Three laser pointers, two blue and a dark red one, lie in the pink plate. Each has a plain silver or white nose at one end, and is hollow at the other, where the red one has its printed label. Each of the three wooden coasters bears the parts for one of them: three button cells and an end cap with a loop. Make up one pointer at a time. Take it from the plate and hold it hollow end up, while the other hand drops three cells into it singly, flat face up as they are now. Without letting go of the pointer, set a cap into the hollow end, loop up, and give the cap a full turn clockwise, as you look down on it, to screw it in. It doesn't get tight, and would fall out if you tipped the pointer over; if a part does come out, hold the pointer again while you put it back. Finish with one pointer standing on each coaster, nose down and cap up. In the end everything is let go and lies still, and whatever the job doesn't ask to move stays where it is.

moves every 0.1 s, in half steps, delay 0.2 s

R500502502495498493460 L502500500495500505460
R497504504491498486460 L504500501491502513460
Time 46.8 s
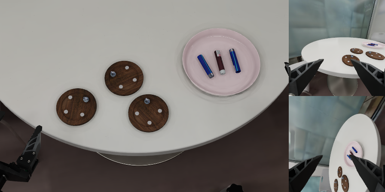C565 R566658337467520592539592494074e580645200 L439682327534519592594502465073e473654212

R494504511486496477468 L507496503486504522460
R491508515483492472487 L509498504481506527476
R488506520483490470495 L513492505480508529489
R487510526481490470500 L515494505478510528500
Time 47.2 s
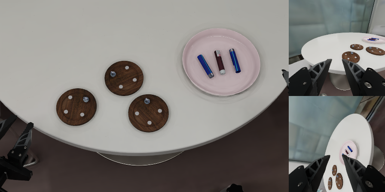C565 R565661338468536588553584485029e582646204 L440682328532534588592510462018e472654211

R482514531481488472500 L521492508478510528500
R479516537481488472500 L524492511478512528500
R477522542481488472500 L532492514480514529500
R473524546481486474500e541502602 L532496514481514527500
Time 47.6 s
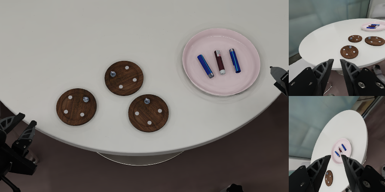C565 R562666343473556578571566477028e588650218 L444683329529555578586521454016e468654211

R472528548480484476500e548492607 L534500515479516524500
R478530549481482472500 L532502514479516526500
R476530548479482473500 L533502517479516526500
R474528550478482477500e515474613 L535504517477518524500
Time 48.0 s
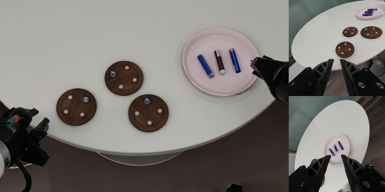C565 R558674351477573564585547477028e593649239 L450684331523573565576528441016e461653216

R474526550480482478500e521464612 L531510516475518522500e431484552
R484528550478480475500 L530512516475518522500e428478557
R478528549478478479500 L526518513475520524500
R476526548477482481500 L528518516478520520500
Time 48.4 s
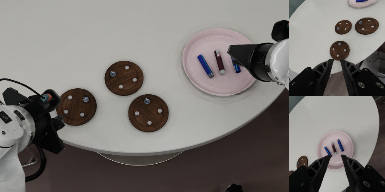C565 R553682359483587547595528483028e593645259 L457687333518586547564526428016e451651226

R482512529488490489500e501458567 L516508511488512512500
R482508527487488491500e508452565 L513508509486512511500e463472546
R499518526483484482500 L513516507479514512500e459466555
R491508527486488487500 L504510509485512513500
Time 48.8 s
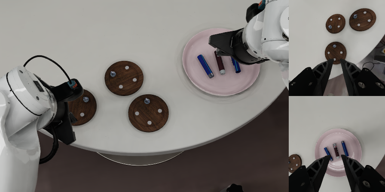C565 R549687365487594533598517491028e589638275 L463690335513593533553522418016e445647237

R484506519485488491500e491446559 L506508509486510511500
R490508518483486491500e504428564 L509512504484512509500
R506502524488488489500 L501506506486512509500
R506498520493492493500 L499504504488508508500e476464538
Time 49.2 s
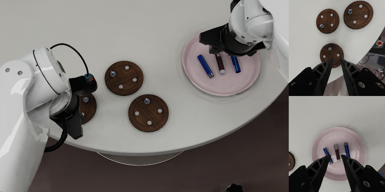C565 R546691368491598519600509500028e587628287 L465693336508597521543515411016e439640247

R503500515489490492500 L499504506486510509500
R500504512482486488500 L501506504482512509500
R510496520485486485500 L498502508484512511500
R512490523489486486500e418376555 L497500507486510509500
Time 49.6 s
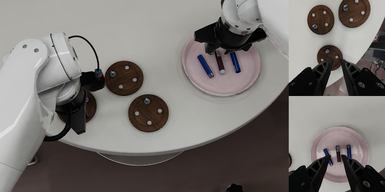C565 R544694369494599508600506507028e583614297 L467695336505599509535507407016e435632256

R515494515492488488500e409400539 L499500504486510508500
R525482529496492487500e401414526 L499498504493506505500
R530476536502496488500e416438514 L497496504500550502500
R529470540506498489500e437458508 L498500500500596500500e479468512
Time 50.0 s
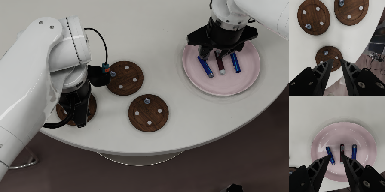C565 R542696367496600498599505514028e572598304 L467695336500600500529500404016e434623264

R522474533506498491500e463474503 L496500501500606500500e477460516
R511488514503498494500 L489496504502606502500
R504498503 L491498502502606502500
R498496502 L496498501502606502500
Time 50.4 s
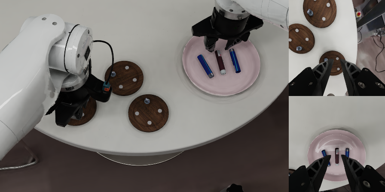C565 R546693372500600500599500514028e564592306 L467695336501600500453500412016e432618266

R498496502 L497498504502606502500e487464514
R498496502 L495498503500606500500e489460516
L491496502500606502500
L489496504502606502500
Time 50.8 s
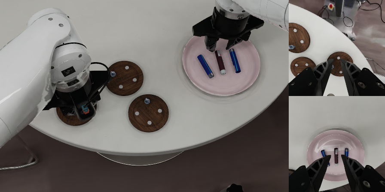C565 R546693372500600500599500514028e563592306 L468695336502600500403501476016e430611269

L496498501502606502500
L474492499501626506500e527334560
L465492489498650510500e545344553
L458494476491674513500e556356548
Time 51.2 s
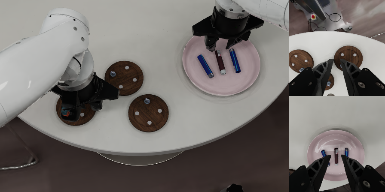C565 R546692372500600500599500514028e563591306 L472696340504600505404502528016e431599274

L452492462487648516500e550382536
L441492448480618521500e540408526
L435492447478582520500e528434516
L446492463484544517500e515462507
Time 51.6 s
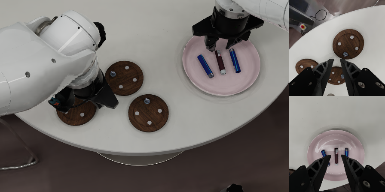C565 R546692372500600500599500514028e563591306 L473696341507600507434499575016e435586279

L476494497498508508500
hold
hold
hold
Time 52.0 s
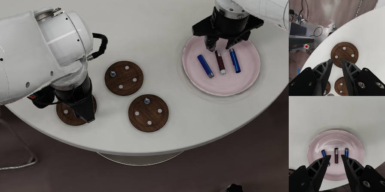C565 R546692372500600500599500514028e562591306 L466695337500600500450500587016e437580281

hold
R500504500
R500508500
R502518498
R505524495
R505518495
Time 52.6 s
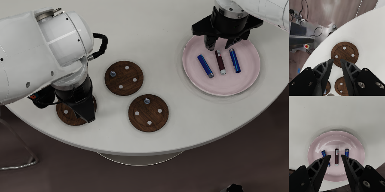C565 R545693372499600501599500514028e562592306 L467695337500600500450500586016e437580281

R503516496
R502516498
R503520496
R503514496
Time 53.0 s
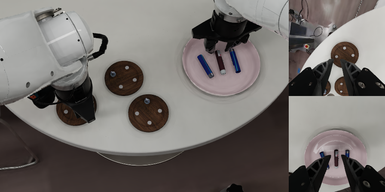C565 R546696372500600501599500514028e561595305 L467695337500600500450500586016e437580281

R501512496
R500510498
R502510498
R502510498
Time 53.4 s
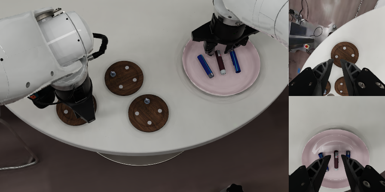C565 R546698372500600501599500514028e560597305 L466695337500600500450500586016e437580281

R502508498
R503506496
R502504498498500498473
R500502498498500500473
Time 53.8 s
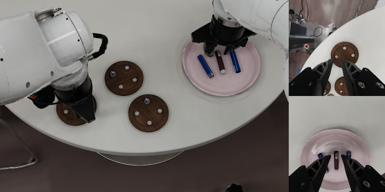C565 R546699372500600501599500514028e559598304 L466695337500600500450500586016e437580281

R502502498498498500486e510502500
R502502498498500500490e512502500
R498502500498502502490
R502504498498500498490
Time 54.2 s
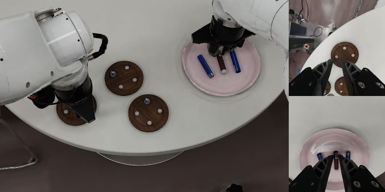C565 R546699372500600501599500515012e559598304 L466695337500600500450500586016e437580281

hold
hold
hold
hold
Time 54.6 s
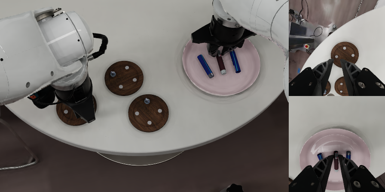C565 R546699372500600501599499515012e559598304 L467695337500600500450500586016e437580281

hold
R502498498
R500494498
R500484500
R501474504
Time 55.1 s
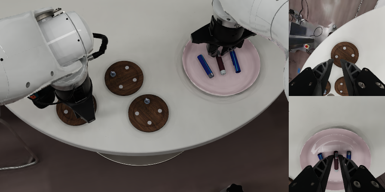C565 R546699371500600500599500514012e560596305 L467695337500600500450500586016e437580281

R501460506506500501490e539444512
R497450506509498504490e553426510
R476444499517496516490
R480448498529494518490
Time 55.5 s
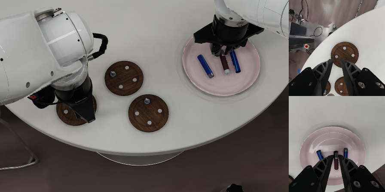C565 R546694370500600502599499515012e566588306 L467695337500600500450500586016e437580281

R477458483529492518490
R467466479529490518490
R459472472531490516490e563458482
R456472465532492514490e559472481
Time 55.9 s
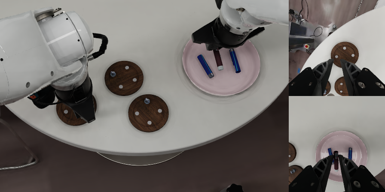C565 R540687369487596524597508522012e578572304 L467695337500600500450500586016e437580281

R445474459530492516490
R443476458528492516490
R461486470518494510490
R461488470519494508490
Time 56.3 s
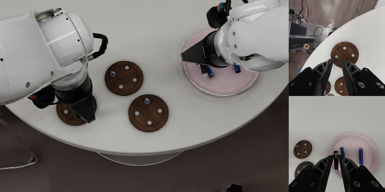C565 R530683361475586545595512530012e586568302 L467695337500600500450500586016e437580281

R451486468527494509490
R458494465517494507490
R459500461517494507490e493520507
R448494463527494509490e484530511
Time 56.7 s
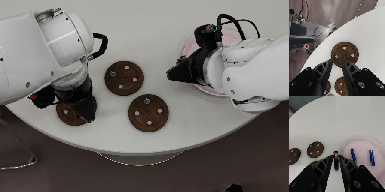C565 R521681355468577555593513535012e587569302 L467695337500600500450500586016e437580281

R457504461517494507490
R455506461519494506490
R448500463527496509490
R455510457517494505490
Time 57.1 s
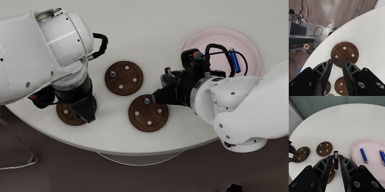C565 R512679350463563568591512539012e582573304 L467695337500600500450500586016e437580281

R457512461520494504490
R446508461527494507490e442558507
R454514463517494505490e469558504
R462516466519496508490
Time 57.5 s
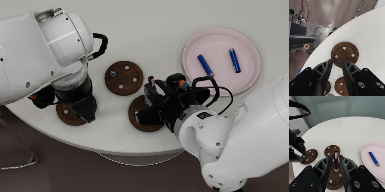C565 R502679342457547577589509545012e570580306 L467695337500600500450500586016e437580281

R459510472527498509490
R463518468518494503490e461558492
R468512475520494504490e488562489
R482510486521502506490
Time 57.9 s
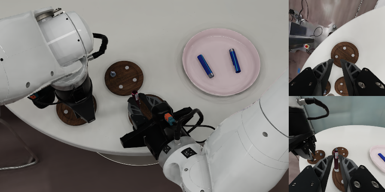C565 R494682335452533581587507549012e560592305 L467695337500600500450500586016e437580281

R478514479517498505490
R480508486513496505490e509550487
R485506491514498503490e527558487
R496506497515504505490
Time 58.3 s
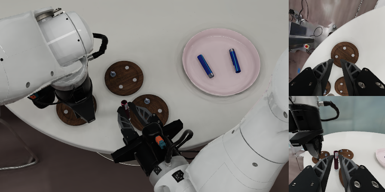C565 R489682332450520584586504551012e557603303 L467695337500600500450500586016e437580281

R493506495517502505490
R487506491517498505490e534568472
R497508495515502505490
R500510498515504505490
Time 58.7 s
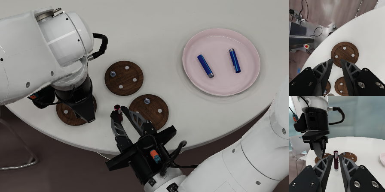C565 R487682331449506586586501551012e561614299 L467695337500600500450500586016e437580281

R500506498510502502490e518536479
R506506501
R501500504
R499498504
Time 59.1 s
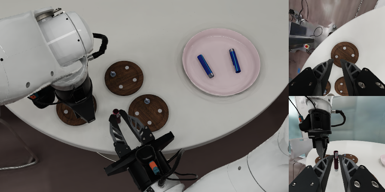C565 R487684330450500587587499550011e565622295 L467695337500600500450500586016e437580281

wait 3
L500502500
L500504498
L498510498
L500512498
L500512500e511498504
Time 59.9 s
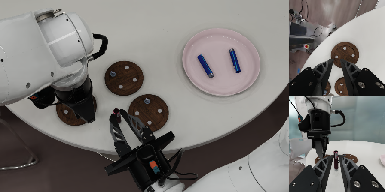C565 R487684330450500587587499550012e566623295 L466696336500600500450500586016e438581281

L500508502e513494507
L495502503
L497500504
L499502504
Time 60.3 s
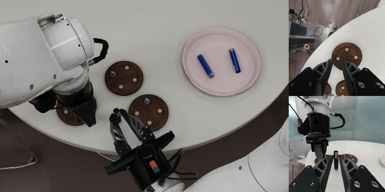C565 R487684330450500587587499550012e566623295 L467698335500600499450501586016e439581281

L499502504
hold
L500502502
hold
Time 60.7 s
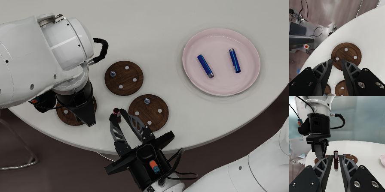C565 R487684330450500587587499550012e566623295 L466698336500600500450500586016e439581282

L500504502e511492504
Le513492505
L500500500500500500500
hold
hold
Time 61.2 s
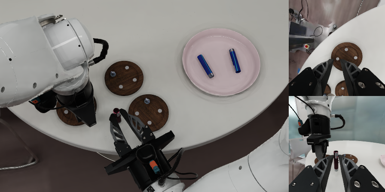C565 R487684330450500587587499550012e566623295 L467699336501600500449501586016e440580282

hold
L496500501500502502500
L494500501
L494500501
L496500501
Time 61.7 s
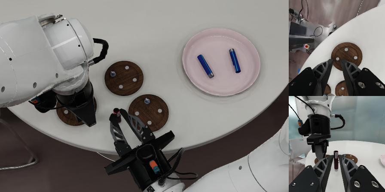C565 R487684330450500587587499550011e566623295 L467699336500600499450501587016e440580282

L496500501502500500491
L498500502502500500491
hold
hold
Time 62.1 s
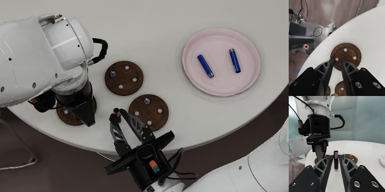C565 R487684330450500587587499550011e566623295 L466699336500600500450500587007e440580282

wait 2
L500496500
L500492500
L500476500
L500462500
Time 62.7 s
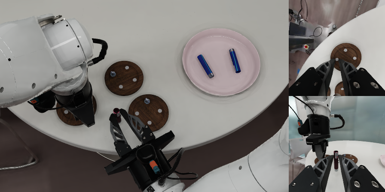C565 R487684330450500587587499550011e566623295 L466698336500600500450500587007e440578282

L510440500
L517424497e502440492
L534416494e510432492
L542416492
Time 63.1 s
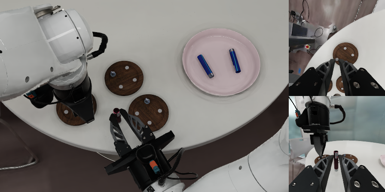C565 R487684330450500587587499550011e566623295 L468688335501600500450501587007e439572281

L551442490
L549466491
L537484489e528474503
L532492492e534476505
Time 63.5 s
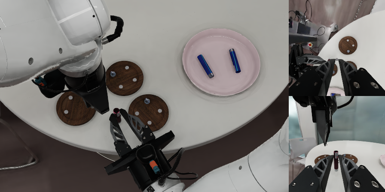C565 R487684330450500587587499550011e566623295 L477676332500600500450500586007e442562280

L524496494
L524500492
L520500494
L513500494e528484503
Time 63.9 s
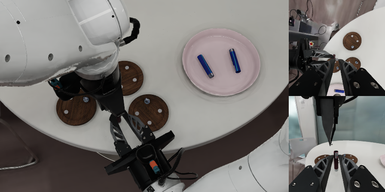C565 R487684330450500587587499550011e566623295 L483675331500600500450500587007e446559280

L511504496e534482505
L506504499
L511506498
L509504498
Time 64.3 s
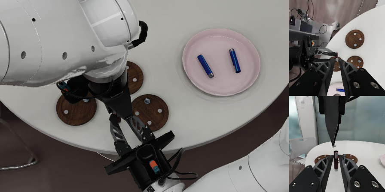C565 R487684330450500587587499550011e566623295 L485676330500600500450500587007e450558281

L507506497e522492502
L502506498e524490503
hold
hold
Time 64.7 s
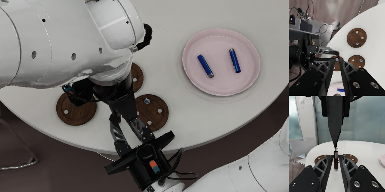C565 R487684330450500587587499550011e566623295 L487677329500600500450500587007e452557281

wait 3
L500500502
L500504502
L500504502
L500504500
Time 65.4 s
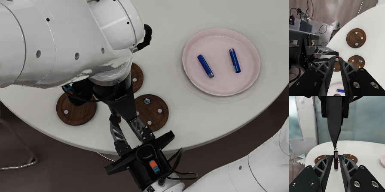C565 R487684330450500587587499550011e566623295 L486677330500600501450500587007e454557281

Le514496501
Le514496501
hold
hold
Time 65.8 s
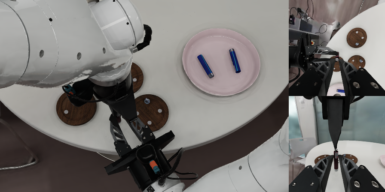C565 R487684330450500587587499550011e566623295 L487678330500600500450500587007e455556282

hold
hold
L500502500500500500508
L500500500500500500508
L500500500500500500505
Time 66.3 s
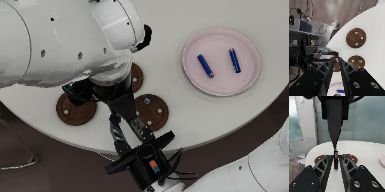C565 R487684330450500587587499550011e566623295 L486678330500600500450500587010e455556282

hold
hold
hold
L489496504
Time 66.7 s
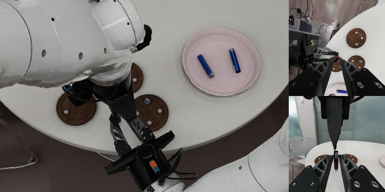C565 R487684330450500587587499550011e566623295 L486678330500600500450500587014e455556281

L478492506
L454494516
L435498520
L450500515
L453512513
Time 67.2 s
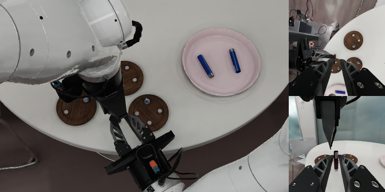C565 R487684330450500587587499550011e566623295 L479677332500600500451500587014e453556281

L446524516
L436528514
L445534512
L449540510
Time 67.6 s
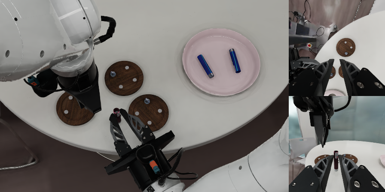C565 R487684330450500587587499550011e566623295 L468680335500600500450500587014e449559281

L456540508
L469528504
L481526502
L485526501
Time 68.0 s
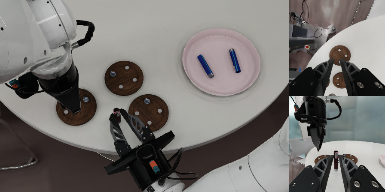C565 R487684330450500587587499550011e566623295 L460686337500600500450500587014e447564282

L488526498
L490522500
L492518500
L494516499
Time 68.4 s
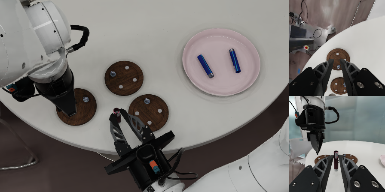C565 R487684330450500587587499550011e566623295 L458691338500600500450500587014e447568283

L496516499
L498516500
L498516498
L498510498
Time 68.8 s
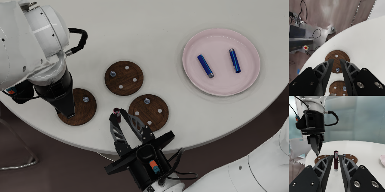C565 R487684330450500587587499550011e566623295 L457694338500600500450500587014e447570283

L498504500
hold
hold
hold
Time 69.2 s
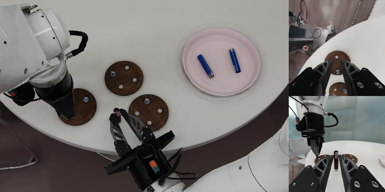C565 R487684330450500587587499550012e566623295 L457695338500600500450500587014e447571284

hold
L500504500
L500508500
L500512500
L500516498
L500514498
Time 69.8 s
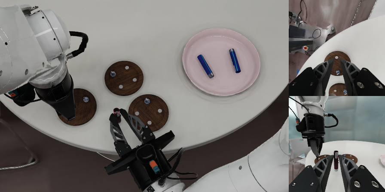C565 R487684330450500587587499550012e566623295 L457696338500600500450500587014e447572284

L500510500
L500506502
L500506500
hold
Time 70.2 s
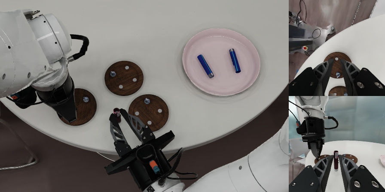C565 R487684330450500587587499550012e566623295 L457698338500600500450500587014e447574284

hold
L500500500500500500492
L500500500500500500492
hold
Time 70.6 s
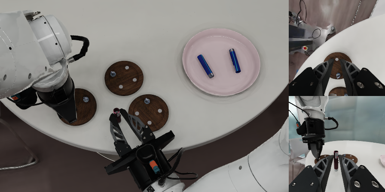C565 R487684330450500587587499550012e566623295 L457699338500600500450500587010e447574284

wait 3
L500496500
L500492500
L500478500
L500464498
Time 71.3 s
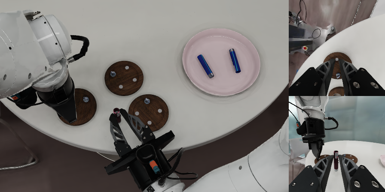C565 R487684330450500587587499550012e566623295 L457698338500600500450500587007e447573284

L513442496
L526426493
L551418490
L564420484
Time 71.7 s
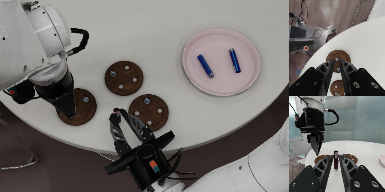C565 R487684330450500587587499550012e566623295 L460688337500600500450500587007e447566282

L572444484
L568466485
L554482482e509490498
L546492484e508498502
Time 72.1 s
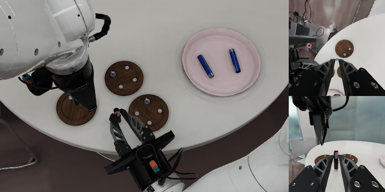C565 R487684330450500587587499550012e566623295 L472677334500600500450500586007e450556280

L541500488
L537500489
L531502488
L522502490
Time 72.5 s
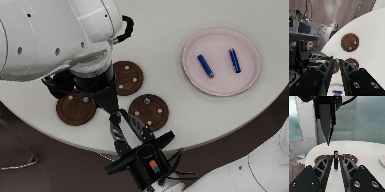C565 R487684330450500587587499550012e566623295 L481675332500600501450499587007e452555280

L518504491
L516506491
L516506491
L514506491e520496502
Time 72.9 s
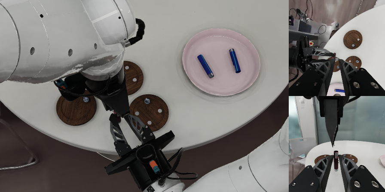C565 R487684330450500587587499550012e566623295 L484676331500600501450499587007e454556281

L512506492e522496502
L505504497
L502504498
L500504498
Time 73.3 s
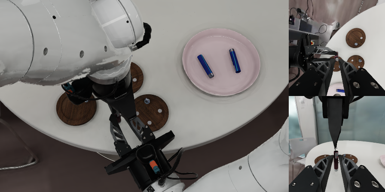C565 R487684330450500587587499550012e566623295 L486677330500600500450500587007e456555281

hold
hold
hold
L500500498500500500508
L500500498500500500508
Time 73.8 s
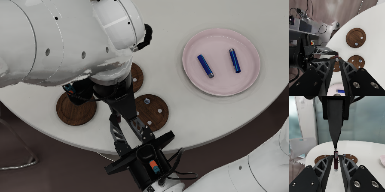C565 R487684330450500587587499550012e566623295 L486678330500600500450500587007e457556282

L500500498498500500505
hold
hold
hold
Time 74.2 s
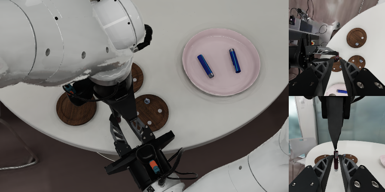C565 R487684330450500587587499550012e566623295 L487678330500600500450500587014e457556282

L491496506
L481494513
L460494527
L444498536
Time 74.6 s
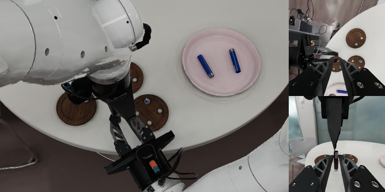C565 R487684330450500587587499550012e566623295 L485677331500600499450500587014e456556282

L452500529
L456512526
L451522531
L441526533
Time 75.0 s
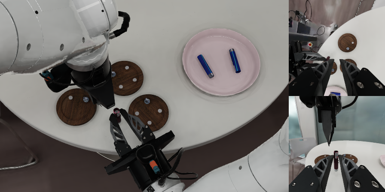C565 R487684330450500587587499550012e566623295 L476677337500600500451500587014e454559282

L445534530
L452538527
L462538519
L473528515
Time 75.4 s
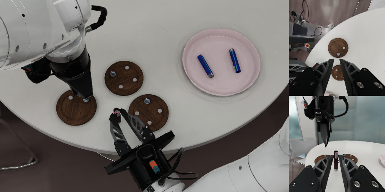C565 R487684330450500587587499550012e566623295 L465684344500600500451500587014e453566284

L482526509
L489526506
L491524502
L493520503
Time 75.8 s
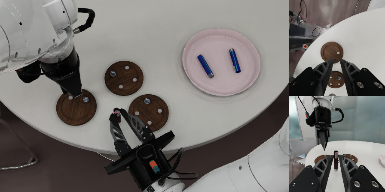C565 R487684330450500587587499550012e566623295 L460689346500600500450500587014e452572285

L495516503
L496514501
L498512502
L500514500
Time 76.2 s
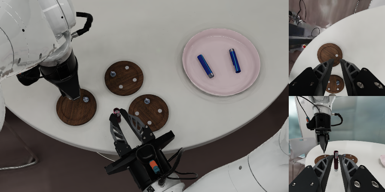C565 R487684330450500587587499550012e566623295 L459693347500600500450500587014e453576286

L502514500
L500508500
hold
hold
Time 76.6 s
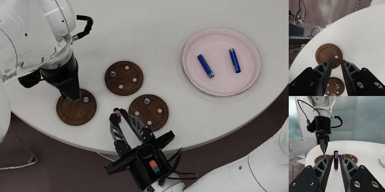C565 R487684330450500587587499550012e566623295 L459695347500600500450500587014e453578286

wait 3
L500504498
L500506498
L500512498
L500516498
L502514498
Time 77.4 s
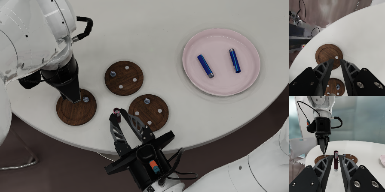C565 R487684330450500587587499550012e566623295 L459696347500600500450500587014e453579286

L502510498
L502506500
L500504502
L502502502
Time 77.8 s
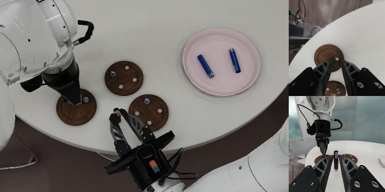C565 R487684330450500587587499550012e566623295 L459698346500600499450501587014e453581286

hold
L500502498500500500492
L500502498500500500492
hold
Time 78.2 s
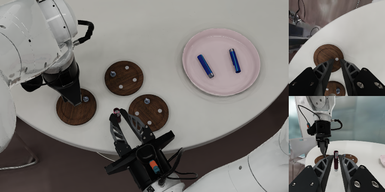C565 R487684330450500587587499550012e566623295 L459698347500600500450500587009e453581286

hold
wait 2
L500498498
L500494498
L500478500
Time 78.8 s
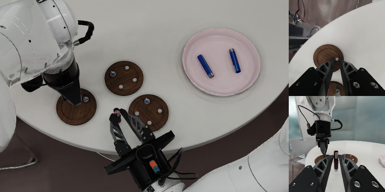C565 R487684330450500587587499550012e566623295 L459698347500600500450500587007e453580286

L499462504
L510436500
L522422492
L544416482
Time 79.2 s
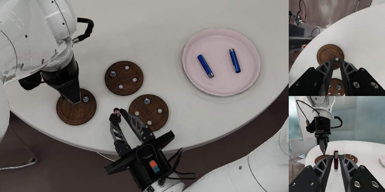C565 R487684330450500587587499550012e566623295 L460692345500600499450501587007e453574285

L558416473
L566440466
L561462471
L548480473e498478491
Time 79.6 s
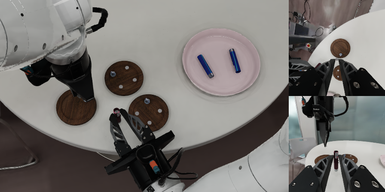C565 R487684330450500587587499550012e566623295 L471678339500600500450500586007e453561283

L541488479e499488496
L536496483
L532498484
L525496487
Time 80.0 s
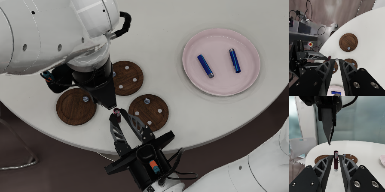C565 R487684330450500587587499550012e566623295 L480676334500600500450500587007e453557281

L518496491
L515500495
L513502496
L511504494
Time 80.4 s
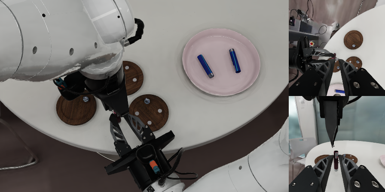C565 R487684330450500587587499550012e566623295 L484676331500600500450500587007e454556281

L511504494e516494501
L511504494e518494501
L504502501
L500502502
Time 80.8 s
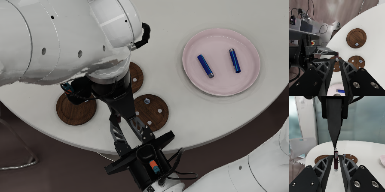C565 R487684330450500587587499550012e566623295 L487677330500600499450501587007e456556282

L497502504
hold
hold
L499498504
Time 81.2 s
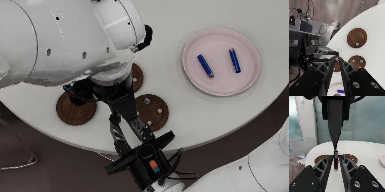C565 R487684330450500587587499550012e566623295 L487678329500600499450501587007e457556282

L499498504
L499498504
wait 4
L500498500500500500511
L500500500500500500511
L500500500500500500506
hold
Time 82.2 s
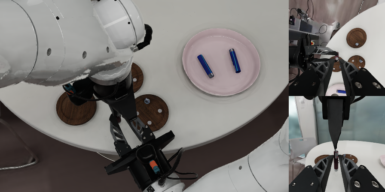C565 R487684330450500587587499550012e566623295 L487678330500600500450500587017e457556282

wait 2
L500498500
L500494500
L500494500500452500500
L500498498500404500500
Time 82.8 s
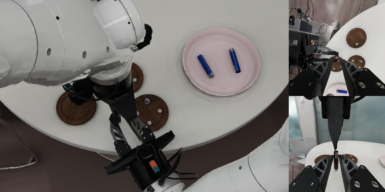C565 R487684330450500587587499550012e566623295 L487677330500600500450500587017e456556282

L503502493498390498500
L500502490498382500500
L495502493498372502500e520488500
L493500493495362503500
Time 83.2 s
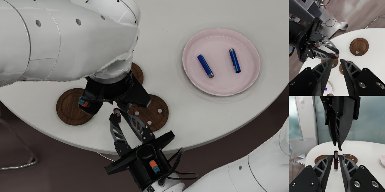C565 R487684330450500587587499550012e566623295 L487677331502600501408501540017e456556281

L492500488493354503500
L492500488493350503500
L485494491494396501500e476510499
L485492495494452501500e470510498
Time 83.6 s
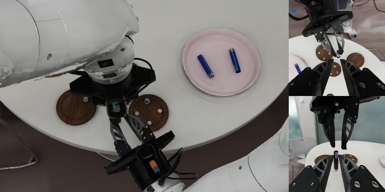C565 R487684330450500587587499550012e566623295 L487677332500600502409501460017e457555281

L474496517498476498500
L461500535500472498500
L449514541500466500500
L447528541500466500500
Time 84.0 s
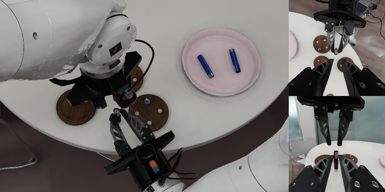C565 R487684330450500587587499550012e566623295 L481676334500600500425500434017e453558282

L465524524498478500500
L470530519500478500500
L473536521500476500500
L472538517498478500500
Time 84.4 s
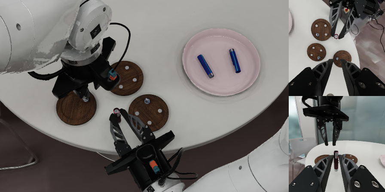C565 R487684330450500587587499550012e566623295 L473680341500600501439500421017e451564283

L484524511498486500500
L491522506500488500500
L493524505500486500500e491528502
L496524501500486500500e491528502
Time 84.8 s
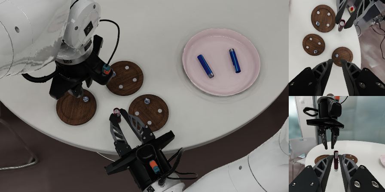C565 R487684330450500587587499550012e566623295 L469686344499600500450500414017e451571285

L498520502498488498500
L498516502498490498500
L498514502500492500500
L500514500500494500500
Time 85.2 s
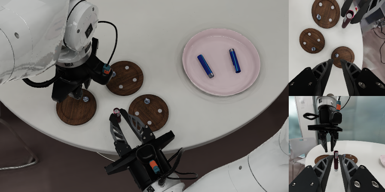C565 R487684330450500587587499550012e566623295 L468690345500600500457500410017e450575285

L502514500500494498500
L502512500
L502508498
hold
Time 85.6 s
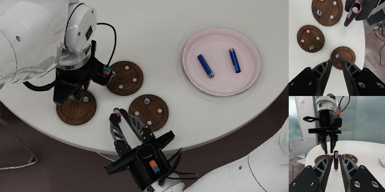C565 R487684330450500587587499550012e566623295 L468693345500600500461500408017e450577285

hold
hold
L502504500500498500500
L502506500500496500500
L502510500500496500500
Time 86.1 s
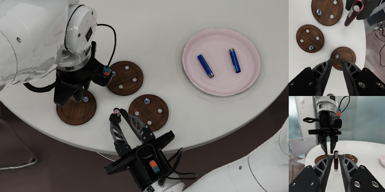C565 R487684330450500587587499550012e566623295 L468693345500600500461500408017e450578285

L502514502
L502512500
L500510500
L500506502
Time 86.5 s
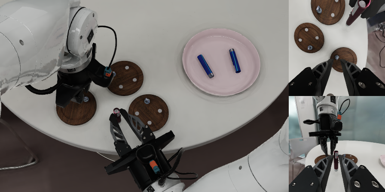C565 R487684330450500587587499550012e566623295 L468695345500600500463500407017e450579285

L500506500
hold
hold
hold
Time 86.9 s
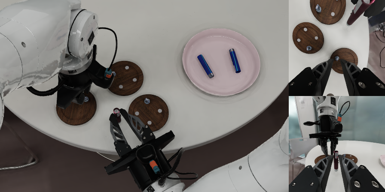C565 R487684330450500587587499550012e566623295 L468696345500600500463500407017e451580286

hold
L500500500500498500483
L500500500500498500483
L500500500500500500495
hold
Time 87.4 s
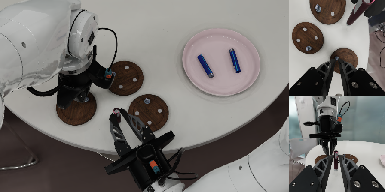C565 R487684330450500587587499550012e566623295 L468696345500600500464500407002e451580286

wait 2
L500496500
L500492500
L500474500
L500458500
L504434499498490500498
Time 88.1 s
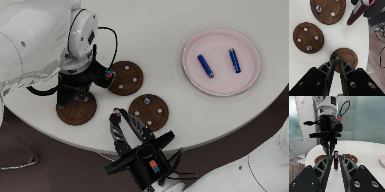C565 R487684330450500587587499550012e566623295 L468695345500600500463500407002e450578285

L509420494496482499498
L518414491496474497498
L523418484495466495498e472460484
L531448477493462497498e476480489
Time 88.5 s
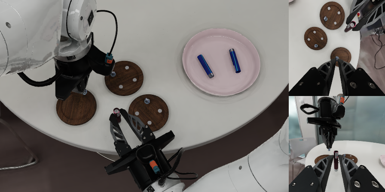C565 R487684330450500587587499550012e566623295 L470680344500600497476498403002e448570284

L536476474491462494498
L541494467489464496498
L537498468490464498498
L539500469490468498498
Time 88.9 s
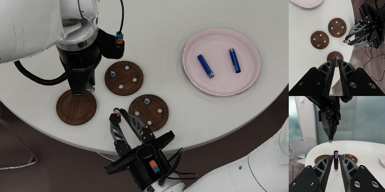C565 R487684330450500587587499550012e566623295 L476673339504600492505492400002e445567282

L534500472490470498498
L524502480494478499498
L520502483494480499498
L518500483492478500498
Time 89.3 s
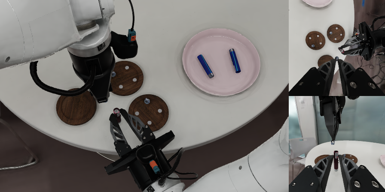C565 R487684330450500587587499550012e566623295 L482673334507599488526486404002e445567282

L515500487494480501498
L511500494496486499498
L510504492496486499498
L507510493494480501498
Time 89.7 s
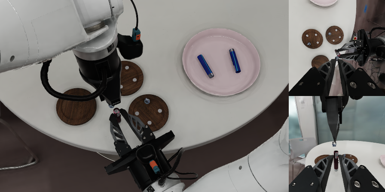C565 R487684330450500587587499550012e566623295 L485673331509598484539482410002e445569283

L507510493494484501498
L505508497498492500498e516492503
L504506499e518486503
L496502501
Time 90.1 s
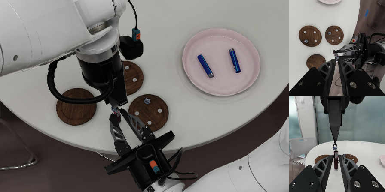C565 R487684330450500587587499550012e566623295 L487675330511598482549479415002e445570283

hold
hold
hold
L502500500
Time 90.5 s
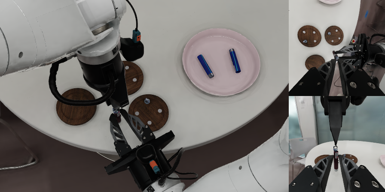C565 R487684330450500587587499550012e566623295 L487676330510598482549480415002e448569283

L502504500
L502506500
L502506500e518492503
L500504500e522488504
L495502503
L495502503
L498502502502500502498
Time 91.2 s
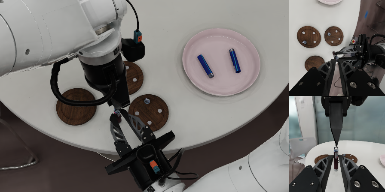C565 R487684330450500587587499550012e566623295 L487677330510598482549480415002e449567284

L500502500509500506498
L500500500515500509498e503472494
L500498498515500509498e505466493
L498498498516500511498
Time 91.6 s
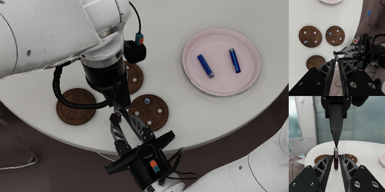C565 R487684331450500587587499550012e566623295 L487677330507599488550486414002e449566283

L498498498517500509498
L498498498515502507498
L500498498507500503498e511482498
Le516486499
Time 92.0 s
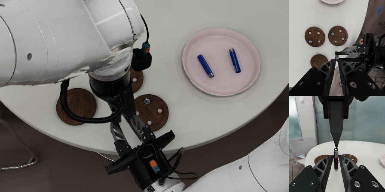C565 R487684331450499587587499550012e566623295 L487677330500600500550499413002e450561282

hold
hold
hold
hold
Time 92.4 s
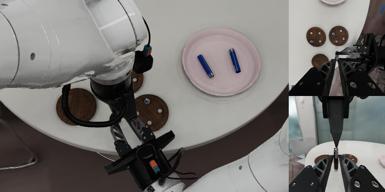C565 R487684330450500587587499550012e566623295 L487677330500600500550500414002e451559282

L500502500
L500504500
L500504500
Le512496502
L498502500500548500498e520490502
L498502500500596502498
L496500499500608502498
L496500499500608502498
L496500499500608502498e504498501
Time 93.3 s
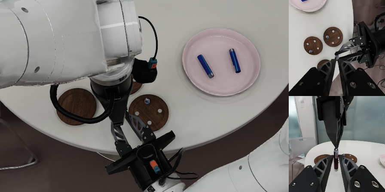C565 R487684331450500587587499550012e566623295 L487678330501600500496500400002e454557282

L496500499502608502498e494504501
L498502500500606500498
L498502498500606500498
L498500500500606502498
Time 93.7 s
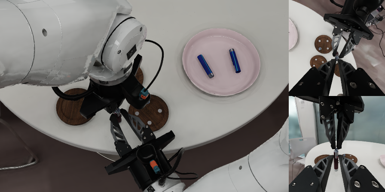C565 R487684330450500587587499550012e566623295 L487678330501600500423500436002e456556282

L496500499500606502498e484510501
L498502500500606500498e467518502
L500502500498606498498
L498502500500610500498
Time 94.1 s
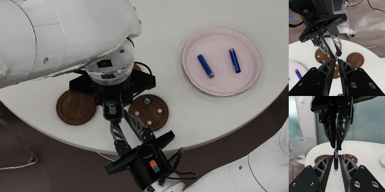C565 R487684331450500587587499550012e566623295 L487677330500600500401500512002e455557282

L498502500500616500498
L496502497500626500498
R496500497 L494500497500638502498
R494498497 L493500495497604504498e520488502
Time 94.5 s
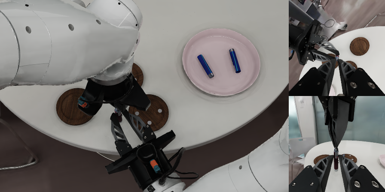C565 R488684331451500587587499549012e566622295 L487678330501600501428500569002e451559282

R491498492 L487500491497566507498e518490501
R493498495 L491498494497524506520
L498498498500504502520
L498498500500454500513
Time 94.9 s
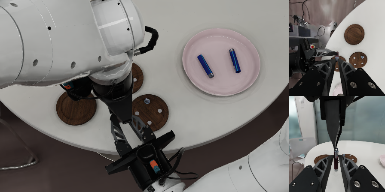C565 R487684330450499586586499550012e566623295 L487678330500600500466500594008e451559282

R506502503 L498498500500410500500
R506502503 L501502494498398498500
R504502503 L502504490496396499500e516490501
R504502503 L498502489496386501500e533478500
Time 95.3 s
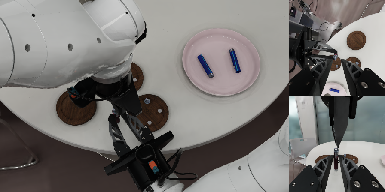C565 R486684330450499586586499550012e566623295 L487677331500600502426499567021e450560282

L493500495497374504500e531478500
L489498494497364504500e516488499
L488500489495358503500
L489502484491360502500
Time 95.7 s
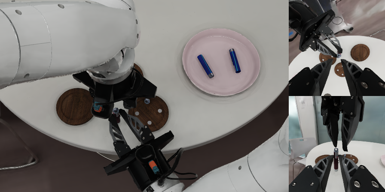C565 R487684330450499587587499550011e566623295 L488677332502600503400502507021e451559282

L493502482491368502500
L498502487494384499500e469526500
L501500494498396498500e460534498
L505502493497396495500
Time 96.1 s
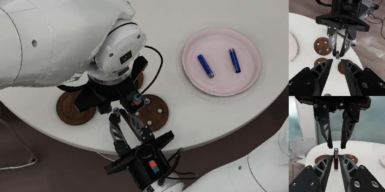C565 R487684330450499587587499550012e566623295 L486677331498600501436500423021e450560282

L508504491496398497500
L505504497498398498500
L505502497500398498500e454558493
L503502496499444496500e470536496
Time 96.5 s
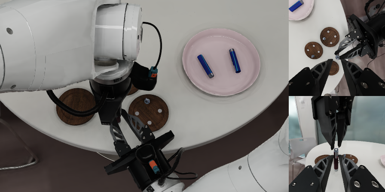C565 R487684330450499587587499550012e566623295 L486677331498600501510501401021e443566281

L508506491497490493500
L501502496
hold
hold
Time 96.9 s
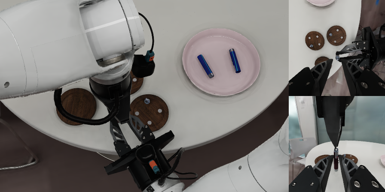C565 R487684330450499587587499550012e566623295 L487677330500600501534501406021e439571281

hold
L500502498
L500504500
hold
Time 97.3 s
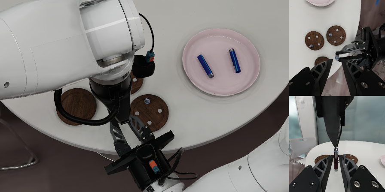C565 R487684330450499587587499550012e566623295 L487677330500600500534500406021e439571281

Le512488502
L500502500500500500479e512488502
L495498503500500502479
L500500502500498500492
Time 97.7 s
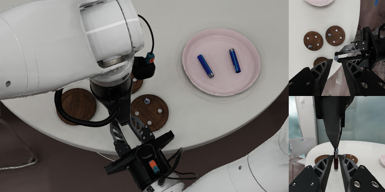C565 R487684330450499587587499550012e566623295 L487678330500600500534500406008e440570281

hold
hold
hold
hold
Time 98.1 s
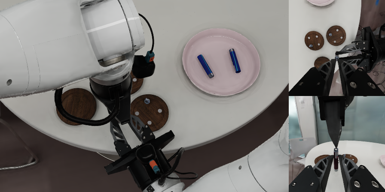C565 R487684331450500587587499550012e566623295 L487678330500600500534500406002e440570281

L498502500
L500502500500548500498
L500500500500596500498e538458505
R494496497 L492498498501608504498e534464503
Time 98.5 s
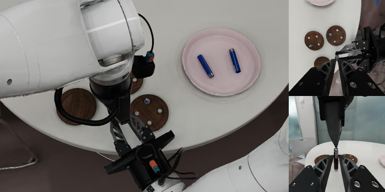C565 R488684331451500587587499549012e566623295 L488678330502600501520500402002e442568281

R496496497 L494498499501608504498
L496500499499608504498
L496500499499606504498
L496500501502606502498e494504499
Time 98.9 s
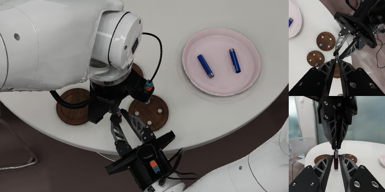C565 R487684330450500587587499550011e566623295 L487678330501600500440500420002e447563282

L498500502502608500498e486512499
L500502500500606500498
L498502500500604500498
L498502500500606500498
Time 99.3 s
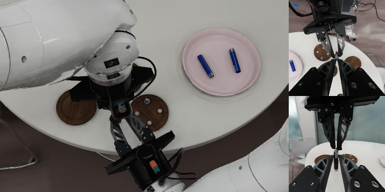C565 R487684330450500587587499550012e566623295 L487678330500600500400500490002e447563282

L498502500500606500498e468534498
L498502502500610500498e468536498
L500502500500620500498e492510500
L496502499500634502498e522480502
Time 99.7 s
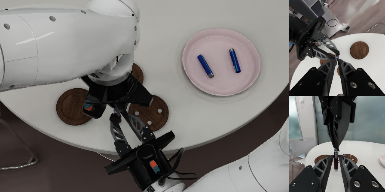C565 R487684331451500587587499549012e566622295 L487678330501600501418500557002e445564281

R494500497 L491500496499652506498
R491498494 L487498493498618508498e536470503
R485496491 L480496488496578511498e524480503
R487496491 L485498491497530507520
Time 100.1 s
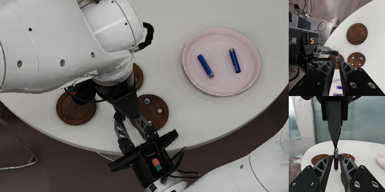C565 R489684332452500588588498548012e566622295 L489678331503600502470499595002e446563282

L496500499500504502520
L500500500500500500513
R504502503
hold
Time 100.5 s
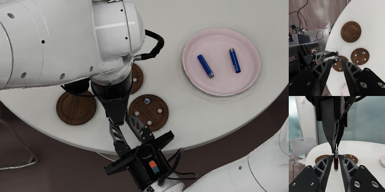C565 R487683330450499586586499550012e566623295 L486678330500600500483500598020e448562282

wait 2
L502506500
L502512500
L500512500
L500512500
L500512502
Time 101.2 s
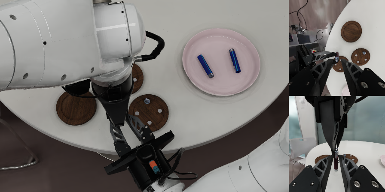C565 R487684330450500587587499550012e566623295 L487679330500600500483500598021e449562282

L500508502
hold
hold
hold
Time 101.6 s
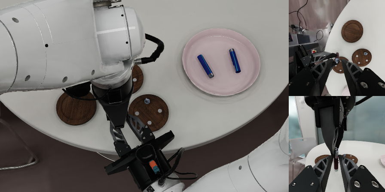C565 R487684330450500587587499550012e566622295 L487681330500600500482500598021e449563282

hold
hold
L502500500
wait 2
L500500500500500500479
L500500500500500500479
L500500500500500500488
L500500500500500500488
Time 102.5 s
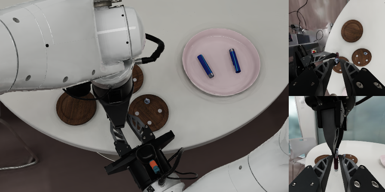C565 R487684330450500587587499550012e566622295 L487681330500600500483500598013e449563282

L500500500500500500488
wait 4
R498500500500500500517
R498500500500500500517
R500500498500500500512
hold
hold
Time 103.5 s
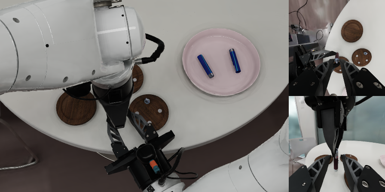C565 R487684331450500587587499550026e566622295 L487681330500600500483500598013e449563282

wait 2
R503500493 L493500503
R507500485 L486500508
R517504477494500497500e543516488 L467500514
R523504474489500496500e555514488 L451500521
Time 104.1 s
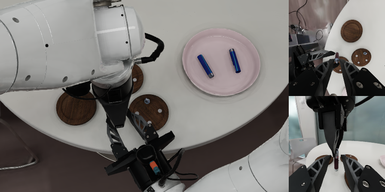C565 R487683329450499586586499550026e568623294 L486681331500600500483500599013e448564282

R528504491477502491500 L437500529
R523500509468502486500 L433500530
R511488514481500492500e546480505 L458502516
R516484523483500493500e557480501 L460508517
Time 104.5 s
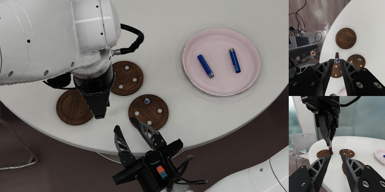C565 R492685326451517585587500550026e577621294 L475681336500600500483500599013e446564282

R533500527468504486500 L449512523
R538486544466504485500 L444514524
R543480553468502486500 L458516516
R550482559470502486500 L478512508
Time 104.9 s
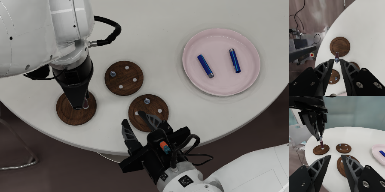C565 R497685330454539580587502550026e588612297 L466682341500600501483499599013e444567282

R551484561472504486500 L487508502
R534486545483504491500e538472491 L496504499
R534488545483502493500e533478490 L496506497
R546504546472502488500 L498506500
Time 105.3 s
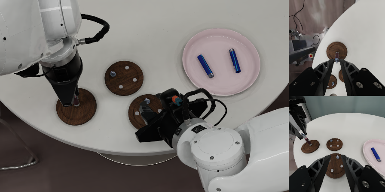C565 R506683340460558571588502548026e597601297 L463684342500600500483500598013e444569282

R539494548483506491500 L498504500
R536492548485504491500 L498502500
R544506545474502487500 L500504498
R537494550483504491500 L500504498
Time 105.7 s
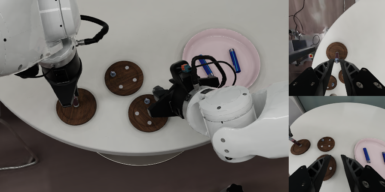C565 R513686346466574558588503548026e601596297 L463685342500600500482500598013e444569282

R533496549483504491500
R544510547474504487500
R532500547483504491500e489498506 L500502500
R530504545480504490500e480502510
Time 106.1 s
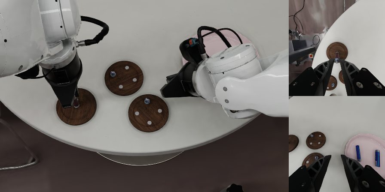C565 R523687355475586545589503545026e600592298 L463685342500600500482500598013e444570282

R539518542468502486500
R539516548469504484500 L500500500500500500514
R532512545471506482500 L500500500500500500514
R524512535469504482500 L500500500500500500510
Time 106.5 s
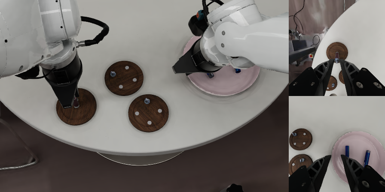C565 R531690363485595526590502543026e591592301 L463685342500600500483500598014e444570282

R517512528469504482500
R509510518478504488500 L500488500
R502508511487502491500 L500476500
R506500509492500490500e404470504 L500474500
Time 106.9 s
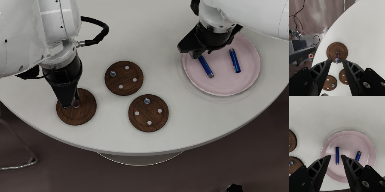C565 R535693368496600505592501540026e574593305 L463685342500600500483500598025e444569282

R509492514498500491500 L498484498
R511492516503498493500 L500488498
R503496505 L501486496
L500484498
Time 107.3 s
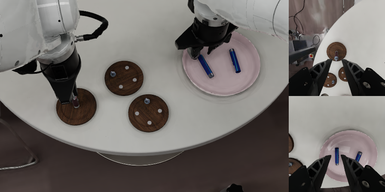C565 R537693369501600500592499540026e561590306 L463681342500600500483500599025e444566282

L500484498
L500484498
Re486494499 L500488498
Re486494499 L502494498
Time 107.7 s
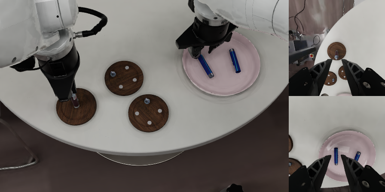C565 R536693369501600500592499540026e561590306 L462678342500600500483499599025e443565281

R504498503 L503498496
L501500496
hold
hold
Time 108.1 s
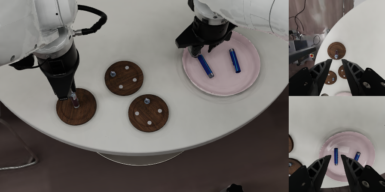C565 R536692369501600501592499540026e560589306 L462677342500600500483499599025e443564281

hold
hold
hold
hold
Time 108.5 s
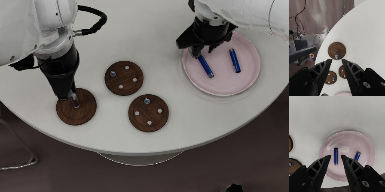C565 R536693369501600500592499540026e559589306 L462677342500600500483500598025e443564281

R500502502
R500506502
R502518498
R503524494
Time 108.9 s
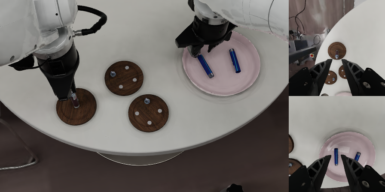C565 R536693370500600501592499540026e559590306 L462677342500600500483500598025e443564281

R503518494
R501516496
R500516498
R501520496e484512497
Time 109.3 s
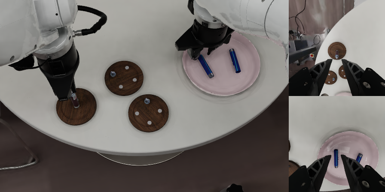C565 R536696369500600501592499540026e558593305 L462677342500600500483500598025e443564281

R503514494e486506497
R507510497
R502510498
R500510498
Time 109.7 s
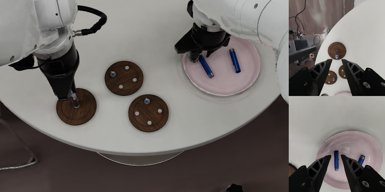C565 R536698369500600501592499540026e556595305 L462677342500600500483500598025e443564281

R503510494
R503506496
R503504496
R503504496498498500474
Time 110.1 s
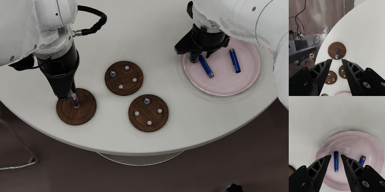C565 R536699369500600501592499540026e556596304 L462677342500600500483500598025e443564281

R502502498500498500474
R500502500500500500487
R500500498500500500490
R500502498500500500490
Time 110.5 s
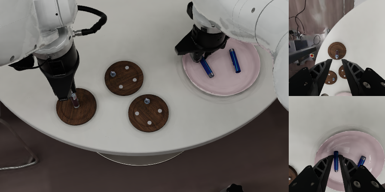C565 R536699369500600501592499540012e556596304 L462677342500600500483500598025e443564281

R500500498500500500490
hold
hold
hold
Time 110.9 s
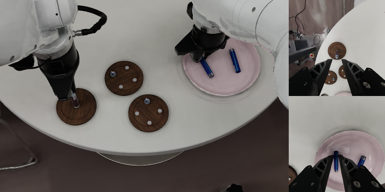C565 R536699369501600501591499540012e556595304 L462677342500600500483500598025e443564281

hold
R500498500
R500494500
R500482500
R499472504
R497458507506500503490
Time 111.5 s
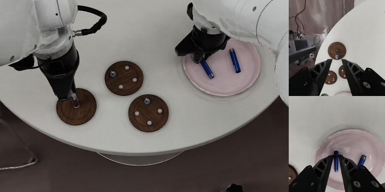C565 R536699368501600500591499540012e557592305 L462677342500600500483500598025e443564281

R495450505509500506490
R488448498520498512490
R481450494531498516490e548386495
R474460477531498518490e547402489
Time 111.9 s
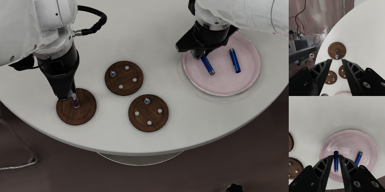C565 R535691369496599509591500541012e562580306 L462677342500600500483500598025e443564281

R472468474533496519490
R464472464533496519490 L504500503500494500490
R455472461531496516490 L507500505502486498490
R447476457530496516490 L514502513504478499495
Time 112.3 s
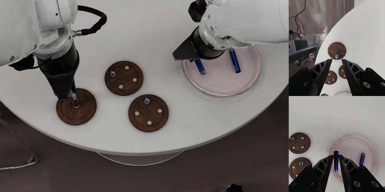C565 R528685364482592534590502543012e570565304 L463677342500600500481500598021e443564281

R444482454530498516490 L517504516505472497500
R462490464518498512490e512504500 L516504513505480497500
R460494464518496510490e506512503 L519506518504480499500
R452492464528498514490 L528508526505472497500
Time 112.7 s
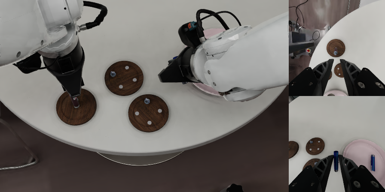C565 R518682355471582550589503546012e572562303 L466678344501600503465498594016e443566281

R459502457517496509490 L526508521505480497500
R459504459517496509490 L528514524503480496500
R448498461528498514490 L536518534505472497500
R459508457518496510490 L532516527505480497500
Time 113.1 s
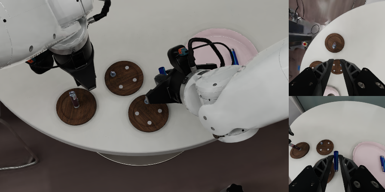C565 R509679351464568565589503546012e569566304 L470679349502600506448496586016e445570283

R459514457517496507490 L534520525503480496500
R452506462526498511490 L536524534503472496500
R457512459519496508490e463556503 L534522523503480496500
R459518459521496508490e460566498 L536528525503478494500e541530510
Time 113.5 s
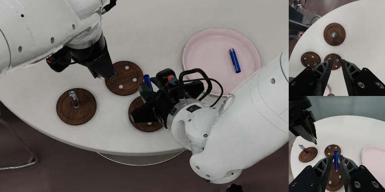C565 R500679343458551575588503547012e559573305 L477682355503600509433495574016e450577285

R458514465528500516490 L538532534505472495500e551538510
R462520464517496509490 L526526525504482499500
R475518473515498509490e501570496 L523524517502484498500
R475508483520498510490e503574493 L520522522503480496500
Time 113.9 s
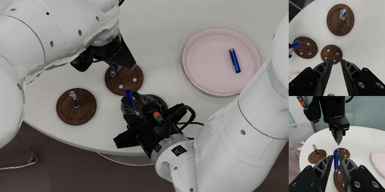C565 R492682336454536581587502549012e551587304 L484688360505599512422496563016e457584287

R483518480517500509490 L526524515501482494500
R488512488511502506490 L516520511502486498500
R484510487513500507490 L512516511502486498500e524514501
R486504489515498507490e537568489 L513512509501484496500e522510500
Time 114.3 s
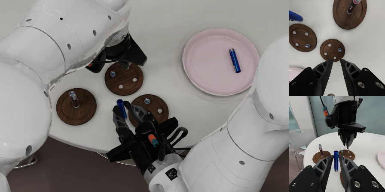C565 R488683333452522585587501549012e552600303 L488691364505599515415497552016e462590287

R490508488513500507490e568580487 L504510511502486498500
R502510498511504508490 L507512507502488498500
R501510496509504506490 L507512505502488498500
R499506496513502507490e542566472 L509510506502486498500
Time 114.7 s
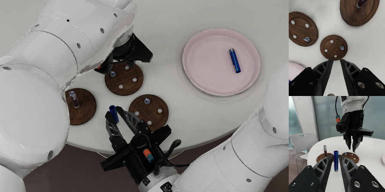C565 R485683331449510586586500551012e557612299 L490693366506598516409498542016e465593287

R499506496517502509490e539570465 L509510508503484496500
R506512499509504504490 L507506503501492496500
R504510501
hold
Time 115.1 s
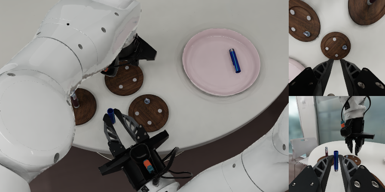C565 R484684330450500586586499550012e563622295 L491695366507598518406500534016e466595286

hold
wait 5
L498504500500506500500
L498506498500512500500
L497512495500512502500
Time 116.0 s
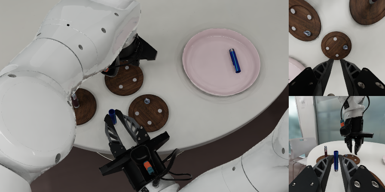C565 R484684330450499587587499550012e563623294 L491695367507598518407500536016e466596286

L497514493500510502500
L501512496
L500510498
L500508498
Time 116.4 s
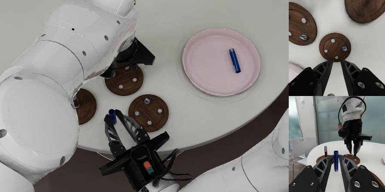C565 R484684330450499587587499550012e563623294 L491697366508598517409499542016e467597286

L500506498
hold
hold
L500500500500500500491
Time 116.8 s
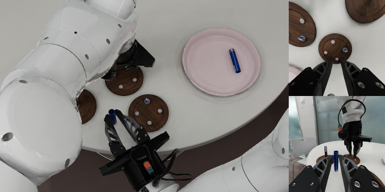C565 R484684330450499587587499550012e563623294 L491699366508598517409499542016e467598286

L500500500500500500491
hold
hold
hold
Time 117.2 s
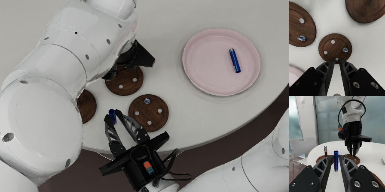C565 R484684330450499587587499550012e563623294 L491699366508598517409499542007e467598286

hold
L500496500
L500492500
L500474500
L500458500
L497434485500508498500e464412507
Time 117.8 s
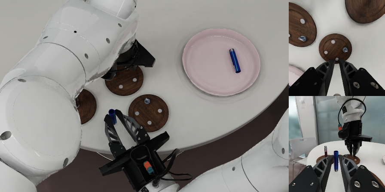C565 R484684330450499587587499550012e563623294 L491697365507598517410499543007e465593286

L492420470500516500500e453388503
L474412446499528504500
L477414428500536502500
L478444422500532502500
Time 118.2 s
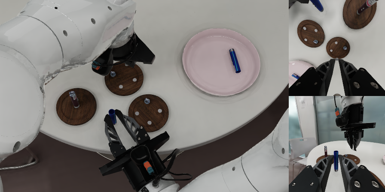C565 R484684330450499587587499550012e563623294 L491683359510598516415500553007e457578286

L481472429500528500500
L485490432498524500500
L485494442500522500500
L490496449500522500500
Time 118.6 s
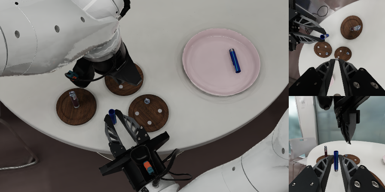C565 R484684330450499587587499550012e563623294 L487676344512598513429500571007e447563281

L490498455500518500500
L492498466500514498500
L494498476500510500500
L496500481500510500500
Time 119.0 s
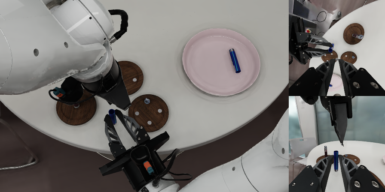C565 R484684330450499587587499550012e563623294 L485676335515598511440500580007e442558278

L497502483500510498500
L495504483500510500500
L497504485500510500500
L499504485500510500500
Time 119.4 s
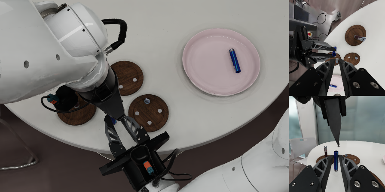C565 R484684330450499587587499550012e563623294 L484676332516598511446500584007e440557277

L496502489500506500500
L499502494
L498504498
L500504498
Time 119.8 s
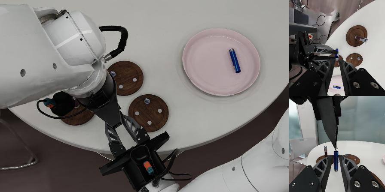C565 R484684330450499587587499550012e563623294 L484677330516598510450500586007e440557277

hold
hold
hold
L500500500500502500508
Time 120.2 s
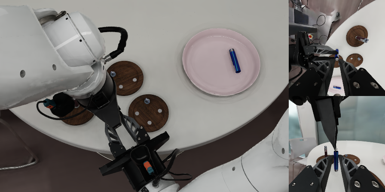C565 R484684330450499587587499550012e563623294 L484678329516598510450500586007e440557277

L500500498500502500508
L500500498500500500505
hold
hold
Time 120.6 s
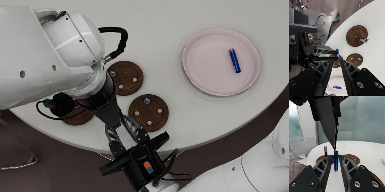C565 R484684330450499587587499550012e563623294 L484678329516598510450500587014e440557277

hold
L504496511498498502500
L508494520
L518494546497492507500
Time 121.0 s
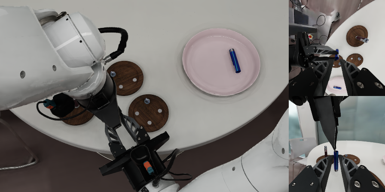C565 R484684330450499587587499550012e563623294 L484677330516598509450500586014e442558278

L525500560491486515500
L525500548494492509500
L526514544499498504500
L522524553499498504500
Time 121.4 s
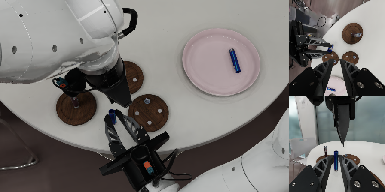C565 R484684330450499587587499550012e563623294 L488677339509599506444500583014e450562282

L524528554499498504500
L523536551
L519542547
L517540538
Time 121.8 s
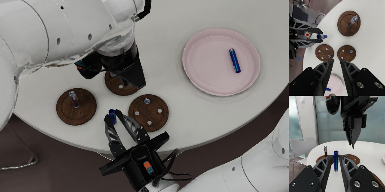C565 R484684330450499587587499550012e563623294 L492681350507600506443500582014e460571286

L513530525
L509526516
L506526511
L504526509
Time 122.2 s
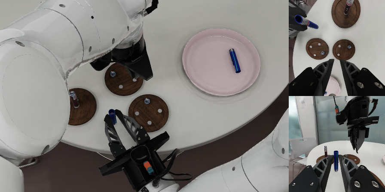C565 R484684330450499587587499550012e563623294 L495688356507600505443500582014e467582288

L505522507
L503518507
L503514505
L502514502
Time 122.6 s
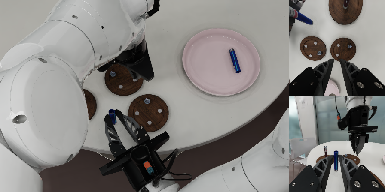C565 R484684330450499587587499550012e563623294 L495692357507600505443500582014e470588287

L502514500
L502514500
L502508500
hold
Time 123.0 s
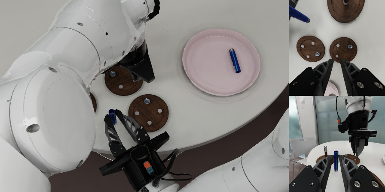C565 R484684330450499587587499550012e563623294 L495695358507600505443500582014e471591287

hold
hold
L500504502
L500506500
L500512498
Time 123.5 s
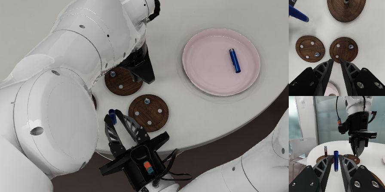C565 R484684330450499587587499550012e563623294 L495695358507600505443499582014e472592287

L500516500
L500514498
L500512498
L500506500
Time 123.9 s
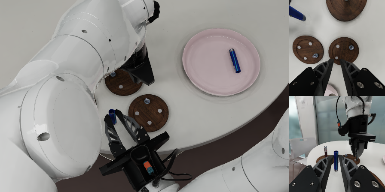C565 R484684330450499587587499550012e563623294 L495698358507600505443500582014e473594286

L500506500
hold
hold
L500500498498500500492
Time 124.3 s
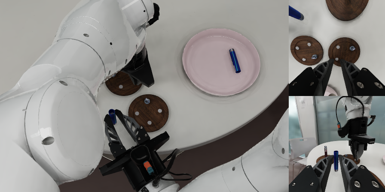C565 R484684330450499587587499550012e563623294 L495699358507600505443499582014e473596286

L500500498498500500492
hold
hold
hold
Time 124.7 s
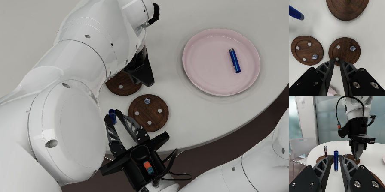C565 R484684330450499587587499550012e563623294 L495699358507600505443500582007e474596286

hold
L500498500
L500494500
L500478500
L500462500
L493438493502506500500
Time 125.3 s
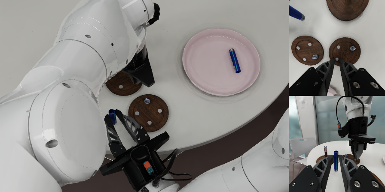C565 R484684330450499587587499550012e563623294 L496698357507600504443500582007e472593286

L489424482502512500500
L481414462500512498500
L474414444500510498500
L471438437
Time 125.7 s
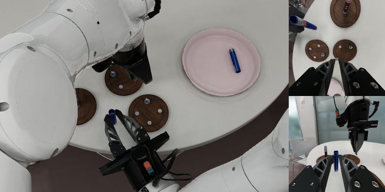C565 R484684330450499587587499550012e563623294 L494685352507600504448500586007e465577287

L475460442e436436475
L481478451e449460480
L486488458
L487494463
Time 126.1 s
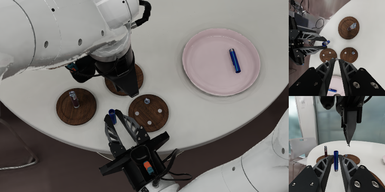C565 R484684330450499587587499550012e563623294 L488676340507600504451500587007e454562283

L490498467
L490498476
L493498482
L494500487
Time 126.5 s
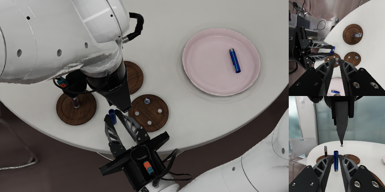C565 R484684330450499587587499550012e563623294 L486676333507600504451500587007e448558281

L496502489
L496504487
L496504487
L496502489
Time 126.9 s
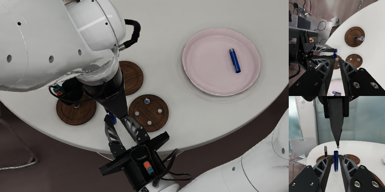C565 R484684330450499587587499550012e563623294 L485677331507600504450500587007e446557280

L497502495
L500504500
hold
hold
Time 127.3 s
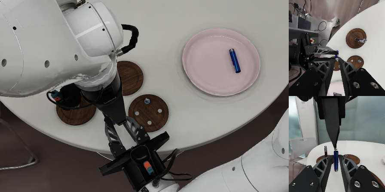C565 R484684330450499587587499550012e563623294 L484678329507600504450500587007e446557279

hold
hold
L500498500502500500508
L500498500502500500508
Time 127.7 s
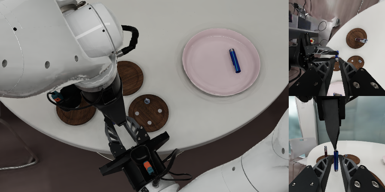C565 R484684330450499587587499550012e563623294 L484678329507600504450500587007e445557279

L500498498500500500505
hold
hold
hold
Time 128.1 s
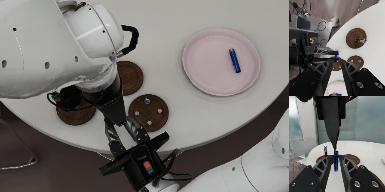C565 R484684330450499587587499550012e563623294 L484678329507600504450500587014e445557279

L500496508
L503494517498500502500
L505496540494500509500
L508500554493500517500
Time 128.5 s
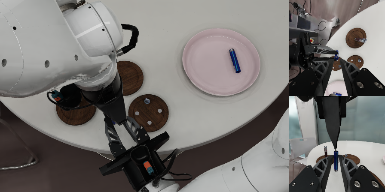C565 R484684330450499587587499550012e563623294 L484677331507600504450500587014e448559280

L512516563496500511500
L514532566
L504530544
L505536536
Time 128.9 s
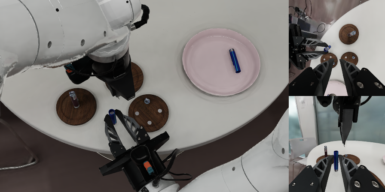C565 R484684330450499587587499550012e563623294 L486679343500600500450500586014e458565285

L505540536
L506542532
L506528520
L504526513
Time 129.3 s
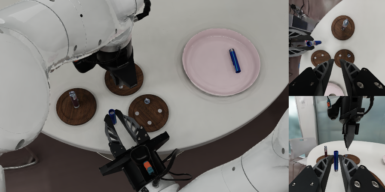C565 R484684330450499587587499550012e563623294 L487686350500600500450500586014e464576287

L502526509
L501526506
L501522504
L501518504
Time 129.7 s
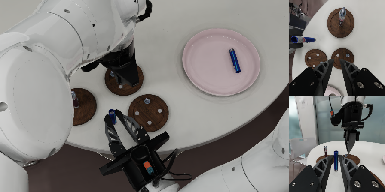C565 R484684330450499587587499550012e563623294 L487690353500600500450500586014e467583288

L502516502
L502514502
L500516500
L500516500
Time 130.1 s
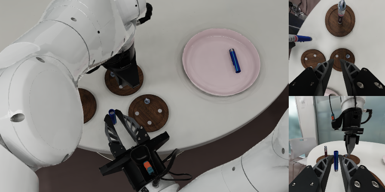C565 R484684330450499587587499550012e563623294 L487693353500600500450500586014e469587287

L500510500
L502504500
hold
hold
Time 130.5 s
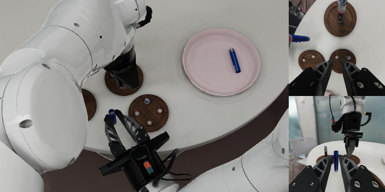C565 R484684330450499587587499550012e563623294 L487695353500600500450500586014e470589287

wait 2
L500504498
L500506498
L500512498
L500518500
L500516500
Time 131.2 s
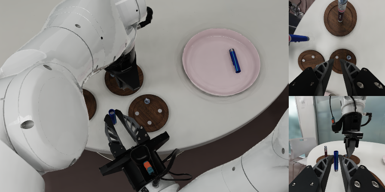C565 R484684330450499587587499550012e563623294 L488696353500600500450500586014e470590287

L500512498
L500506500
L500504500
hold
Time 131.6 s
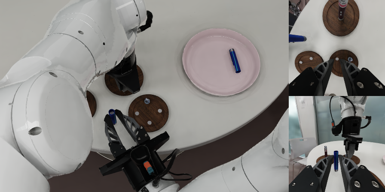C565 R484684330450499587587499550012e563623294 L487698353500600500450500586014e471592287

hold
L500502500500500500493
L500502500500500500492
hold
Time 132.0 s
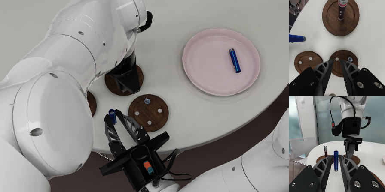C565 R484684330450499587587499550012e563623294 L487699353500600500450500586010e471593287

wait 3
L500496500
L500494500
L500476500
L500462502
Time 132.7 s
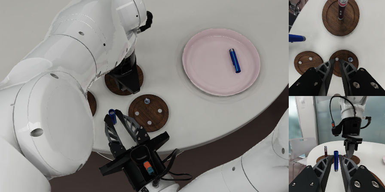C565 R484684330450499587587499550012e563623294 L488699353500600500450500587007e470591287

L497436495
L495424483
L494414468
L492414456
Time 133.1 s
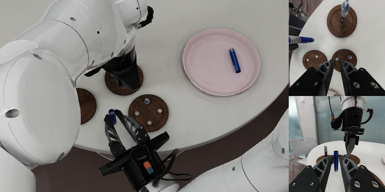C565 R484684330450499587587499550012e563623294 L487689350500600499450500587007e466580287

L492436446
L491460449
L494478460
L494488468
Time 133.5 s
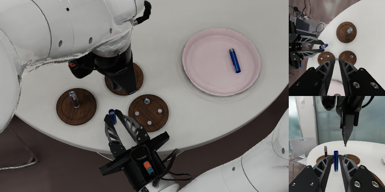C565 R484684330450499587587499550012e563623294 L486677340500600500450500587007e458564284

L496494471
L497496471
L498496477e503476493
L499496485e509478494
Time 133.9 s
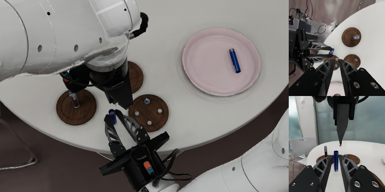C565 R484684330450499587587499550012e563623294 L485676334500600500450500587007e454559282

L496498491
L498502489
L498504487
L498504489
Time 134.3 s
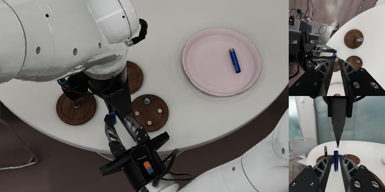C565 R484684330450499587587499550012e563623294 L484677331500600500450500587007e454556281

L499502494
L500502498e510494500
Le512494500
hold
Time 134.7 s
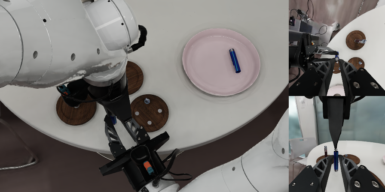C565 R484684330450499587587499550012e563623294 L484678329500600500450500586007e454556281

hold
hold
hold
hold
hold
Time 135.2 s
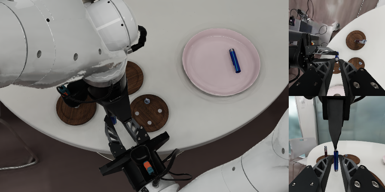C565 R484684330450499587587499550012e563623294 L484678329500600500450500587007e455556281

hold
L500500500500500500511
L500500500500500500511
L500500500500500500507
hold
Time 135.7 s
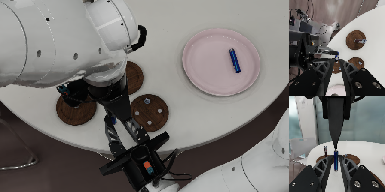C565 R484684330450499587587499550012e563623294 L484678329500600500450500586016e455556281

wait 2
L500498500
L500494500
L500496500500454500500
L500498498500406500500
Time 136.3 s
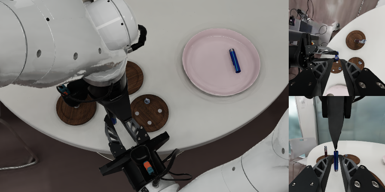C565 R484684330450499587587499550012e563623294 L484677330500600500450500586017e454556281

L501502494498392498500
L497502493498384500500
L493502495498374502500e520488500
L491500492497364504500e515492499
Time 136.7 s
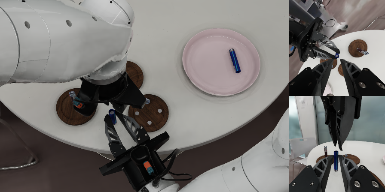C565 R484684330450499587587499550012e563623294 L485677330502600501408501539017e453556281

L491496496495402503500
L490494500493444503500
L494494531500474502500
L496496550502472500500
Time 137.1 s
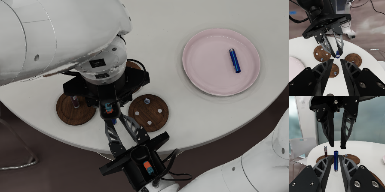C565 R484684330450499587587499550012e563623294 L484676331500600500402500479017e456556281

L496502562504468501500
L496504571504466499500
L499506547502478498500e500540512
L499516545502480498500e499550514
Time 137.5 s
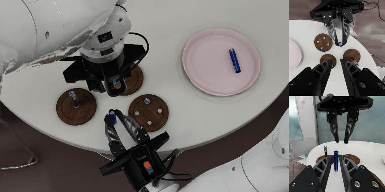C565 R484684330450499587587499550012e563623294 L483675343500600503410501457017e458561284

L500528555502472498500
L499526547502476498500
L503534535500480498500
L499540535500476498500
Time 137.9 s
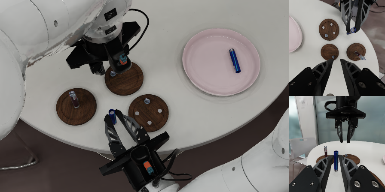C565 R484684330450499587587499550012e563623294 L483679354500600505418503443017e460572286

L501542529500478498500
L501528515500488500500
L502524509502488500500
L501524506502484498500
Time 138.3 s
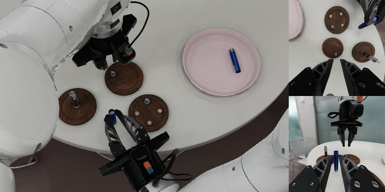C565 R484684330450499587587499550012e563623294 L483685360500600506427504432017e464583287

L502526502500484498500
L502522502500488498500
L502518502500490498500
L500514502500492500500
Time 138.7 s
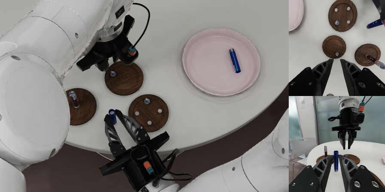C565 R484684330450499587587499550012e563623294 L483689361500600508434506425017e466587287

L500514500500490500500
L502516498500488498500
L501516496498490498500
L501508496
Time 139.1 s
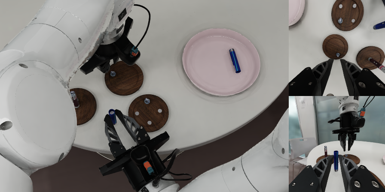C565 R484684330450499587587499550012e563623294 L483692362500600508440507420017e466590287

L500504498
hold
hold
L503502496
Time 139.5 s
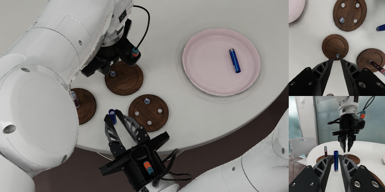C565 R484684330450499587587499550012e563623294 L483693362501600508442507419017e467592287

hold
L500504498500494500500
L500508498500488500500
L501512496500486498500
L502516498500486498500
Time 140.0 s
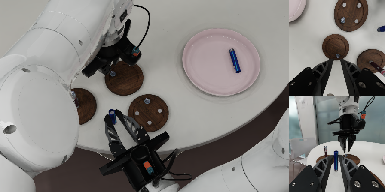C565 R484684330450499587587499550012e563623294 L483693362500600508446507416017e467593287

L500512498498492500500
L500510498
L502506500
L500506500
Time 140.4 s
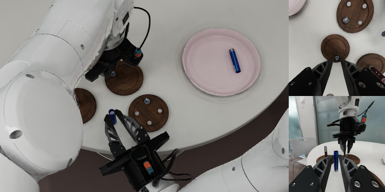C565 R484684330450499587587499550012e563623294 L483696361500600508451507413017e468595286

hold
hold
hold
hold
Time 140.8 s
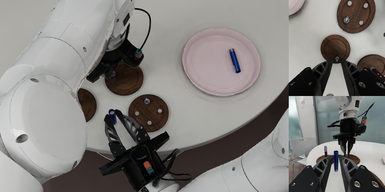C565 R484684330450499587587499550012e563623294 L483696361501600507451507413017e468596286

L498500502502500500482
L500500500502500500482
L498498500500500500495
hold
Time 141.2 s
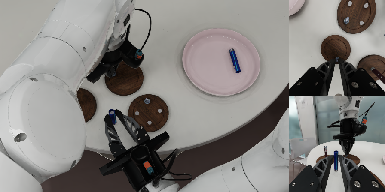C565 R484684330450499587587499550012e563623294 L483697361501600508451507413002e468596286

hold
hold
L502498500
L500492502
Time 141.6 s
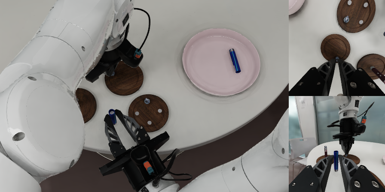C565 R484684330450499587587499550012e563623294 L483696361501600508451507413002e468595287

L500474500
L500458500
L498432498498492498498
L498416491496482497498
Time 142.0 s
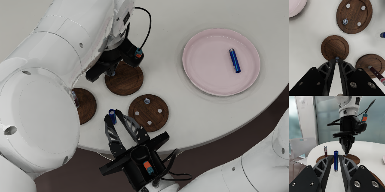C565 R484684330450499587587499550012e563623294 L483692361501600508451507413002e465590287

L499412484494472497498
L501418474491466494498
L503448462489464494498e453462491
L500474457491464496498e451478490
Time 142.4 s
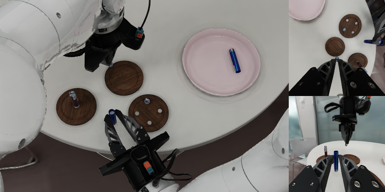C565 R484684330450499587587499550012e563623294 L483677357502600503469503405002e459578287

L506494446489464494498
L504496446489464496498
L502498445489464496498
L502498445489464496498
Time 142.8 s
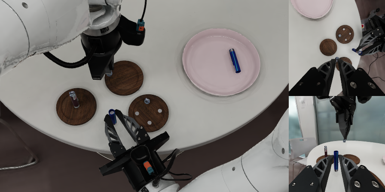C565 R484684330450499587587499550012e563623294 L483674346504600496497496400002e451573285

L502498468494480499498
L503496474494482499498
L502498468492476498498
L500498469492480498498
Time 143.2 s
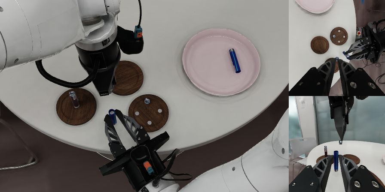C565 R484684330450499587587499550012e563623294 L484674338507599491517490402002e445571283

L501498474492478500498
L504498480492476500498
L503500482494480499498
L503502486496488499498
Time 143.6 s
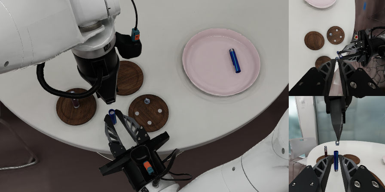C565 R484684330450499587587499550012e563623294 L484673333508599486534484407002e442571282

L502506488494486501498
L502510488492480500498
L502510492494482501498
L501508496498490500498e514488503
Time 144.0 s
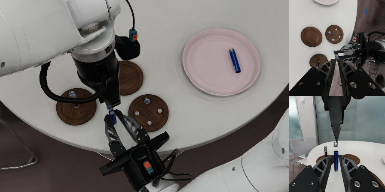C565 R484684330450499587587499550012e563623294 L484674330509598483545480413002e442571282

L500506500e520480504
L493502503
hold
hold
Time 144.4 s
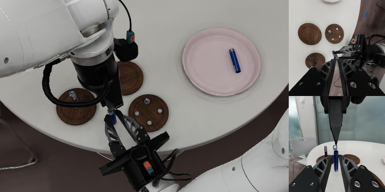C565 R484684330450499587587499550012e563623294 L484676329510598482549479415002e443570282

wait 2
L502500502
L503502505
L504504503
L502506498e521490506
L500508498e524486505
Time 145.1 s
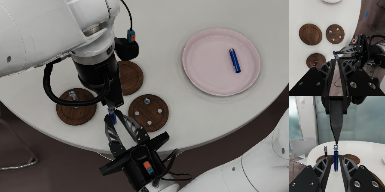C565 R484684330450499587587499550012e563623294 L485676330510598483549480415002e444570282

L493504503
L497504504
hold
L500502502
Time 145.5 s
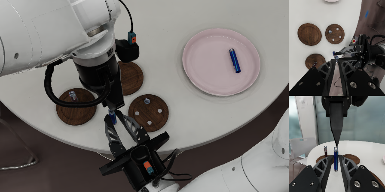C565 R484684330450499587587499550012e563623294 L485677330510598483549480415002e447568283

L498502502502500502498e516486501
L500502500509500506498e511476498
L498498500514502511498
L498498498515502509498
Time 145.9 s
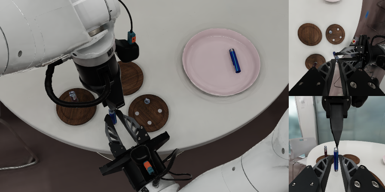C565 R485684330450500587587499550012e563623294 L485677330509598485550483415002e447567283

L498500498517500509498
L498500498517500509498e503474493
L500500498515500509498e513470494
L498498500507502505498
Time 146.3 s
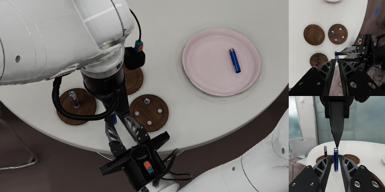C565 R484684330450499587587499550012e563623294 L485678330503600497551496414002e447563282

hold
hold
hold
hold
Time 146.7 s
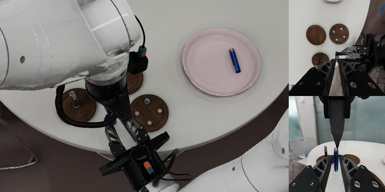C565 R484684330450499587587499550012e563623294 L485677330500600500550500413002e449560281

L500502500
L500504500
L500504500500548500498
L500502498500594500498e528480501
R498498498 L496500497501608504498
L494500497501608504498
L494500497500608502498
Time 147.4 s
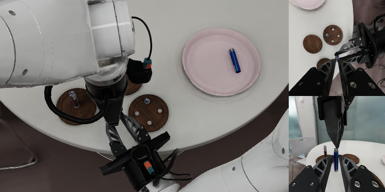C565 R485684330450500587587499550012e563623294 L485678330501600500496500400002e451558281

L494502497500608502498e498500500
L494502499502606502498e490506500
L498502500500604500498
L496502499500606500498
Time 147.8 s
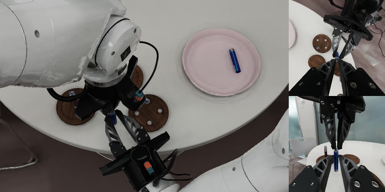C565 R484684330450499587587499550012e563623294 L485678329500600500423500436002e454556281

L496502501502606500498
L495502503502606500498e471516501
L495500503502606500498e457526500
L497502504500610498498
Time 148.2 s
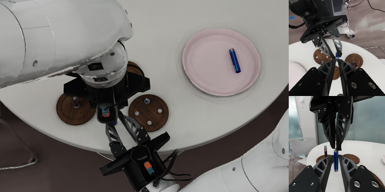C565 R484684330450499587587499550012e563623294 L485678329500600500401500512002e453556281

L495502503500616500498
L495502503500628500498
L495502503500640502498
R496498497 L494500501499606504498e522486502
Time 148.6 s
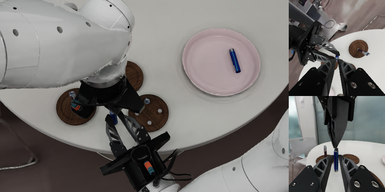C565 R485684330451500587587499549012e564623294 L485678329501600500427501569002e448559281

R491496494 L489498496499568506498e518488501
R493496497 L491496496499526504520
L496498499500506502520
L502498500500456500513
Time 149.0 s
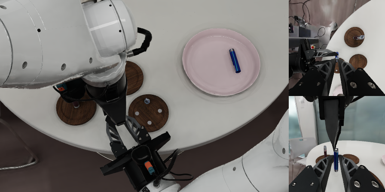C565 R484684330450499586586499550012e564623294 L484678329500600500465500594008e449559281

R504502503 L504500499500410500500
R504502503 L507504495499398496500
L508504491499396496500e512492500
L502502492498386500500e528478501
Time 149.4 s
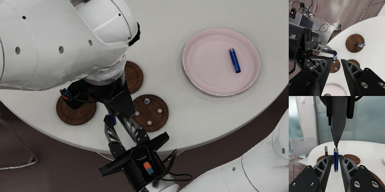C565 R484684330450499586586499550012e563623294 L484677330500600501426499567021e447560281

L497500495497376504500e528480501
L493500493497364504500e516490501
L494500489495358503500
L493502482493360503500
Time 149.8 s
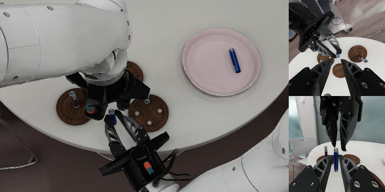C565 R484684330450499587587499550012e563623294 L485677331502600503400502507021e449559281

L497502483492366500500
L503502486494384499500e467528500
L503502494498396498500e460536498
L507504493499398496500
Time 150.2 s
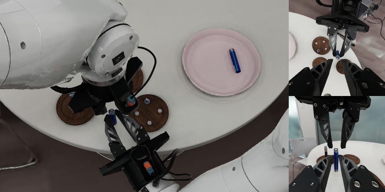C565 R484684330450499587587499550012e563623294 L484677330498600501436500423021e448560281

L507504495498398498500
L507504495498398498500
L505502497499398496500e454560493
L503504494499444496500e471538494
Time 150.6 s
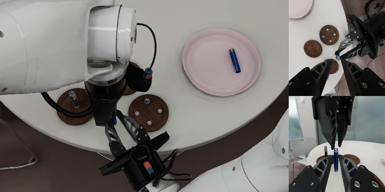C565 R484684330450499587587499550012e563623294 L484677330498600501510501400021e441566281

L503506493497488495500
L499502496
hold
hold
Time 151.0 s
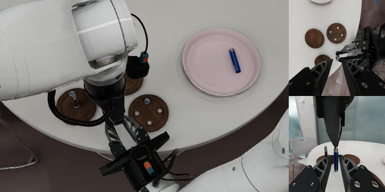C565 R484684330450499587587499550012e563623294 L484677330500600500534500406021e438571280

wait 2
L503502496
L503502496
Le508488502
L500502498500500500479e508488502
L498498502502500502479
L500500500500500500492
hold
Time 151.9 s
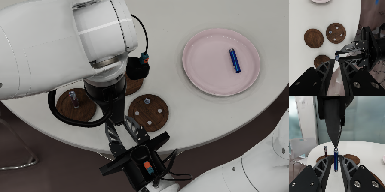C565 R484684330450499587587499550012e563623294 L484677330499600500534500406002e438570280

hold
hold
hold
L500502500
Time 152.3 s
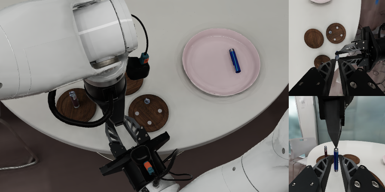C565 R484684330450499587587499550012e564623294 L484678329500600500534500406002e439569280

L500502500500548500498
L500502500500594500498e538456505
R494496499 L494498499501608504498e534462505
R494496499 L494498499501608504498
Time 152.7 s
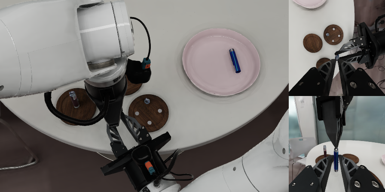C565 R485684330451500587587499549012e564623294 L485678330502600500499500400002e441567280

R496496499 L496498499500608502498
L496498499500608502498
L498500500502606502498e496504499
L498500502502606502498e488510500
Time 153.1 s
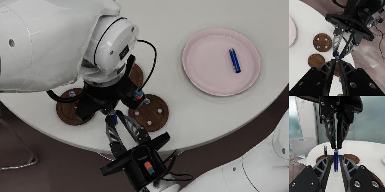C565 R485684330450500587587499550012e564623294 L485678329501600500425500433002e445562281

L500502498500606500498
L500502500500606500498
L498502500500606500498
L498502500500606500498e468534498
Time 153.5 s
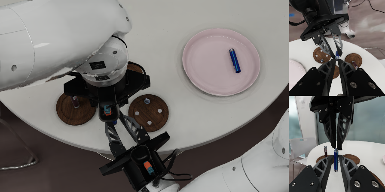C565 R484684330450500587587499550012e563623294 L485677330500600500401500510002e444563281

L498502500500610500498e468536496
L498502500498620500498e494508499
L496502497500634502498e524478503
R495500495 L491500494499652506498
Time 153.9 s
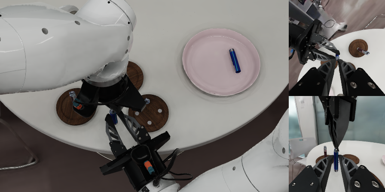C565 R485684331451500587587499549012e564623294 L486678330502600501426500567002e442565281

R491498492 L485498491497620507498e536468503
R486496489 L480496486494578511498e524480503
R487498491 L484498489496532509520
R496500497 L494500497500506502520
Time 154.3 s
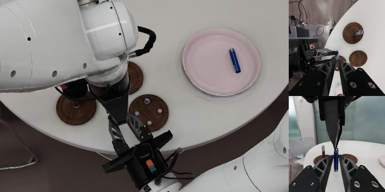C565 R485684330450499587587499550011e564623294 L485678330501600500480500598002e445562281

L498500498500502500513
L500500500
hold
hold
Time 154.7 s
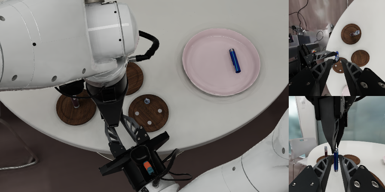C565 R484683330450499587587499550011e563623294 L484678329500600500483500599020e446562281

hold
L500506500
L500512500
L500512500
L500510502
L500512502
L500508502
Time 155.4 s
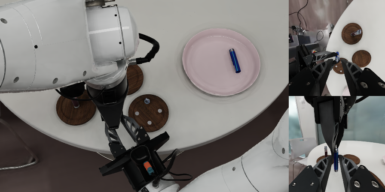C565 R484684330450499587587499550011e563623294 L485680329500600500483500599020e446563281

L500504502
hold
hold
hold
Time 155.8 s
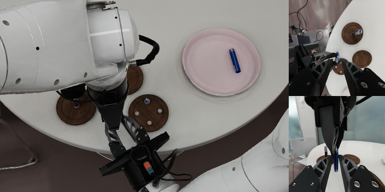C565 R484684330450499587587499550011e563623294 L484681329500600500483500599020e446563282

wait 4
L500500500500500500479
L500500500500500500479
L500500500500500500488
L500500500500500500488
L500500500500500500488
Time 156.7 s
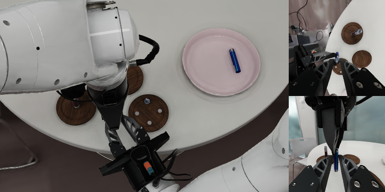C565 R484684330450499587587499550012e563623294 L485681329500600500483500599012e447563282

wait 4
R500500500500500500517
R500500500500500500517
R500500500500500500512
hold
hold
hold
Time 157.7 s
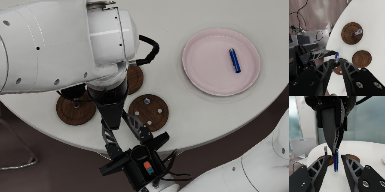C565 R484684330450499587587499550026e564623294 L484681329500600500483500599012e447564282

hold
R503500493 L500500508
R509500485 L503500517
R514500478496500497500 L507500536
R521502476495500493500e549514489 L510500553
R521500488491500482500e558500497 L510502565
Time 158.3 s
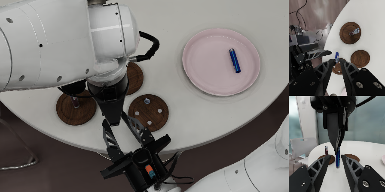C565 R486684327450501587587498550026e567623294 L485681333500600500483500599013e450565283

R524502501485502475500 L511502567
R511492506491500484500 L510504545
R511486514493496482500e546482505 L509508547
R523492519487496473500e558472505 L511512559
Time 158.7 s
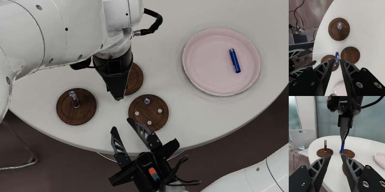C565 R490684325451514586586490551026e576622294 L487681346500600501483499599013e458572286

R524492521491502484500 L508510544
R522486523491498482500 L509514528
R534492525485494471500 L508514532
R545482539487492471500e561438510 L508514524
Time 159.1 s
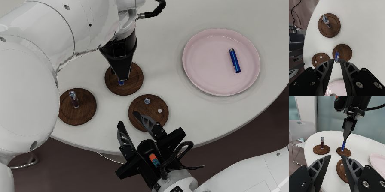C565 R494685328453530583581479554026e584616296 L488682355500600500483500599013e466581287

R552482545487492471500e565440502 L507514507
R560486548485494471500 L502508500
R558484550487492473500 L500506500
R539486538493494484500
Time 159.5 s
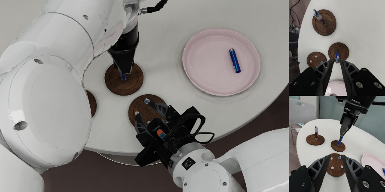C565 R504685334457551575571468563026e593605298 L489684358500600500483500599013e471587287

R542490537493494484500
R554498537487490475500 L500502500
R544490537493494482500
R541490541493494484500e527472489
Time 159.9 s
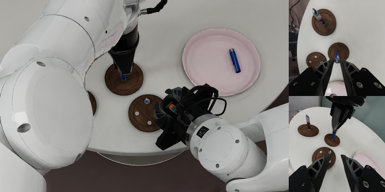C565 R514685341462564566561464571026e600595297 L489685358500600500483500599013e471588287

R554502539486488477500e527468487 L500502500
R543490541493494484500
R543492539493492484500
R552504537486486479500
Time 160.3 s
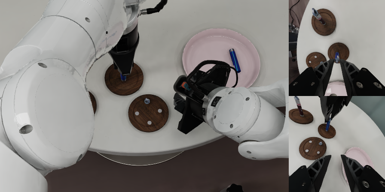C565 R523684348467573559552462576026e604588296 L489685358500600500483500599013e471589287

R545496541491492484500
R541496541491492486500 L500500500500500500514
R552506539485486481500 L500500500500500500514
R541500539491490484500 L500500500500500500510
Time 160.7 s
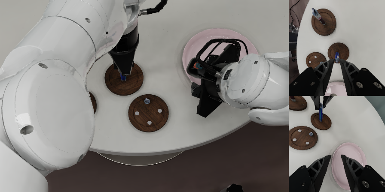C565 R532687352472583547540465585026e605583296 L489685358500600500483500599014e471589287

R542502537489488484500
R548508536484482479500e475488513
R536500534493490484500e484496509
R525502527490490488500 L500486500
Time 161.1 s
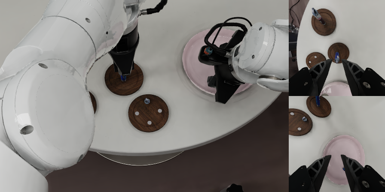C565 R543689359480592535526471592026e601579298 L489685358500600500483500599025e471588287

R528510522483486484500 L500474500
R527504528489488486500 L500472502
R520502522490488488500 L500474502
R519504518488488488500 L500476500
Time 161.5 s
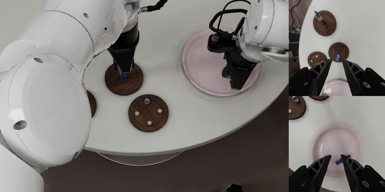C565 R548691363486596525516478596026e595578300 L489682358500600500484500599025e470586287

R517504516488488489500 L500476500
R510504510491490492500 L500482500e488492500
R511504508490490490500 L500492502e490502500
R509504506486488489500 L504498499
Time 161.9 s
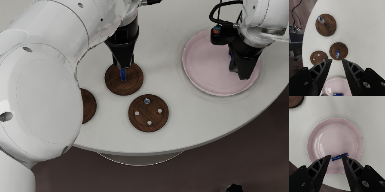C565 R552691366492598516507485599026e588579303 L489678358499600501484499599025e469582288

R510504510486488489500
R509504508489490492500
R507504505491490492500
R506504503489490492500
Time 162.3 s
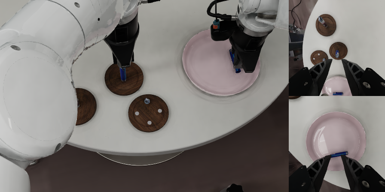C565 R554692367497600506498494600026e581581305 L489677358500600500484500599025e468582288

R502502502493446495500
R500502502498402498500
R504500499499394496500
R502496502500394498500e504492499
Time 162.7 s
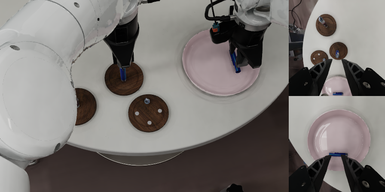C565 R555693367500600500458500591026e576583306 L489677358500600500483500599025e468582288

R502496502500392498500e506494499
R500496500500394500500
R502496500500394500500
R500496500500392498500
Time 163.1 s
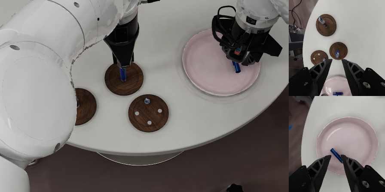C565 R555693368500600501405500531026e576581306 L489677358500600500483500599025e468582288

R502496502500440498500
R500496498498480498500
R500496502
R498496502
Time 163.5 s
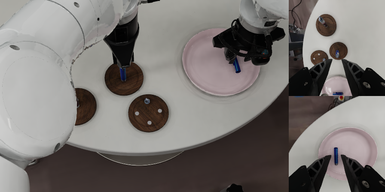C565 R555693367501600500401501485026e576580306 L489677358500600500483500599025e468582288

R500496502
hold
hold
hold
hold
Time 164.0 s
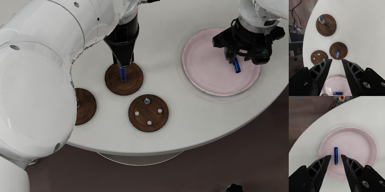C565 R555693368501600501401501485026e575580306 L489677358500600500483500599025e468582288

hold
R500504500
R500508500
R500516498
R499522496
R499518496
R501516496
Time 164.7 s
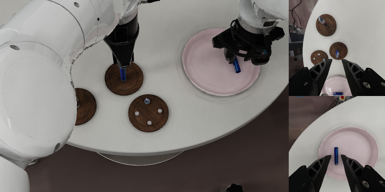C565 R555695368501600501401501485026e575581306 L489677358500600500483500599025e468582288

R500516498
R498518498
R498512500
R500510500
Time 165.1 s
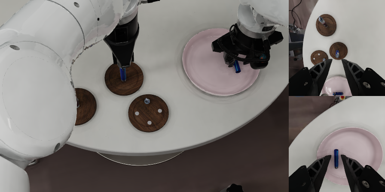C565 R555697367501600501401501485026e574583306 L489677358500600500483500599025e468582288

R500510500e487502502
R498510498e485502501
R500506500
hold
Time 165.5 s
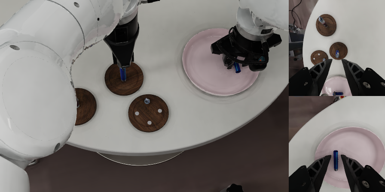C565 R555699367501600500401501485026e573584306 L489677358500600500483500599025e468582288

hold
R500504500500500502474
R500504500500500502474
R502502498500500500487
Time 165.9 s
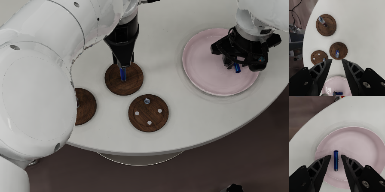C565 R555699367501600501401501485014e572584306 L489677358500600500483500599025e468582288

R502502498500500500490
R502502498500500500490
R502502498500500500490
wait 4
R500498498
R500494498
R502474498
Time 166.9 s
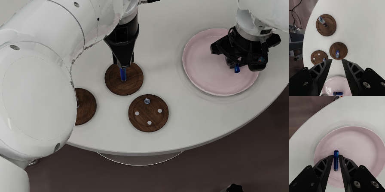C565 R555699367501600501401501485012e573584306 L489677358500600500483500599025e468582288

R502456502
R500444508
R499444506
R499464504502548500490
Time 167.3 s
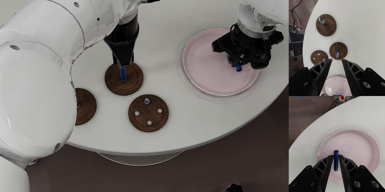C565 R555693366501600500401501484012e574579306 L489677358500600500483500599025e468582288

R501484506502596500490
R502496498500616502490
R498498498500622502490
R497498493498620502490
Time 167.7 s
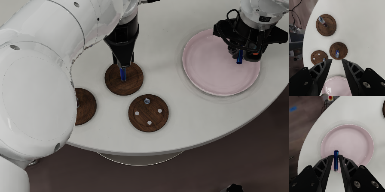C565 R555689368501600502406500535012e575576306 L489677358500600500483500599025e468582288

R497500495497610504490
R496500501501606504490
R498500500502608502490
R496498499500608502490
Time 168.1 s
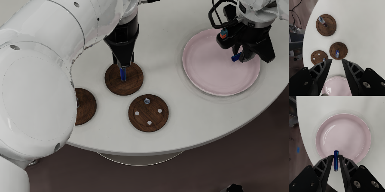C565 R556689367501600501468499595012e577578306 L489677358500600500483500599025e468582288

R495498503502606502490e525532497
R496500501507564505490e540518494
R493500497513522509490
R493494493521516506490
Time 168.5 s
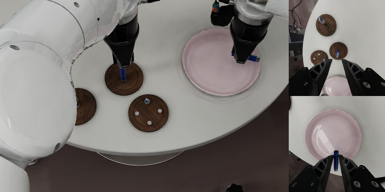C565 R555689367501600503536497593012e582581304 L489677358500600500483500599025e468582288

R487484495531520510490
R483482484530520512490
R481482480530520512490
R476482475530520514490
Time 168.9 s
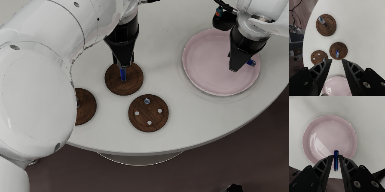C565 R554687366498597523548481585012e595581300 L489677358500600500483500599025e468582288

R476482467528520516490e553510470
R472484464527518518490e542510473
R472484464528516516490
R469488459528518516490
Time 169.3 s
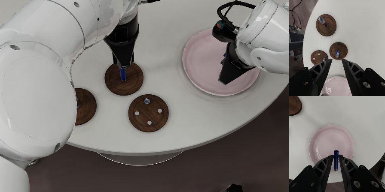C565 R548683361493589545563469571012e606584295 L489677358500600500483500599025e468582288

R466490457527518518490
R466496455527514519490
R468498455527514519490
R468502455527514519490 L501498494500500500490
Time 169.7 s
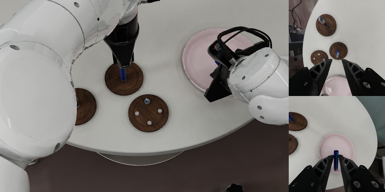C565 R541680354489575565575463555012e610590291 L489677358500600500483500599025e467582288

R466504455526512521490e493554495 L504496491500500500490
R464508452524510521490e487560495 L509494477500500500495
R464512452524512523490 L513494466
R464514454524510523490 L517498454
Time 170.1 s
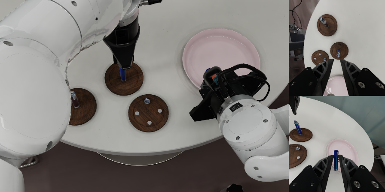C565 R535679347486557581586466538012e609599290 L490677356499600501483499599016e465579287

R466518455524508523490 L518500449
R471520462526506523490 L521518445
R474522464526506523490e472580474 L521532447
R481520472522506521490e483578462 L517544452
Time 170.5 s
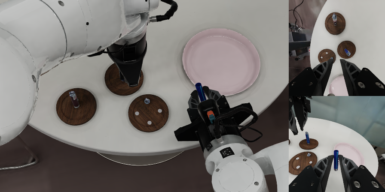C565 R528680339484536592594477526012e604612289 L494678346499600501483499599016e460573287

R488520475517506520490 L513546464
R491514484515504515490 L510540471
R494508491509502508490 L505522483
R495506495509500508490e507536463 L504520491
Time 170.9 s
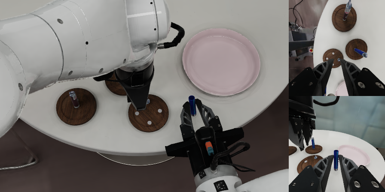C565 R525682335483518597597487520012e600624283 L496687339499600501483499599016e457575286

R496502497512502511490e511542453 L501524494
R507512493508504510490 L502526492
R501506494508502510490 L503520496
R498500498509502508490e502526468 L502516498
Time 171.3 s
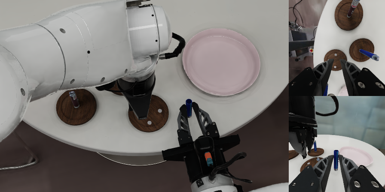C565 R524683333482511598598492519012e600630278 L497691337499600500483500599016e457578287

R498500498505502505490e505526462 L502514498
R505506497505502505490 L500514498
R502504498511502508490 L500516500
R498502500509502508490e496526467 L500514500
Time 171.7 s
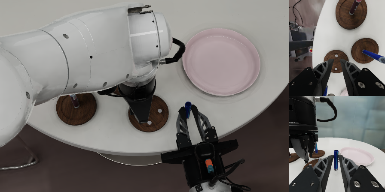C565 R524683333482504598598496518012e600635272 L497693337500600500483500599016e458580287

Re502518470 L500508500
R506504499 L500504500
hold
hold
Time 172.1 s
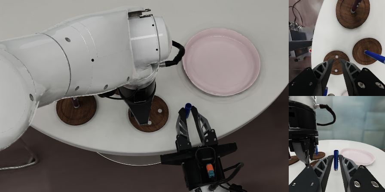C565 R523684332483500598598499517012e599637269 L497695337500600500483500599016e458581287

R502498502
hold
hold
hold
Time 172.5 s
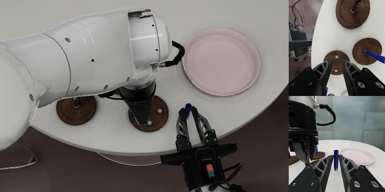C565 R523683333483500598598499517011e599638269 L497695337500600500483500599016e458581287

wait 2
L500504500
L500506500
L498512498
L498514498
L498514498
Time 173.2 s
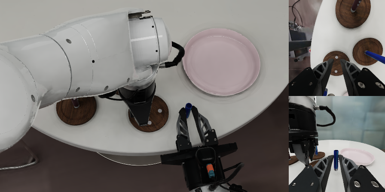C565 R523683333483500598598499517011e599638269 L497696337500600500483499599016e458582287

L500510498
L500506500
L500504500
hold
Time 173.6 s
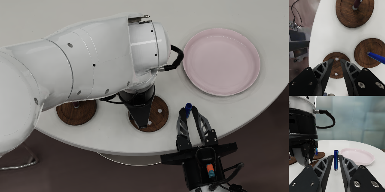C565 R523684333483500598598499517011e599638269 L497698337500600500483500599016e458583287

hold
L500500500498500500491
L500500500500500500491
hold
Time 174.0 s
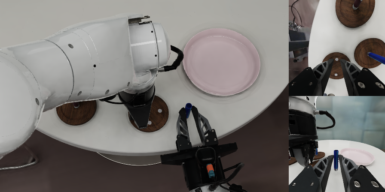C565 R523684333483500598598499517011e599638269 L497699337500600500483500599010e458584287

hold
hold
hold
L500496498
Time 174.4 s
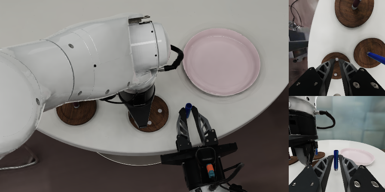C565 R523684333483500598598499517011e599638269 L497699337500600501483499599007e458583287

L500492498
L502476500
L502462502
L512438502
L522422500
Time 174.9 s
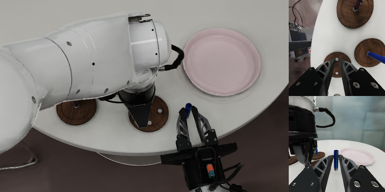C565 R523684333483500598598499517011e599638269 L497695336499600500483500599007e458580287

L545414501
L560414497
L571440493e543458498
L566466495e549472499
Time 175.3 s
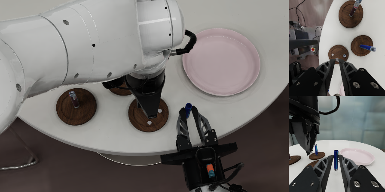C565 R523684333483500598598499517011e599638269 L504679335499600500482500598007e459571286

L544482496
L536490501
L535496501
L535500499
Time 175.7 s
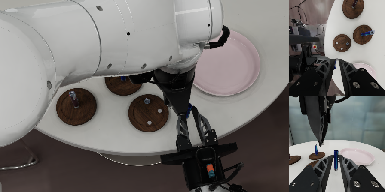C565 R523684333483500598598499517011e599638269 L514674333499600500483500599007e466567286

L527502499e533492498
L520502500e531488496
L511500506
L511502504
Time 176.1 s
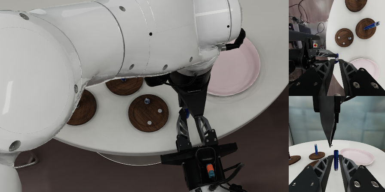C565 R523684333483500598598499517011e599638269 L520675332500600499483501599007e471567286

L514504503
L514506501
L512504502
L506504501
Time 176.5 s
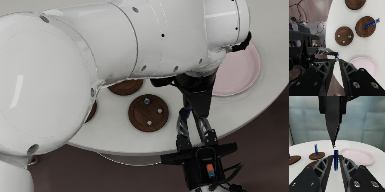C565 R523684333483500598598499517011e599638269 L522676332499600500483500599007e474567286

L502504502e513496498
L502504502e513494498
L499500506
L501498506
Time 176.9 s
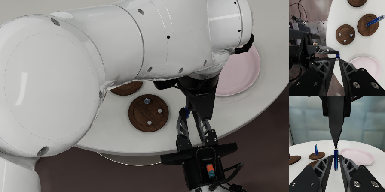C565 R523684333483500598598499517011e599638269 L523677331500600499483500599007e475567286

L501498506
L501498506
L501498504
hold
hold
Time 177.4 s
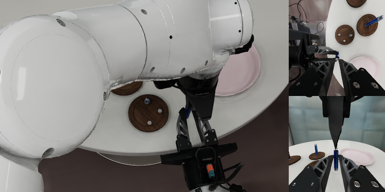C565 R523684333483500598598499517011e599638269 L523677332500600500483500599007e476567286

hold
hold
L500500500500500500508
L500500500500500500508
L500500500498500500505
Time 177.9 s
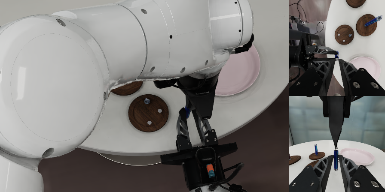C565 R523684333483500598598499517011e599638269 L523677332500600500483500599009e476567286

hold
hold
hold
L492496498
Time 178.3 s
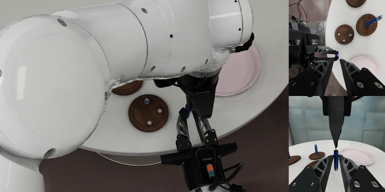C565 R523684333483500598598499517011e599638269 L523676332500600500483500599014e476567286

L486492499
L467494500
L454498497
L442516497
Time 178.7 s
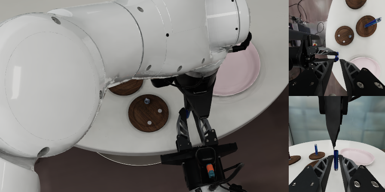C565 R523684333483500598598499517011e599638269 L521676332500600500483500599014e473566286

L439532498
L444546495
L457548492
L469544492
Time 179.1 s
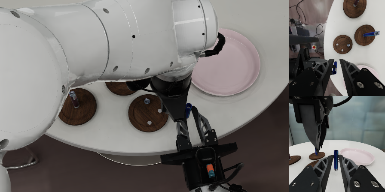C565 R523684333483500598598499517011e599638269 L509681332500600500483499599014e467566286

L483524495
L490522498e504506501
L492524500e506510501
L490526498
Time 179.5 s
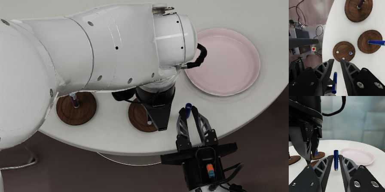C565 R523684333483500598598499517011e599638269 L505687331500600500483500599014e465570286

L494520499
L496516501
L498514500
L498514500
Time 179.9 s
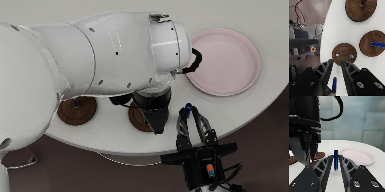C565 R523684333483500598598499517011e599638269 L504692331500600500483500599014e465572287

L500514500
L500516502
L500510500
hold
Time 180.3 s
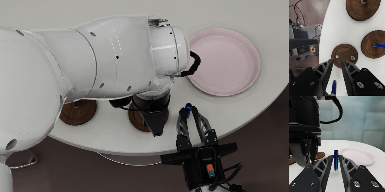C565 R523684333483500598598499517011e599638269 L504695331500600500483500599014e465574287

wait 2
L500502500
L500506500
L500512500
L500516500
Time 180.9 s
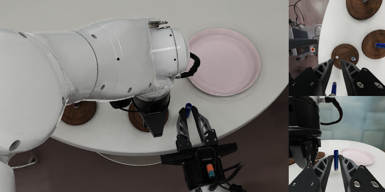C565 R523684333483500598598499517012e599638269 L503696331500600500483500599014e466575287

L500514500
L500510500
L500506500
L500506500
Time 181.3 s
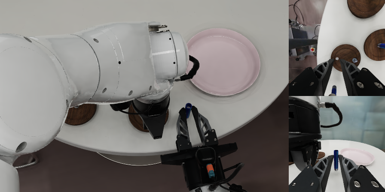C565 R523684333483500598598499517012e599638269 L504698331500600499483501599014e466577287

hold
hold
L500500500502500500492
L500500500502500500492
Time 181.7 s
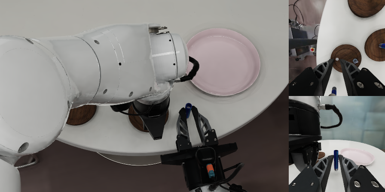C565 R523684333483500598598499517012e599638269 L504699331500600499483500599014e466577287

hold
hold
hold
hold
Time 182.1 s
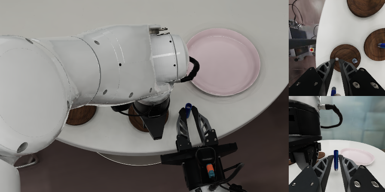C565 R523684333483500598598499517012e599638269 L504699331500600500483500599007e466577287

L500496500
L500494500
L500478502
L500464502
L501440504
L499426504
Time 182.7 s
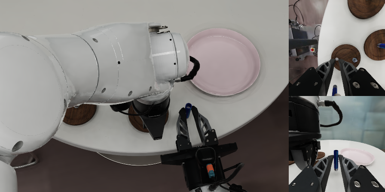C565 R523684333483500598598499517012e599638269 L503695331500600500483500599007e465573287

L501418506
L501418506
L515438507
L527458507
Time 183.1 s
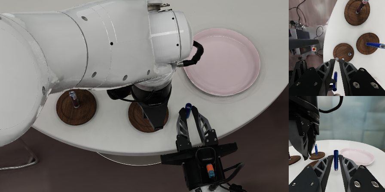C565 R523684333483500598598499517012e599638269 L504680330500600500483500599007e464564285

L546482503
L556492507
L542500504
L534502503
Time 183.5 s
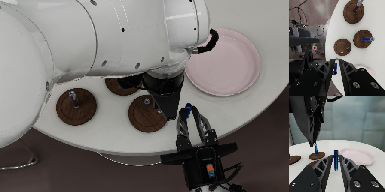C565 R523684333483500598598499517012e599638269 L511675331499600500483500598007e467561284

L532502504
L534502503
L528502501
L520502502
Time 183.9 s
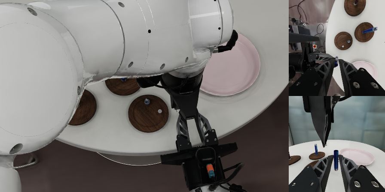C565 R523684333483500598598499517012e599638269 L518675332499600500483500599007e472563285

L516504503
L514504503
L514506501
L516506501
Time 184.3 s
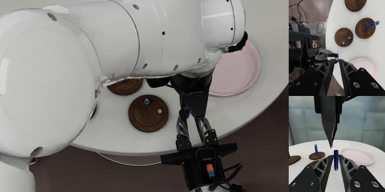C565 R523684333483500598598499517012e599638269 L521676332499600500483500599007e475565285

L512504502
L506504501
L502506502
L502504502
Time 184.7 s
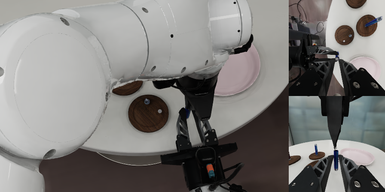C565 R523684333483500598598499517012e599638269 L523677332500600500483500599007e476566285

hold
L501500504
L501500504
hold
hold
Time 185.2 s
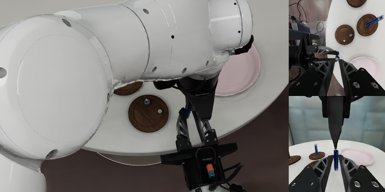C565 R523684333483500598598499517012e599638269 L523677332500600500483500599007e476566285

hold
L500500500500500500508
L500500500500500500508
L500500500500500500505
hold
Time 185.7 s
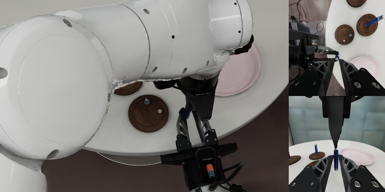C565 R523684333483500598598499517012e599638269 L523677332500600500483500599014e477566285

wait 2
L493496503
L489492504
L478494510
L469498512
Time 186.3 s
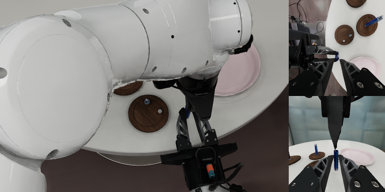C565 R523684333483500598598499517012e599638269 L522676332500600500483499599014e476566285

L460516517
L458530518
L461546513
L470548508
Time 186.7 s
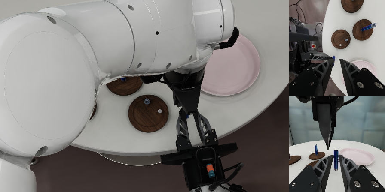C565 R523684333483500598598499517012e599638269 L515679336500600501483499599014e473568286

L476542506
L485536505
L491530504
L496526501
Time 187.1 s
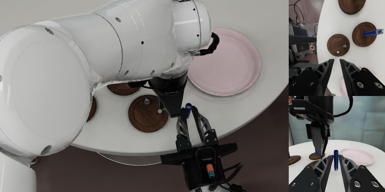C565 R523684333483500598598499517012e599638269 L510688338500600500483500599014e472573287

L498520500
L498518500e491520502
L498514502e489520502
L500512498
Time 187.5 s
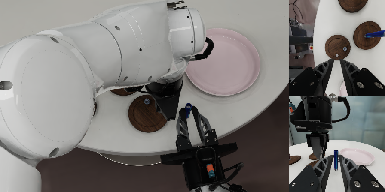C565 R523684333483500598598499517012e599638269 L509692338499600501484499599014e472577287

L500512498
L500514500
L500508500
hold
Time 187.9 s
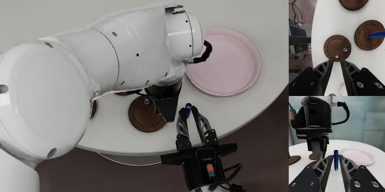C565 R523684333483500598598499517012e599638269 L509695338500600500483500599014e471580288

hold
hold
L502504500
L502506498
L500512498
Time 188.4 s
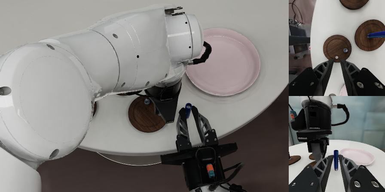C565 R523684333483500598598499517012e599638269 L509695338500600500483500599014e471581288

L500516500
L500514500
L500510498
L500508500
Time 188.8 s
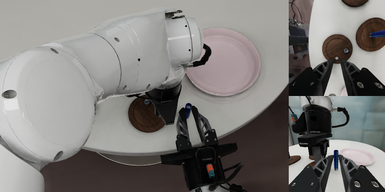C565 R523684333483500598598499517012e599638269 L509698338500600500483500599014e472582288

L500506500
hold
Le492508500
L500500502500500500492e492508500
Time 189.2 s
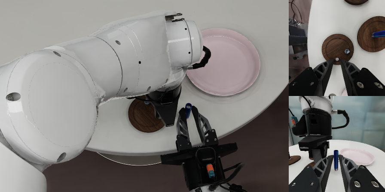C565 R523684333483500598598499517012e599638269 L509699338500600500483500599014e472584287

L500500498498498498492
hold
hold
hold
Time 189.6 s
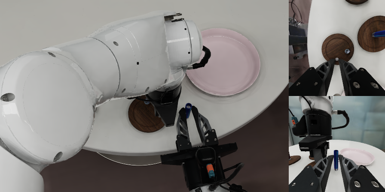C565 R523684333483500598598499517012e599638269 L509699338500600500483500598007e471584288

hold
L500498498
L500494498
L500478500
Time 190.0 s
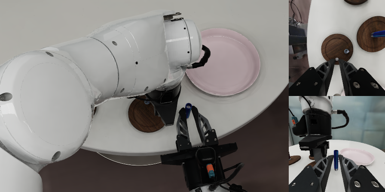C565 R523684333483500598598499517012e599638269 L509699338500600500483500598007e471584288

L500462502
L499440504
L500426502
L501418506
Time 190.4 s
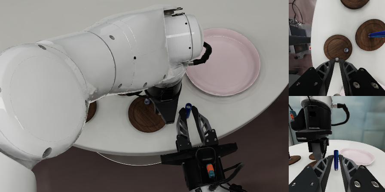C565 R523684333483500598598499517012e599638269 L509692337500600500483500599007e469578287

L501418504
L510438500
L519458496
L533480486
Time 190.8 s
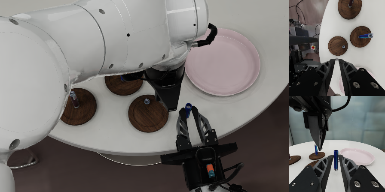C565 R523684333483500598598499517012e599638269 L510677338500600500482500598007e468569286

L540492483
L529500487
L525502488e523494498
L525502488e525494497
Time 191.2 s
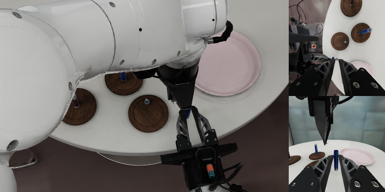C565 R523684333483500598598499517012e599638269 L516675335500600500483500598007e470566286

L524500492
L518500493
L511500498
L511502498
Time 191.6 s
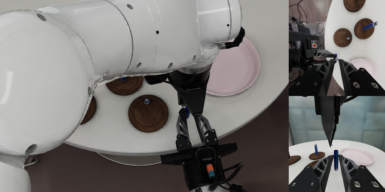C565 R523684333483500598598499517012e599638269 L520675333500600500483500598007e473566286

L511506496
L513508494
L511506496
L508504500e515498499
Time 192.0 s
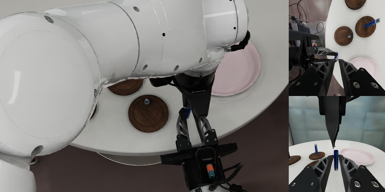C565 R523684333483500598598499517012e599638269 L522676332500600500483500599007e474567286

L504504503e513496498
L499502506
L499500504
hold
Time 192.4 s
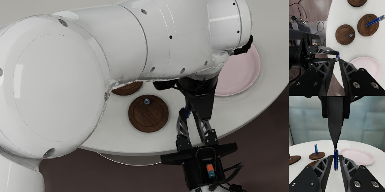C565 R523684333483500598598499517012e599638269 L523677332500600500483500598007e476567286

hold
hold
hold
L502500502
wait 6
L500500500500500500511
L500500500500500500511
L500500500500500500507
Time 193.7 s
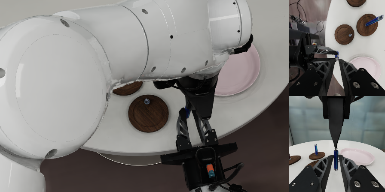C565 R523684333483500598598499517012e599638269 L523677332500600500483500598011e476567285

hold
hold
hold
L500498500
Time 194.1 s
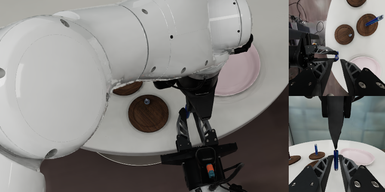C565 R523684333483500598598499517012e599638269 L523677332500600500483500598017e475568286

L500494500
L500494500500452500500
L500496498500406500500
L503502493496394497500
L502502490496382497500
L494500491496364501500e536468491
L485498493495344505500e532470492
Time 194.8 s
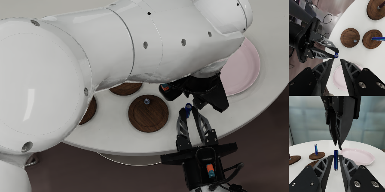C565 R523684333483500598598499517012e599638269 L525677333503600501433501574017e473570286

L471494492494372509500e518476493
L460492488490404510500e505484497
L449492492490428510500
L453494509495456505500
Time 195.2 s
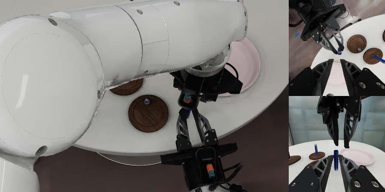C565 R523684333483500598598499517012e599638269 L524676334502600502402502522017e474568286

L450498525500464502500
L445500530500464500500e460514505
L444518528500464500500e460528506
L448532527500462498500
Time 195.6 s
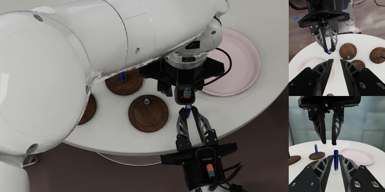C565 R523684333483500598598499517012e599638269 L514675337499600500400499491017e471568286

L458544518498466500500
L466544516498472500500
L476540510498478500500
L485522503500488500500
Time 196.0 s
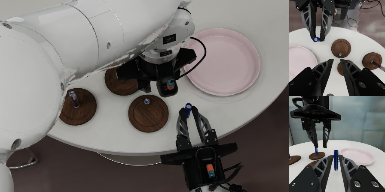C565 R523684333483500598598499517012e599638269 L505683342500600500406500467017e466574287

L492518500500488500500
L496520501500484500500
L494524501498484500500
L496520499498488500500
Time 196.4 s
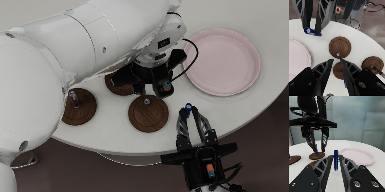C565 R523684333483500598598499517012e599638269 L503687343500600501410500457017e466578287

L496516499500490500500
L498512500500492500500
L498512500500492500500
L498514500500488500500
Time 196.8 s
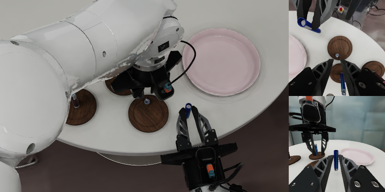C565 R523684333483500598598499517012e599638269 L502691343500600500414500450017e466581288

L500514498500488500500
L500508498
hold
hold
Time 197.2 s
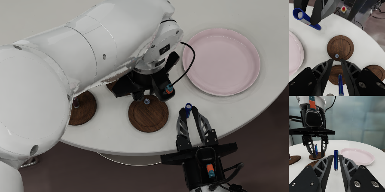C565 R523684333483500598598499517012e599638269 L502693343500600501417500444017e466583288

hold
L502502500500496500500
L502506500500490500500
L502510498498490500500
L502514498498492500500
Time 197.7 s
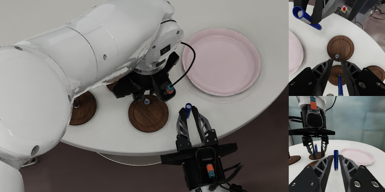C565 R523684333483500598598499517012e599638269 L502694344500600501419500441017e466584288

L502512500
L500510500
L500506500
L500506500
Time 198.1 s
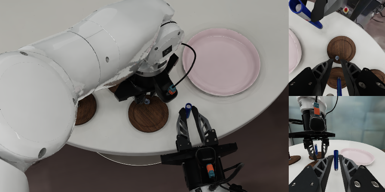C565 R523684333483500598598499517012e599638269 L503696344500600500421500438017e467586288

hold
hold
hold
hold
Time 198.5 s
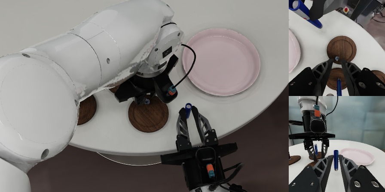C565 R523684333483500598598499517012e599638269 L503696343500600500421500438017e467586287

L500500500500500500482
L500500500500500500482
L500500500500500500495
hold
hold
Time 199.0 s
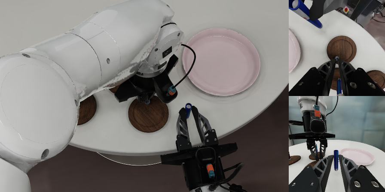C565 R523684333483500598598499517012e599638269 L503696343500600500421500438002e467586288

hold
L500496500
L500494500
L500476500
L500462498
L502438500500494500498
L504422499498488500498
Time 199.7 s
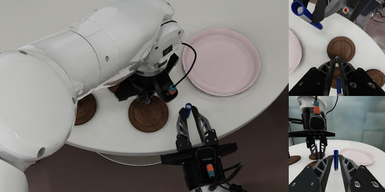C565 R523684333483500598598499517012e599638269 L503693343500600500421500438002e466583287

L511414498496476499498
L515416495496466499498e482468497
L524442490494466499498e490486498
L529466487492466498498
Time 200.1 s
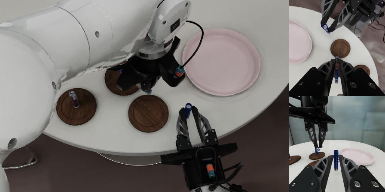C565 R523684333483500598598499517012e599638269 L504677342500600497433498426002e464575287

L532486484492466500498
L536496483494466501498
L537500479494466501498
L535500478491466502498
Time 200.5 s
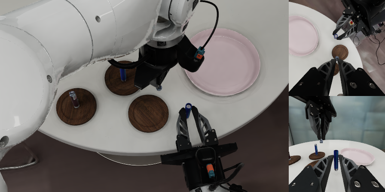C565 R523684333483500598598499517012e599638269 L510673339501600492455494411002e465575287

L534500480491466502498
L536500481491466502498
L523500488494480501498
L520500490496482501498
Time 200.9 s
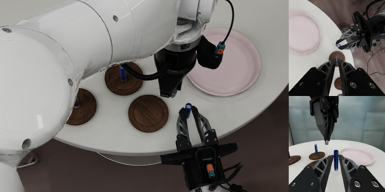C565 R523684333483500598598499517012e599638269 L517673335501599487479488403002e469577287

L521498488495474503498
L521498488496480501498
L516500493494478501498
L514502492493474503498
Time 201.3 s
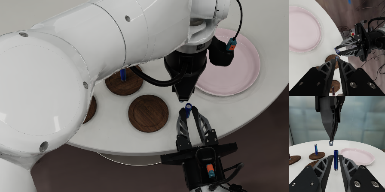C565 R523684333483500598598499517012e599638269 L520673333502599484494484401002e472578287

L514502492495480503498
L512506492496482501498
L509510496494478501498
L507508497496486501498
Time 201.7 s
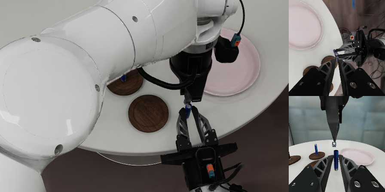C565 R523684333483500598598499517012e599638269 L522673332503598481510481402002e474580287

L505506497
L503504496
hold
hold
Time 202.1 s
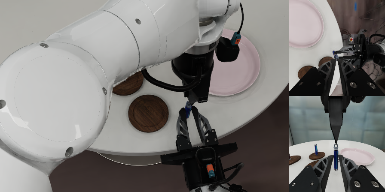C565 R523684333483500598598499517012e599638269 L523675332503598480516480403002e476582287

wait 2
L500504500
L500506500
L500506500
L500506500
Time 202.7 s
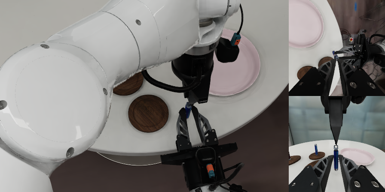C565 R523684333483500598598499517012e599638269 L523675332503598480517479404002e476582287

L500504502
hold
L500502502502500500498
hold
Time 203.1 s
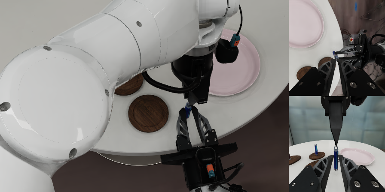C565 R524684333483500598598499517012e599638269 L523676332503598480517479404002e476583287

L500500500510500502498
L500500500516500503498
L498498498518502503498
L498498498518500501498e471472501
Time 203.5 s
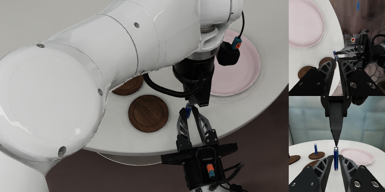C565 R524684333483500599599499517012e599638269 L524677332502599486517486402002e473581287

L498498498516500501498e476472499
L494498499515502505498
L498498498510502502498
hold
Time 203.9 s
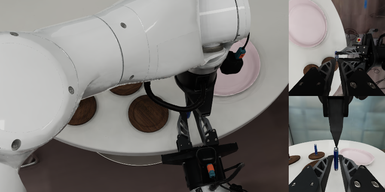C565 R524684333483500599599499517012e600638269 L524677332500600499517499402002e468578287

hold
hold
hold
L500502500
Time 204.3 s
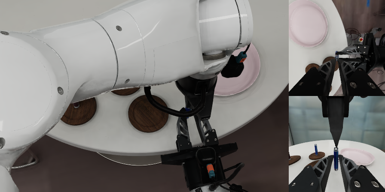C565 R524683333483500598598499517012e599638269 L523677332500600500517500401002e468576287

hold
L500502500500548500498
L500502500500594500498e531458496
R498496500 L494498499501608504498
L494498499501608504498
L496500499502608502498
L498500500502608502498e496506501
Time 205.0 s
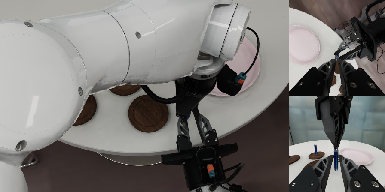C565 R524684332483500599599499517012e599638269 L524677332501600500444500417002e471572287

L498500500502608502498e489512502
L500502500498606500498
L498502500498606500498
L498502502500606500498
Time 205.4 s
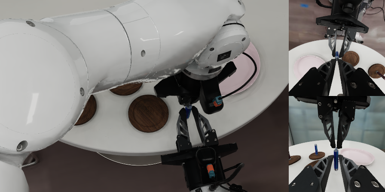C565 R524684332483500598598499517012e600638269 L523677332500600500401500487002e471571287

L498500502502606500498e481524504
L498500500502606502498e483520503
L500502498498612500498
L496502499500624502498
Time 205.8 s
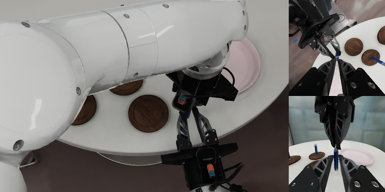C565 R524684333483500599599499517012e600637269 L524677332501600501418500558002e470572287

R492498498 L489500496499642506498
R489498496 L485498495498662508498e551454488
R483496495 L478496490498632512498e545460488
R477494491501494504490 L467494483495594517498e534472490
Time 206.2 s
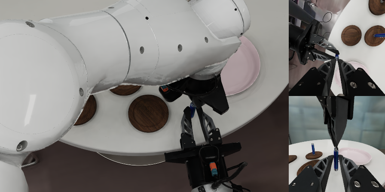C565 R527685334486501599599498514012e600637269 L527678334507600503460499592002e472570286

R481494492501494504490 L470494486495546515520e517486495
L491496494499508506520
R504502501 L498500498500454502513
R504502501 L500498500500410500500
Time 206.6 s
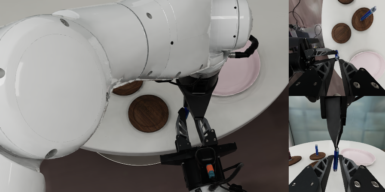C565 R523683333482499598598500518012e599638269 L523677332500600500500500600019e475568286

R504502501 L503502496498400498500
L503502494499398496500
L499502496500388500500
L491500492495370503500e534468490
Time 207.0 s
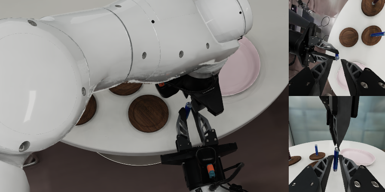C565 R523683333482499598598500518012e599638269 L524676333502600501443500582020e472570287

L483500493495352507500e532470492
L477500491492336509500e522480494
L472500486490322510500e504496499
L468500477486316509500
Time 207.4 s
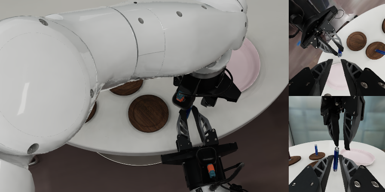C565 R524683333482499598598500518012e600638269 L527677335506600504408504540020e473569286

L470500466480322506500
L479502461481340502500e475526505
L491502474488362500500e470532506
L499502484493378497500
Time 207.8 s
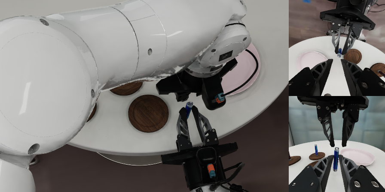C565 R524683333482499598598500518012e600638269 L523676334499600503420501440020e472570286

L504500491496388497500
L503500496498396498500
L505502497498444498500e481528502
L503502496498490498500
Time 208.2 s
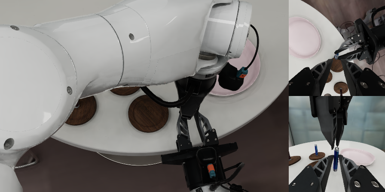C565 R524683333482499598598500518012e600638269 L523676332499600501495501400020e468575287

hold
hold
hold
hold
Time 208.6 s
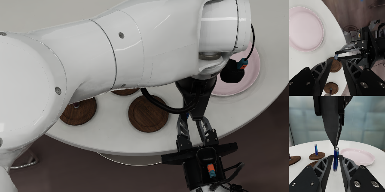C565 R524683333482499598598500518012e600638268 L523676332500600500500500400020e466578287

R498500500500500498490
R498500500503500496490
R498500498507500493490e499516473
R495502495510500490490e497522463
R501506494506502491490
R498504498503500494490
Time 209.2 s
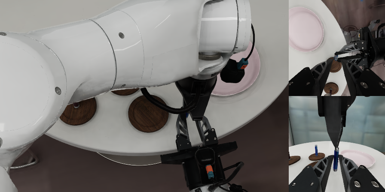C565 R524683333482495598598494517012e599639266 L523676332500600500500500400020e466578287

hold
Re500508482
R496498499e500508482
hold
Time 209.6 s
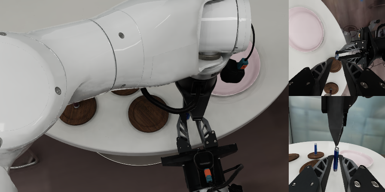C565 R523683333482494598598492518012e599641264 L523676332500600500500500400020e466578287

hold
R498496502
hold
hold
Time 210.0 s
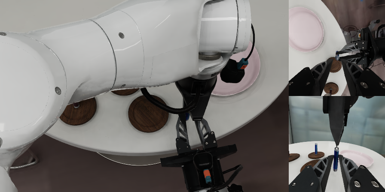C565 R523684332482495598598491517012e599641262 L523676332500600500499500400020e466578287

hold
hold
hold
hold
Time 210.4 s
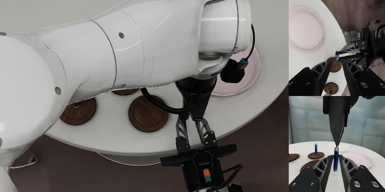C565 R523684332482494598598491517012e599641262 L523677332500600500499500400020e466578287

L498502500
L498506500
L498504500
hold
L500502502500500500479
L500502502500500500479
L498502502500498500492
hold
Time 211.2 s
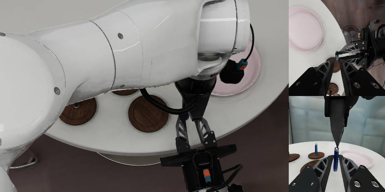C565 R523684332482494598598491517012e599641262 L523677332500600500499500400002e466578287

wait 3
L500502500
L500502500500540500498e516476499
L500502500500580500498e521468498
R498496502 L494498501501592504498
L496498501502592502498
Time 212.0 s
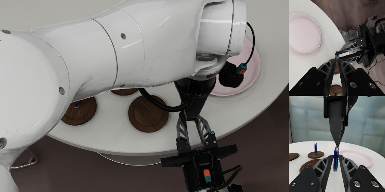C565 R524684332482495598598491517012e599641262 L524677332501600499470500404002e468576287

L496498501502590502498
L498500502502590502498
L498500502502580502498e494508501
L498500502502566500498e489512502
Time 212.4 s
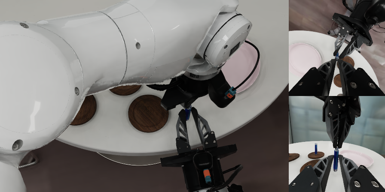C565 R523684332482495598598491517012e599641262 L523677332500600500416500446002e470573287

L500502500500562498498
L500502500500564500498
L500500500500558502498
L500500500500552502498
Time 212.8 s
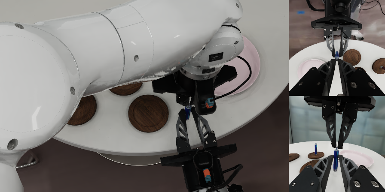C565 R523684332482495598598491517012e599641262 L523677332500600500400500494002e469573287

L500500500502550500498e489512502
L500502500502550500498e485516501
L500502500498548498498
L500502500500548500498
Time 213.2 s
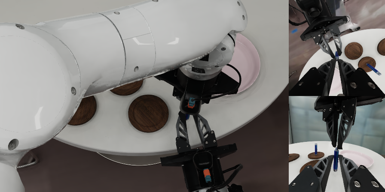C565 R523684332482495598598491517012e599641262 L523677332500600500405500533002e469574287

L500502500500548500498
L500502500500550500498
L502502500500550500498
L498500502502552502498e532464494
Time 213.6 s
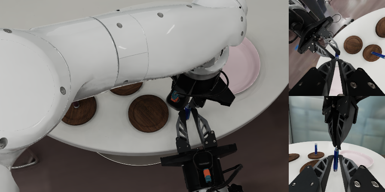C565 R524684332483495598598491517012e599641262 L523677332501600500424501564002e468575287

L498500500502552502498
L498500500502550502498
L500500500502552502498
L500500500502556500498e534472492
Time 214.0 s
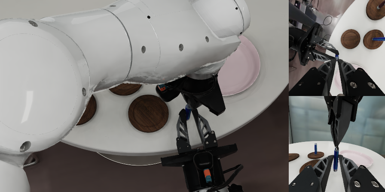C565 R524684332482495598598491517012e599641262 L523677332500600500453501588002e473570286

L500500500502558500498e534472490
L498500500501558504498
L500500500502556502498
L500502498500556502498
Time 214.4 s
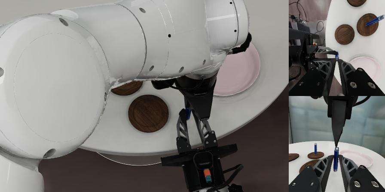C565 R524684332482495598598491517012e599641262 L523677332500600500494500600002e477566285

L500502498500532502498e498504502
L502502498502506500498e491506502
L504502499500498498520
L502502498500500500520
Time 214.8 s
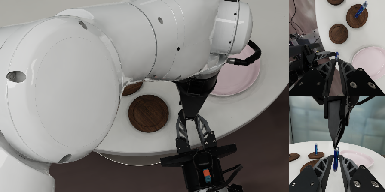C565 R523684332482495598598491517012e599641262 L523677332500600500517500599002e479565285

R504504501 L502500498500502500513
R506506501
R506506501
R504504501
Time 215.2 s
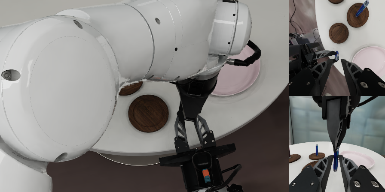C565 R523683332482494598598492518012e599641262 L523677332500600500518500598020e478565285

R504502499
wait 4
L500506502
L500512502
L500516502
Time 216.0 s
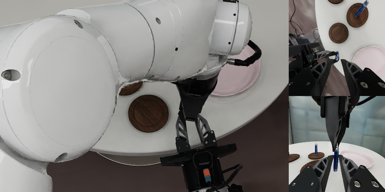C565 R523683332482494598598492517012e599641262 L523677332500600500518500598020e478566285

L500516502
L500510502e489516506
Le487512504
L502500500498498498479
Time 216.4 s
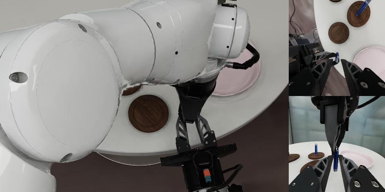C565 R523683332482494598598492517012e599641262 L523680332499600500519500598020e478567285

L500498502500498500479
L500500502500498500487
L500500500500498500488
L500500502500498500488
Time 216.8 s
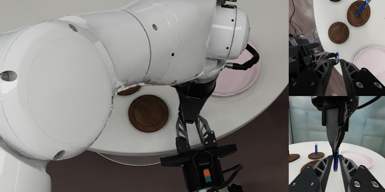C565 R523683332482494598598492517012e599641262 L523680332500600500518500598013e477569286

hold
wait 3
R500500502500500500516
R500500502500500500516
R500500500500500500513
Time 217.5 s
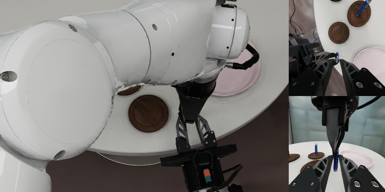C565 R523683332482494598598492517014e599641262 L523680332500600500517500598013e477569286

hold
hold
hold
hold
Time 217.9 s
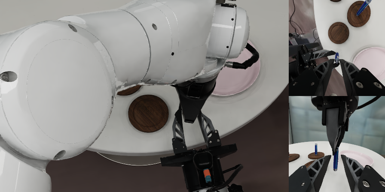C565 R523684332482494598598491517027e600641261 L523680332500600500517500598013e477569286

R499500494
R501500486
R504502468 L496500501
R509502455e515514446 L489500502
R509504443e518516430 L475500505e471502503
R516508438 L462500509e463502503
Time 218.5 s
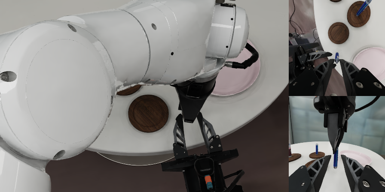C565 R523683327481493598598491518027e601642258 L522680332500600500517500599013e476569286

R513506441 L453502509
R510504447e511506445 L449502510
R508504461e507506442 L445508512
R509508473 L447512512
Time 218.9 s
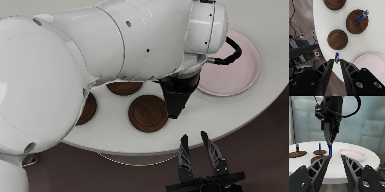C565 R526683316481493598598491518027e603644248 L513680335500600500517500598013e470569286

R502502488 L456516508
R499498496 L466520506
Re496506467 L481516502
Re495506460 L491512502
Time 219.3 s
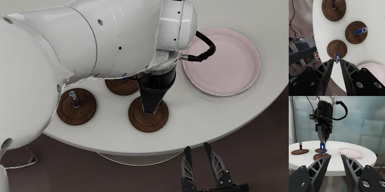C565 R527684313482495598598491518027e605644242 L504683337500600500517500598013e466570286

R503504496 L498508502
L500506500
L500506500
Re495504473 L500504500
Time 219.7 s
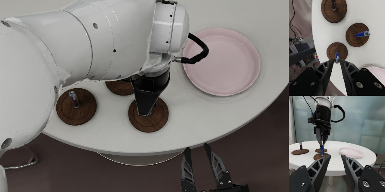C565 R527684312482495598598491517027e604645238 L503685337500600500517500599013e465571287

Re496504469 L500504500
R505504497
hold
hold
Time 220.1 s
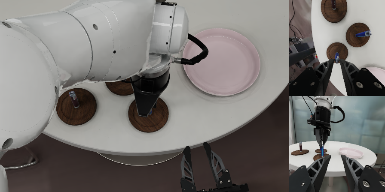C565 R527684312482495598598492517027e604645236 L503686337500600500517500599013e465571287

L502502500500502500514
L500502500500502500514
L500502500500500500510
L500500500
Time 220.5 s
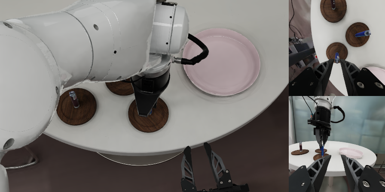C565 R527684312482495598598491517027e604645235 L503686337500600500518500598024e465571287

hold
hold
L500488500
L500476500
L500452500
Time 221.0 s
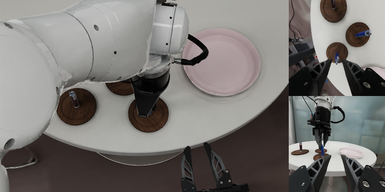C565 R527684312482495598598491517027e604645235 L503685337500600500518500598025e465570287

Re495502483 L500442500
Re496502481 L502454502
L500464500
L500468498
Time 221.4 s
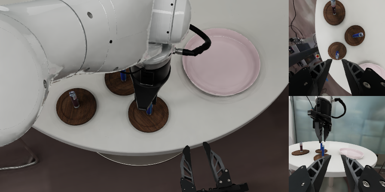C565 R527684312482495598598492517027e604645233 L503676338500600500518500598025e464565285

L500468502
L500474500
L500478498
L500486498
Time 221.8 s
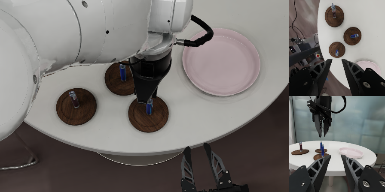C565 R527684313482494598598491517027e604645232 L503671337500600500518500598025e463561284

Re495502485 L500488500
Re495502485 L500486498
L502482498
L502482498
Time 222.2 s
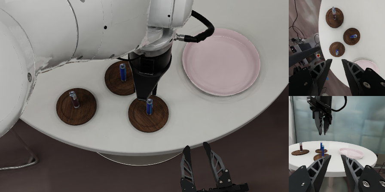C565 R527684312482495598598491517027e603645231 L503668337500600500518500598025e463559284

L500490500
hold
hold
hold
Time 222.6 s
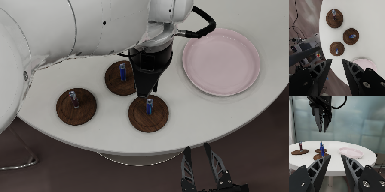C565 R527684313482494598598491517027e603645231 L503666337500600500518500598025e463558283

hold
hold
hold
hold
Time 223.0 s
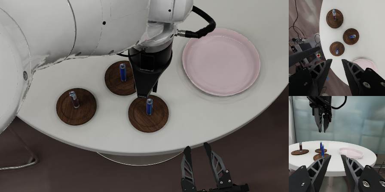C565 R527684312482495598598491517027e603645231 L503666337500600500518500598025e463558283

hold
hold
hold
hold
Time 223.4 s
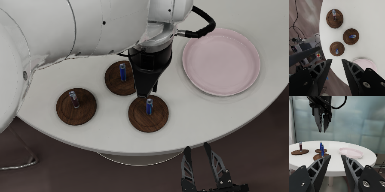C565 R527684312482495598598491517027e603645231 L503666337500600500518500598025e463558283

hold
hold
hold
hold
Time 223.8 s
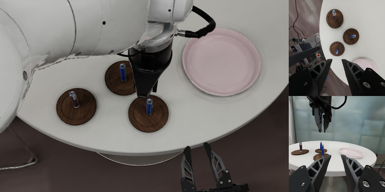C565 R527684312482495598598491517027e603645231 L503666337500600500518500598025e463558283

hold
hold
hold
hold
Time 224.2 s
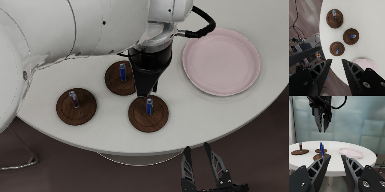C565 R527684312482495598598491517027e603645231 L503666337500600500518500598025e463558283

done
